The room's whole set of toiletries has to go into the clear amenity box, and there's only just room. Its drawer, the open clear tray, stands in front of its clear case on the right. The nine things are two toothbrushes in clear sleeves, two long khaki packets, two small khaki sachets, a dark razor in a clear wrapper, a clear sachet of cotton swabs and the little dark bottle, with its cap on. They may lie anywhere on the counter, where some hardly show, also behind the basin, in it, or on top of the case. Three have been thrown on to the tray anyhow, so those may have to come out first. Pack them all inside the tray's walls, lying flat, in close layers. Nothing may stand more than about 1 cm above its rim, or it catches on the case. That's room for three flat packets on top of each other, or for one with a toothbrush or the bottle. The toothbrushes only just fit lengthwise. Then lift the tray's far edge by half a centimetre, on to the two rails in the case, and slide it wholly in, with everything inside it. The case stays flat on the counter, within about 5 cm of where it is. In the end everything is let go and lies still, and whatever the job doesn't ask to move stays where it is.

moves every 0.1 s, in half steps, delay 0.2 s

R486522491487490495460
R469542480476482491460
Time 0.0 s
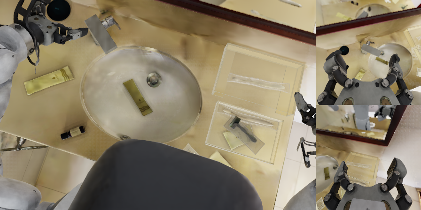C580 R601680295504525597600500496121e559707182 L437679345545558567584496446120e382685243

R464552475471478487460
R464550475471476487478
R464550475471476487490
R464552475471478487500
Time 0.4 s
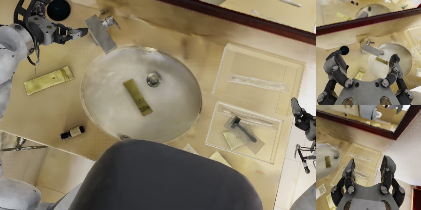C580 R595688291494541591599494509074e565705178 L437679345545558567584496446120e382685243

R464554475469478488500e569458459
R464552473469478488500e582448459
R465556470469476486500
R464556473469476488500
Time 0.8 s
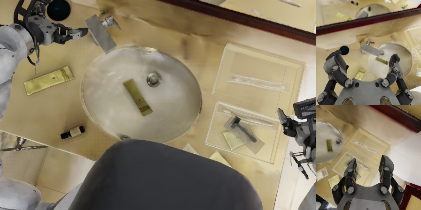C580 R587698287485559579596490526068e575699173 L437679345545558567584496446120e382685243

R464554475469476488500e570444492
R464550475471476487500e579434496
R467554470469476486500
R466554472469478488500
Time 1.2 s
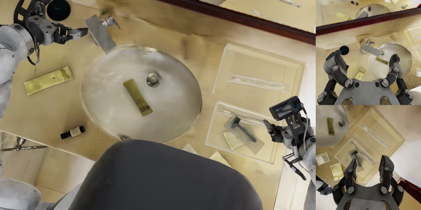C580 R580709281479576561589489544068e588690171 L437679345545558567584496446120e382685243

R481528486484488493500e546452513
R484524489487488495500e547446513
R484532481480484490500
R480532484480486492500
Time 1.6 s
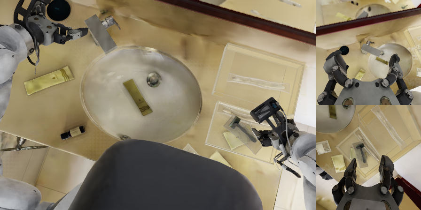C580 R574717277477586545582492556068e598681173 L437679345545558567584496446120e382685243

R487514495491492496500e526468519
R489512496493494497500e527462515
R496516491491492494500
R490514492491492496500
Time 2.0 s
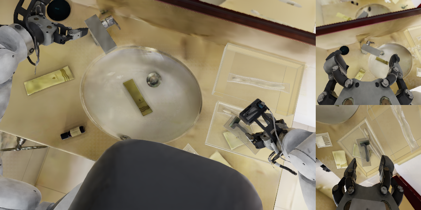C580 R571722274478591534577495563068e603676178 L437679345545558567584496446120e382685243

R489510494493494497500e514482518
R489510496494496499500e518474517
R499510494493496497500
R495510497493496497500
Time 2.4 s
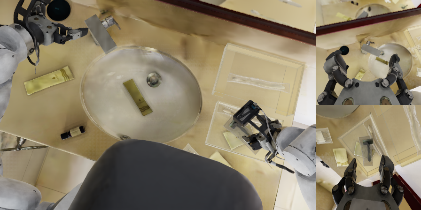C580 R568725273479593528574497567068e605673181 L437679345545558567584496446120e382685243

R493510495493496497500
R492504500e510482510
Re513478505
R506500501
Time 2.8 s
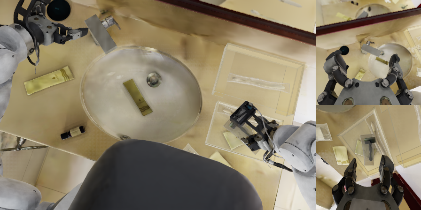C580 R567727272480595523572499569068e606672184 L437679345545558567584496446120e382685243

hold
hold
R502526498502496502500
R502548498502494502500
R500542490
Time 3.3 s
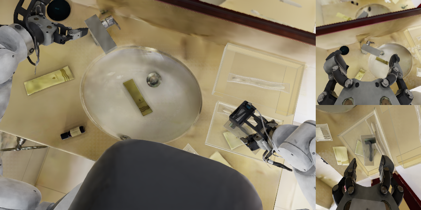C580 R567728272480595523572498570068e608670184 L437679345545558567584496446120e382685243

R497534495
R498536498500496502500e502494500
R497538495e504494499
R503528495
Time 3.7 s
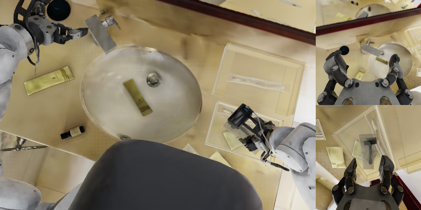C580 R568734272479595523570498571068e607671183 L437679345545558567584496446120e382685243

R500520498
R496520499
R496518499
R496516499
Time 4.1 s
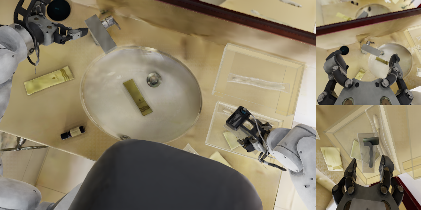C580 R568741271478595523569498572068e607670183 L437679345545558567584496446120e382685243

R496516499
R496516499
R496514499
R496508499
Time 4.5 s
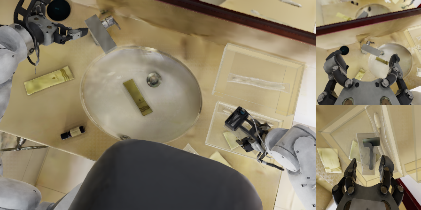C580 R568743271478595523569498572068e606672183 L437679345545558567584496446120e382685243

R496504499
R498502498500498502460
R498502498500498502460
R500502498500500500465
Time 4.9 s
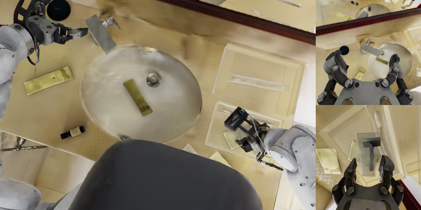C580 R568745271478595523569499572062e606672183 L437679345545558567584496446120e382685243

R500500500500500500476
R500500500500500500476
R500500500500500500476
hold
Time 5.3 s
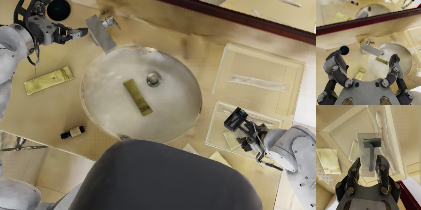C580 R568745271477595523569499573045e606672183 L437679345545558567584496446120e382685243

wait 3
R500478500
R500456500
R507444476502490500490
R512446449502482498490
R514476430499480496490
R512500426500480498490
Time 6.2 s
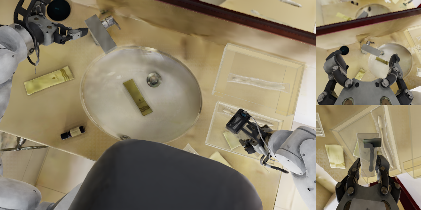C580 R568737268476595522566499575045e609666181 L437679345545558567584496446120e382685243

R513514422498480498490
R515514422498480498490
R512516420498482498490
R512516418495482497490
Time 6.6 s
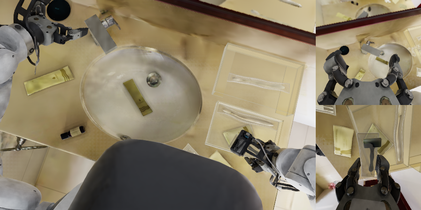C580 R570736254474594520554498584045e613647174 L437679345545558567584496446120e382685243

R512516418495482497490
R513514422498482498490
R512512426496484499490
R508508449496490499490
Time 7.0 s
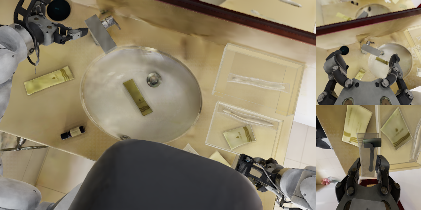C580 R572739240472595516543497590045e613630173 L437679345545558567584496446120e382685243

R505506462498492500490
R505506464500492500490
R507508462498492498490
R504506469498492500490
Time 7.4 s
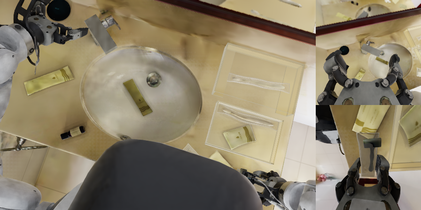C580 R573740230472595513535498594045e612621174 L437679345545558567584496446120e382685243

R501504475
R502502479500496500490
R502502481
R501502484500498500490
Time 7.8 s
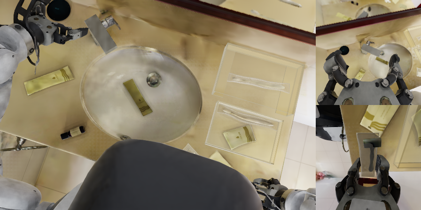C580 R574741225471595511530498595045e611618174 L437679345545558567584496446120e382685243

R501502484500496498490
R501502484
R500500490
R501500494
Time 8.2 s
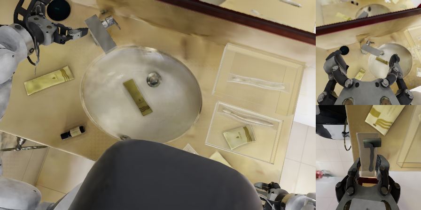C580 R575742222472595510528498596045e611616174 L437679345545558567584496446120e382685243

hold
hold
hold
hold
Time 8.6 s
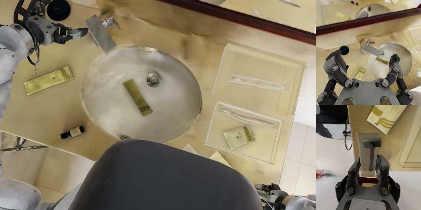C580 R575742221472595510528498596045e610616175 L437679345545558567584496446120e382685243

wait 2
R498510500498498502490
R498518500
R498520502500498500490
R500512502
R498510502
R500512502
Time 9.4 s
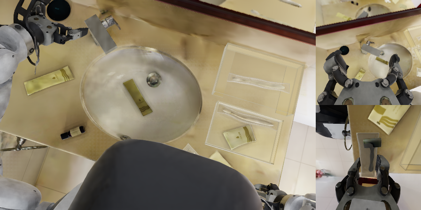C580 R575745220471595509526499596045e611619175 L437679345545558567584496446120e382685243

R500516502
R500516502
R498510502
R498504500500500502514
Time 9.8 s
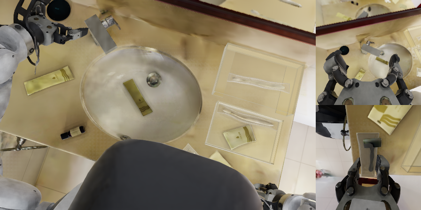C580 R575747221471595509526499596045e612621174 L437679345545558567584496446120e382685243

R500502502500500500512
R502502500500500500510
hold
hold
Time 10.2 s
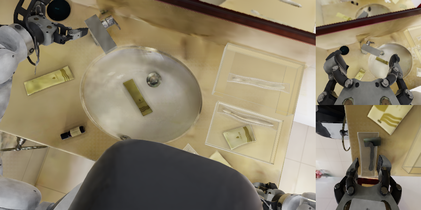C580 R575748221471595509526499596055e612623174 L437679345545558567584496446120e382685243

hold
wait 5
R498480500
R498460500
R495454527500490498519
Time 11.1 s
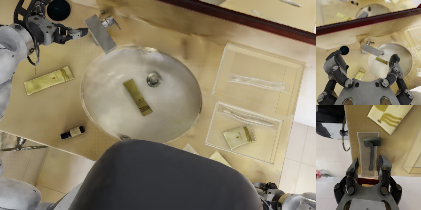C580 R575748221471595509526499596056e612622174 L437679345545558567584496446120e382685243

R490458551500480498519
R488468560504482501512
R486478562504482501500
R485484568502480500500
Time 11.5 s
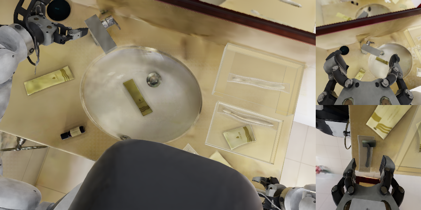C580 R573740225470595505518500598074e612621174 L437679345545558567584496446120e382685243

R481484577504480501500
R479484578506480501500
R479484576514486499500
R484488552510494500500
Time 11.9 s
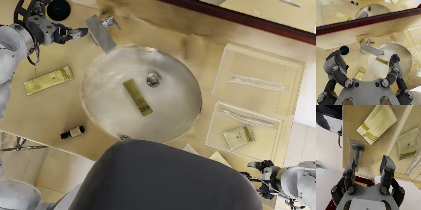C580 R570737237470595500503501600075e613636174 L437679345545558567584496446120e382685243

R494494522
R500496510496496501500e509484533
R504494509492492502500e510472541
R500488533494486501500e515456574
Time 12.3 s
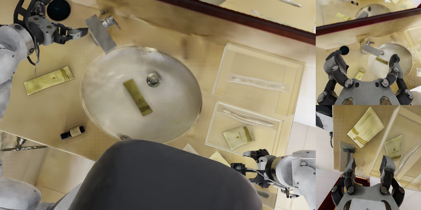C580 R567736244470595504499496600075e613646175 L437679345545558567584496446120e382685243

R496480560496476501500e517444613
R496476582496470499500e513428644
R508472592496466493500e507412658
R528472580497472486500e501406638
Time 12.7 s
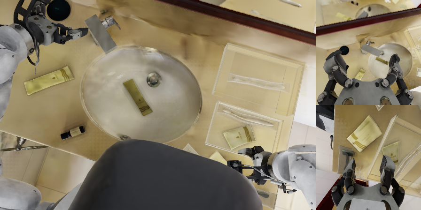C580 R562736247465594501495497600075e614645181 L437679345545558567584496446120e382685243

R542472575499476484500e494404622
R540476567501480484500e487418597
R523482553504488489500
R498492529502492498500
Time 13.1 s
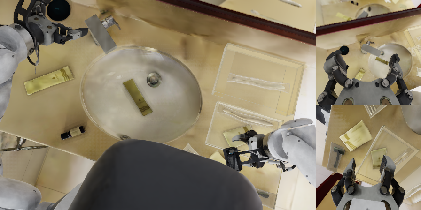C580 R562733258467594493479499598075e615636200 L437679345545558567584496446120e382685243

R498494521502494500500
R497496517500494500500e486466533
R497496515e483460538
R504494518502496498500
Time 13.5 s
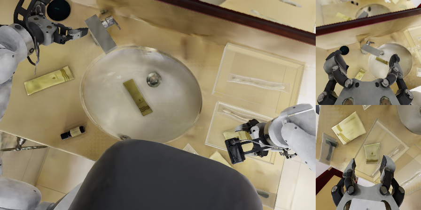C580 R562732264470595493473499596075e613631209 L437679345545558567584496446120e382685243

R499494516502496500500
R497496515502496500500e485472527
R496498509e486474523
R503498504
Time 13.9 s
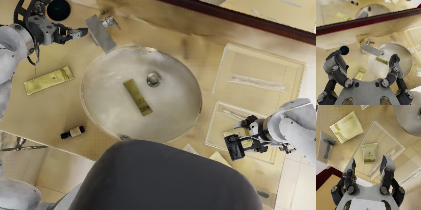C580 R562731266470595492470499596075e611626214 L437679345545558567584496446120e382685243

hold
R501498504
R501498504
hold
hold
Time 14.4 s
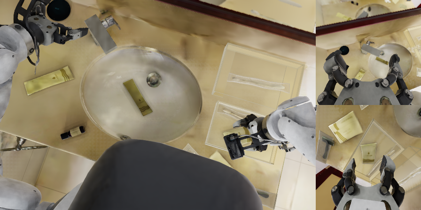C580 R562731267471595492470499595075e609623217 L437679345545558567584496446120e382685243

hold
R500526500
R502548498
R502554491
R500544492e484500534
R501536494498502500500e482492534
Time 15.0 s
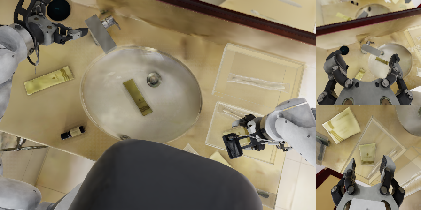C580 R562736268470595493470498595075e608625219 L437679345545558567584496446120e382685243

R505522495
R504518497
R499518496
R501518496e488498521
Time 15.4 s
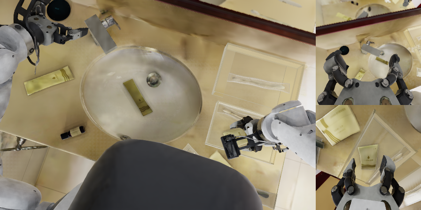C580 R562742267470595493471498596075e606625224 L437679345545558567584496446120e382685243

R502516498e486494521
R504516497
R502514498
R499514496
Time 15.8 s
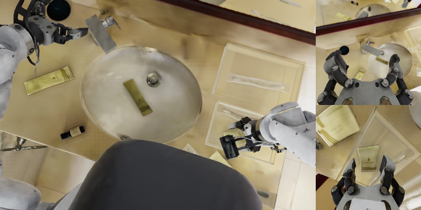C580 R562745267470595493471498596075e604625226 L437679345545558567584496446120e382685243

R500508498
R500504498
R500502500500498500460
R500502500500498500460
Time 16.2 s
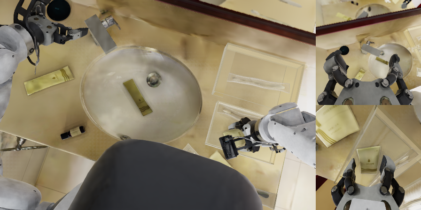C580 R562747267470595492471498596075e604626227 L437679345545558567584496446120e382685243

R500500500500500500466
R500500500500500500475
R500500500500500500475
R500500500500500500475
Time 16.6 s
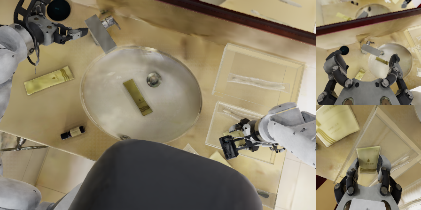C580 R562747267470595492470498595054e604626227 L437679345545558567584496446120e382685243

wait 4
R500478498
R500456500
R493450506500518500490
R485456507500534500490
R476470505500538500490
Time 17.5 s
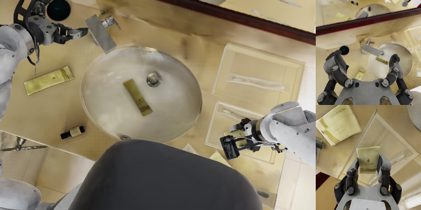C580 R562742267470595493473499596054e605623225 L437679345545558567584496446120e382685243

R471480508502538500490
R472488504500534500490
R476490503500528500490
R480490504500524500490
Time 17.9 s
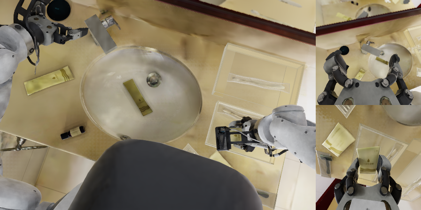C580 R557737268470595501500499600054e606620222 L437679345545558567584496446120e382685243

R488492502500514502490
R491494504500512502490
R491494504500514500490
R486494503502516500490
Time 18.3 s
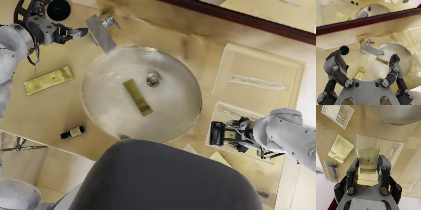C580 R554736269470595505514499599054e606620221 L437679345545558567584496446120e382685243

R486494503502516500490
R488494502500514500490
R493496504500508500490
R496496501
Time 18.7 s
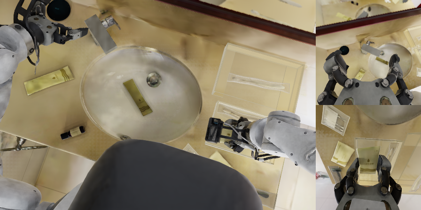C580 R552735270471595509526499597054e606619221 L437679345545558567584496446120e382685243

hold
hold
hold
hold
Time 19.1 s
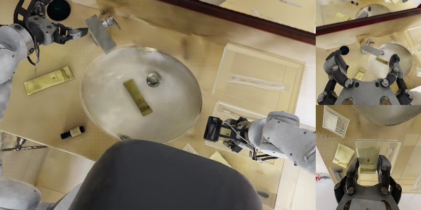C580 R551735270471595509528499596054e606620221 L437679345545558567584496446120e382685243

R500522500
R500538500
R500542498
R500536498500498500490
R500528498
R498520498
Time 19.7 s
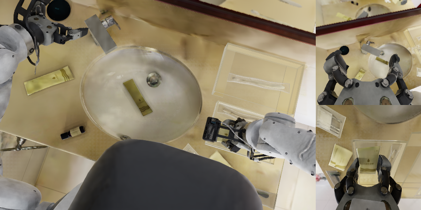C580 R551741270471595510528499596054e605622224 L437679345545558567584496446120e382685243

R498516500
R498516502
R500516500
R500516500
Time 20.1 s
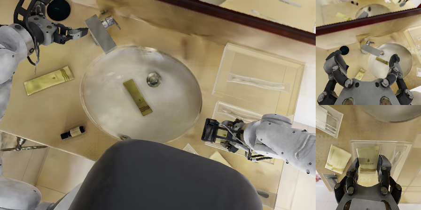C580 R551745270471595510527499596054e605625226 L437679345545558567584496446120e382685243

R500510500
R500506500500498500514e504510497
Re504508497
R500502500498500500496
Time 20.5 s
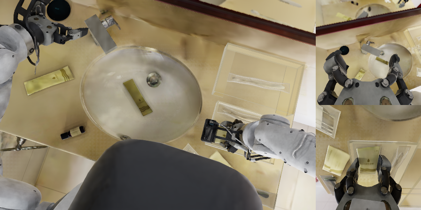C580 R551747270471595510527499596054e605626227 L437679345545558567584496446120e382685243

R500500500498500500489
R500500500500500500492
hold
hold
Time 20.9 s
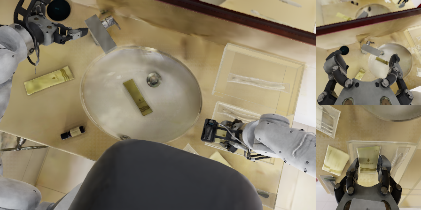C580 R551747270471595509527499596054e605627227 L437679345545558567584496446120e382685243

hold
R501500504500500500507
R503500505500500500507
R503500505500500500505
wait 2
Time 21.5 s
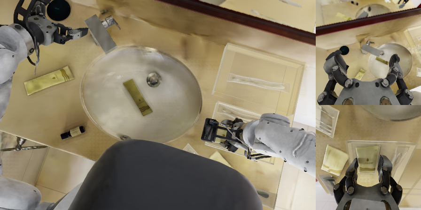C580 R551747270471595509527499596060e605627227 L437679345545558567584496446120e382685243

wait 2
R498464500
R498428500
R498436482502516500519
R498464460502532500519
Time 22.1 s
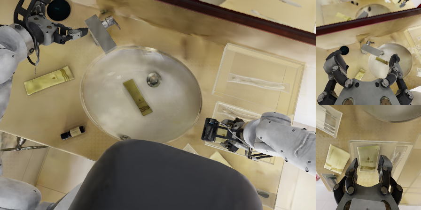C580 R551743270471595508526500596060e606626225 L437679345545558567584496446120e382685243

R493486436498538500512e534518424
R491494435500538502500e533528422
R490498459501522504500
R492498461498520502500
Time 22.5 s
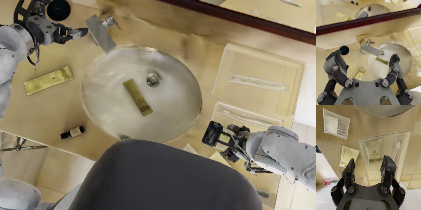C580 R551736262475595515547498588079e610623213 L437679345545558567584496446120e382685243

R499498464500526498500
R493500455498524500500
R494500473500512502500
R496498478500510502500
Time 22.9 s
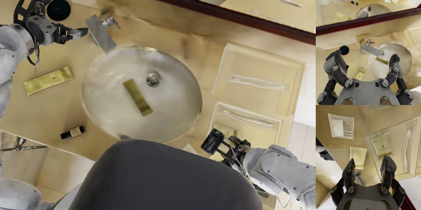C580 R550736255477595520561498579079e613627205 L437679345545558567584496446120e382685243

R498498480500514500500
R498500478500512500500
R498500482500510500500
R499500484500510500500
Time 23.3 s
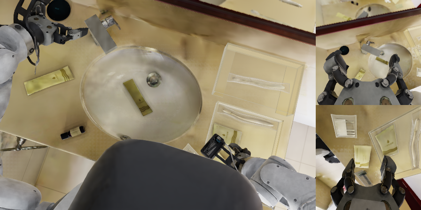C580 R549736250478595522568499574079e614629200 L437679345545558567584496446120e382685243

R497498486500508500500e503516477
R497500486500508500500e503516475
R497500486500508500500
R498500490
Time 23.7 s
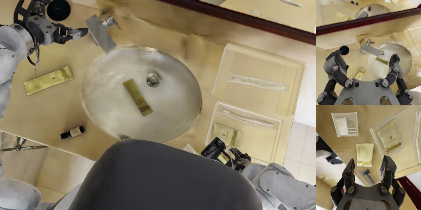C580 R549736247480595523571499570079e615630196 L437679345545558567584496446120e382685243

R499500494
hold
hold
hold
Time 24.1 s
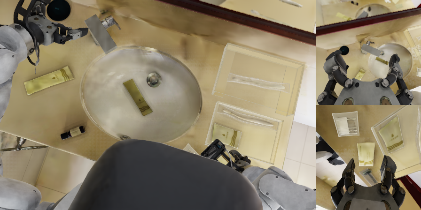C580 R549736246481595523574499568079e615632194 L437679345545558567584496446120e382685243

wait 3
R498518492500502500500
R495534487500504500500
R494538481
R495532485498502500500
R498520490
R499516494
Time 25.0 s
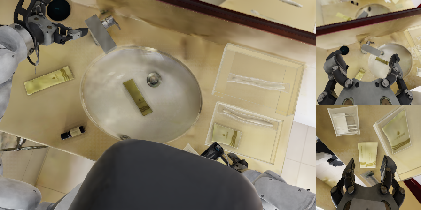C580 R548741244481595524575498566079e615634197 L437679345545558567584496446120e382685243

R500516500
R500518500
R500516500
R500516500
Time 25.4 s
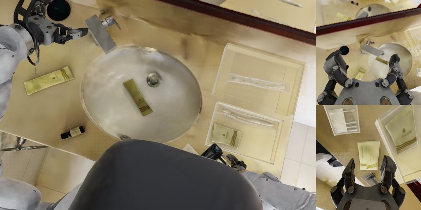C580 R548745243481595524576499565079e615635200 L437679345545558567584496446120e382685243

R500516502
R500512500
R500506500
hold
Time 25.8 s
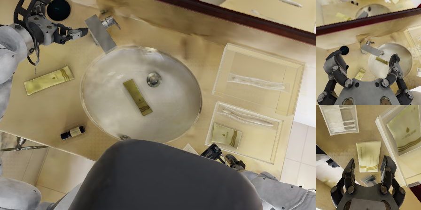C580 R548748243481595524576499565079e615636202 L437679345545558567584496446120e382685243

R498502502500500500460
R498502500500500500460
R498500500500500500466e501506494
R500500500500500500476e500504492
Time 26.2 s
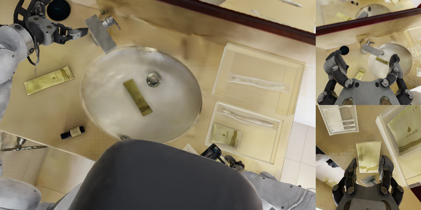C580 R548748243481595524576499565067e614636203 L437679345545558567584496446120e382685243

R500502500500500502477
R500502500500500500477
hold
hold
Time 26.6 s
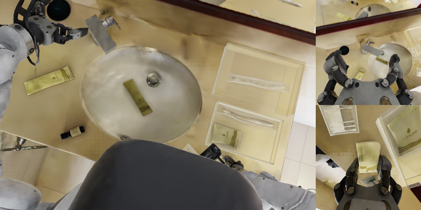C580 R548748243481595524576499565056e615637202 L437679345545558567584496446120e382685243

hold
hold
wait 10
R502480500
R502458500
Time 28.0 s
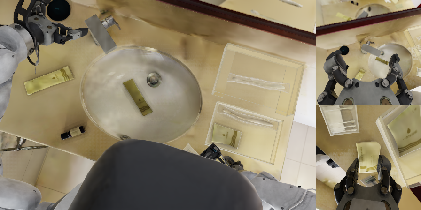C580 R547748243481595524576499565055e615637201 L437679345545558567584496446120e382685243

R521442512496488503484
R538434527493476507500
R560456547495476505500e499496437
R570480553497478505500e500496482
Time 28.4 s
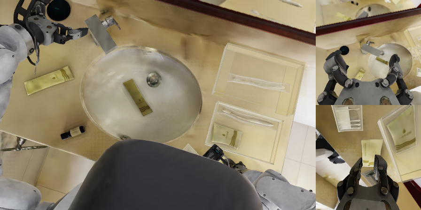C580 R549740242477596518570503571033e615634194 L437679345545558567584496446120e382685243

R564494544496482503500
R563494540495478503500
R561494539493476504500
R561496539494480501500
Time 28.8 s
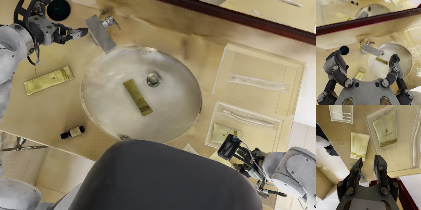C580 R561736250471595509557509582033e615632189 L437679345545558567584496446120e382685243

R537498523496488501500
R528500519496490501500
R526500517496488503500
R530500518496490501500e498500521
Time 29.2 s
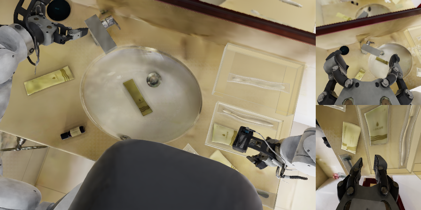C580 R570735255468595502545514588033e615628196 L437679345545558567584496446120e382685243

R523500514496492501500
R516500511498492500500
R514498509498494500500
R514498507498494500500
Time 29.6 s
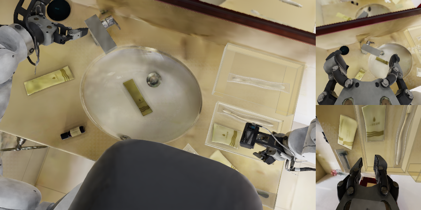C580 R575735258467594497539517591033e614628200 L437679345545558567584496446120e382685243

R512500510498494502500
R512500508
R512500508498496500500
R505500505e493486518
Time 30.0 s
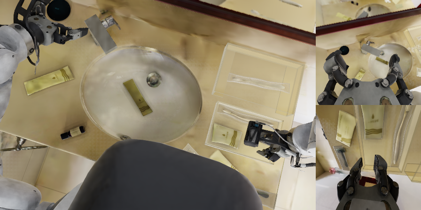C580 R577734259466594494535518592033e614627203 L437679345545558567584496446120e382685243

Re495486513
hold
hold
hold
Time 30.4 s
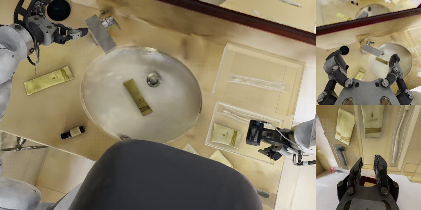C580 R578734260466594493534519592033e613626205 L437679345545558567584496446120e382685243

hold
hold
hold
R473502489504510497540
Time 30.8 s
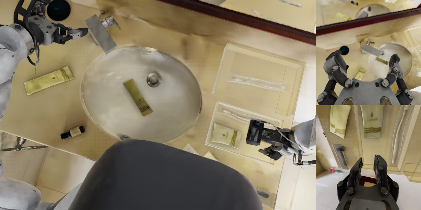C580 R578734260466594493534519592033e613626204 L437679345545558567584496446120e382685243

R444504477507522494540
R437502470506520499535
R437500470508520498515
R435502470509522496506
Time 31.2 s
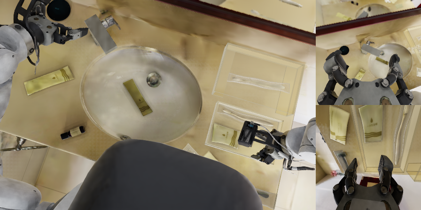C580 R572735258469595500543514589069e614626201 L437679345545558567584496446120e382685243

R436502468506518499500
R437502470506520499500
R437504470506522499500e503524485
R438504468504518499500e502524491
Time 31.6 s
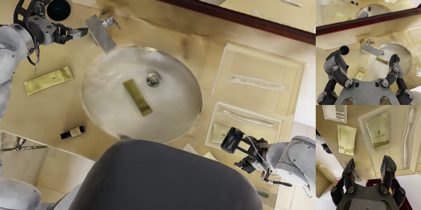C580 R561736254473596511557507582079e615629196 L437679345545558567584496446120e382685243

R461502479502508500500
R468502482502506500500
R471502486504510499500
R466500482502508500500
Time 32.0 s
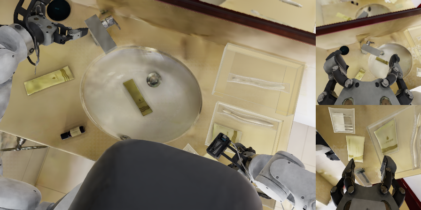C580 R552736250477596517566503575079e615632195 L437679345545558567584496446120e382685243

R473500487502506500500
R477502488500504500500
R482502489500504500500
R482500491502504502500
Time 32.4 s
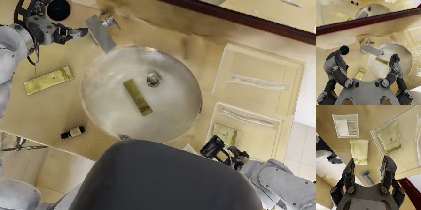C580 R548737248479596521571500571079e615633197 L437679345545558567584496446120e382685243

R482500491502504502500
R484500491500504500500
R486500493
R491500494
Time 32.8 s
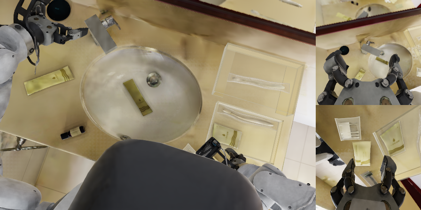C580 R545737247480595523573499568079e615633199 L437679345545558567584496446120e382685243

R495500497
R496500499
hold
hold
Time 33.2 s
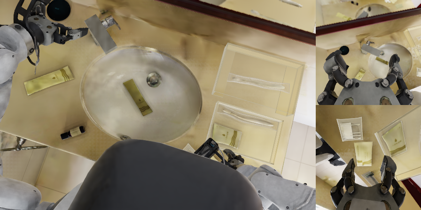C580 R544737247480595523574499568079e615633201 L437679345545558567584496446120e382685243

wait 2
R494516489
R488530480502502500500
R487536474
R489530478
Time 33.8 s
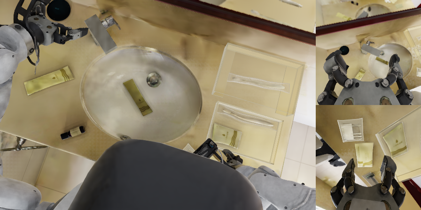C580 R543739246480595524574498567079e614634202 L437679345545558567584496446120e382685243

R495520487
R499518494
R502518498
R502518500
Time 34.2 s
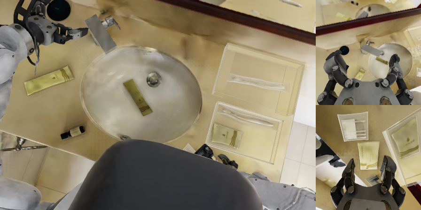C580 R541743243480595524574499567079e614637206 L437679345545558567584496446120e382685243

R502516500
R502516500
R502516502
R500512502
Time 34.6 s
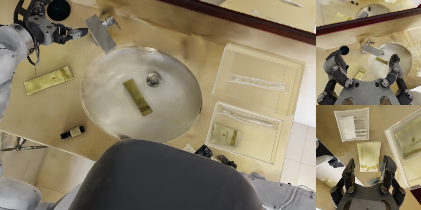C580 R541746242480595524574499567079e613638208 L437679345545558567584496446120e382685243

R500506500
hold
R502502502500500500460
R502502502500500500460
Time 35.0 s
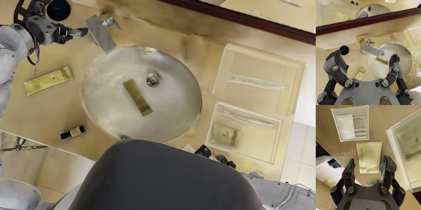C580 R541749242480595524574499567079e613639209 L437679345545558567584496446120e382685243

R502500500500500500465
R500500500500500500472
R500500500500500500473
R500500500500500500473
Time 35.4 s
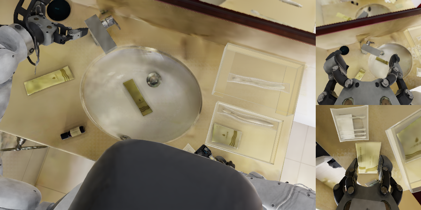C580 R541749242480595524574499567061e613639209 L437679345545558567584496446120e382685243

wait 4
R500478500
R500456500
R523454514496490503490
R548462527493480506490
R560472537498484502490
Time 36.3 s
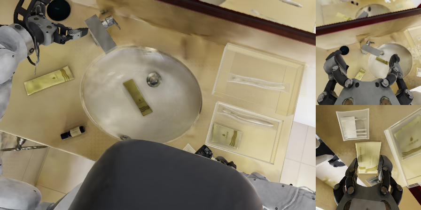C580 R541744242479595522572500569061e614637205 L437679345545558567584496446120e382685243

R563480540498484500490
R566488536495480503490
R574488542495480503490e502498479
R573490540495480503490e500500492
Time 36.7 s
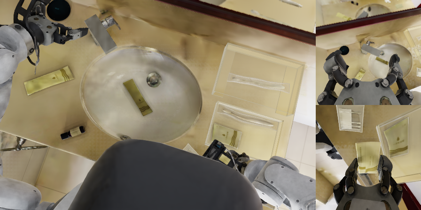C580 R551739246473595513560507580061e615632196 L437679345545558567584496446120e382685243

R572490543495480503490
R564492536495480503490
R544492528498488500490
R537494523498490500490
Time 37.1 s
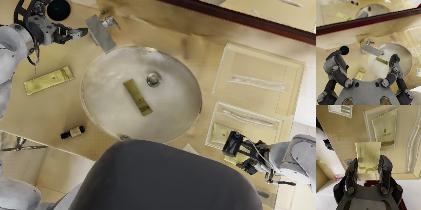C580 R564737253468595503546513588060e615631195 L437679345545558567584496446120e382685243

R533494520496488503490
R535496520498490500490
R527498515498492500490
R521498512498494500490
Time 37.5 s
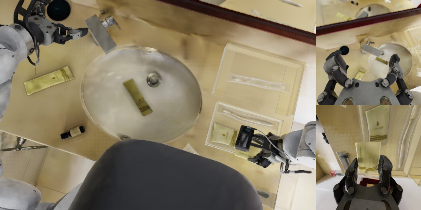C580 R571736256466594498539516591060e615629199 L437679345545558567584496446120e382685243

R516498511498494500490
R514498507
R514498507498496500490
R514498507498494500490
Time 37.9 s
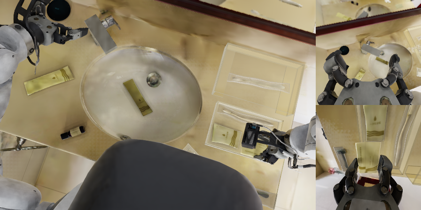C580 R575735259466594495534518592060e614628202 L437679345545558567584496446120e382685243

R514498509
R509500506500496500490
R503500504e495486515
Re495486513
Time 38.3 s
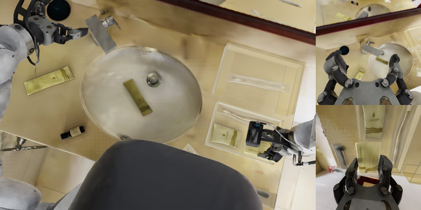C580 R578735260466594493531519593060e614628203 L437679345545558567584496446120e382685243

hold
hold
hold
hold
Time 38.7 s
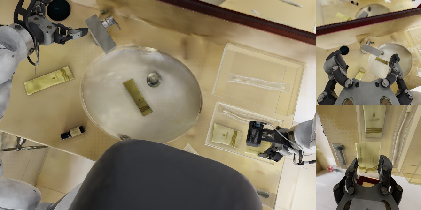C580 R578735260465593492530519594060e613627205 L437679345545558567584496446120e382685243

hold
R502518502505500497490
R503534504511502496490
R495536497510502498490
R495528495508500498490
R495522497508500500490
R495514497
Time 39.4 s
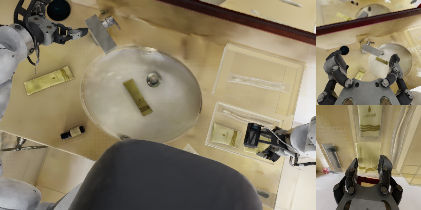C580 R579740261469595499531511594060e614629204 L437679345545558567584496446120e382685243

R495510497e496494511
R496512499e496492519
R502514498
R502514498
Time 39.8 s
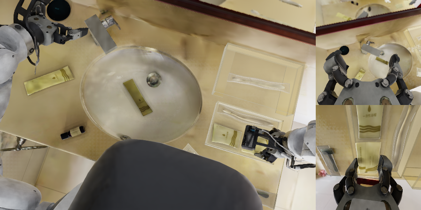C580 R578743261468595502531508595060e614630204 L437679345545558567584496446120e382685243

R499512496
R500506498498500500514
hold
R498500500500500500496
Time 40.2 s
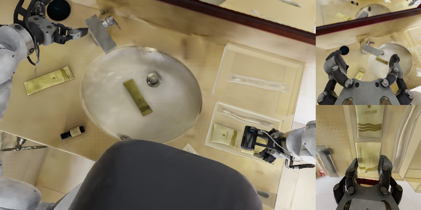C580 R579746261469595502531508595061e613630206 L437679345545558567584496446120e382685243

R496500499500500500489
R498500498500500500492
hold
hold
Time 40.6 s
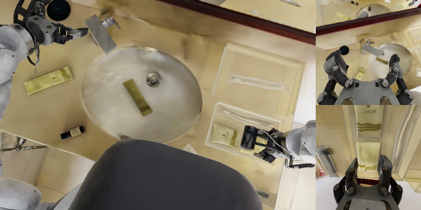C580 R579746261469595502531508595060e613630206 L437679345545558567584496446120e382685243

hold
R500500502500500500507
R501500504500500500507
R501500504500500500505
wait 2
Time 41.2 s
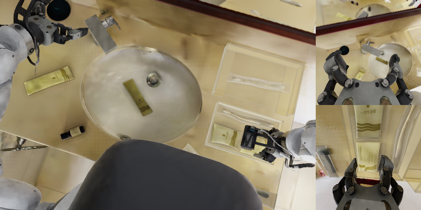C580 R579746261469595502531508595066e613630206 L437679345545558567584496446120e382685243

hold
R500470502
R500442502
R498440531502498500482
R493456556504496499482
R495462568505496497488
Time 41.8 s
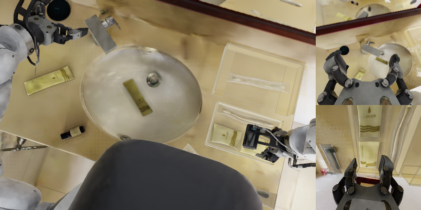C580 R578739262468595501531509595064e613627205 L437679345545558567584496446120e382685243

R495466568506496499500
R499470567504496499500
R499472567504496497500
R502474569504494497500
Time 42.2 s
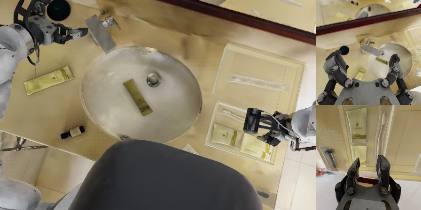C580 R577731274469595503528506596049e611623212 L437679345545558567584496446120e382685243

R502474571504494499500
R504478571506496499500
R504480571505496497500
R506482572504496497500e466494554
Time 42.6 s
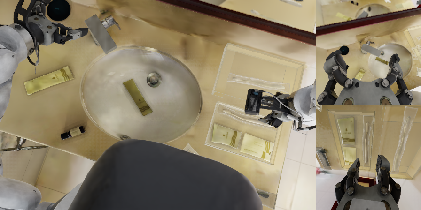C580 R577726288469595504525504597049e606621222 L437679345545558567584496446120e382685243

R506482568504496499500e466494552
R509490543
R510494531
R506494531502498498500
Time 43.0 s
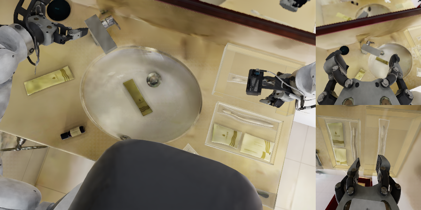C580 R577722301469595506522501598049e601621231 L437679345545558567584496446120e382685243

R503492534
R502494528e477494525
R502496522e475490526
R507496517502498498500
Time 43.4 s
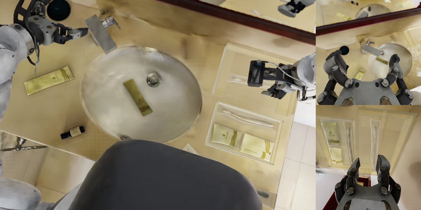C580 R578721307470595507521500598049e598621235 L437679345545558567584496446120e382685243

R507496515
R505496513
R504498511
R507496513
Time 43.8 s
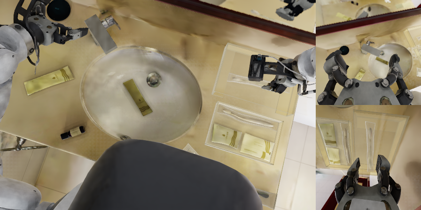C580 R578720311470595507521499598049e594620239 L437679345545558567584496446120e382685243

R506496509
R505498503
R504498501
hold
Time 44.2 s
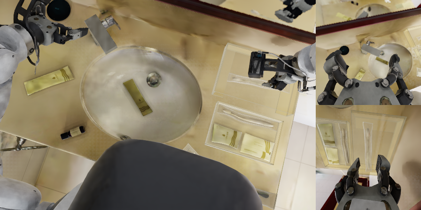C580 R579719313470595507520499598049e591619241 L437679345545558567584496446120e382685243

hold
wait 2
R500526498
R500548498
R497556495
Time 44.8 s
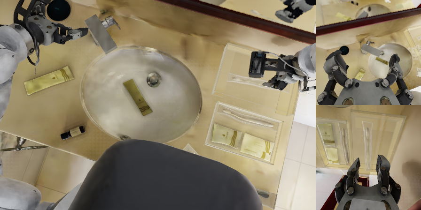C580 R579720313470595507521499598049e590619242 L437679345545558567584496446120e382685243

R495544497
R495534497e487510515
R496522499e484502513
R502520498
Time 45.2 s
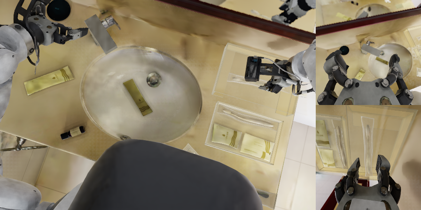C580 R579728313470595507521499598049e590624244 L437679345545558567584496446120e382685243

R502518500
R502520498
R500518500
R500518500e484502513
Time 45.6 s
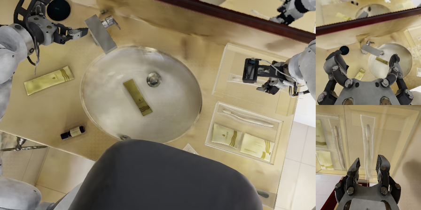C580 R579732313470595507520499598049e588625246 L437679345545558567584496446120e382685243

R500516500e482500514
R504514497
R502508500
R500504498
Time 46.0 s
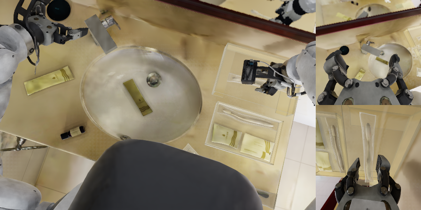C580 R579735313470595507520499598049e586626247 L437679345545558567584496446120e382685243

R500502500502498500460
R500502500502498500460
R500500500500500500470
R500500500500502500480
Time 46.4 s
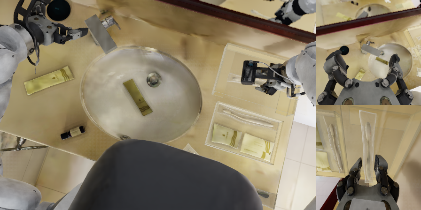C580 R579736313471595507520498598032e586626247 L437679345545558567584496446120e382685243

R502500500500500500480
R500500500500500500480
hold
hold
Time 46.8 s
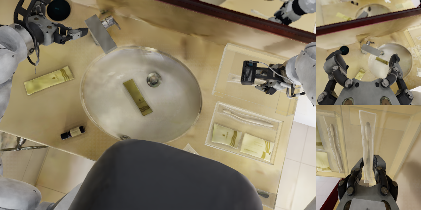C580 R579736313471595507520498598027e586626247 L437679345545558567584496446120e382685243

hold
hold
R500478498
R500456498
R493458475502502502490
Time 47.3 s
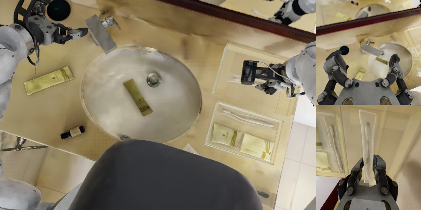C580 R579735312471595507520499598027e586625247 L437679345545558567584496446120e382685243

R483474448503504505490
R486488452499504506490
R486496452499504506490
R482504442501506506490
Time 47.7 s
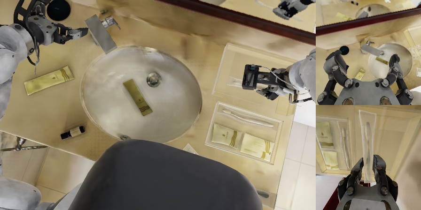C580 R577729306469595509522498598027e589617242 L437679345545558567584496446120e382685243

R481508438501506506490e518474468
R479506439501504506490
R479506437501504506490
R482506440501504506490
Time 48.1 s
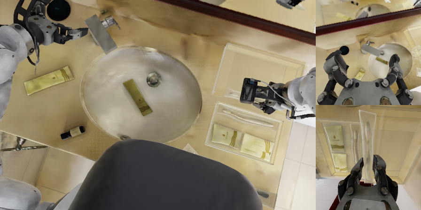C580 R574730297466593511525498597027e593613237 L437679345545558567584496446120e382685243

R489504466
R493502473500502502490
R493502473500504502490
R492504469e519502474
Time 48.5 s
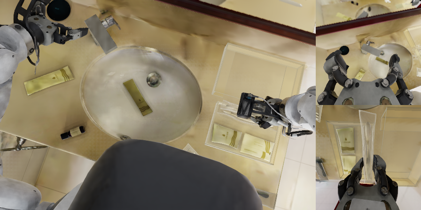C580 R570731286463592512528498596027e597610230 L437679345545558567584496446120e382685243

R493502477e518504476
R491500486503502504490
R492500489
R495502487
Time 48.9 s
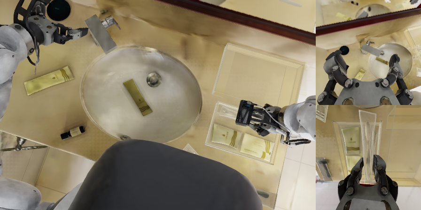C580 R569732281462592513529499596027e599610227 L437679345545558567584496446120e382685243

R495502487
R497500486
R498500488500502502490
R499500496
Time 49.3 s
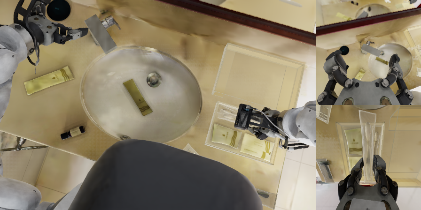C580 R568732278461591513530499595027e601610225 L437679345545558567584496446120e382685243

hold
hold
hold
R498522500
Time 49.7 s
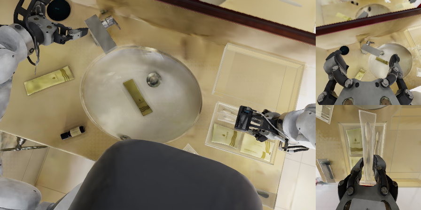C580 R568732277461591514531499595027e601611224 L437679345545558567584496446120e382685243

R498540500
R497544496
R498534498
R498524498
R505514497
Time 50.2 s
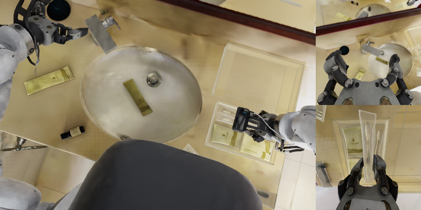C580 R568739277461591514531499595027e601614226 L437679345545558567584496446120e382685243

R512508498
R516506497
R515506493
R509508494496500493490e504504497
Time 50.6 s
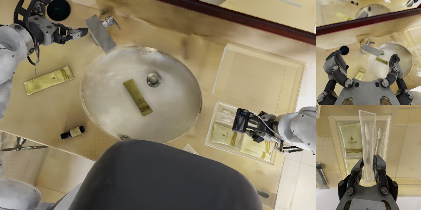C580 R569741277461591514531498595027e602616227 L437679345545558567584496446120e382685243

R504510497495500487490e496500509
R494506499496498493514
R496502499
R498500498500500500496
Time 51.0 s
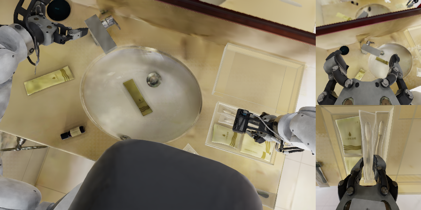C580 R571743276466593513531498595027e602617227 L437679345545558567584496446120e382685243

R500500500500500500489
R500500500500500500492
hold
hold
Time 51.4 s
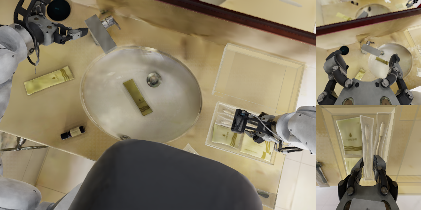C580 R570743276466593512531499595027e601617228 L437679345545558567584496446120e382685243

hold
R499500496500500500507
R499500494500500500507
R499500496500500500505
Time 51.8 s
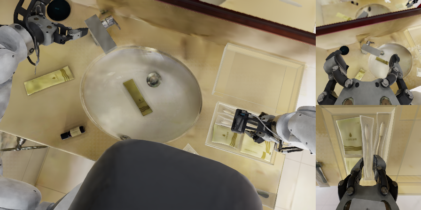C580 R570743276466593512531499595027e601617228 L437679345545558567584496446120e382685243

hold
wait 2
R500480500
R500458500
R472460514498506502529
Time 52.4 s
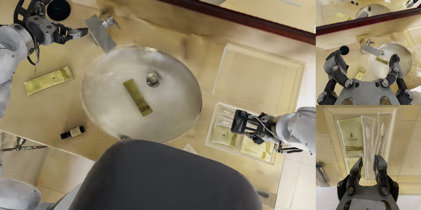C580 R570742276466593512531499595033e601616228 L437679345545558567584496446120e382685243

R446476525497512505529
R431482530497512505519
R456492515498506502500e496504509
R454496515498506502500e498512509
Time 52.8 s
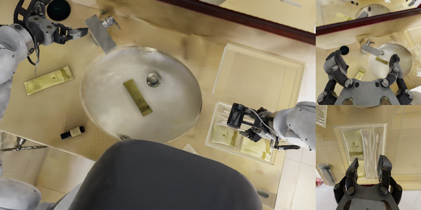C580 R564736279465593513537501593059e600613228 L437679345545558567584496446120e382685243

R441498522497514505500
R426496529497514507500
R454498515499506504500
R454500515499506504500
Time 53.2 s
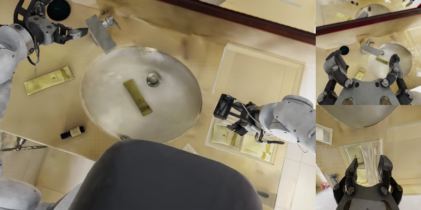C580 R554735284464592515545503589062e598614231 L437679345545558567584496446120e382685243

R441502522497512505500
R426500527497514507500
R456502517499506504500e495520515
R456504517497506505500e495524515
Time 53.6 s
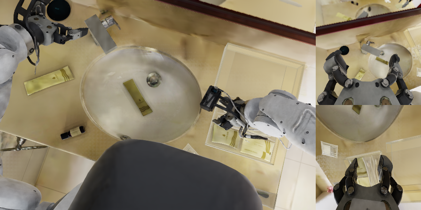C580 R545735287462591516550506586062e595615235 L437679345545558567584496446120e382685243

R444508524497514505500
R426508529497514507500
R454506513497506505500
R458512517499508504500
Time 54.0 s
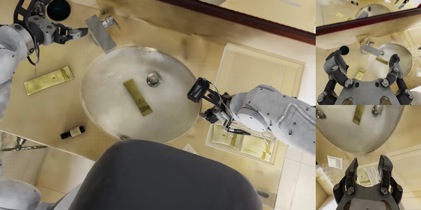C580 R533735293461590518558509581062e592619240 L437679345545558567584496446120e382685243

R446518523499512504500
R427522525497512507500e477548529
R454514515499508504500e489536516
R456520513499508504500
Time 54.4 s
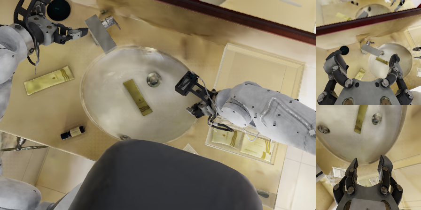C580 R523738297460589520564512576062e588624245 L437679345545558567584496446120e382685243

R447530521499510504500
R433536522499510506500
R460522512499506504500
R460526512499506504500e484542511
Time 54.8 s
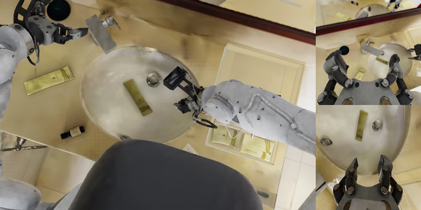C580 R514742301459588523569514571062e583631250 L437679345545558567584496446120e382685243

R451536522499510506500e476554515
R438546519500512508500
R461530510499506504500
R461530510499506504500
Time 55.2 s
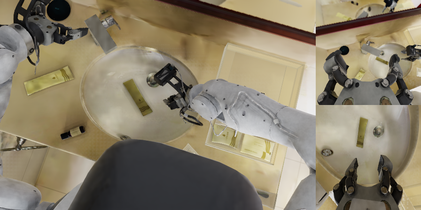C580 R506749305457587525573516567062e579640253 L437679345545558567584496446120e382685243

R451538520499510504500
R438546519499512506500
R461528510501506504500
R464530511499506504500
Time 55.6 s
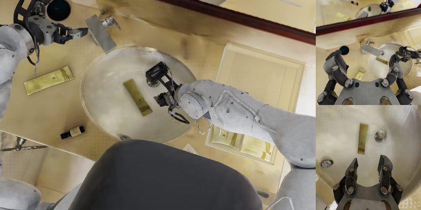C580 R498756309457586528577519562062e572648255 L437679345545558567584496446120e382685243

R453538522499510504500e461556500
R442542518499510506500e454564497
R459530508499508504500
R467524509501506504500
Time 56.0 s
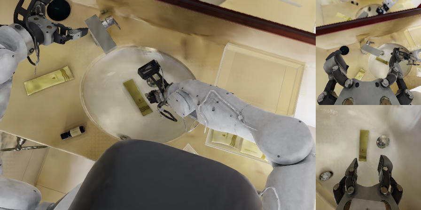C580 R490762312456585530580521557062e565656256 L437679345545558567584496446120e382685243

R470522512501506504500
R469522508499506504500
R473516506
R476512505498504502500
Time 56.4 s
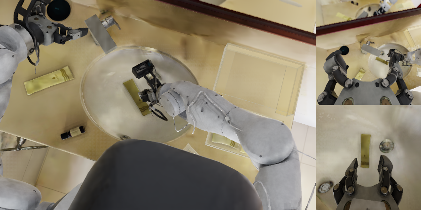C580 R484768315456584533582522553062e559663256 L437679345545558567584496446120e382685243

R480510504
R482510504
R484508503500502502500
R484508501
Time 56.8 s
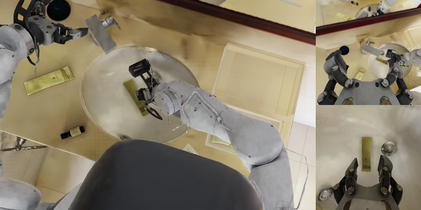C580 R481770316456583533583523551062e554666255 L437679345545558567584496446120e382685243

R484508501500502502500
R486506503
R490502500
R494500499
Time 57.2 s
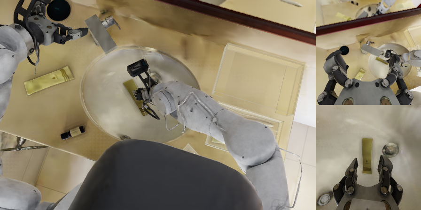C580 R479772317456583534583523550062e552668255 L437679345545558567584496446120e382685243

R495498497
R496498499
R496498499
hold
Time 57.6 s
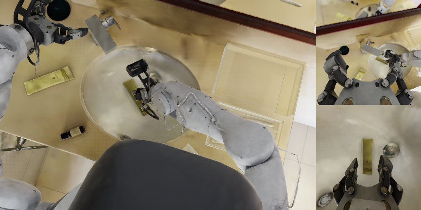C580 R478772317456583534583524550062e551669255 L437679345545558567584496446120e382685243

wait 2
R492524491498502500500
R487544486
R483552479496502499500
R489544484
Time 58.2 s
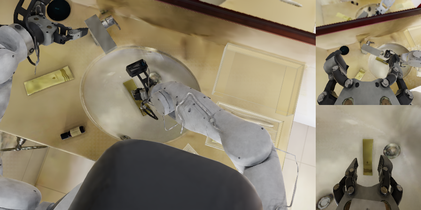C580 R477774316456583534584524549062e550670254 L437679345545558567584496446120e382685243

R491534487
R496524491
R497518495
R497518496
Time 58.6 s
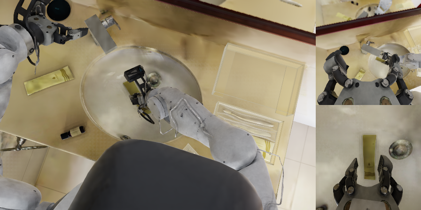C580 R475781314456584533584525548062e544675251 L437679345545558567584496446120e382685243

R499518494
R499516494
R497514496
R497516496e489520484
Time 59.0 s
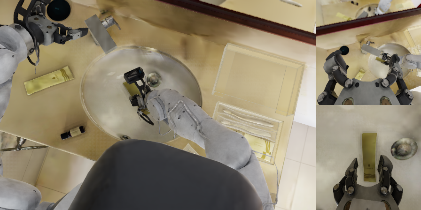C580 R475785313456584533584525548062e542678249 L437679345545558567584496446120e382685243

R497514495e493520485
R499508494
R504504499
R506502501500500498460
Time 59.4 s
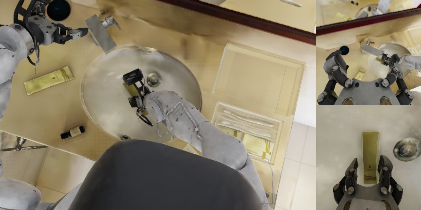C580 R473787312456584533584525548062e540681247 L437679345545558567584496446120e382685243

R504502499500500498460
R502502500500500500465
R502502500500500500475
R502502500500500500475
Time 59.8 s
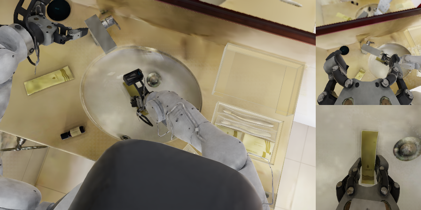C580 R474787312457584533584524548040e540681247 L437679345545558567584496446120e382685243

R502502500500500500475
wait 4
R505478505
R510458508
R526424499502494500490
R541402481502488498490
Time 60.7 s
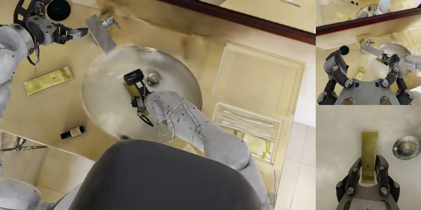C580 R475786312457584533584524548040e543679248 L437679345545558567584496446120e382685243

R552392475504486497490
R550390476506486499490e611432502
R551392471506486499490e602436490
R550392474504486499490
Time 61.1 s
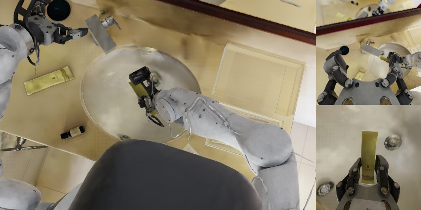C580 R484768308456584531581522554040e562666253 L437679345545558567584496446120e382685243

R554394473504484497490
R560398472505486497490
R572414463505484497490e586444452
R581428455505480497490e587454437
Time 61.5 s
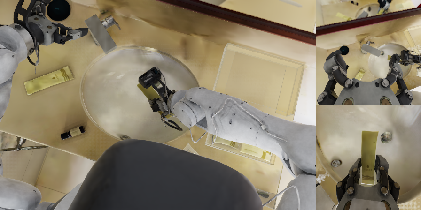C580 R494748302455584529576519563040e581653249 L437679345545558567584496446120e382685243

R576452460506484499490
R565470467508486498490
R562482465506484499490
R540486478504490499490
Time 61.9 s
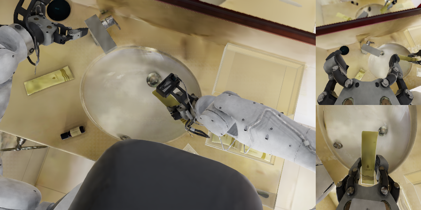C580 R509736294453584526567515572040e596644239 L437679345545558567584496446120e382685243

R545492479504492499490
R551496469504486499490
R567500466504486497490e540500437
R543498479504492499490e527506454
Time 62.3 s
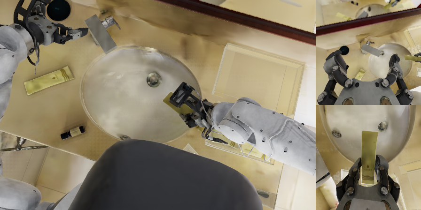C580 R519734288451584525560512579040e603640231 L437679345545558567584496446120e382685243

R542496477502494502490
R549496468504488499490
R565498467505488497490
R540496478504492499490
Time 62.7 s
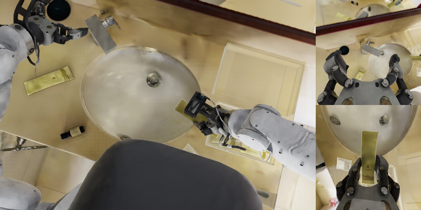C580 R530734283450584523554510584040e609640221 L437679345545558567584496446120e382685243

R543498479502492500490
R551496471504486501490
R567498468506488499490e518510429
R545498481504494499490e511510451
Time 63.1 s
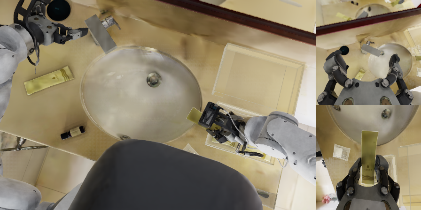C580 R540734277449583520546507588040e612639211 L437679345545558567584496446120e382685243

R541498480502494500490
R551498471504486499490
R563498471506488499490
R545498483504494499490
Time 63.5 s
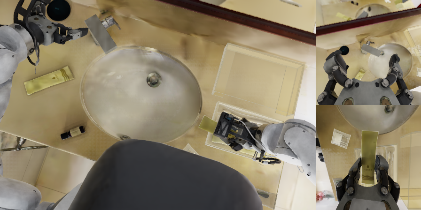C580 R550734271448583518539504592040e615640201 L437679345545558567584496446120e382685243

R536498485502494500490
R531498483502492500490
R532498485502496500490
R527498491502496500490
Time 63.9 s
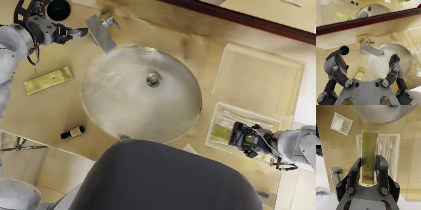C580 R559734266447583516532502595040e615640193 L437679345545558567584496446120e382685243

R521498492502496500490
R515498495
R513496495502498502490
R513498495502496500490
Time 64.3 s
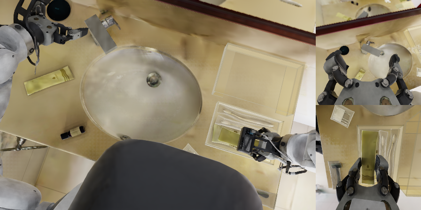C580 R564734263447583516530501596040e615640189 L437679345545558567584496446120e382685243

R513498495
R509496496502498500490
R508496498
R504496501
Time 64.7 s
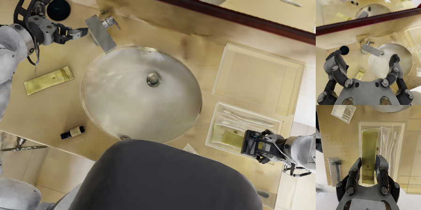C580 R567734262447583515528500596040e615641187 L437679345545558567584496446120e382685243

R501496504
R499496504
R499496504
R499496504
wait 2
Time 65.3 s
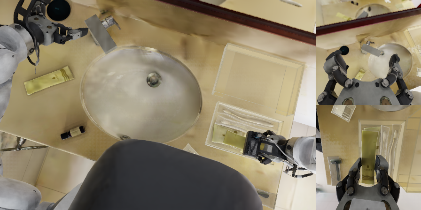C580 R568734262447583516528500596040e615641186 L437679345545558567584496446120e382685243

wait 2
R483516506
R469528510500498500490
R464532503
R472526502
R478522500
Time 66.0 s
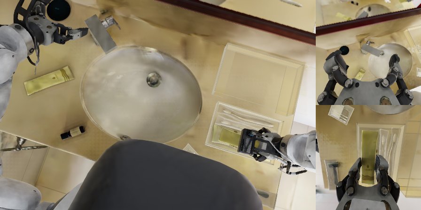C580 R564737264447583516527499596040e615641190 L437679345545558567584496446120e382685243

R482520502
R489512498
R495512497
R499516496
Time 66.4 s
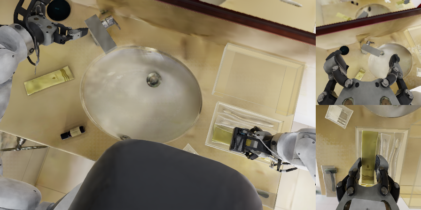C580 R560740265447583516527499596040e615641195 L437679345545558567584496446120e382685243

R499518496
R501518496
R500514498
R499508496500498500514
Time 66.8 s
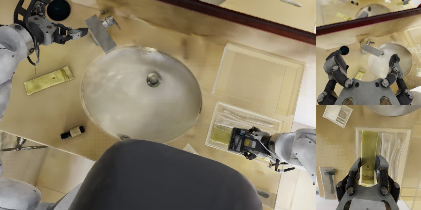C580 R559742265447583516527499596040e615642196 L437679345545558567584496446120e382685243

R499504496
R501504496500500500496
R501504496498500500489
R501502496498500500492
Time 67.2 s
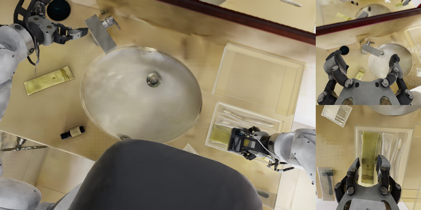C580 R559743265446583515526499597049e615642197 L437679345545558567584496446120e382685243

hold
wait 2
R500502502500500500507
R501500506500500500507
R501500506500500500505
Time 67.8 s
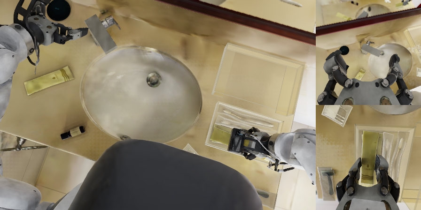C580 R560744265446583515526499597041e615642197 L437679345545558567584496446120e382685243

hold
hold
hold
R498472502
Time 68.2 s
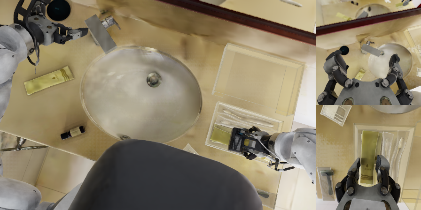C580 R560744265447583515526499597046e615642197 L437679345545558567584496446120e382685243

R500446502
R485446499503486495531
R468458494506472491531
R453476489506466489520
R448488486506464489500
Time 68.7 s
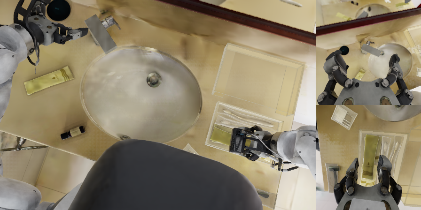C580 R559737264447584512522500597057e615640195 L437679345545558567584496446120e382685243

R447494482504464487500
R448494484504464487500
R446494484505462487500
R445494482506462489500
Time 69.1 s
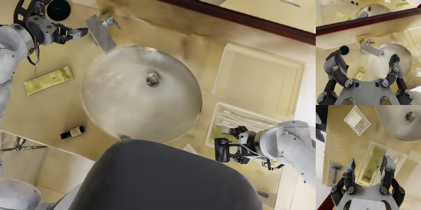C580 R548734260454589501495496600077e614638203 L437679345545558567584496446120e382685243

R445494482504462489500
R448496484504464487500e472470575
R448496484505464487500e465466580
R449496482505462487500
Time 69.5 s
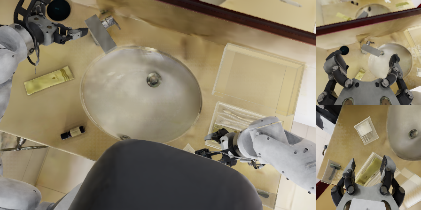C580 R537734256462592493469495595077e611636214 L437679345545558567584496446120e382685243

R469496488503478493500
R471496489503480493500
R472498491502478491500e462472553
R465496489503476493500e456466556
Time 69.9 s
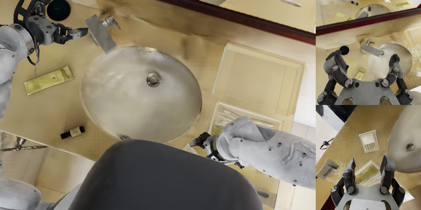C580 R529733253471595488450495587077e605632227 L437679345545558567584496446120e382685243

R485498495503486495500
R487498495501490496500
R485498495501490496500
R483498495501488496500e467474531
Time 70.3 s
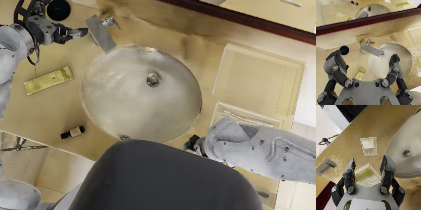C580 R524733251477596486439497580077e599627235 L437679345545558567584496446120e382685243

R485498497502488498500e465470529
R489498498503490495500
R489500498503492495500
R487498495502490498500
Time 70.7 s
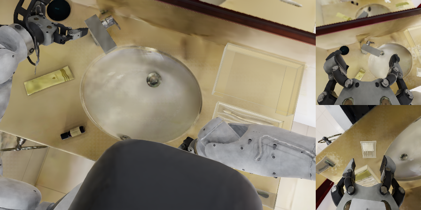C580 R521733250480597485434498575077e593624240 L437679345545558567584496446120e382685243

R491498498502494498500e476480515
R496500499e482482510
hold
hold
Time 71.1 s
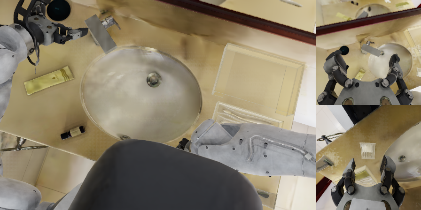C580 R519733249483597485430499572077e590622243 L437679345545558567584496446120e382685243

hold
R502526500
R502546500
R503552493
R501542494
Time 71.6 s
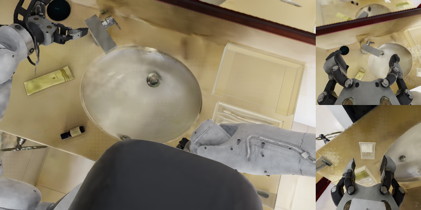C580 R519736250483598486430498571077e588623244 L437679345545558567584496446120e382685243

R501534496
R502522498
R502518498
R500518498
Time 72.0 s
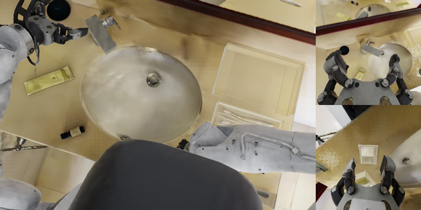C580 R520743249483597485430499572077e587628247 L437679345545558567584496446120e382685243

R500518498
R500516498
R500516500
R498516500
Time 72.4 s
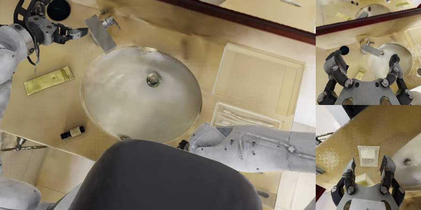C580 R520746249483597485430499572077e587631247 L437679345545558567584496446120e382685243

R500512500
R500506498
hold
R500502500500500502460
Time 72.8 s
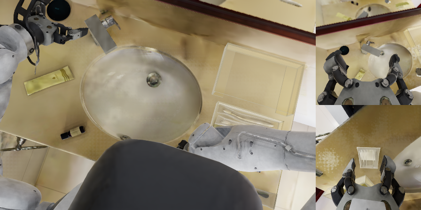C580 R520749249483597485430499572077e586633248 L437679345545558567584496446120e382685243

R500502500500500502460
R500502500500500500465e495494503
R500502500500500500474e493494506
R500502500500500500474
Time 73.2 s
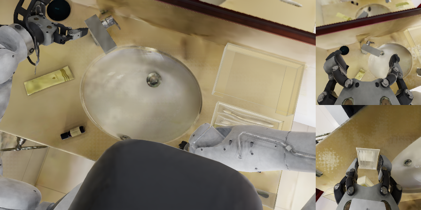C580 R520749249483597485430498571057e587633248 L437679345545558567584496446120e382685243

R500502502500500500474
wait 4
R500480502
R500458502
R525440511500492502490
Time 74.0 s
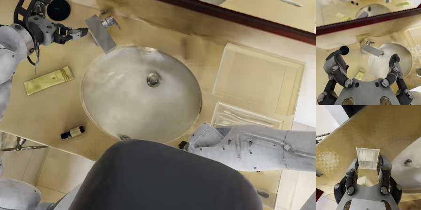C580 R520749249483597485430499571057e586632248 L437679345545558567584496446120e382685243

R551434520502486502490
R569458529504486499490
R571482529502486500490
R570496525500488500490e508464480
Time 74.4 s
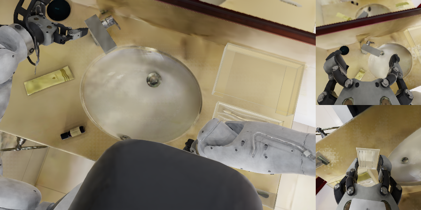C580 R526738251483597484425498566057e591623243 L437679345545558567584496446120e382685243

R571496527500490500490e497458486
R577496527501486496490
R573496528502488498490
R571496527502488500490
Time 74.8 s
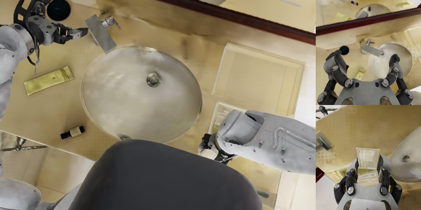C580 R540737255485597482419498558057e593617238 L437679345545558567584496446120e382685243

R573498528502488500490e496476491
R571498527500488498490e493478495
R575496526499486496490
R573496526502486498490
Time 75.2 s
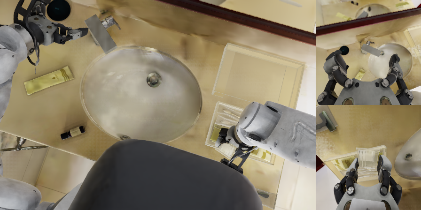C580 R553736260486597481413498550057e594613235 L437679345545558567584496446120e382685243

R572496524502488500490
R572496522500488500490
R572496524500488498490
R568498523502488498490
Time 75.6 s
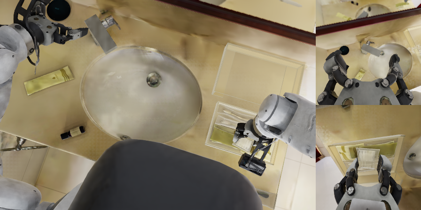C580 R567736264488597480409498541057e594611234 L437679345545558567584496446120e382685243

R544498516500492498490
R535498511500494498490
R533498510500492500490
R534500507500494500490
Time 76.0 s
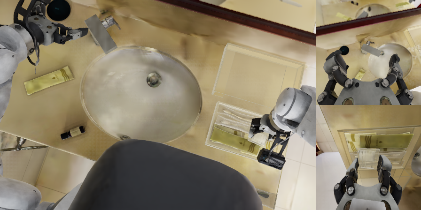C580 R578735268490597479406498534057e594611234 L437679345545558567584496446120e382685243

R528500507500496498490
R524500505
R519500504498496500490
R517500503
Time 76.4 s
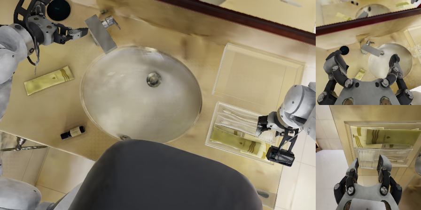C580 R583735270491597479405498530057e594611235 L437679345545558567584496446120e382685243

R515500503500496498490
R515500503
R515500503500496500490
R510500500
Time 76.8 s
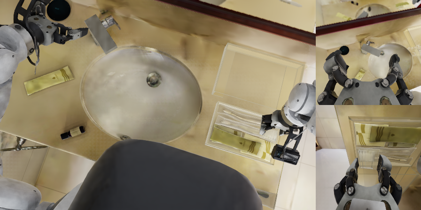C580 R587735271492597479404498528057e594612235 L437679345545558567584496446120e382685243

R505500497
hold
hold
hold
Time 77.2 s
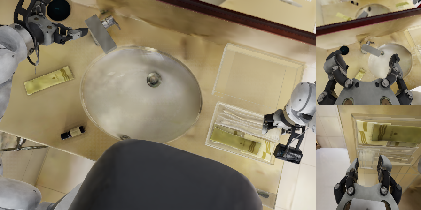C580 R588735272492597479404498527057e594612235 L437679345545558567584496446120e382685243

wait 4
R502512502
R504524501
R502528500
R500518500
R498514502
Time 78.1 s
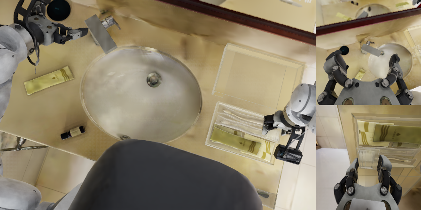C580 R589738271492597479404498527057e594614236 L437679345545558567584496446120e382685243

R499514504
R499516504
R499516504
R499510504
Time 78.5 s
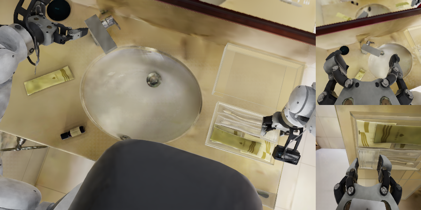C580 R589741271492597478404498527057e594616237 L437679345545558567584496446120e382685243

R498504502500500500514
hold
R498500502500500500496
R498502502500500500489
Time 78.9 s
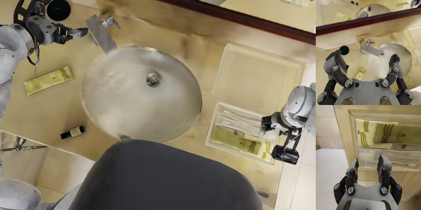C580 R589743271492597478404498527062e594617237 L437679345545558567584496446120e382685243

R498502502500500500492
hold
hold
hold
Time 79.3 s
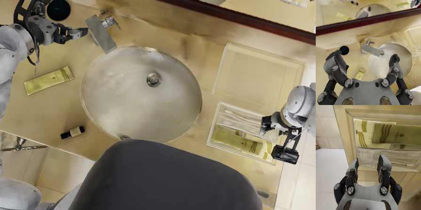C580 R589743271492597478404498527057e594617237 L437679345545558567584496446120e382685243

R496500503500500500507
R495500503500500500507
R496500501500500498505
hold
hold
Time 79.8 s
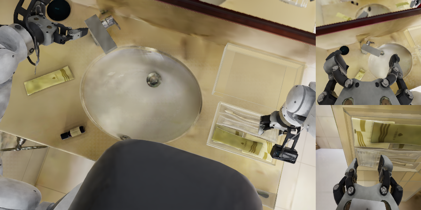C580 R588743272492597478404498527063e594617238 L437679345545558567584496446120e382685243

hold
hold
R500486500 L495518476499506504460
R500472500 L492538453496512509460
R502466502 L490548441494514509460e461478440
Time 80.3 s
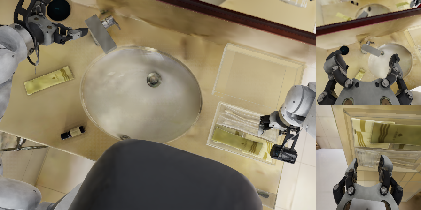C580 R588742271493597478404499527063e594617238 L437680344546559567584497445114e381685241

R500470490500510500505 L488548439494514509460e457470437
R498476480500520502505 L484550440493514514467
R497478474500524502500 L486550440492514512482
R501486485500516500500 L492530463497508507495
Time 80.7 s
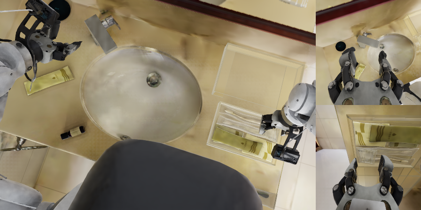C580 R588737271492597478404499529065e594613236 L435687334548563561579500438062e376683232

R498494482500516502500 L492530463497506507500e480478461
R495498475498522502500 L492536451496512509500e476470454
R493498467498524502500 L488550439492514512500
R494498471500524500500 L488548439494514509500
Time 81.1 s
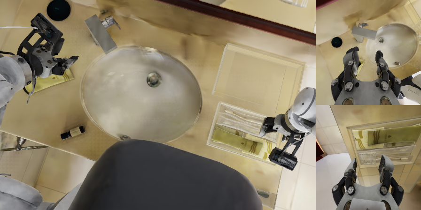C580 R586734267488597480410498544068e597611230 L433695324548568555573503432045e374680222

R494498469498526502500 L488548439494514509500
R494498469498526502500 L488548439494514511500
R494500469500524502500 L488546441494512511500e498478449
R492498469500524502500 L488546441494512509500e500478449
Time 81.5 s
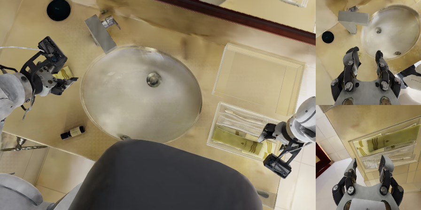C580 R585734261484597482419498559068e601610224 L431705312548574547565506424045e373677212

R494498469498526502500 L488548439494514509500
R494498469498526502500 L488548439494514509500
R494498469500526502500 L490546439494514511500
R492498469500524502500e522510449 L490546439494514511500
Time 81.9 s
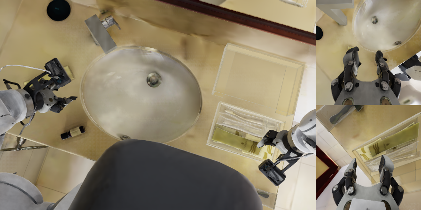C580 R583734255480597484431497573068e604610217 L429714301547579539556508418045e373674202

R492498469500524502500 L491546436492514510500
R490498471500526502500 L491546436492512510500
R490498469498526502500 L492546438494514509500e491458467
R490498469498526502500e505494466 L494546438493514507500e482448473
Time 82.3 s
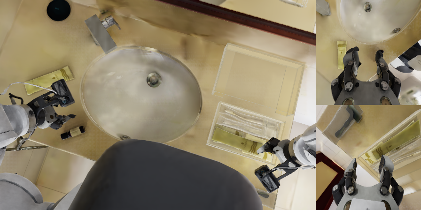C580 R582734249477597488445497584068e608611208 L427723289543584532547509412045e375670194

R492498469500526502500e502490471 L489548433492516510500
R494498471500524502500 L489548433492514510500
R491498465500530502500 L496530460495506505500e479458498
R487498458498534502500 L501510484e465456517
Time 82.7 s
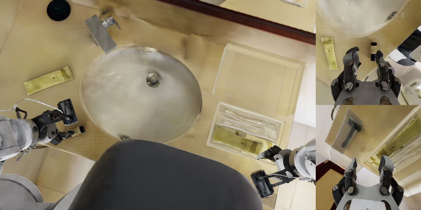C580 R580733244474596492462497592068e610611200 L425732277540588524537509407045e373663188

R485496454499536504500e494482458 L498504492
R487496458501538504500e489472467
R493496455498538500500 Le481478516
R491498453498536500500 Le478474521
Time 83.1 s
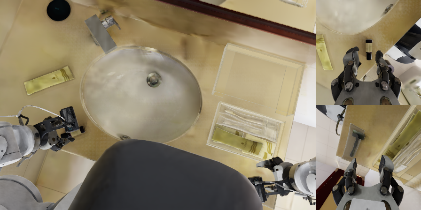C580 R578733236471596499486497599068e610610191 L424735274539589522535508407045e370657189

R494498473500520500500
R495498475498518500500
R495498475500524502500
R494498471498522502500 Le483480518
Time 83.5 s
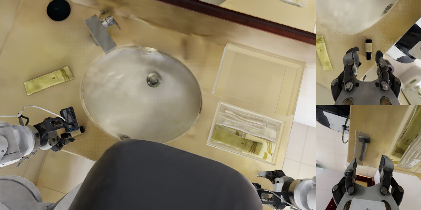C580 R576733229471596504506498600068e608605187 L424735273539589522535508407045e368654190

R498498482498512500500 Le482478520
R498500488500510500500
R497500486500512500500
R497500484500512500500e493486506
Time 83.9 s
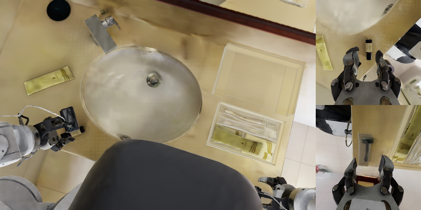C580 R575732225471595507519498598068e606602185 L424735274539589522535508407045e366652192

R497498486500510500500e493486506
R497500484498510500500
R495500487498510500500 Le490488512
R498500488500510500500 Le492490510
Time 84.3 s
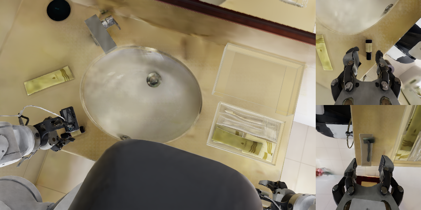C580 R575732222471595509527498596068e605600185 L424735274539589522535508407045e366651192

R498500492
hold
hold
hold
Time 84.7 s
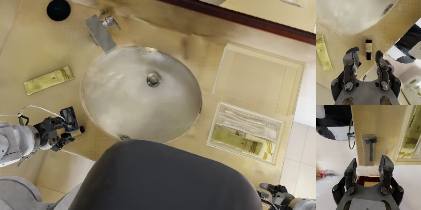C580 R575732220472595511531499595068e604599185 L424735274540589522535508407045e365650193

L498518502
L500534502
L500538500
L500532500
L500526500
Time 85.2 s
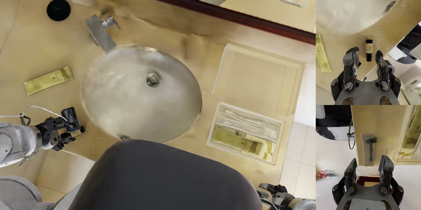C580 R574732220472595511532499595068e604599185 L424739274539589522535508407045e365651195

L500520500
L500516500
L500514500
L500514500
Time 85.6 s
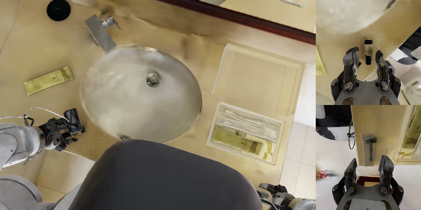C580 R574732220472595511532499595068e604599185 L424743274539589522535508407045e365653196

L500512502
L500512502
L500510500
L500506500
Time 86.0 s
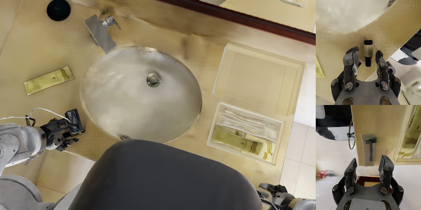C580 R574732220472595511532499595068e604599185 L424746274539589522535508407045e365654197

hold
L498500500500502500460
L498500500500500500460
L498502500500500500469
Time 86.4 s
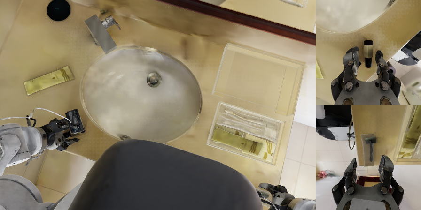C580 R574732220472595511532499595068e604599185 L425747274540589522535508407038e365655197

L498502500500500500479
L500500498498500500480
L500500498498500502480
hold
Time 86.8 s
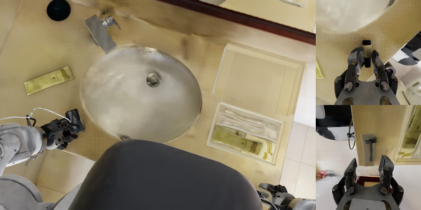C580 R574732220472595511532499595068e604599185 L424747274540589522535508407021e365655197

hold
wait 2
L500478500
L500456500
L527456511502504500490
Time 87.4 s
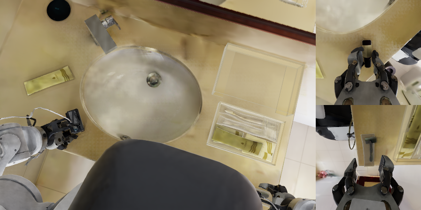C580 R574732220472595511532499595068e604599185 L424746274539590521535507407021e365655198

L553466520502508500490
L570468525502512498490
L551476518502510498490
L552484516502508498490
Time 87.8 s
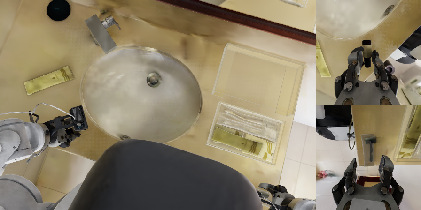C580 R574732220472595511532499595068e604599185 L430739276539590520532507406021e363655201

L564488516502508500490
L579486517502512500490
L558488513502510498490
L556490513502510498490
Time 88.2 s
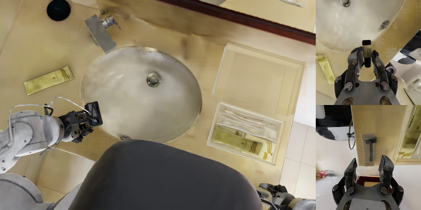C580 R574732220472595511532499595068e604599185 L442737279540590518527507404021e362660213

L566494511500510500490
L578492515502512498490
L560492512502508498490
L558494513502508498490
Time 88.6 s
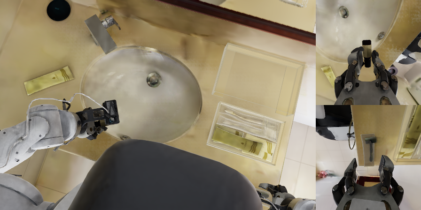C580 R574732220472595511532499595068e604599185 L454736280541590515520507402021e365668224

L568494513500510498490
L578492515502510498490
L559492510502508498490
L559492509502508498490e537528543
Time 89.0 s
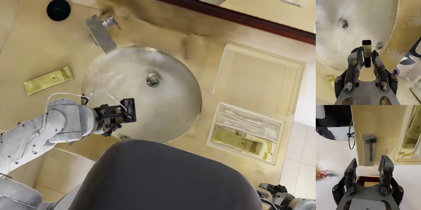C580 R574732220472595511532499595068e604599185 L466735282542590512514507401021e373679232

L566494511500510498490e546528556
L578494513500512498490
L557494511502508498490
L558494507502508498490e538512547
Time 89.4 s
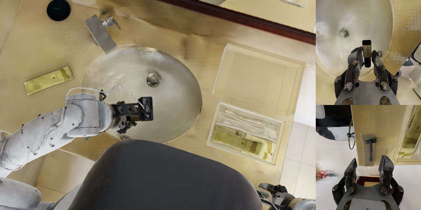C580 R574732220472595511532499595068e604599185 L478735284543590509507507401021e382686241

L565496507500510500490e546508558
L577492507500512500490
L556494507502508498490
L557494501502508498490e537498543
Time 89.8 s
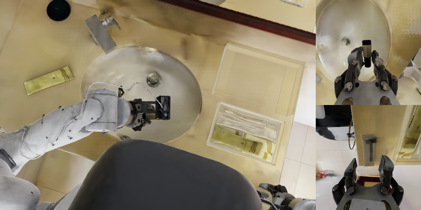C580 R574732220472595511532499595068e604599185 L491734286544590507501507400021e392690250

L565496499500508500490e548496554
L577492499500512500490
L555496499500508500490
L556496493500508498490
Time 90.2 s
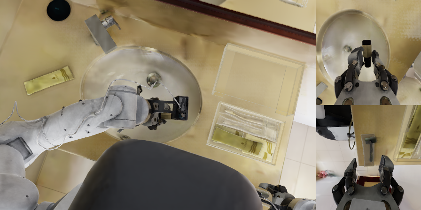C580 R574732220472595511532499595068e604599185 L503734286544590504495507400021e402691258

L565498489500510500490e548486543
L577494487500512498490e557480552
L553494498502508500490
L553496491502508500490
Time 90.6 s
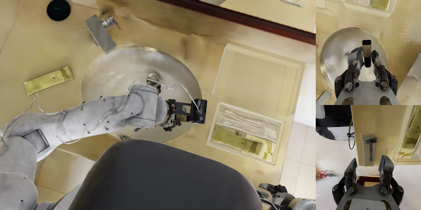C580 R574732220472595511532499595068e604599185 L515734284545589501489506401021e412691264

L564498485500510500490
L576496481500512498490e564480532
L553496487500508500490e542474534
L549496492502508502490
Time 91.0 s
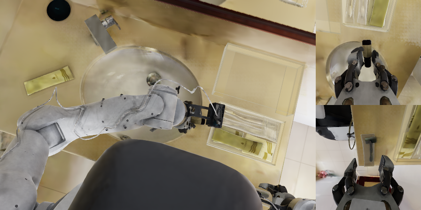C580 R574732220472595511532499595068e604599185 L527734281545589498483507402021e423689269

L565496487502510500490
L574494481500510498490
L553496487500506498490e546478517
L545496489500506500490e538474519
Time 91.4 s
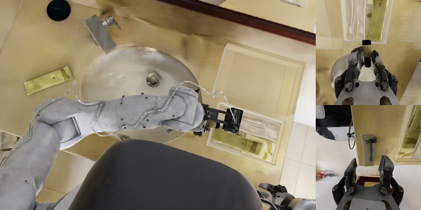C580 R574732220472595511532499595068e604599185 L539734279544590496476507403021e433686273

L540498494502506500490
L541494490500506498490
L531498492500506500490
L527496493
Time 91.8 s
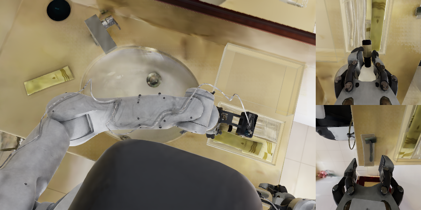C580 R574732220472595511532499595068e604599185 L548733277544589494473507404021e442682275

L521496494e518482511
L517496494500502498490e515480513
L514496499
L514496497500502500490
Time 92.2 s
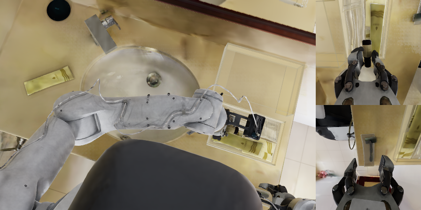C580 R574732220472595511532499595068e604599185 L552733275544589493470507405021e446680275

L515496495
L515496495500504500490
L511498494
L507496496
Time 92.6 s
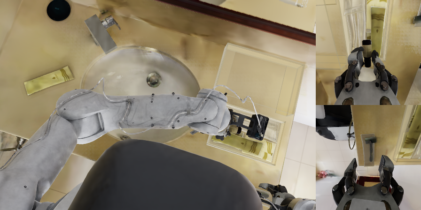C580 R574732220472595511532499595068e604599185 L555733275544590493469508405021e448679276

L504496497e501492506
L504496497
hold
hold
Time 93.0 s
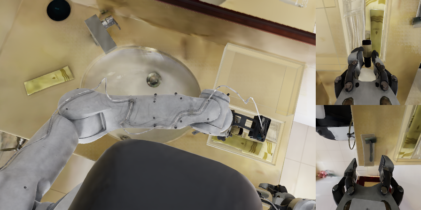C580 R574732220472595511532499595068e604599185 L556733275544590492468508405021e450678276

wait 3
L502514502
L503526504
L501534504498502500490
L500528500
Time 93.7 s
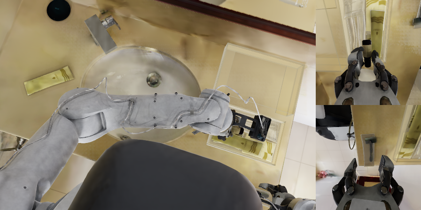C580 R574732220472595511532499595068e604599185 L556734275545589493468508405021e450678276

L500522502
L500514500
L500512500
L500512498
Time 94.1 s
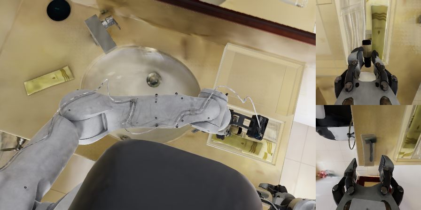C580 R574732220472595511532499595068e604599185 L556739276545589491468507406021e450679276

L500514498
L500514498
L500514498
L500510498
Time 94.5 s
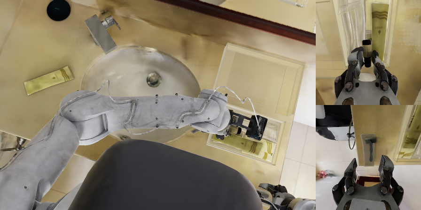C580 R574732220472595511532499595068e604599185 L557741276545589491468507406021e450679275

L500506498500502500514
L500502498500502500508
L498502500500500502506
hold
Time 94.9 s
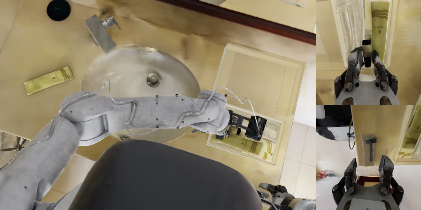C580 R574732220472595511532499595068e604599185 L557742276545589491467507406026e450679275

hold
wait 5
L500476500
L500452500
L478450511502496498536
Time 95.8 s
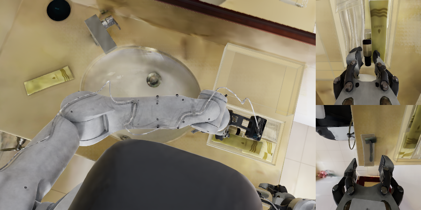C580 R574732220472595511532499595068e604599185 L556742276544590491467507406029e450679275

L447468519502492498536
L437482521500492498524
L438488517500492498506
L434494517500490500500
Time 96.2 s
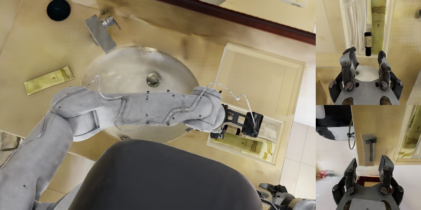C580 R574732220472595511532499595068e604599185 L550734278544589493470507405061e443679278

L428500519498490500500
L454500513
L452500514500494500500
L440498516500492498500
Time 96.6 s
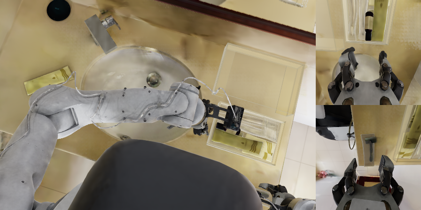C580 R574732220472595511532499595068e604599185 L537734281545589495476507403064e430680279

L427500521500490500500e425486505
L454498513e453484508
L454498513500496500500
L442498516500494498500
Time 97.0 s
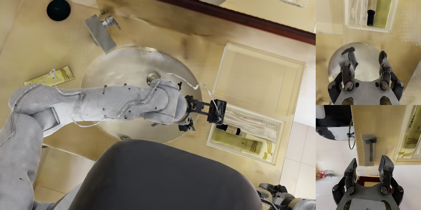C580 R574732220472595511532499595068e604599185 L526734285545589498482507402064e419679279

L427500523500490500500
L454500513500494500500
L454498513500494500500
L442498516500492498500
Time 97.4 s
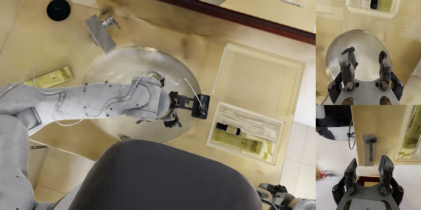C580 R574732220472595511532499595068e604599185 L514733288545589500486507401064e408676279

L427500521500490500500
L453500511498494500500
L454498513500494500500
L440498516500492498500
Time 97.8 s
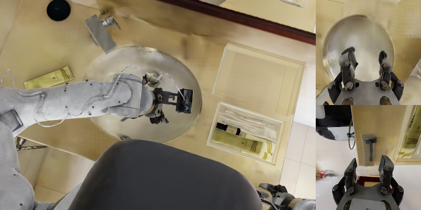C580 R574732220472595511532499595068e604599185 L503733291545589502491506401064e397673276

L425500521500490500500
L452500514
L454500513500494500500
L442498514500492498500
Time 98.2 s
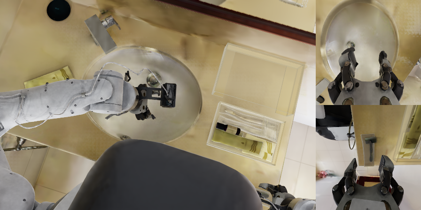C580 R574732220472595511532499595068e604599185 L492733295545589504497506400064e387669273

L425500521500490500500
L451500512
L452500514500494502500
L442498516500494500500
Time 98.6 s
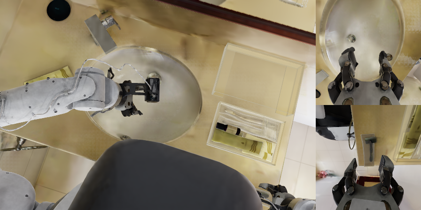C580 R574732220472595511532499595068e604599185 L481733298545589506502506400064e379663268

L427500521500490500500
L451500512500494500500e473480475
L451500512498494502500e474480475
L440498516498492500500
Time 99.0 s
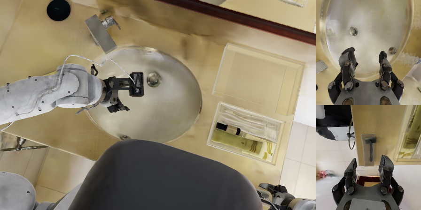C580 R574732220472595511532499595068e604599185 L471733301545589508507506400064e372657264

L425500523500490500500
L448502515500494502500
L449502512500494502500
L440498516500492500500
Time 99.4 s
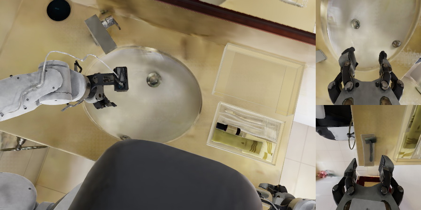C580 R574732220472595511532499595068e604599185 L458733304544589510512505401064e366650259

L423500524500490502500
L450500514
L450500514500494500500
L440500516500492498500
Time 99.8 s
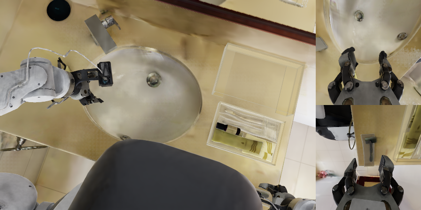C580 R574732220472595511532499595068e604599185 L447733307543589512517505402064e363643255

L421502522498490502500
L449502510498494502500
L449502512500494502500
L440500514500492500500
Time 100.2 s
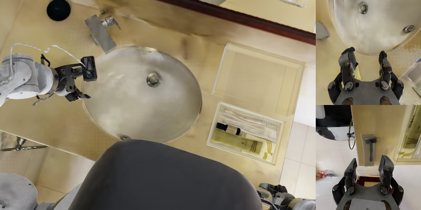C580 R574732220472595511532499595068e604599185 L436733311543589514522505403064e361637252

L421502522498490502500
L449502512498494502500
L449502512500494502500
L440500514500492500500
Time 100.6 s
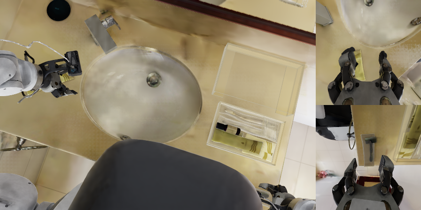C580 R574732220472595511532499595068e604599185 L424733314542589516527505404064e360632249

L424502519498490502500
L449502512498494500500
L459500510500494500500
L461500508
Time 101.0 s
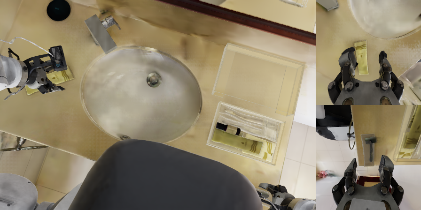C580 R574732220472595511532499595068e604599185 L414733317541589518532504405064e359629248

L461502508500496502500
L469502506
L475500505498498500500
L478500504
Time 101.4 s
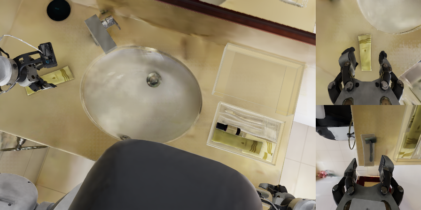C580 R574732220472595511532499595068e604599185 L407733319541589519535505406064e359627247

L484500503500496500500
L488500502
L486500501
L486500503
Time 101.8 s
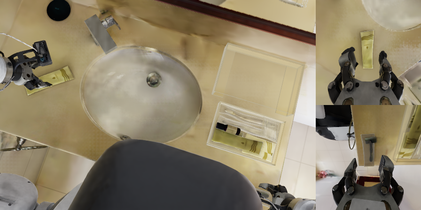C580 R574732220472595511532499595068e604599185 L403733320540589520536504407064e359627247

L484500503
L490500500
L496500499
hold
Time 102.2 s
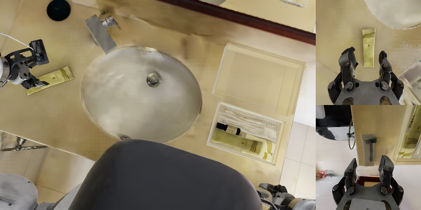C580 R574732220472595511532499595068e604599185 L401733321540589520537504407064e359627247

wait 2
L498526498
L500546498
L503552495
L502542498
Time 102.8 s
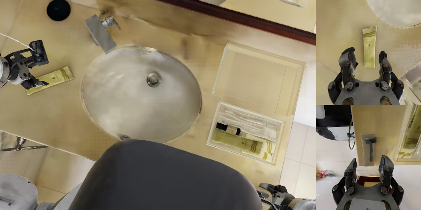C580 R574732220472595511532499595068e604599185 L400735321540589520536505407064e359628247

L500532500
L500520500
L500516500
L500516500
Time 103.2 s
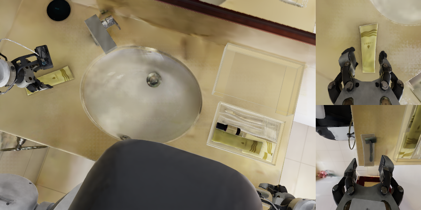C580 R574732220472595511532499595068e604599185 L400743321540589520536504407064e360634249

L502516498
L502514500
L502514500
L502514500
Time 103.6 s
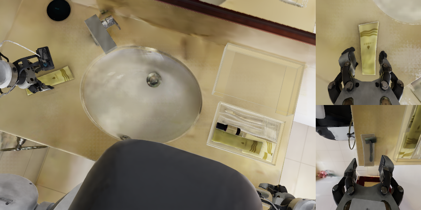C580 R574732220472595511532499595068e604599185 L400746321540589520537504407064e360636250

L500514500
L500510500
L500504500
hold
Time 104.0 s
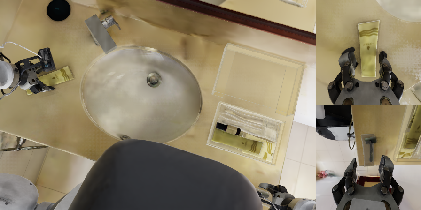C580 R574732220472595511532499595068e604599185 L400748321540589520537504407064e360637251

L502502500500498500460
L502502500500500500460
L502500498500500500466
L502500498500500500473
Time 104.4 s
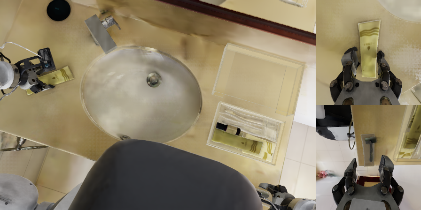C580 R574732220472595511532499595068e604599185 L400748321540589520537504407049e360637251

L502500500500500500474
L500500500500500500474
hold
hold
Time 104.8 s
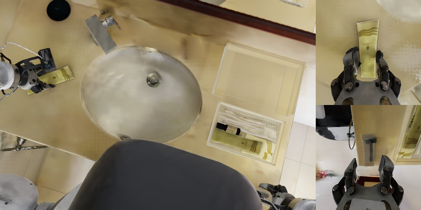C580 R574732220472595511532499595068e604599185 L401748321540589520537504407045e360637251

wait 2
L500478500
L500456500
L526454499500504502490
L556466493502508502490
L567474490502508498490
L565482489502508498490
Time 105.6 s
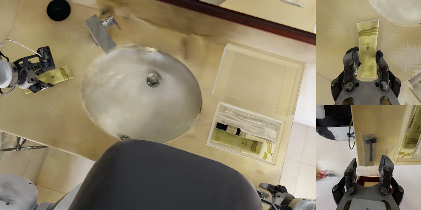C580 R574732220472595511532499595068e604599185 L403742319539590519536504407045e360634249

L571488490502508500490
L581492486500510498490
L554494493502506498490
L552494496502506498490
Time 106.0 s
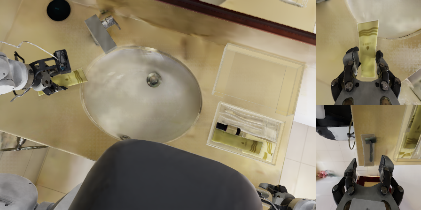C580 R574732220472595511532499595068e604599185 L417740316540590517530504405045e360635250

L562496492502508500490
L581492488502510498490
L551492492
L554492493502506498490
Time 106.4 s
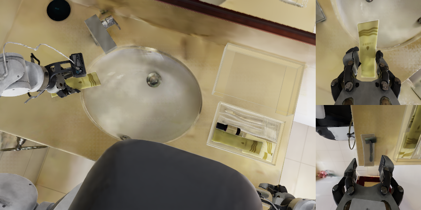C580 R574732220472595511532499595068e604599185 L426740314541590515527504404045e361638252

L562494492502506500490
L581492486502508498490
L552494494500506498490
L554494493500506498490
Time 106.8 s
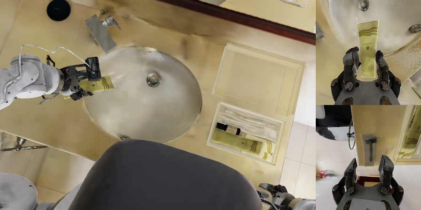C580 R574732220472595511532499595068e604599185 L439739311542590513522504402045e363644255

L562494494502506500490
L579492486502510498490
L551494492502506498490e516538509
L551494492502506498490e520540508
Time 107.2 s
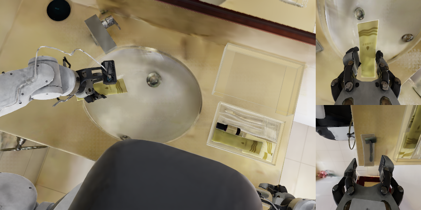C580 R574732220472595511532499595068e604599185 L451739309542590511517504402045e366651258

L561496490500508500490
L578494484500510498490
L552494494
L550494494502504498490
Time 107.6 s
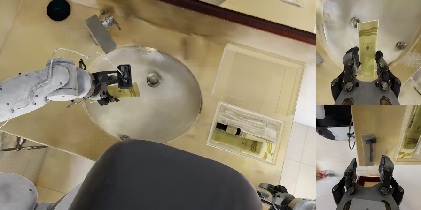C580 R574732220472595511532499595068e604599185 L463738306543590508512504401045e371659261

L560496492502506500490
L576494485502510500490
L549496492
L552494494500506498490
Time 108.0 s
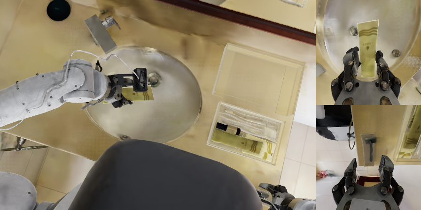C580 R574732220472595511532499595068e604599185 L474738304544590507508504400045e377665265

L560496492500506500490
L577494487502508498490
L547496492
L547496492500506500490e540528508
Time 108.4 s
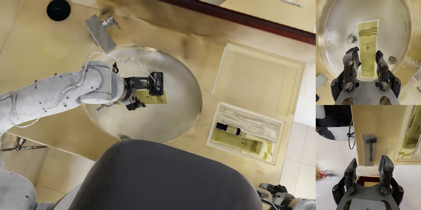C580 R574732220472595511532499595068e604599185 L486737302544590505503504400045e385671269

L560498492500506502490e556532513
L579494486500508498490
L547496492
L547496492502504500490
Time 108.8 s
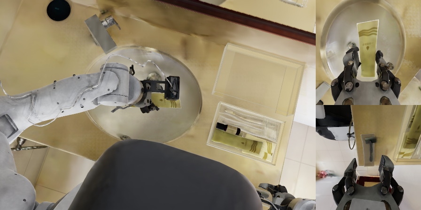C580 R574732220472595511532499595068e604599185 L497737299544590502498504400045e395677272

L560498492502506500490
L576494485500510498490
L548496494
L548496494502504500490
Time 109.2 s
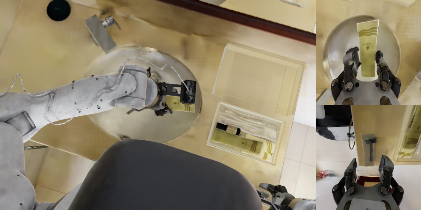C580 R574732220472595511532499595068e604599185 L509737296545590501494504400045e405680274

L559498490502506500490
L576494483500510500490
L547496492
L548496494500504500490
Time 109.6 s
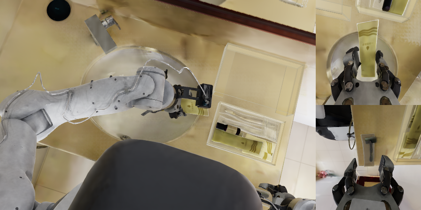C580 R574732220472595511532499595068e604599185 L520736294545589499489504401045e415681277

L560498492500506500490e554488516
L574494485502510500490e568484515
L546496495
L547496492500504500490
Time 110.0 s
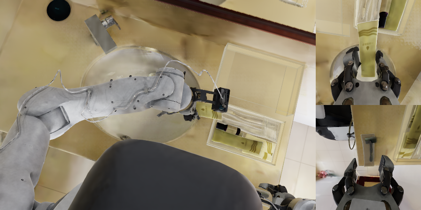C580 R574732220472595511532499595068e604599185 L532736291544590496484503401045e426681278

L560498492500506500490
L576494485502510498490
L547496492
L547496492500504500490
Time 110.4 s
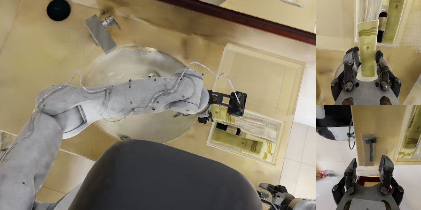C580 R574732220472595511532499595068e604599185 L543735289544590494480504402045e437679279

L560498492500506500490
L573494485500508500490
L548496494
L538496496502504500490
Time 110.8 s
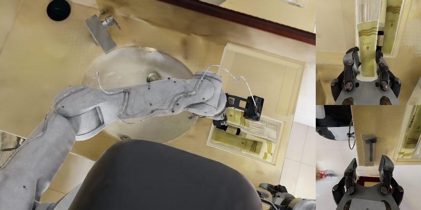C580 R574732220472595511532499595068e604599185 L554735286544589492475504403045e448677278

L536498497
L535498493500504500490
L530498496
L524498499500502500490
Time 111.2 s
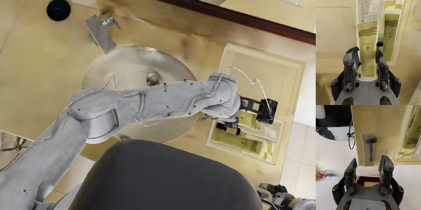C580 R574732220472595511532499595068e604599185 L562735285544590491473504404045e457674276

L520496498
L514498499
L512498500502502500490
L512498500e513484504
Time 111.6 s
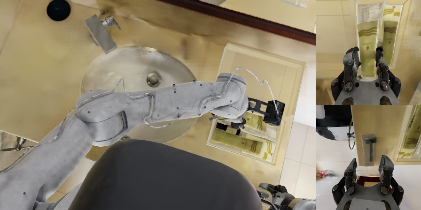C580 R574732220472595511532499595068e604599185 L567734284543590490471503404045e462672274

L514498499e513482504
L513498504
L509498502500502500490
L504498501
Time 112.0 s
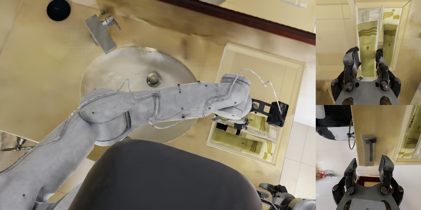C580 R574732220472595511532499595068e604599185 L569734283543590490470504405045e465669274

hold
hold
L502496500
hold
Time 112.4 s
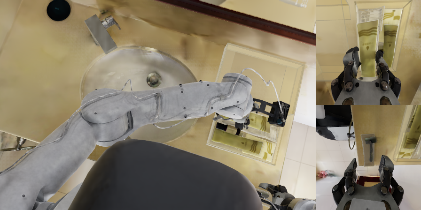C580 R574732220472595511532499595068e604599185 L570734284543590490469504405045e466669274

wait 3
L502512500
L502520500
L498526498500502500490
L498522498
L498518498
L498516498
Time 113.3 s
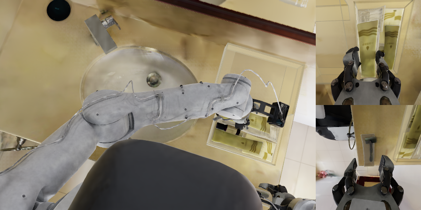C580 R574732220472595511532499595068e604599185 L570737283544589489469504405044e466669273

L498516498
L498516498
L500510498500500502514
L500504498
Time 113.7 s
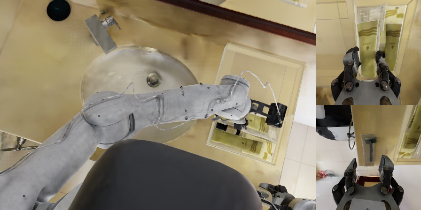C580 R574732220472595511532499595068e604599185 L570740283544589489469504405044e467670272

L498502500502500500496
L498502502502500500488
L496504501500500500492
hold
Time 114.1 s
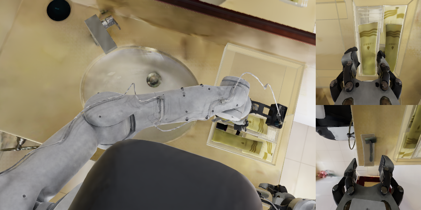C580 R574732220472595511532499595068e604599185 L570740283544589490469504405048e467670272

hold
hold
L500500498500500500508
L499500494500500500508
L499500496500500500505
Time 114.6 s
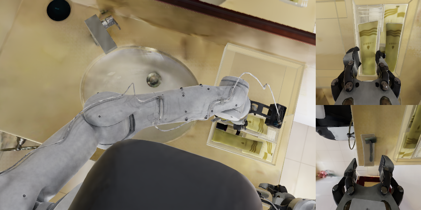C580 R574732220472595511532499595068e604599185 L570740283544589490469504405045e467670272

Le499492506
Le499492506
L499500504
hold
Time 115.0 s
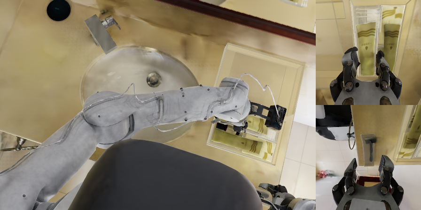C580 R574732220472595511532499595068e604599185 L570741282544589489469504405051e466670273

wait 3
R500514500 L500480502
R500526500 L500460502
R498530500 L475454507500498500500
R498526500 L447462513500496500500
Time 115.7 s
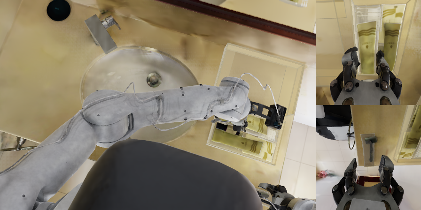C580 R575734220472595511532499595068e605601185 L570738282543590490469504405051e465669274

R498520502 L446476515
R500518502 L445484509498496498500
R500518500 L437490511
R500518500 L430494516498496500500
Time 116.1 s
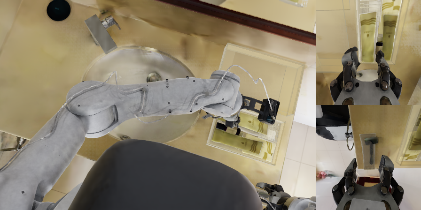C580 R574738220472595511532499595068e608606185 L561732285543590491471504404051e455670279

R498518500e508516509 L431492514498496500500
R500516502e508516509 L431492514500496500500
R500516498 L431494514500494500500
R500514500 L431494512
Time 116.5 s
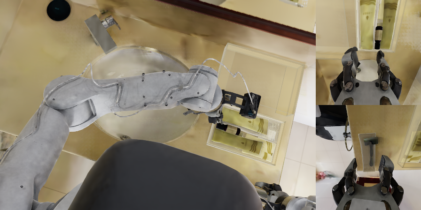C580 R575742221472595511532499595068e610610185 L547730288544590491474503403051e442672283

R498514500 L429492514498496498500
R498514500 L432492516498494500500
R498512500 L431494514
R500510500 L431494514498496500500
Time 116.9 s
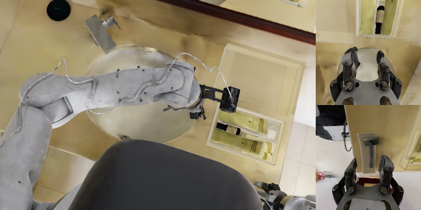C580 R575744221472595511532499595068e611613185 L533729292544589492478503403051e427673285

R500510500 L429494514498494500500
R500510498 L429492514
R500508498 L429492514498496500500
R500508500 L432492516498494500500
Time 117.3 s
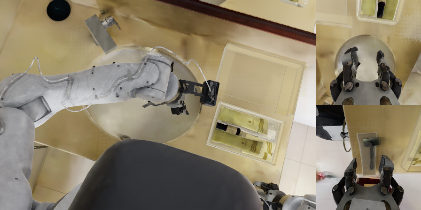C580 R574746221472595511532499595068e612615185 L519727295544590493481502402051e414671284

R500506500 L432494516
R498506500 L431494514500496498500
R500506500 L436494515498494498500
L459496508
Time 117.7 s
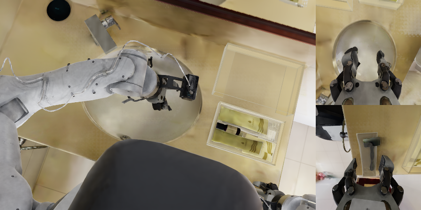C580 R574748221472595511532499595068e612616184 L505726298544590494485501401051e402669282

L469496506
L470496504500498500500
L467498507
L474498503
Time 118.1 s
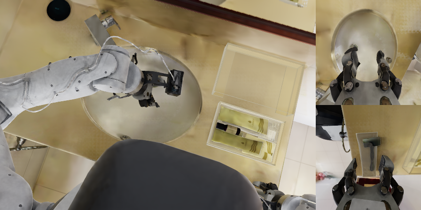C580 R575748221472595511532499595068e612617184 L497725300545589494487500401051e394666279

L480498502
L484498501
L488498500498498500500
L490498502
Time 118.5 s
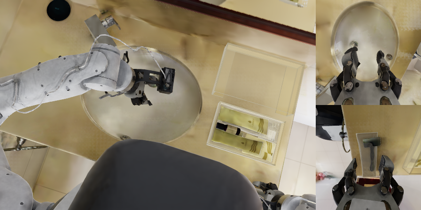C580 R574748221472595511532499595068e612617184 L491724302544590495488501401051e389664277

L488500502
L488500502
L490500500
R500502500500498500460 L496498499
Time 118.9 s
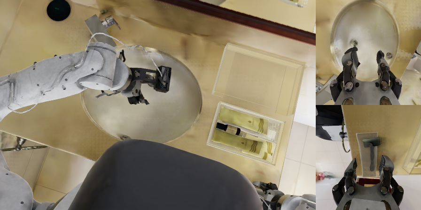C580 R574748221472595511532499595068e612617184 L488724302544590495489500401051e387663277

R500502500500498500460
R500500500500500500465
R500500500500500500476
R500500500500500500476
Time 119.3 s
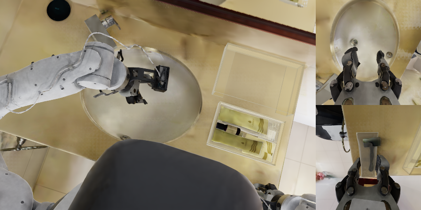C580 R574748220472595511531499595045e612617184 L487724303544590495489500401051e386662276

R500500500500500500476
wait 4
R500478500
R500456500
R504454528500498500490
R505462554500496500490
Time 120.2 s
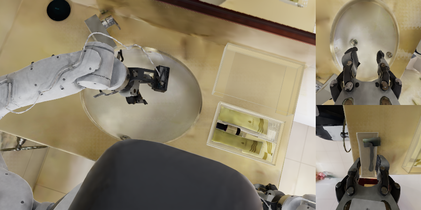C580 R574746220471595510531499595045e612615185 L487724302544590495489500401051e386662276

R506470562e495488517
R507480566504496499490e500500522
R507488566
R504490571502496500490
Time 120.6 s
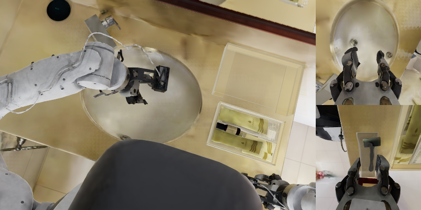C580 R575739229471595510530499595045e610611187 L487724302544590495489500401051e386662276

R502490573500496500490
R502492573500496500490
R504492569e502512542
R502496540500498502490e498502533
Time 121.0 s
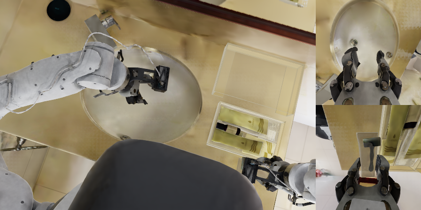C580 R576736243471595509527499596045e612615191 L487724302544590495489500401051e386662276

R502496532
R502496532500496500490
R503496534
R501498526
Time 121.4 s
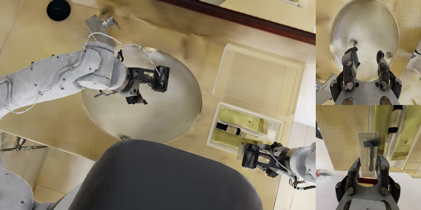C580 R576735252470595509526499597045e612616197 L487724302544590495489500401051e386662276

R500498520
R499498516
R501498514
R501498514
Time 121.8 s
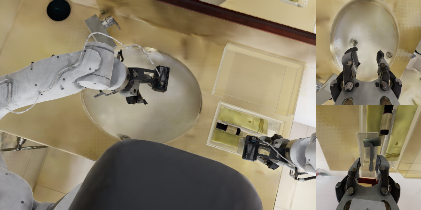C580 R577735257470595509525499597045e611616201 L487724302544590495489500401051e386662276

R501498514
R499498515500498500490
R500498508
hold
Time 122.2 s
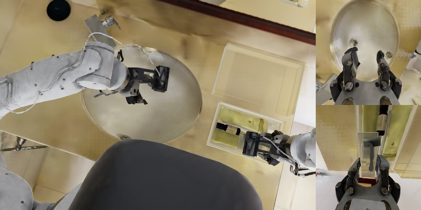C580 R577734260471595509525499597045e611616204 L487724302544590495489500401051e386662276

hold
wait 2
R498514500500498500490
R496524499
R493528497500496500490
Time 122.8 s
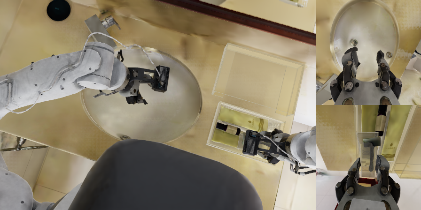C580 R577735261470595509524499597045e611616205 L487724302544590495489500401051e386662276

R496520499
R498516500
R498514500
R498514500
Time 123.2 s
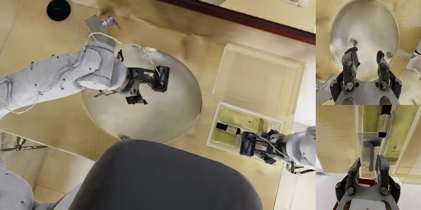C580 R576739261470595508522499598045e611618208 L487724302544590495489500401051e386662276

R495510503
R493506504
R495506503501500506490
R498506500502500510490
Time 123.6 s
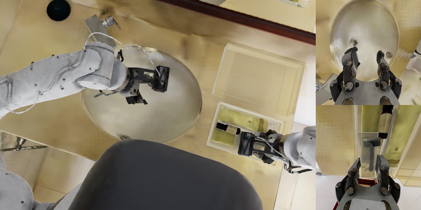C580 R575741261470595508522499598045e611619209 L487724302544590495489500401051e386662276

R502504500501500506514
R502502498
R500502498500500500496e504506491
R500502498500502500489
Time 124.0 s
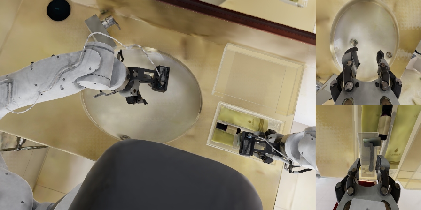C580 R575742261466594509521499598051e611621209 L487724302544590495489500401051e386662276

R500500500500502502492
hold
hold
hold
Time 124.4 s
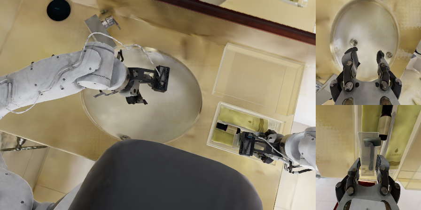C580 R575742261466593509522499598045e611621208 L487724302544590495489500401051e386662276

R502500500500500500508
R500500500500500500508
R500500500500500500505
hold
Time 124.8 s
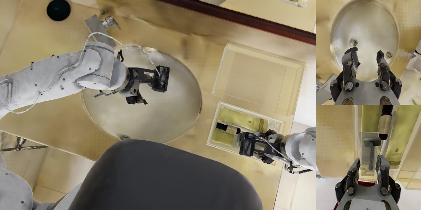C580 R575742261466594509522499598049e612621208 L487724302544590495489500401051e386662276

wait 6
R500480500
R500460500
R482456491500506490462
R463460479496512478462
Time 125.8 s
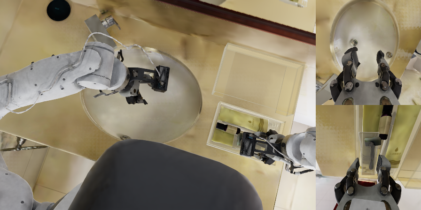C580 R575740260466594508522499598052e611620207 L487724302544590495489500401051e386662276

R456474472494508483474
R469488480498502488492e495486507
R480498484498502490500
R482496489498502492500
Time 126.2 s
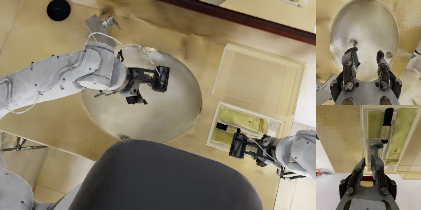C580 R569734257477597508528499596015e610615205 L487724302544590495489500401051e386662276

R484498491497502495500
R486498493497502495500
R488498492499502494500
R488498490499502494500
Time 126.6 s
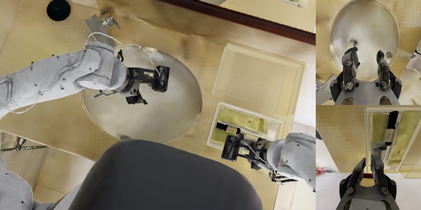C580 R566733255482598507530499595014e609614207 L487724302544590495489500401051e386662276

R490500492
R493500495
hold
hold
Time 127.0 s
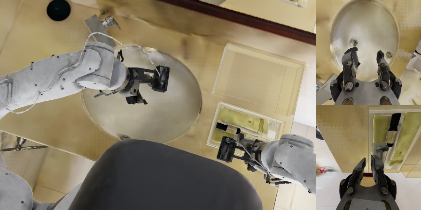C580 R564733254485599507532499595014e609613209 L487724302544590495489500401051e386662276

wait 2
R500518500
R500534500
R502538498
R502528498
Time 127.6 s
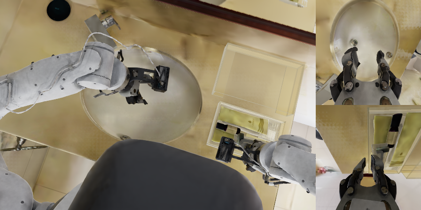C580 R564735254485599507532498595014e609614210 L487724302544590495489500401051e386662276

R500518500
R500514500
R500514500
R502514500
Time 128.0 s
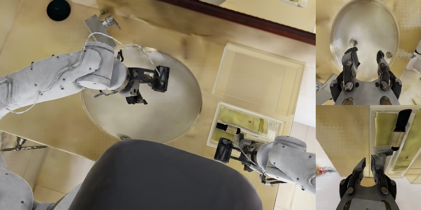C580 R564740253485599506532499595014e609617213 L487724302544590495489500401051e386662276

R502514502
R502514502
R500514500
R500512500
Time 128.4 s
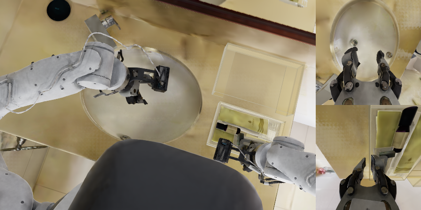C580 R564743253485599506532499595014e609619215 L487724302544590495489500401051e386662276

R500508500
hold
R500500502500500500486
R500500502500500500486
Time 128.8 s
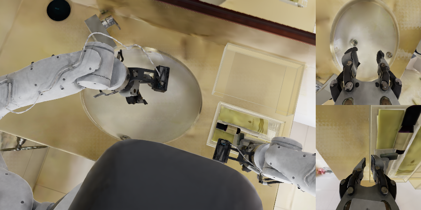C580 R564745253485599506532499595014e608620216 L487724302544590495489500401051e386662276

R500500500500500500494
hold
hold
hold
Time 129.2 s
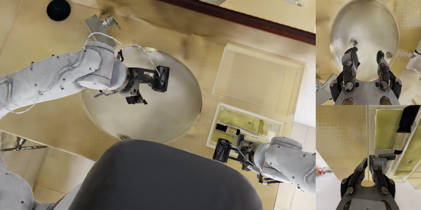C580 R564745253485599506532499595004e608620216 L487724302544590495489500401051e386662276

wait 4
R502494500509500496497
R502488502517500494497
R495490505512502498496
R493494514
R495498517502500500497
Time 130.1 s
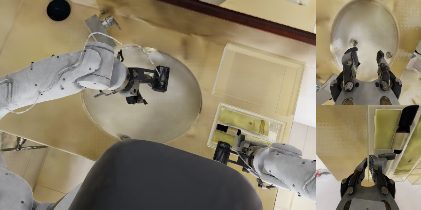C580 R564744253488598512531492595004e609619214 L487724302544590495489500401051e386662276

R495498517
R495498517500498500497
R496498519
R497498515
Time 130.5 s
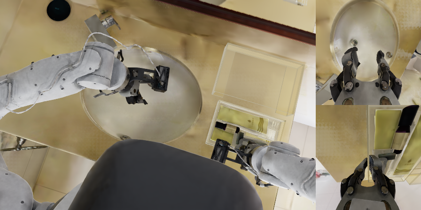C580 R563744255488598514531491595004e609620215 L487724302544590495489500401051e386662276

R497498507
R499498504
R499498504
R499498504
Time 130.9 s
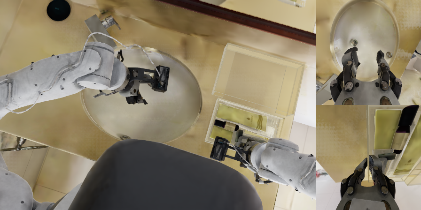C580 R563744257488598513531491595004e608620217 L487724302544590495489500401051e386662276

R499498504
R499498504
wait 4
R503500505498500500497
R504500509496500501497
R506500519
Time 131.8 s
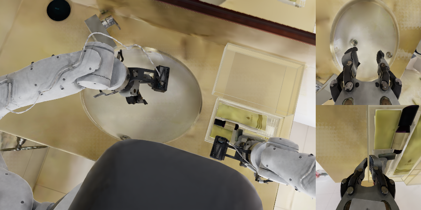C580 R563744257487598513531491595004e608620217 L487724302544590495489500401051e386662276

R504500522
R507500523
R506500521
R511500533496500501496
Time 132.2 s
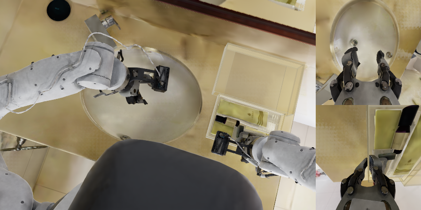C580 R564744261487598512531493595004e607619219 L487724302544590495489500401051e386662276

R513500544490500502497
R515500556
R518500558e492514520
R510502531e499512506
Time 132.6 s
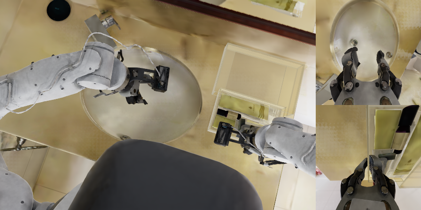C580 R566743267486599508531497595004e605620223 L487724302544590495489500401051e386662276

R509502527
R509502527
R511500534
R506500519
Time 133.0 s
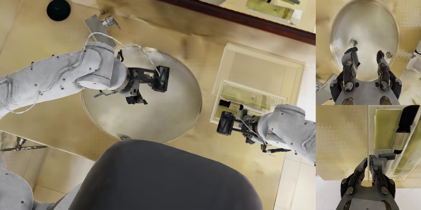C580 R568744274486599507531497595004e604621226 L487724302544590495489500401051e386662276

R505500515
R503500514
R506500517
R505500515
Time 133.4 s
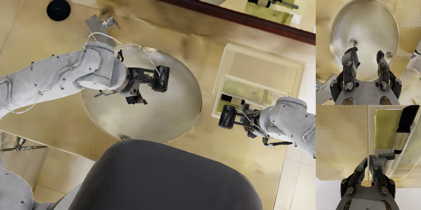C580 R569744279486599508531497595004e603622228 L487724302544590495489500401051e386662276

R505500515
R503500514
R503500514
R502500508
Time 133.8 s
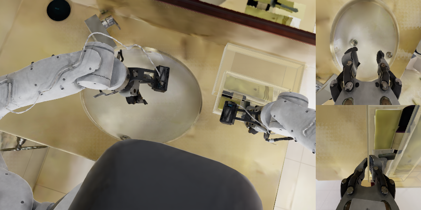C580 R570744282486599508531497595004e602622230 L487724302544590495489500401051e386662276

hold
R500500500498500502514
R500500500498500502508
R500502500500500500505
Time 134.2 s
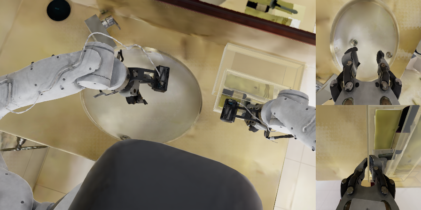C580 R571743283486599507531497595005e601622231 L487724302544590495489500401051e386662276

R499504496
R499502496
hold
hold
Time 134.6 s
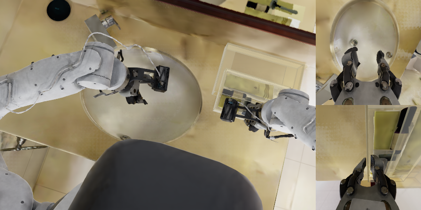C580 R570743284486599508531497595012e601622231 L487724302544590495489500401051e386662276

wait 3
R500474500
R500448500
R498458498518500498488
R498482490534500495488
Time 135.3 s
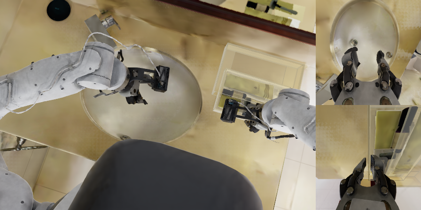C580 R570741283486599506530498595012e602621229 L487724302544590495489500401051e386662276

R491494473536498495500
R489494476536498495500e538522427
R489496478538498494500e536530427
R489498478538500496500
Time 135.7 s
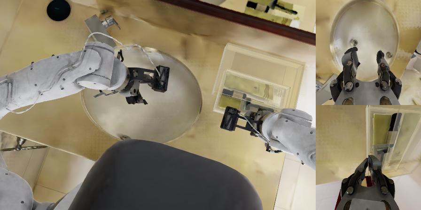C580 R571737282491595529528475593000e607620219 L487724302544590495489500401051e386662276

R489504478536500497500
R494508481536500495500
R495520485534498495500
R496530489534498495500
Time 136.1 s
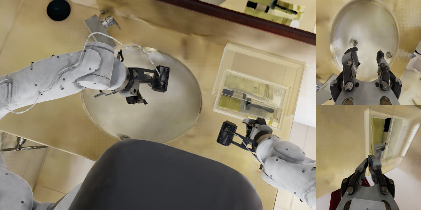C580 R570736280495583555524447581000e612626208 L487724302544590495489500401051e386662276

R501536494533500493500
R501540494533500493500e497566523
R500538502529498494500e494570520
R503536505525498495500
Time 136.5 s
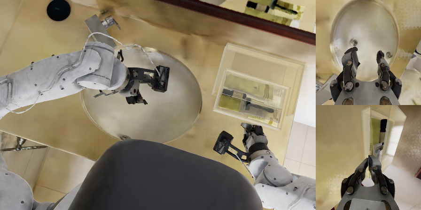C580 R570739280498565576520426564000e613634210 L487724302544590495489500401051e386662276

R507522523516500497500
R508514531
R511500545e503512485
R513496546e505512483
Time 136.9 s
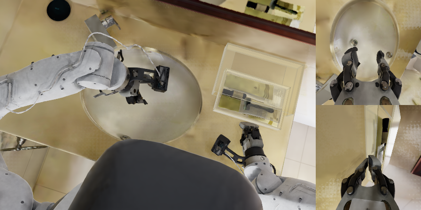C580 R571745282499553585517417553000e611644213 L487724302544590495489500401051e386662276

R519496541
R515496536
R510498529
R506496519
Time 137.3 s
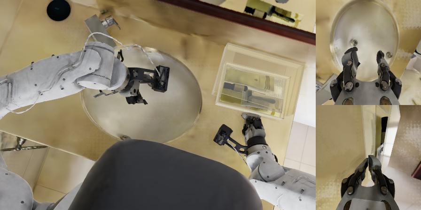C580 R573745290499553585517417552000e611646213 L487724302544590495489500401051e386662276

R503496516
R503498516
R504496520
R506498517e501504496
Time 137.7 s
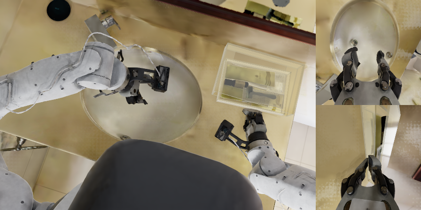C580 R574745293499553585517417552000e611646214 L487724302544590495489500401051e386662276

R506498517e501504494
R507496515
R506496511
R505498505
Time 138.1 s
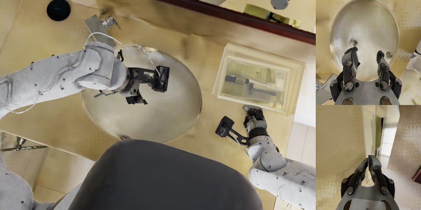C580 R574745296499553585517417552000e611647214 L487724302544590495489500401051e386662276

R503498504
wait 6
R492496471500500500540
R483492444500500500540
R481498435498500500540
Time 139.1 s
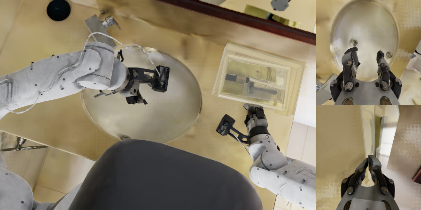C580 R575744297500552585517416552005e611646213 L487724302544590495489500401051e386662276

R481470438498500502531
R483444436498500500518e521478412
R483426436500500500508e520478386
R484420440
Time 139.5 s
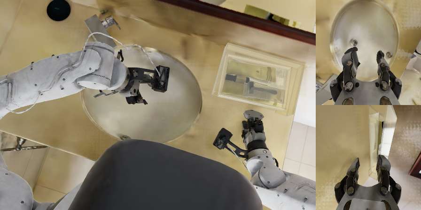C580 R571740285499553585517416552055e613645205 L487724302544590495489500401051e386662276

R491450467
R498480492
hold
hold
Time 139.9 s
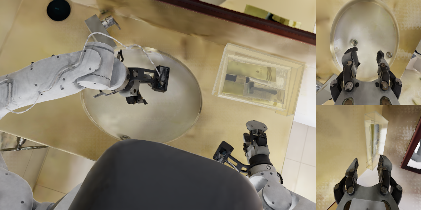C580 R569729276499553585517416552059e615642187 L487724302544590495489500401051e386662276

hold
R482514514500500500460
R468528533500500500460
R455538542498496500460
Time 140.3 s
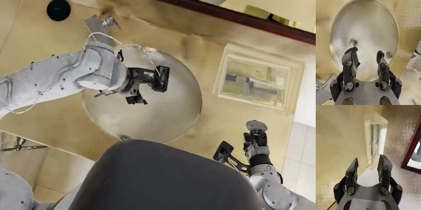C580 R568729276500552585518416552053e615642189 L487724302544590495489500401051e386662276

R455540540498498500472
R457538539500498500485
R455538540
R459540541
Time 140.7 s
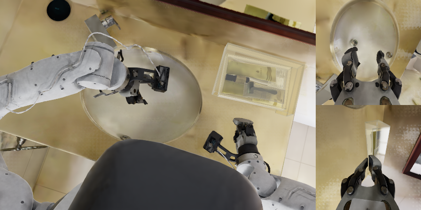C580 R561735284500552585518416552001e612645209 L487724302544590495489500401051e386662276

R459536541e471542549
R474522524e484530522
R482518524
R487518529
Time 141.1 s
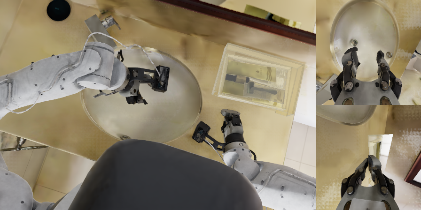C580 R554742292499552585517416552000e607652221 L487724302544590495489500401051e386662276

R487512527
R497506523
R502502522
R505500524
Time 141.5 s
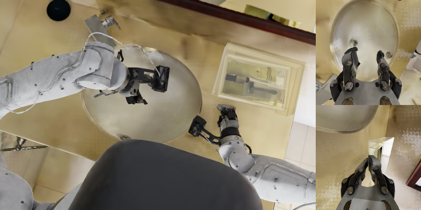C580 R552745297499552585517416552000e605655224 L487724302544590495489500401051e386662276

R501500514
R500498512
R500498512
R503498516
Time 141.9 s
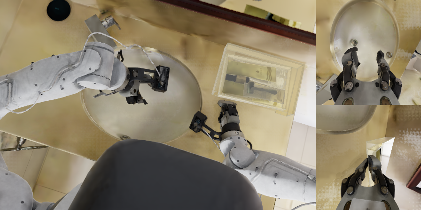C580 R553745300499553585517416552000e604655225 L487724302544590495489500401051e386662276

R503500516
R504500518
R500498512
R499496506
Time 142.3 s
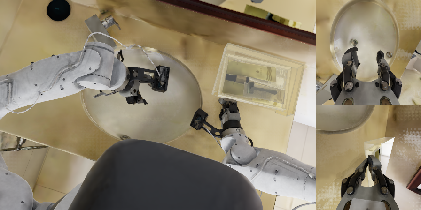C580 R554745302499553585517416552000e604655225 L487724302544590495489500401051e386662276

R498498502
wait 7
R491496473500500500540
R483494444500500500540
R481498435498500500540
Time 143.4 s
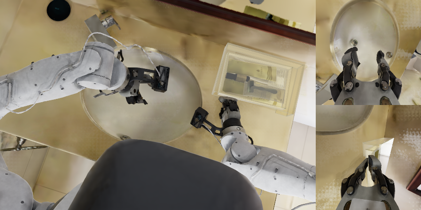C580 R554744303499552585517416552004e604654225 L487724302544590495489500401051e386662276

R485474434496502501531
R482446432498500500518
R481426435500500502509e530478445
R483424438e530480439
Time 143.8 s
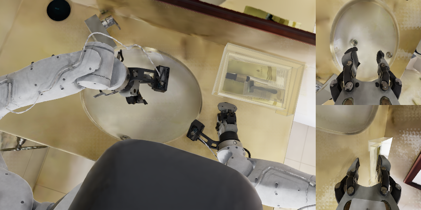C580 R550740291499552585517416552055e606653222 L487724302544590495489500401051e386662276

R493454465
R498486488
R504500497
R501502496
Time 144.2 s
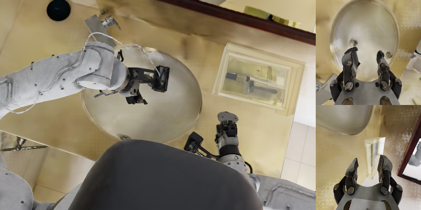C580 R547728282499552585518416551060e610650214 L487724302544590495489500401051e386662276

R501502496
R501502496
hold
hold
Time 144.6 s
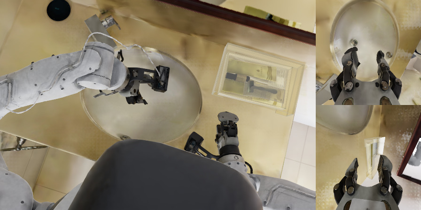C580 R547728282499552585518416551060e610650214 L487724302544590495489500401051e386662276

hold
hold
hold
hold
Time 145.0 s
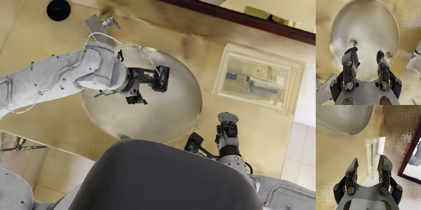C580 R547729282499552585518416552060e610650214 L487724302544590495489500401051e386662276

hold
hold
hold
hold
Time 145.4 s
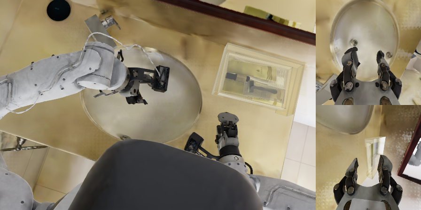C580 R547729282499552585518416552060e610650214 L487724302544590495489500401051e386662276

done
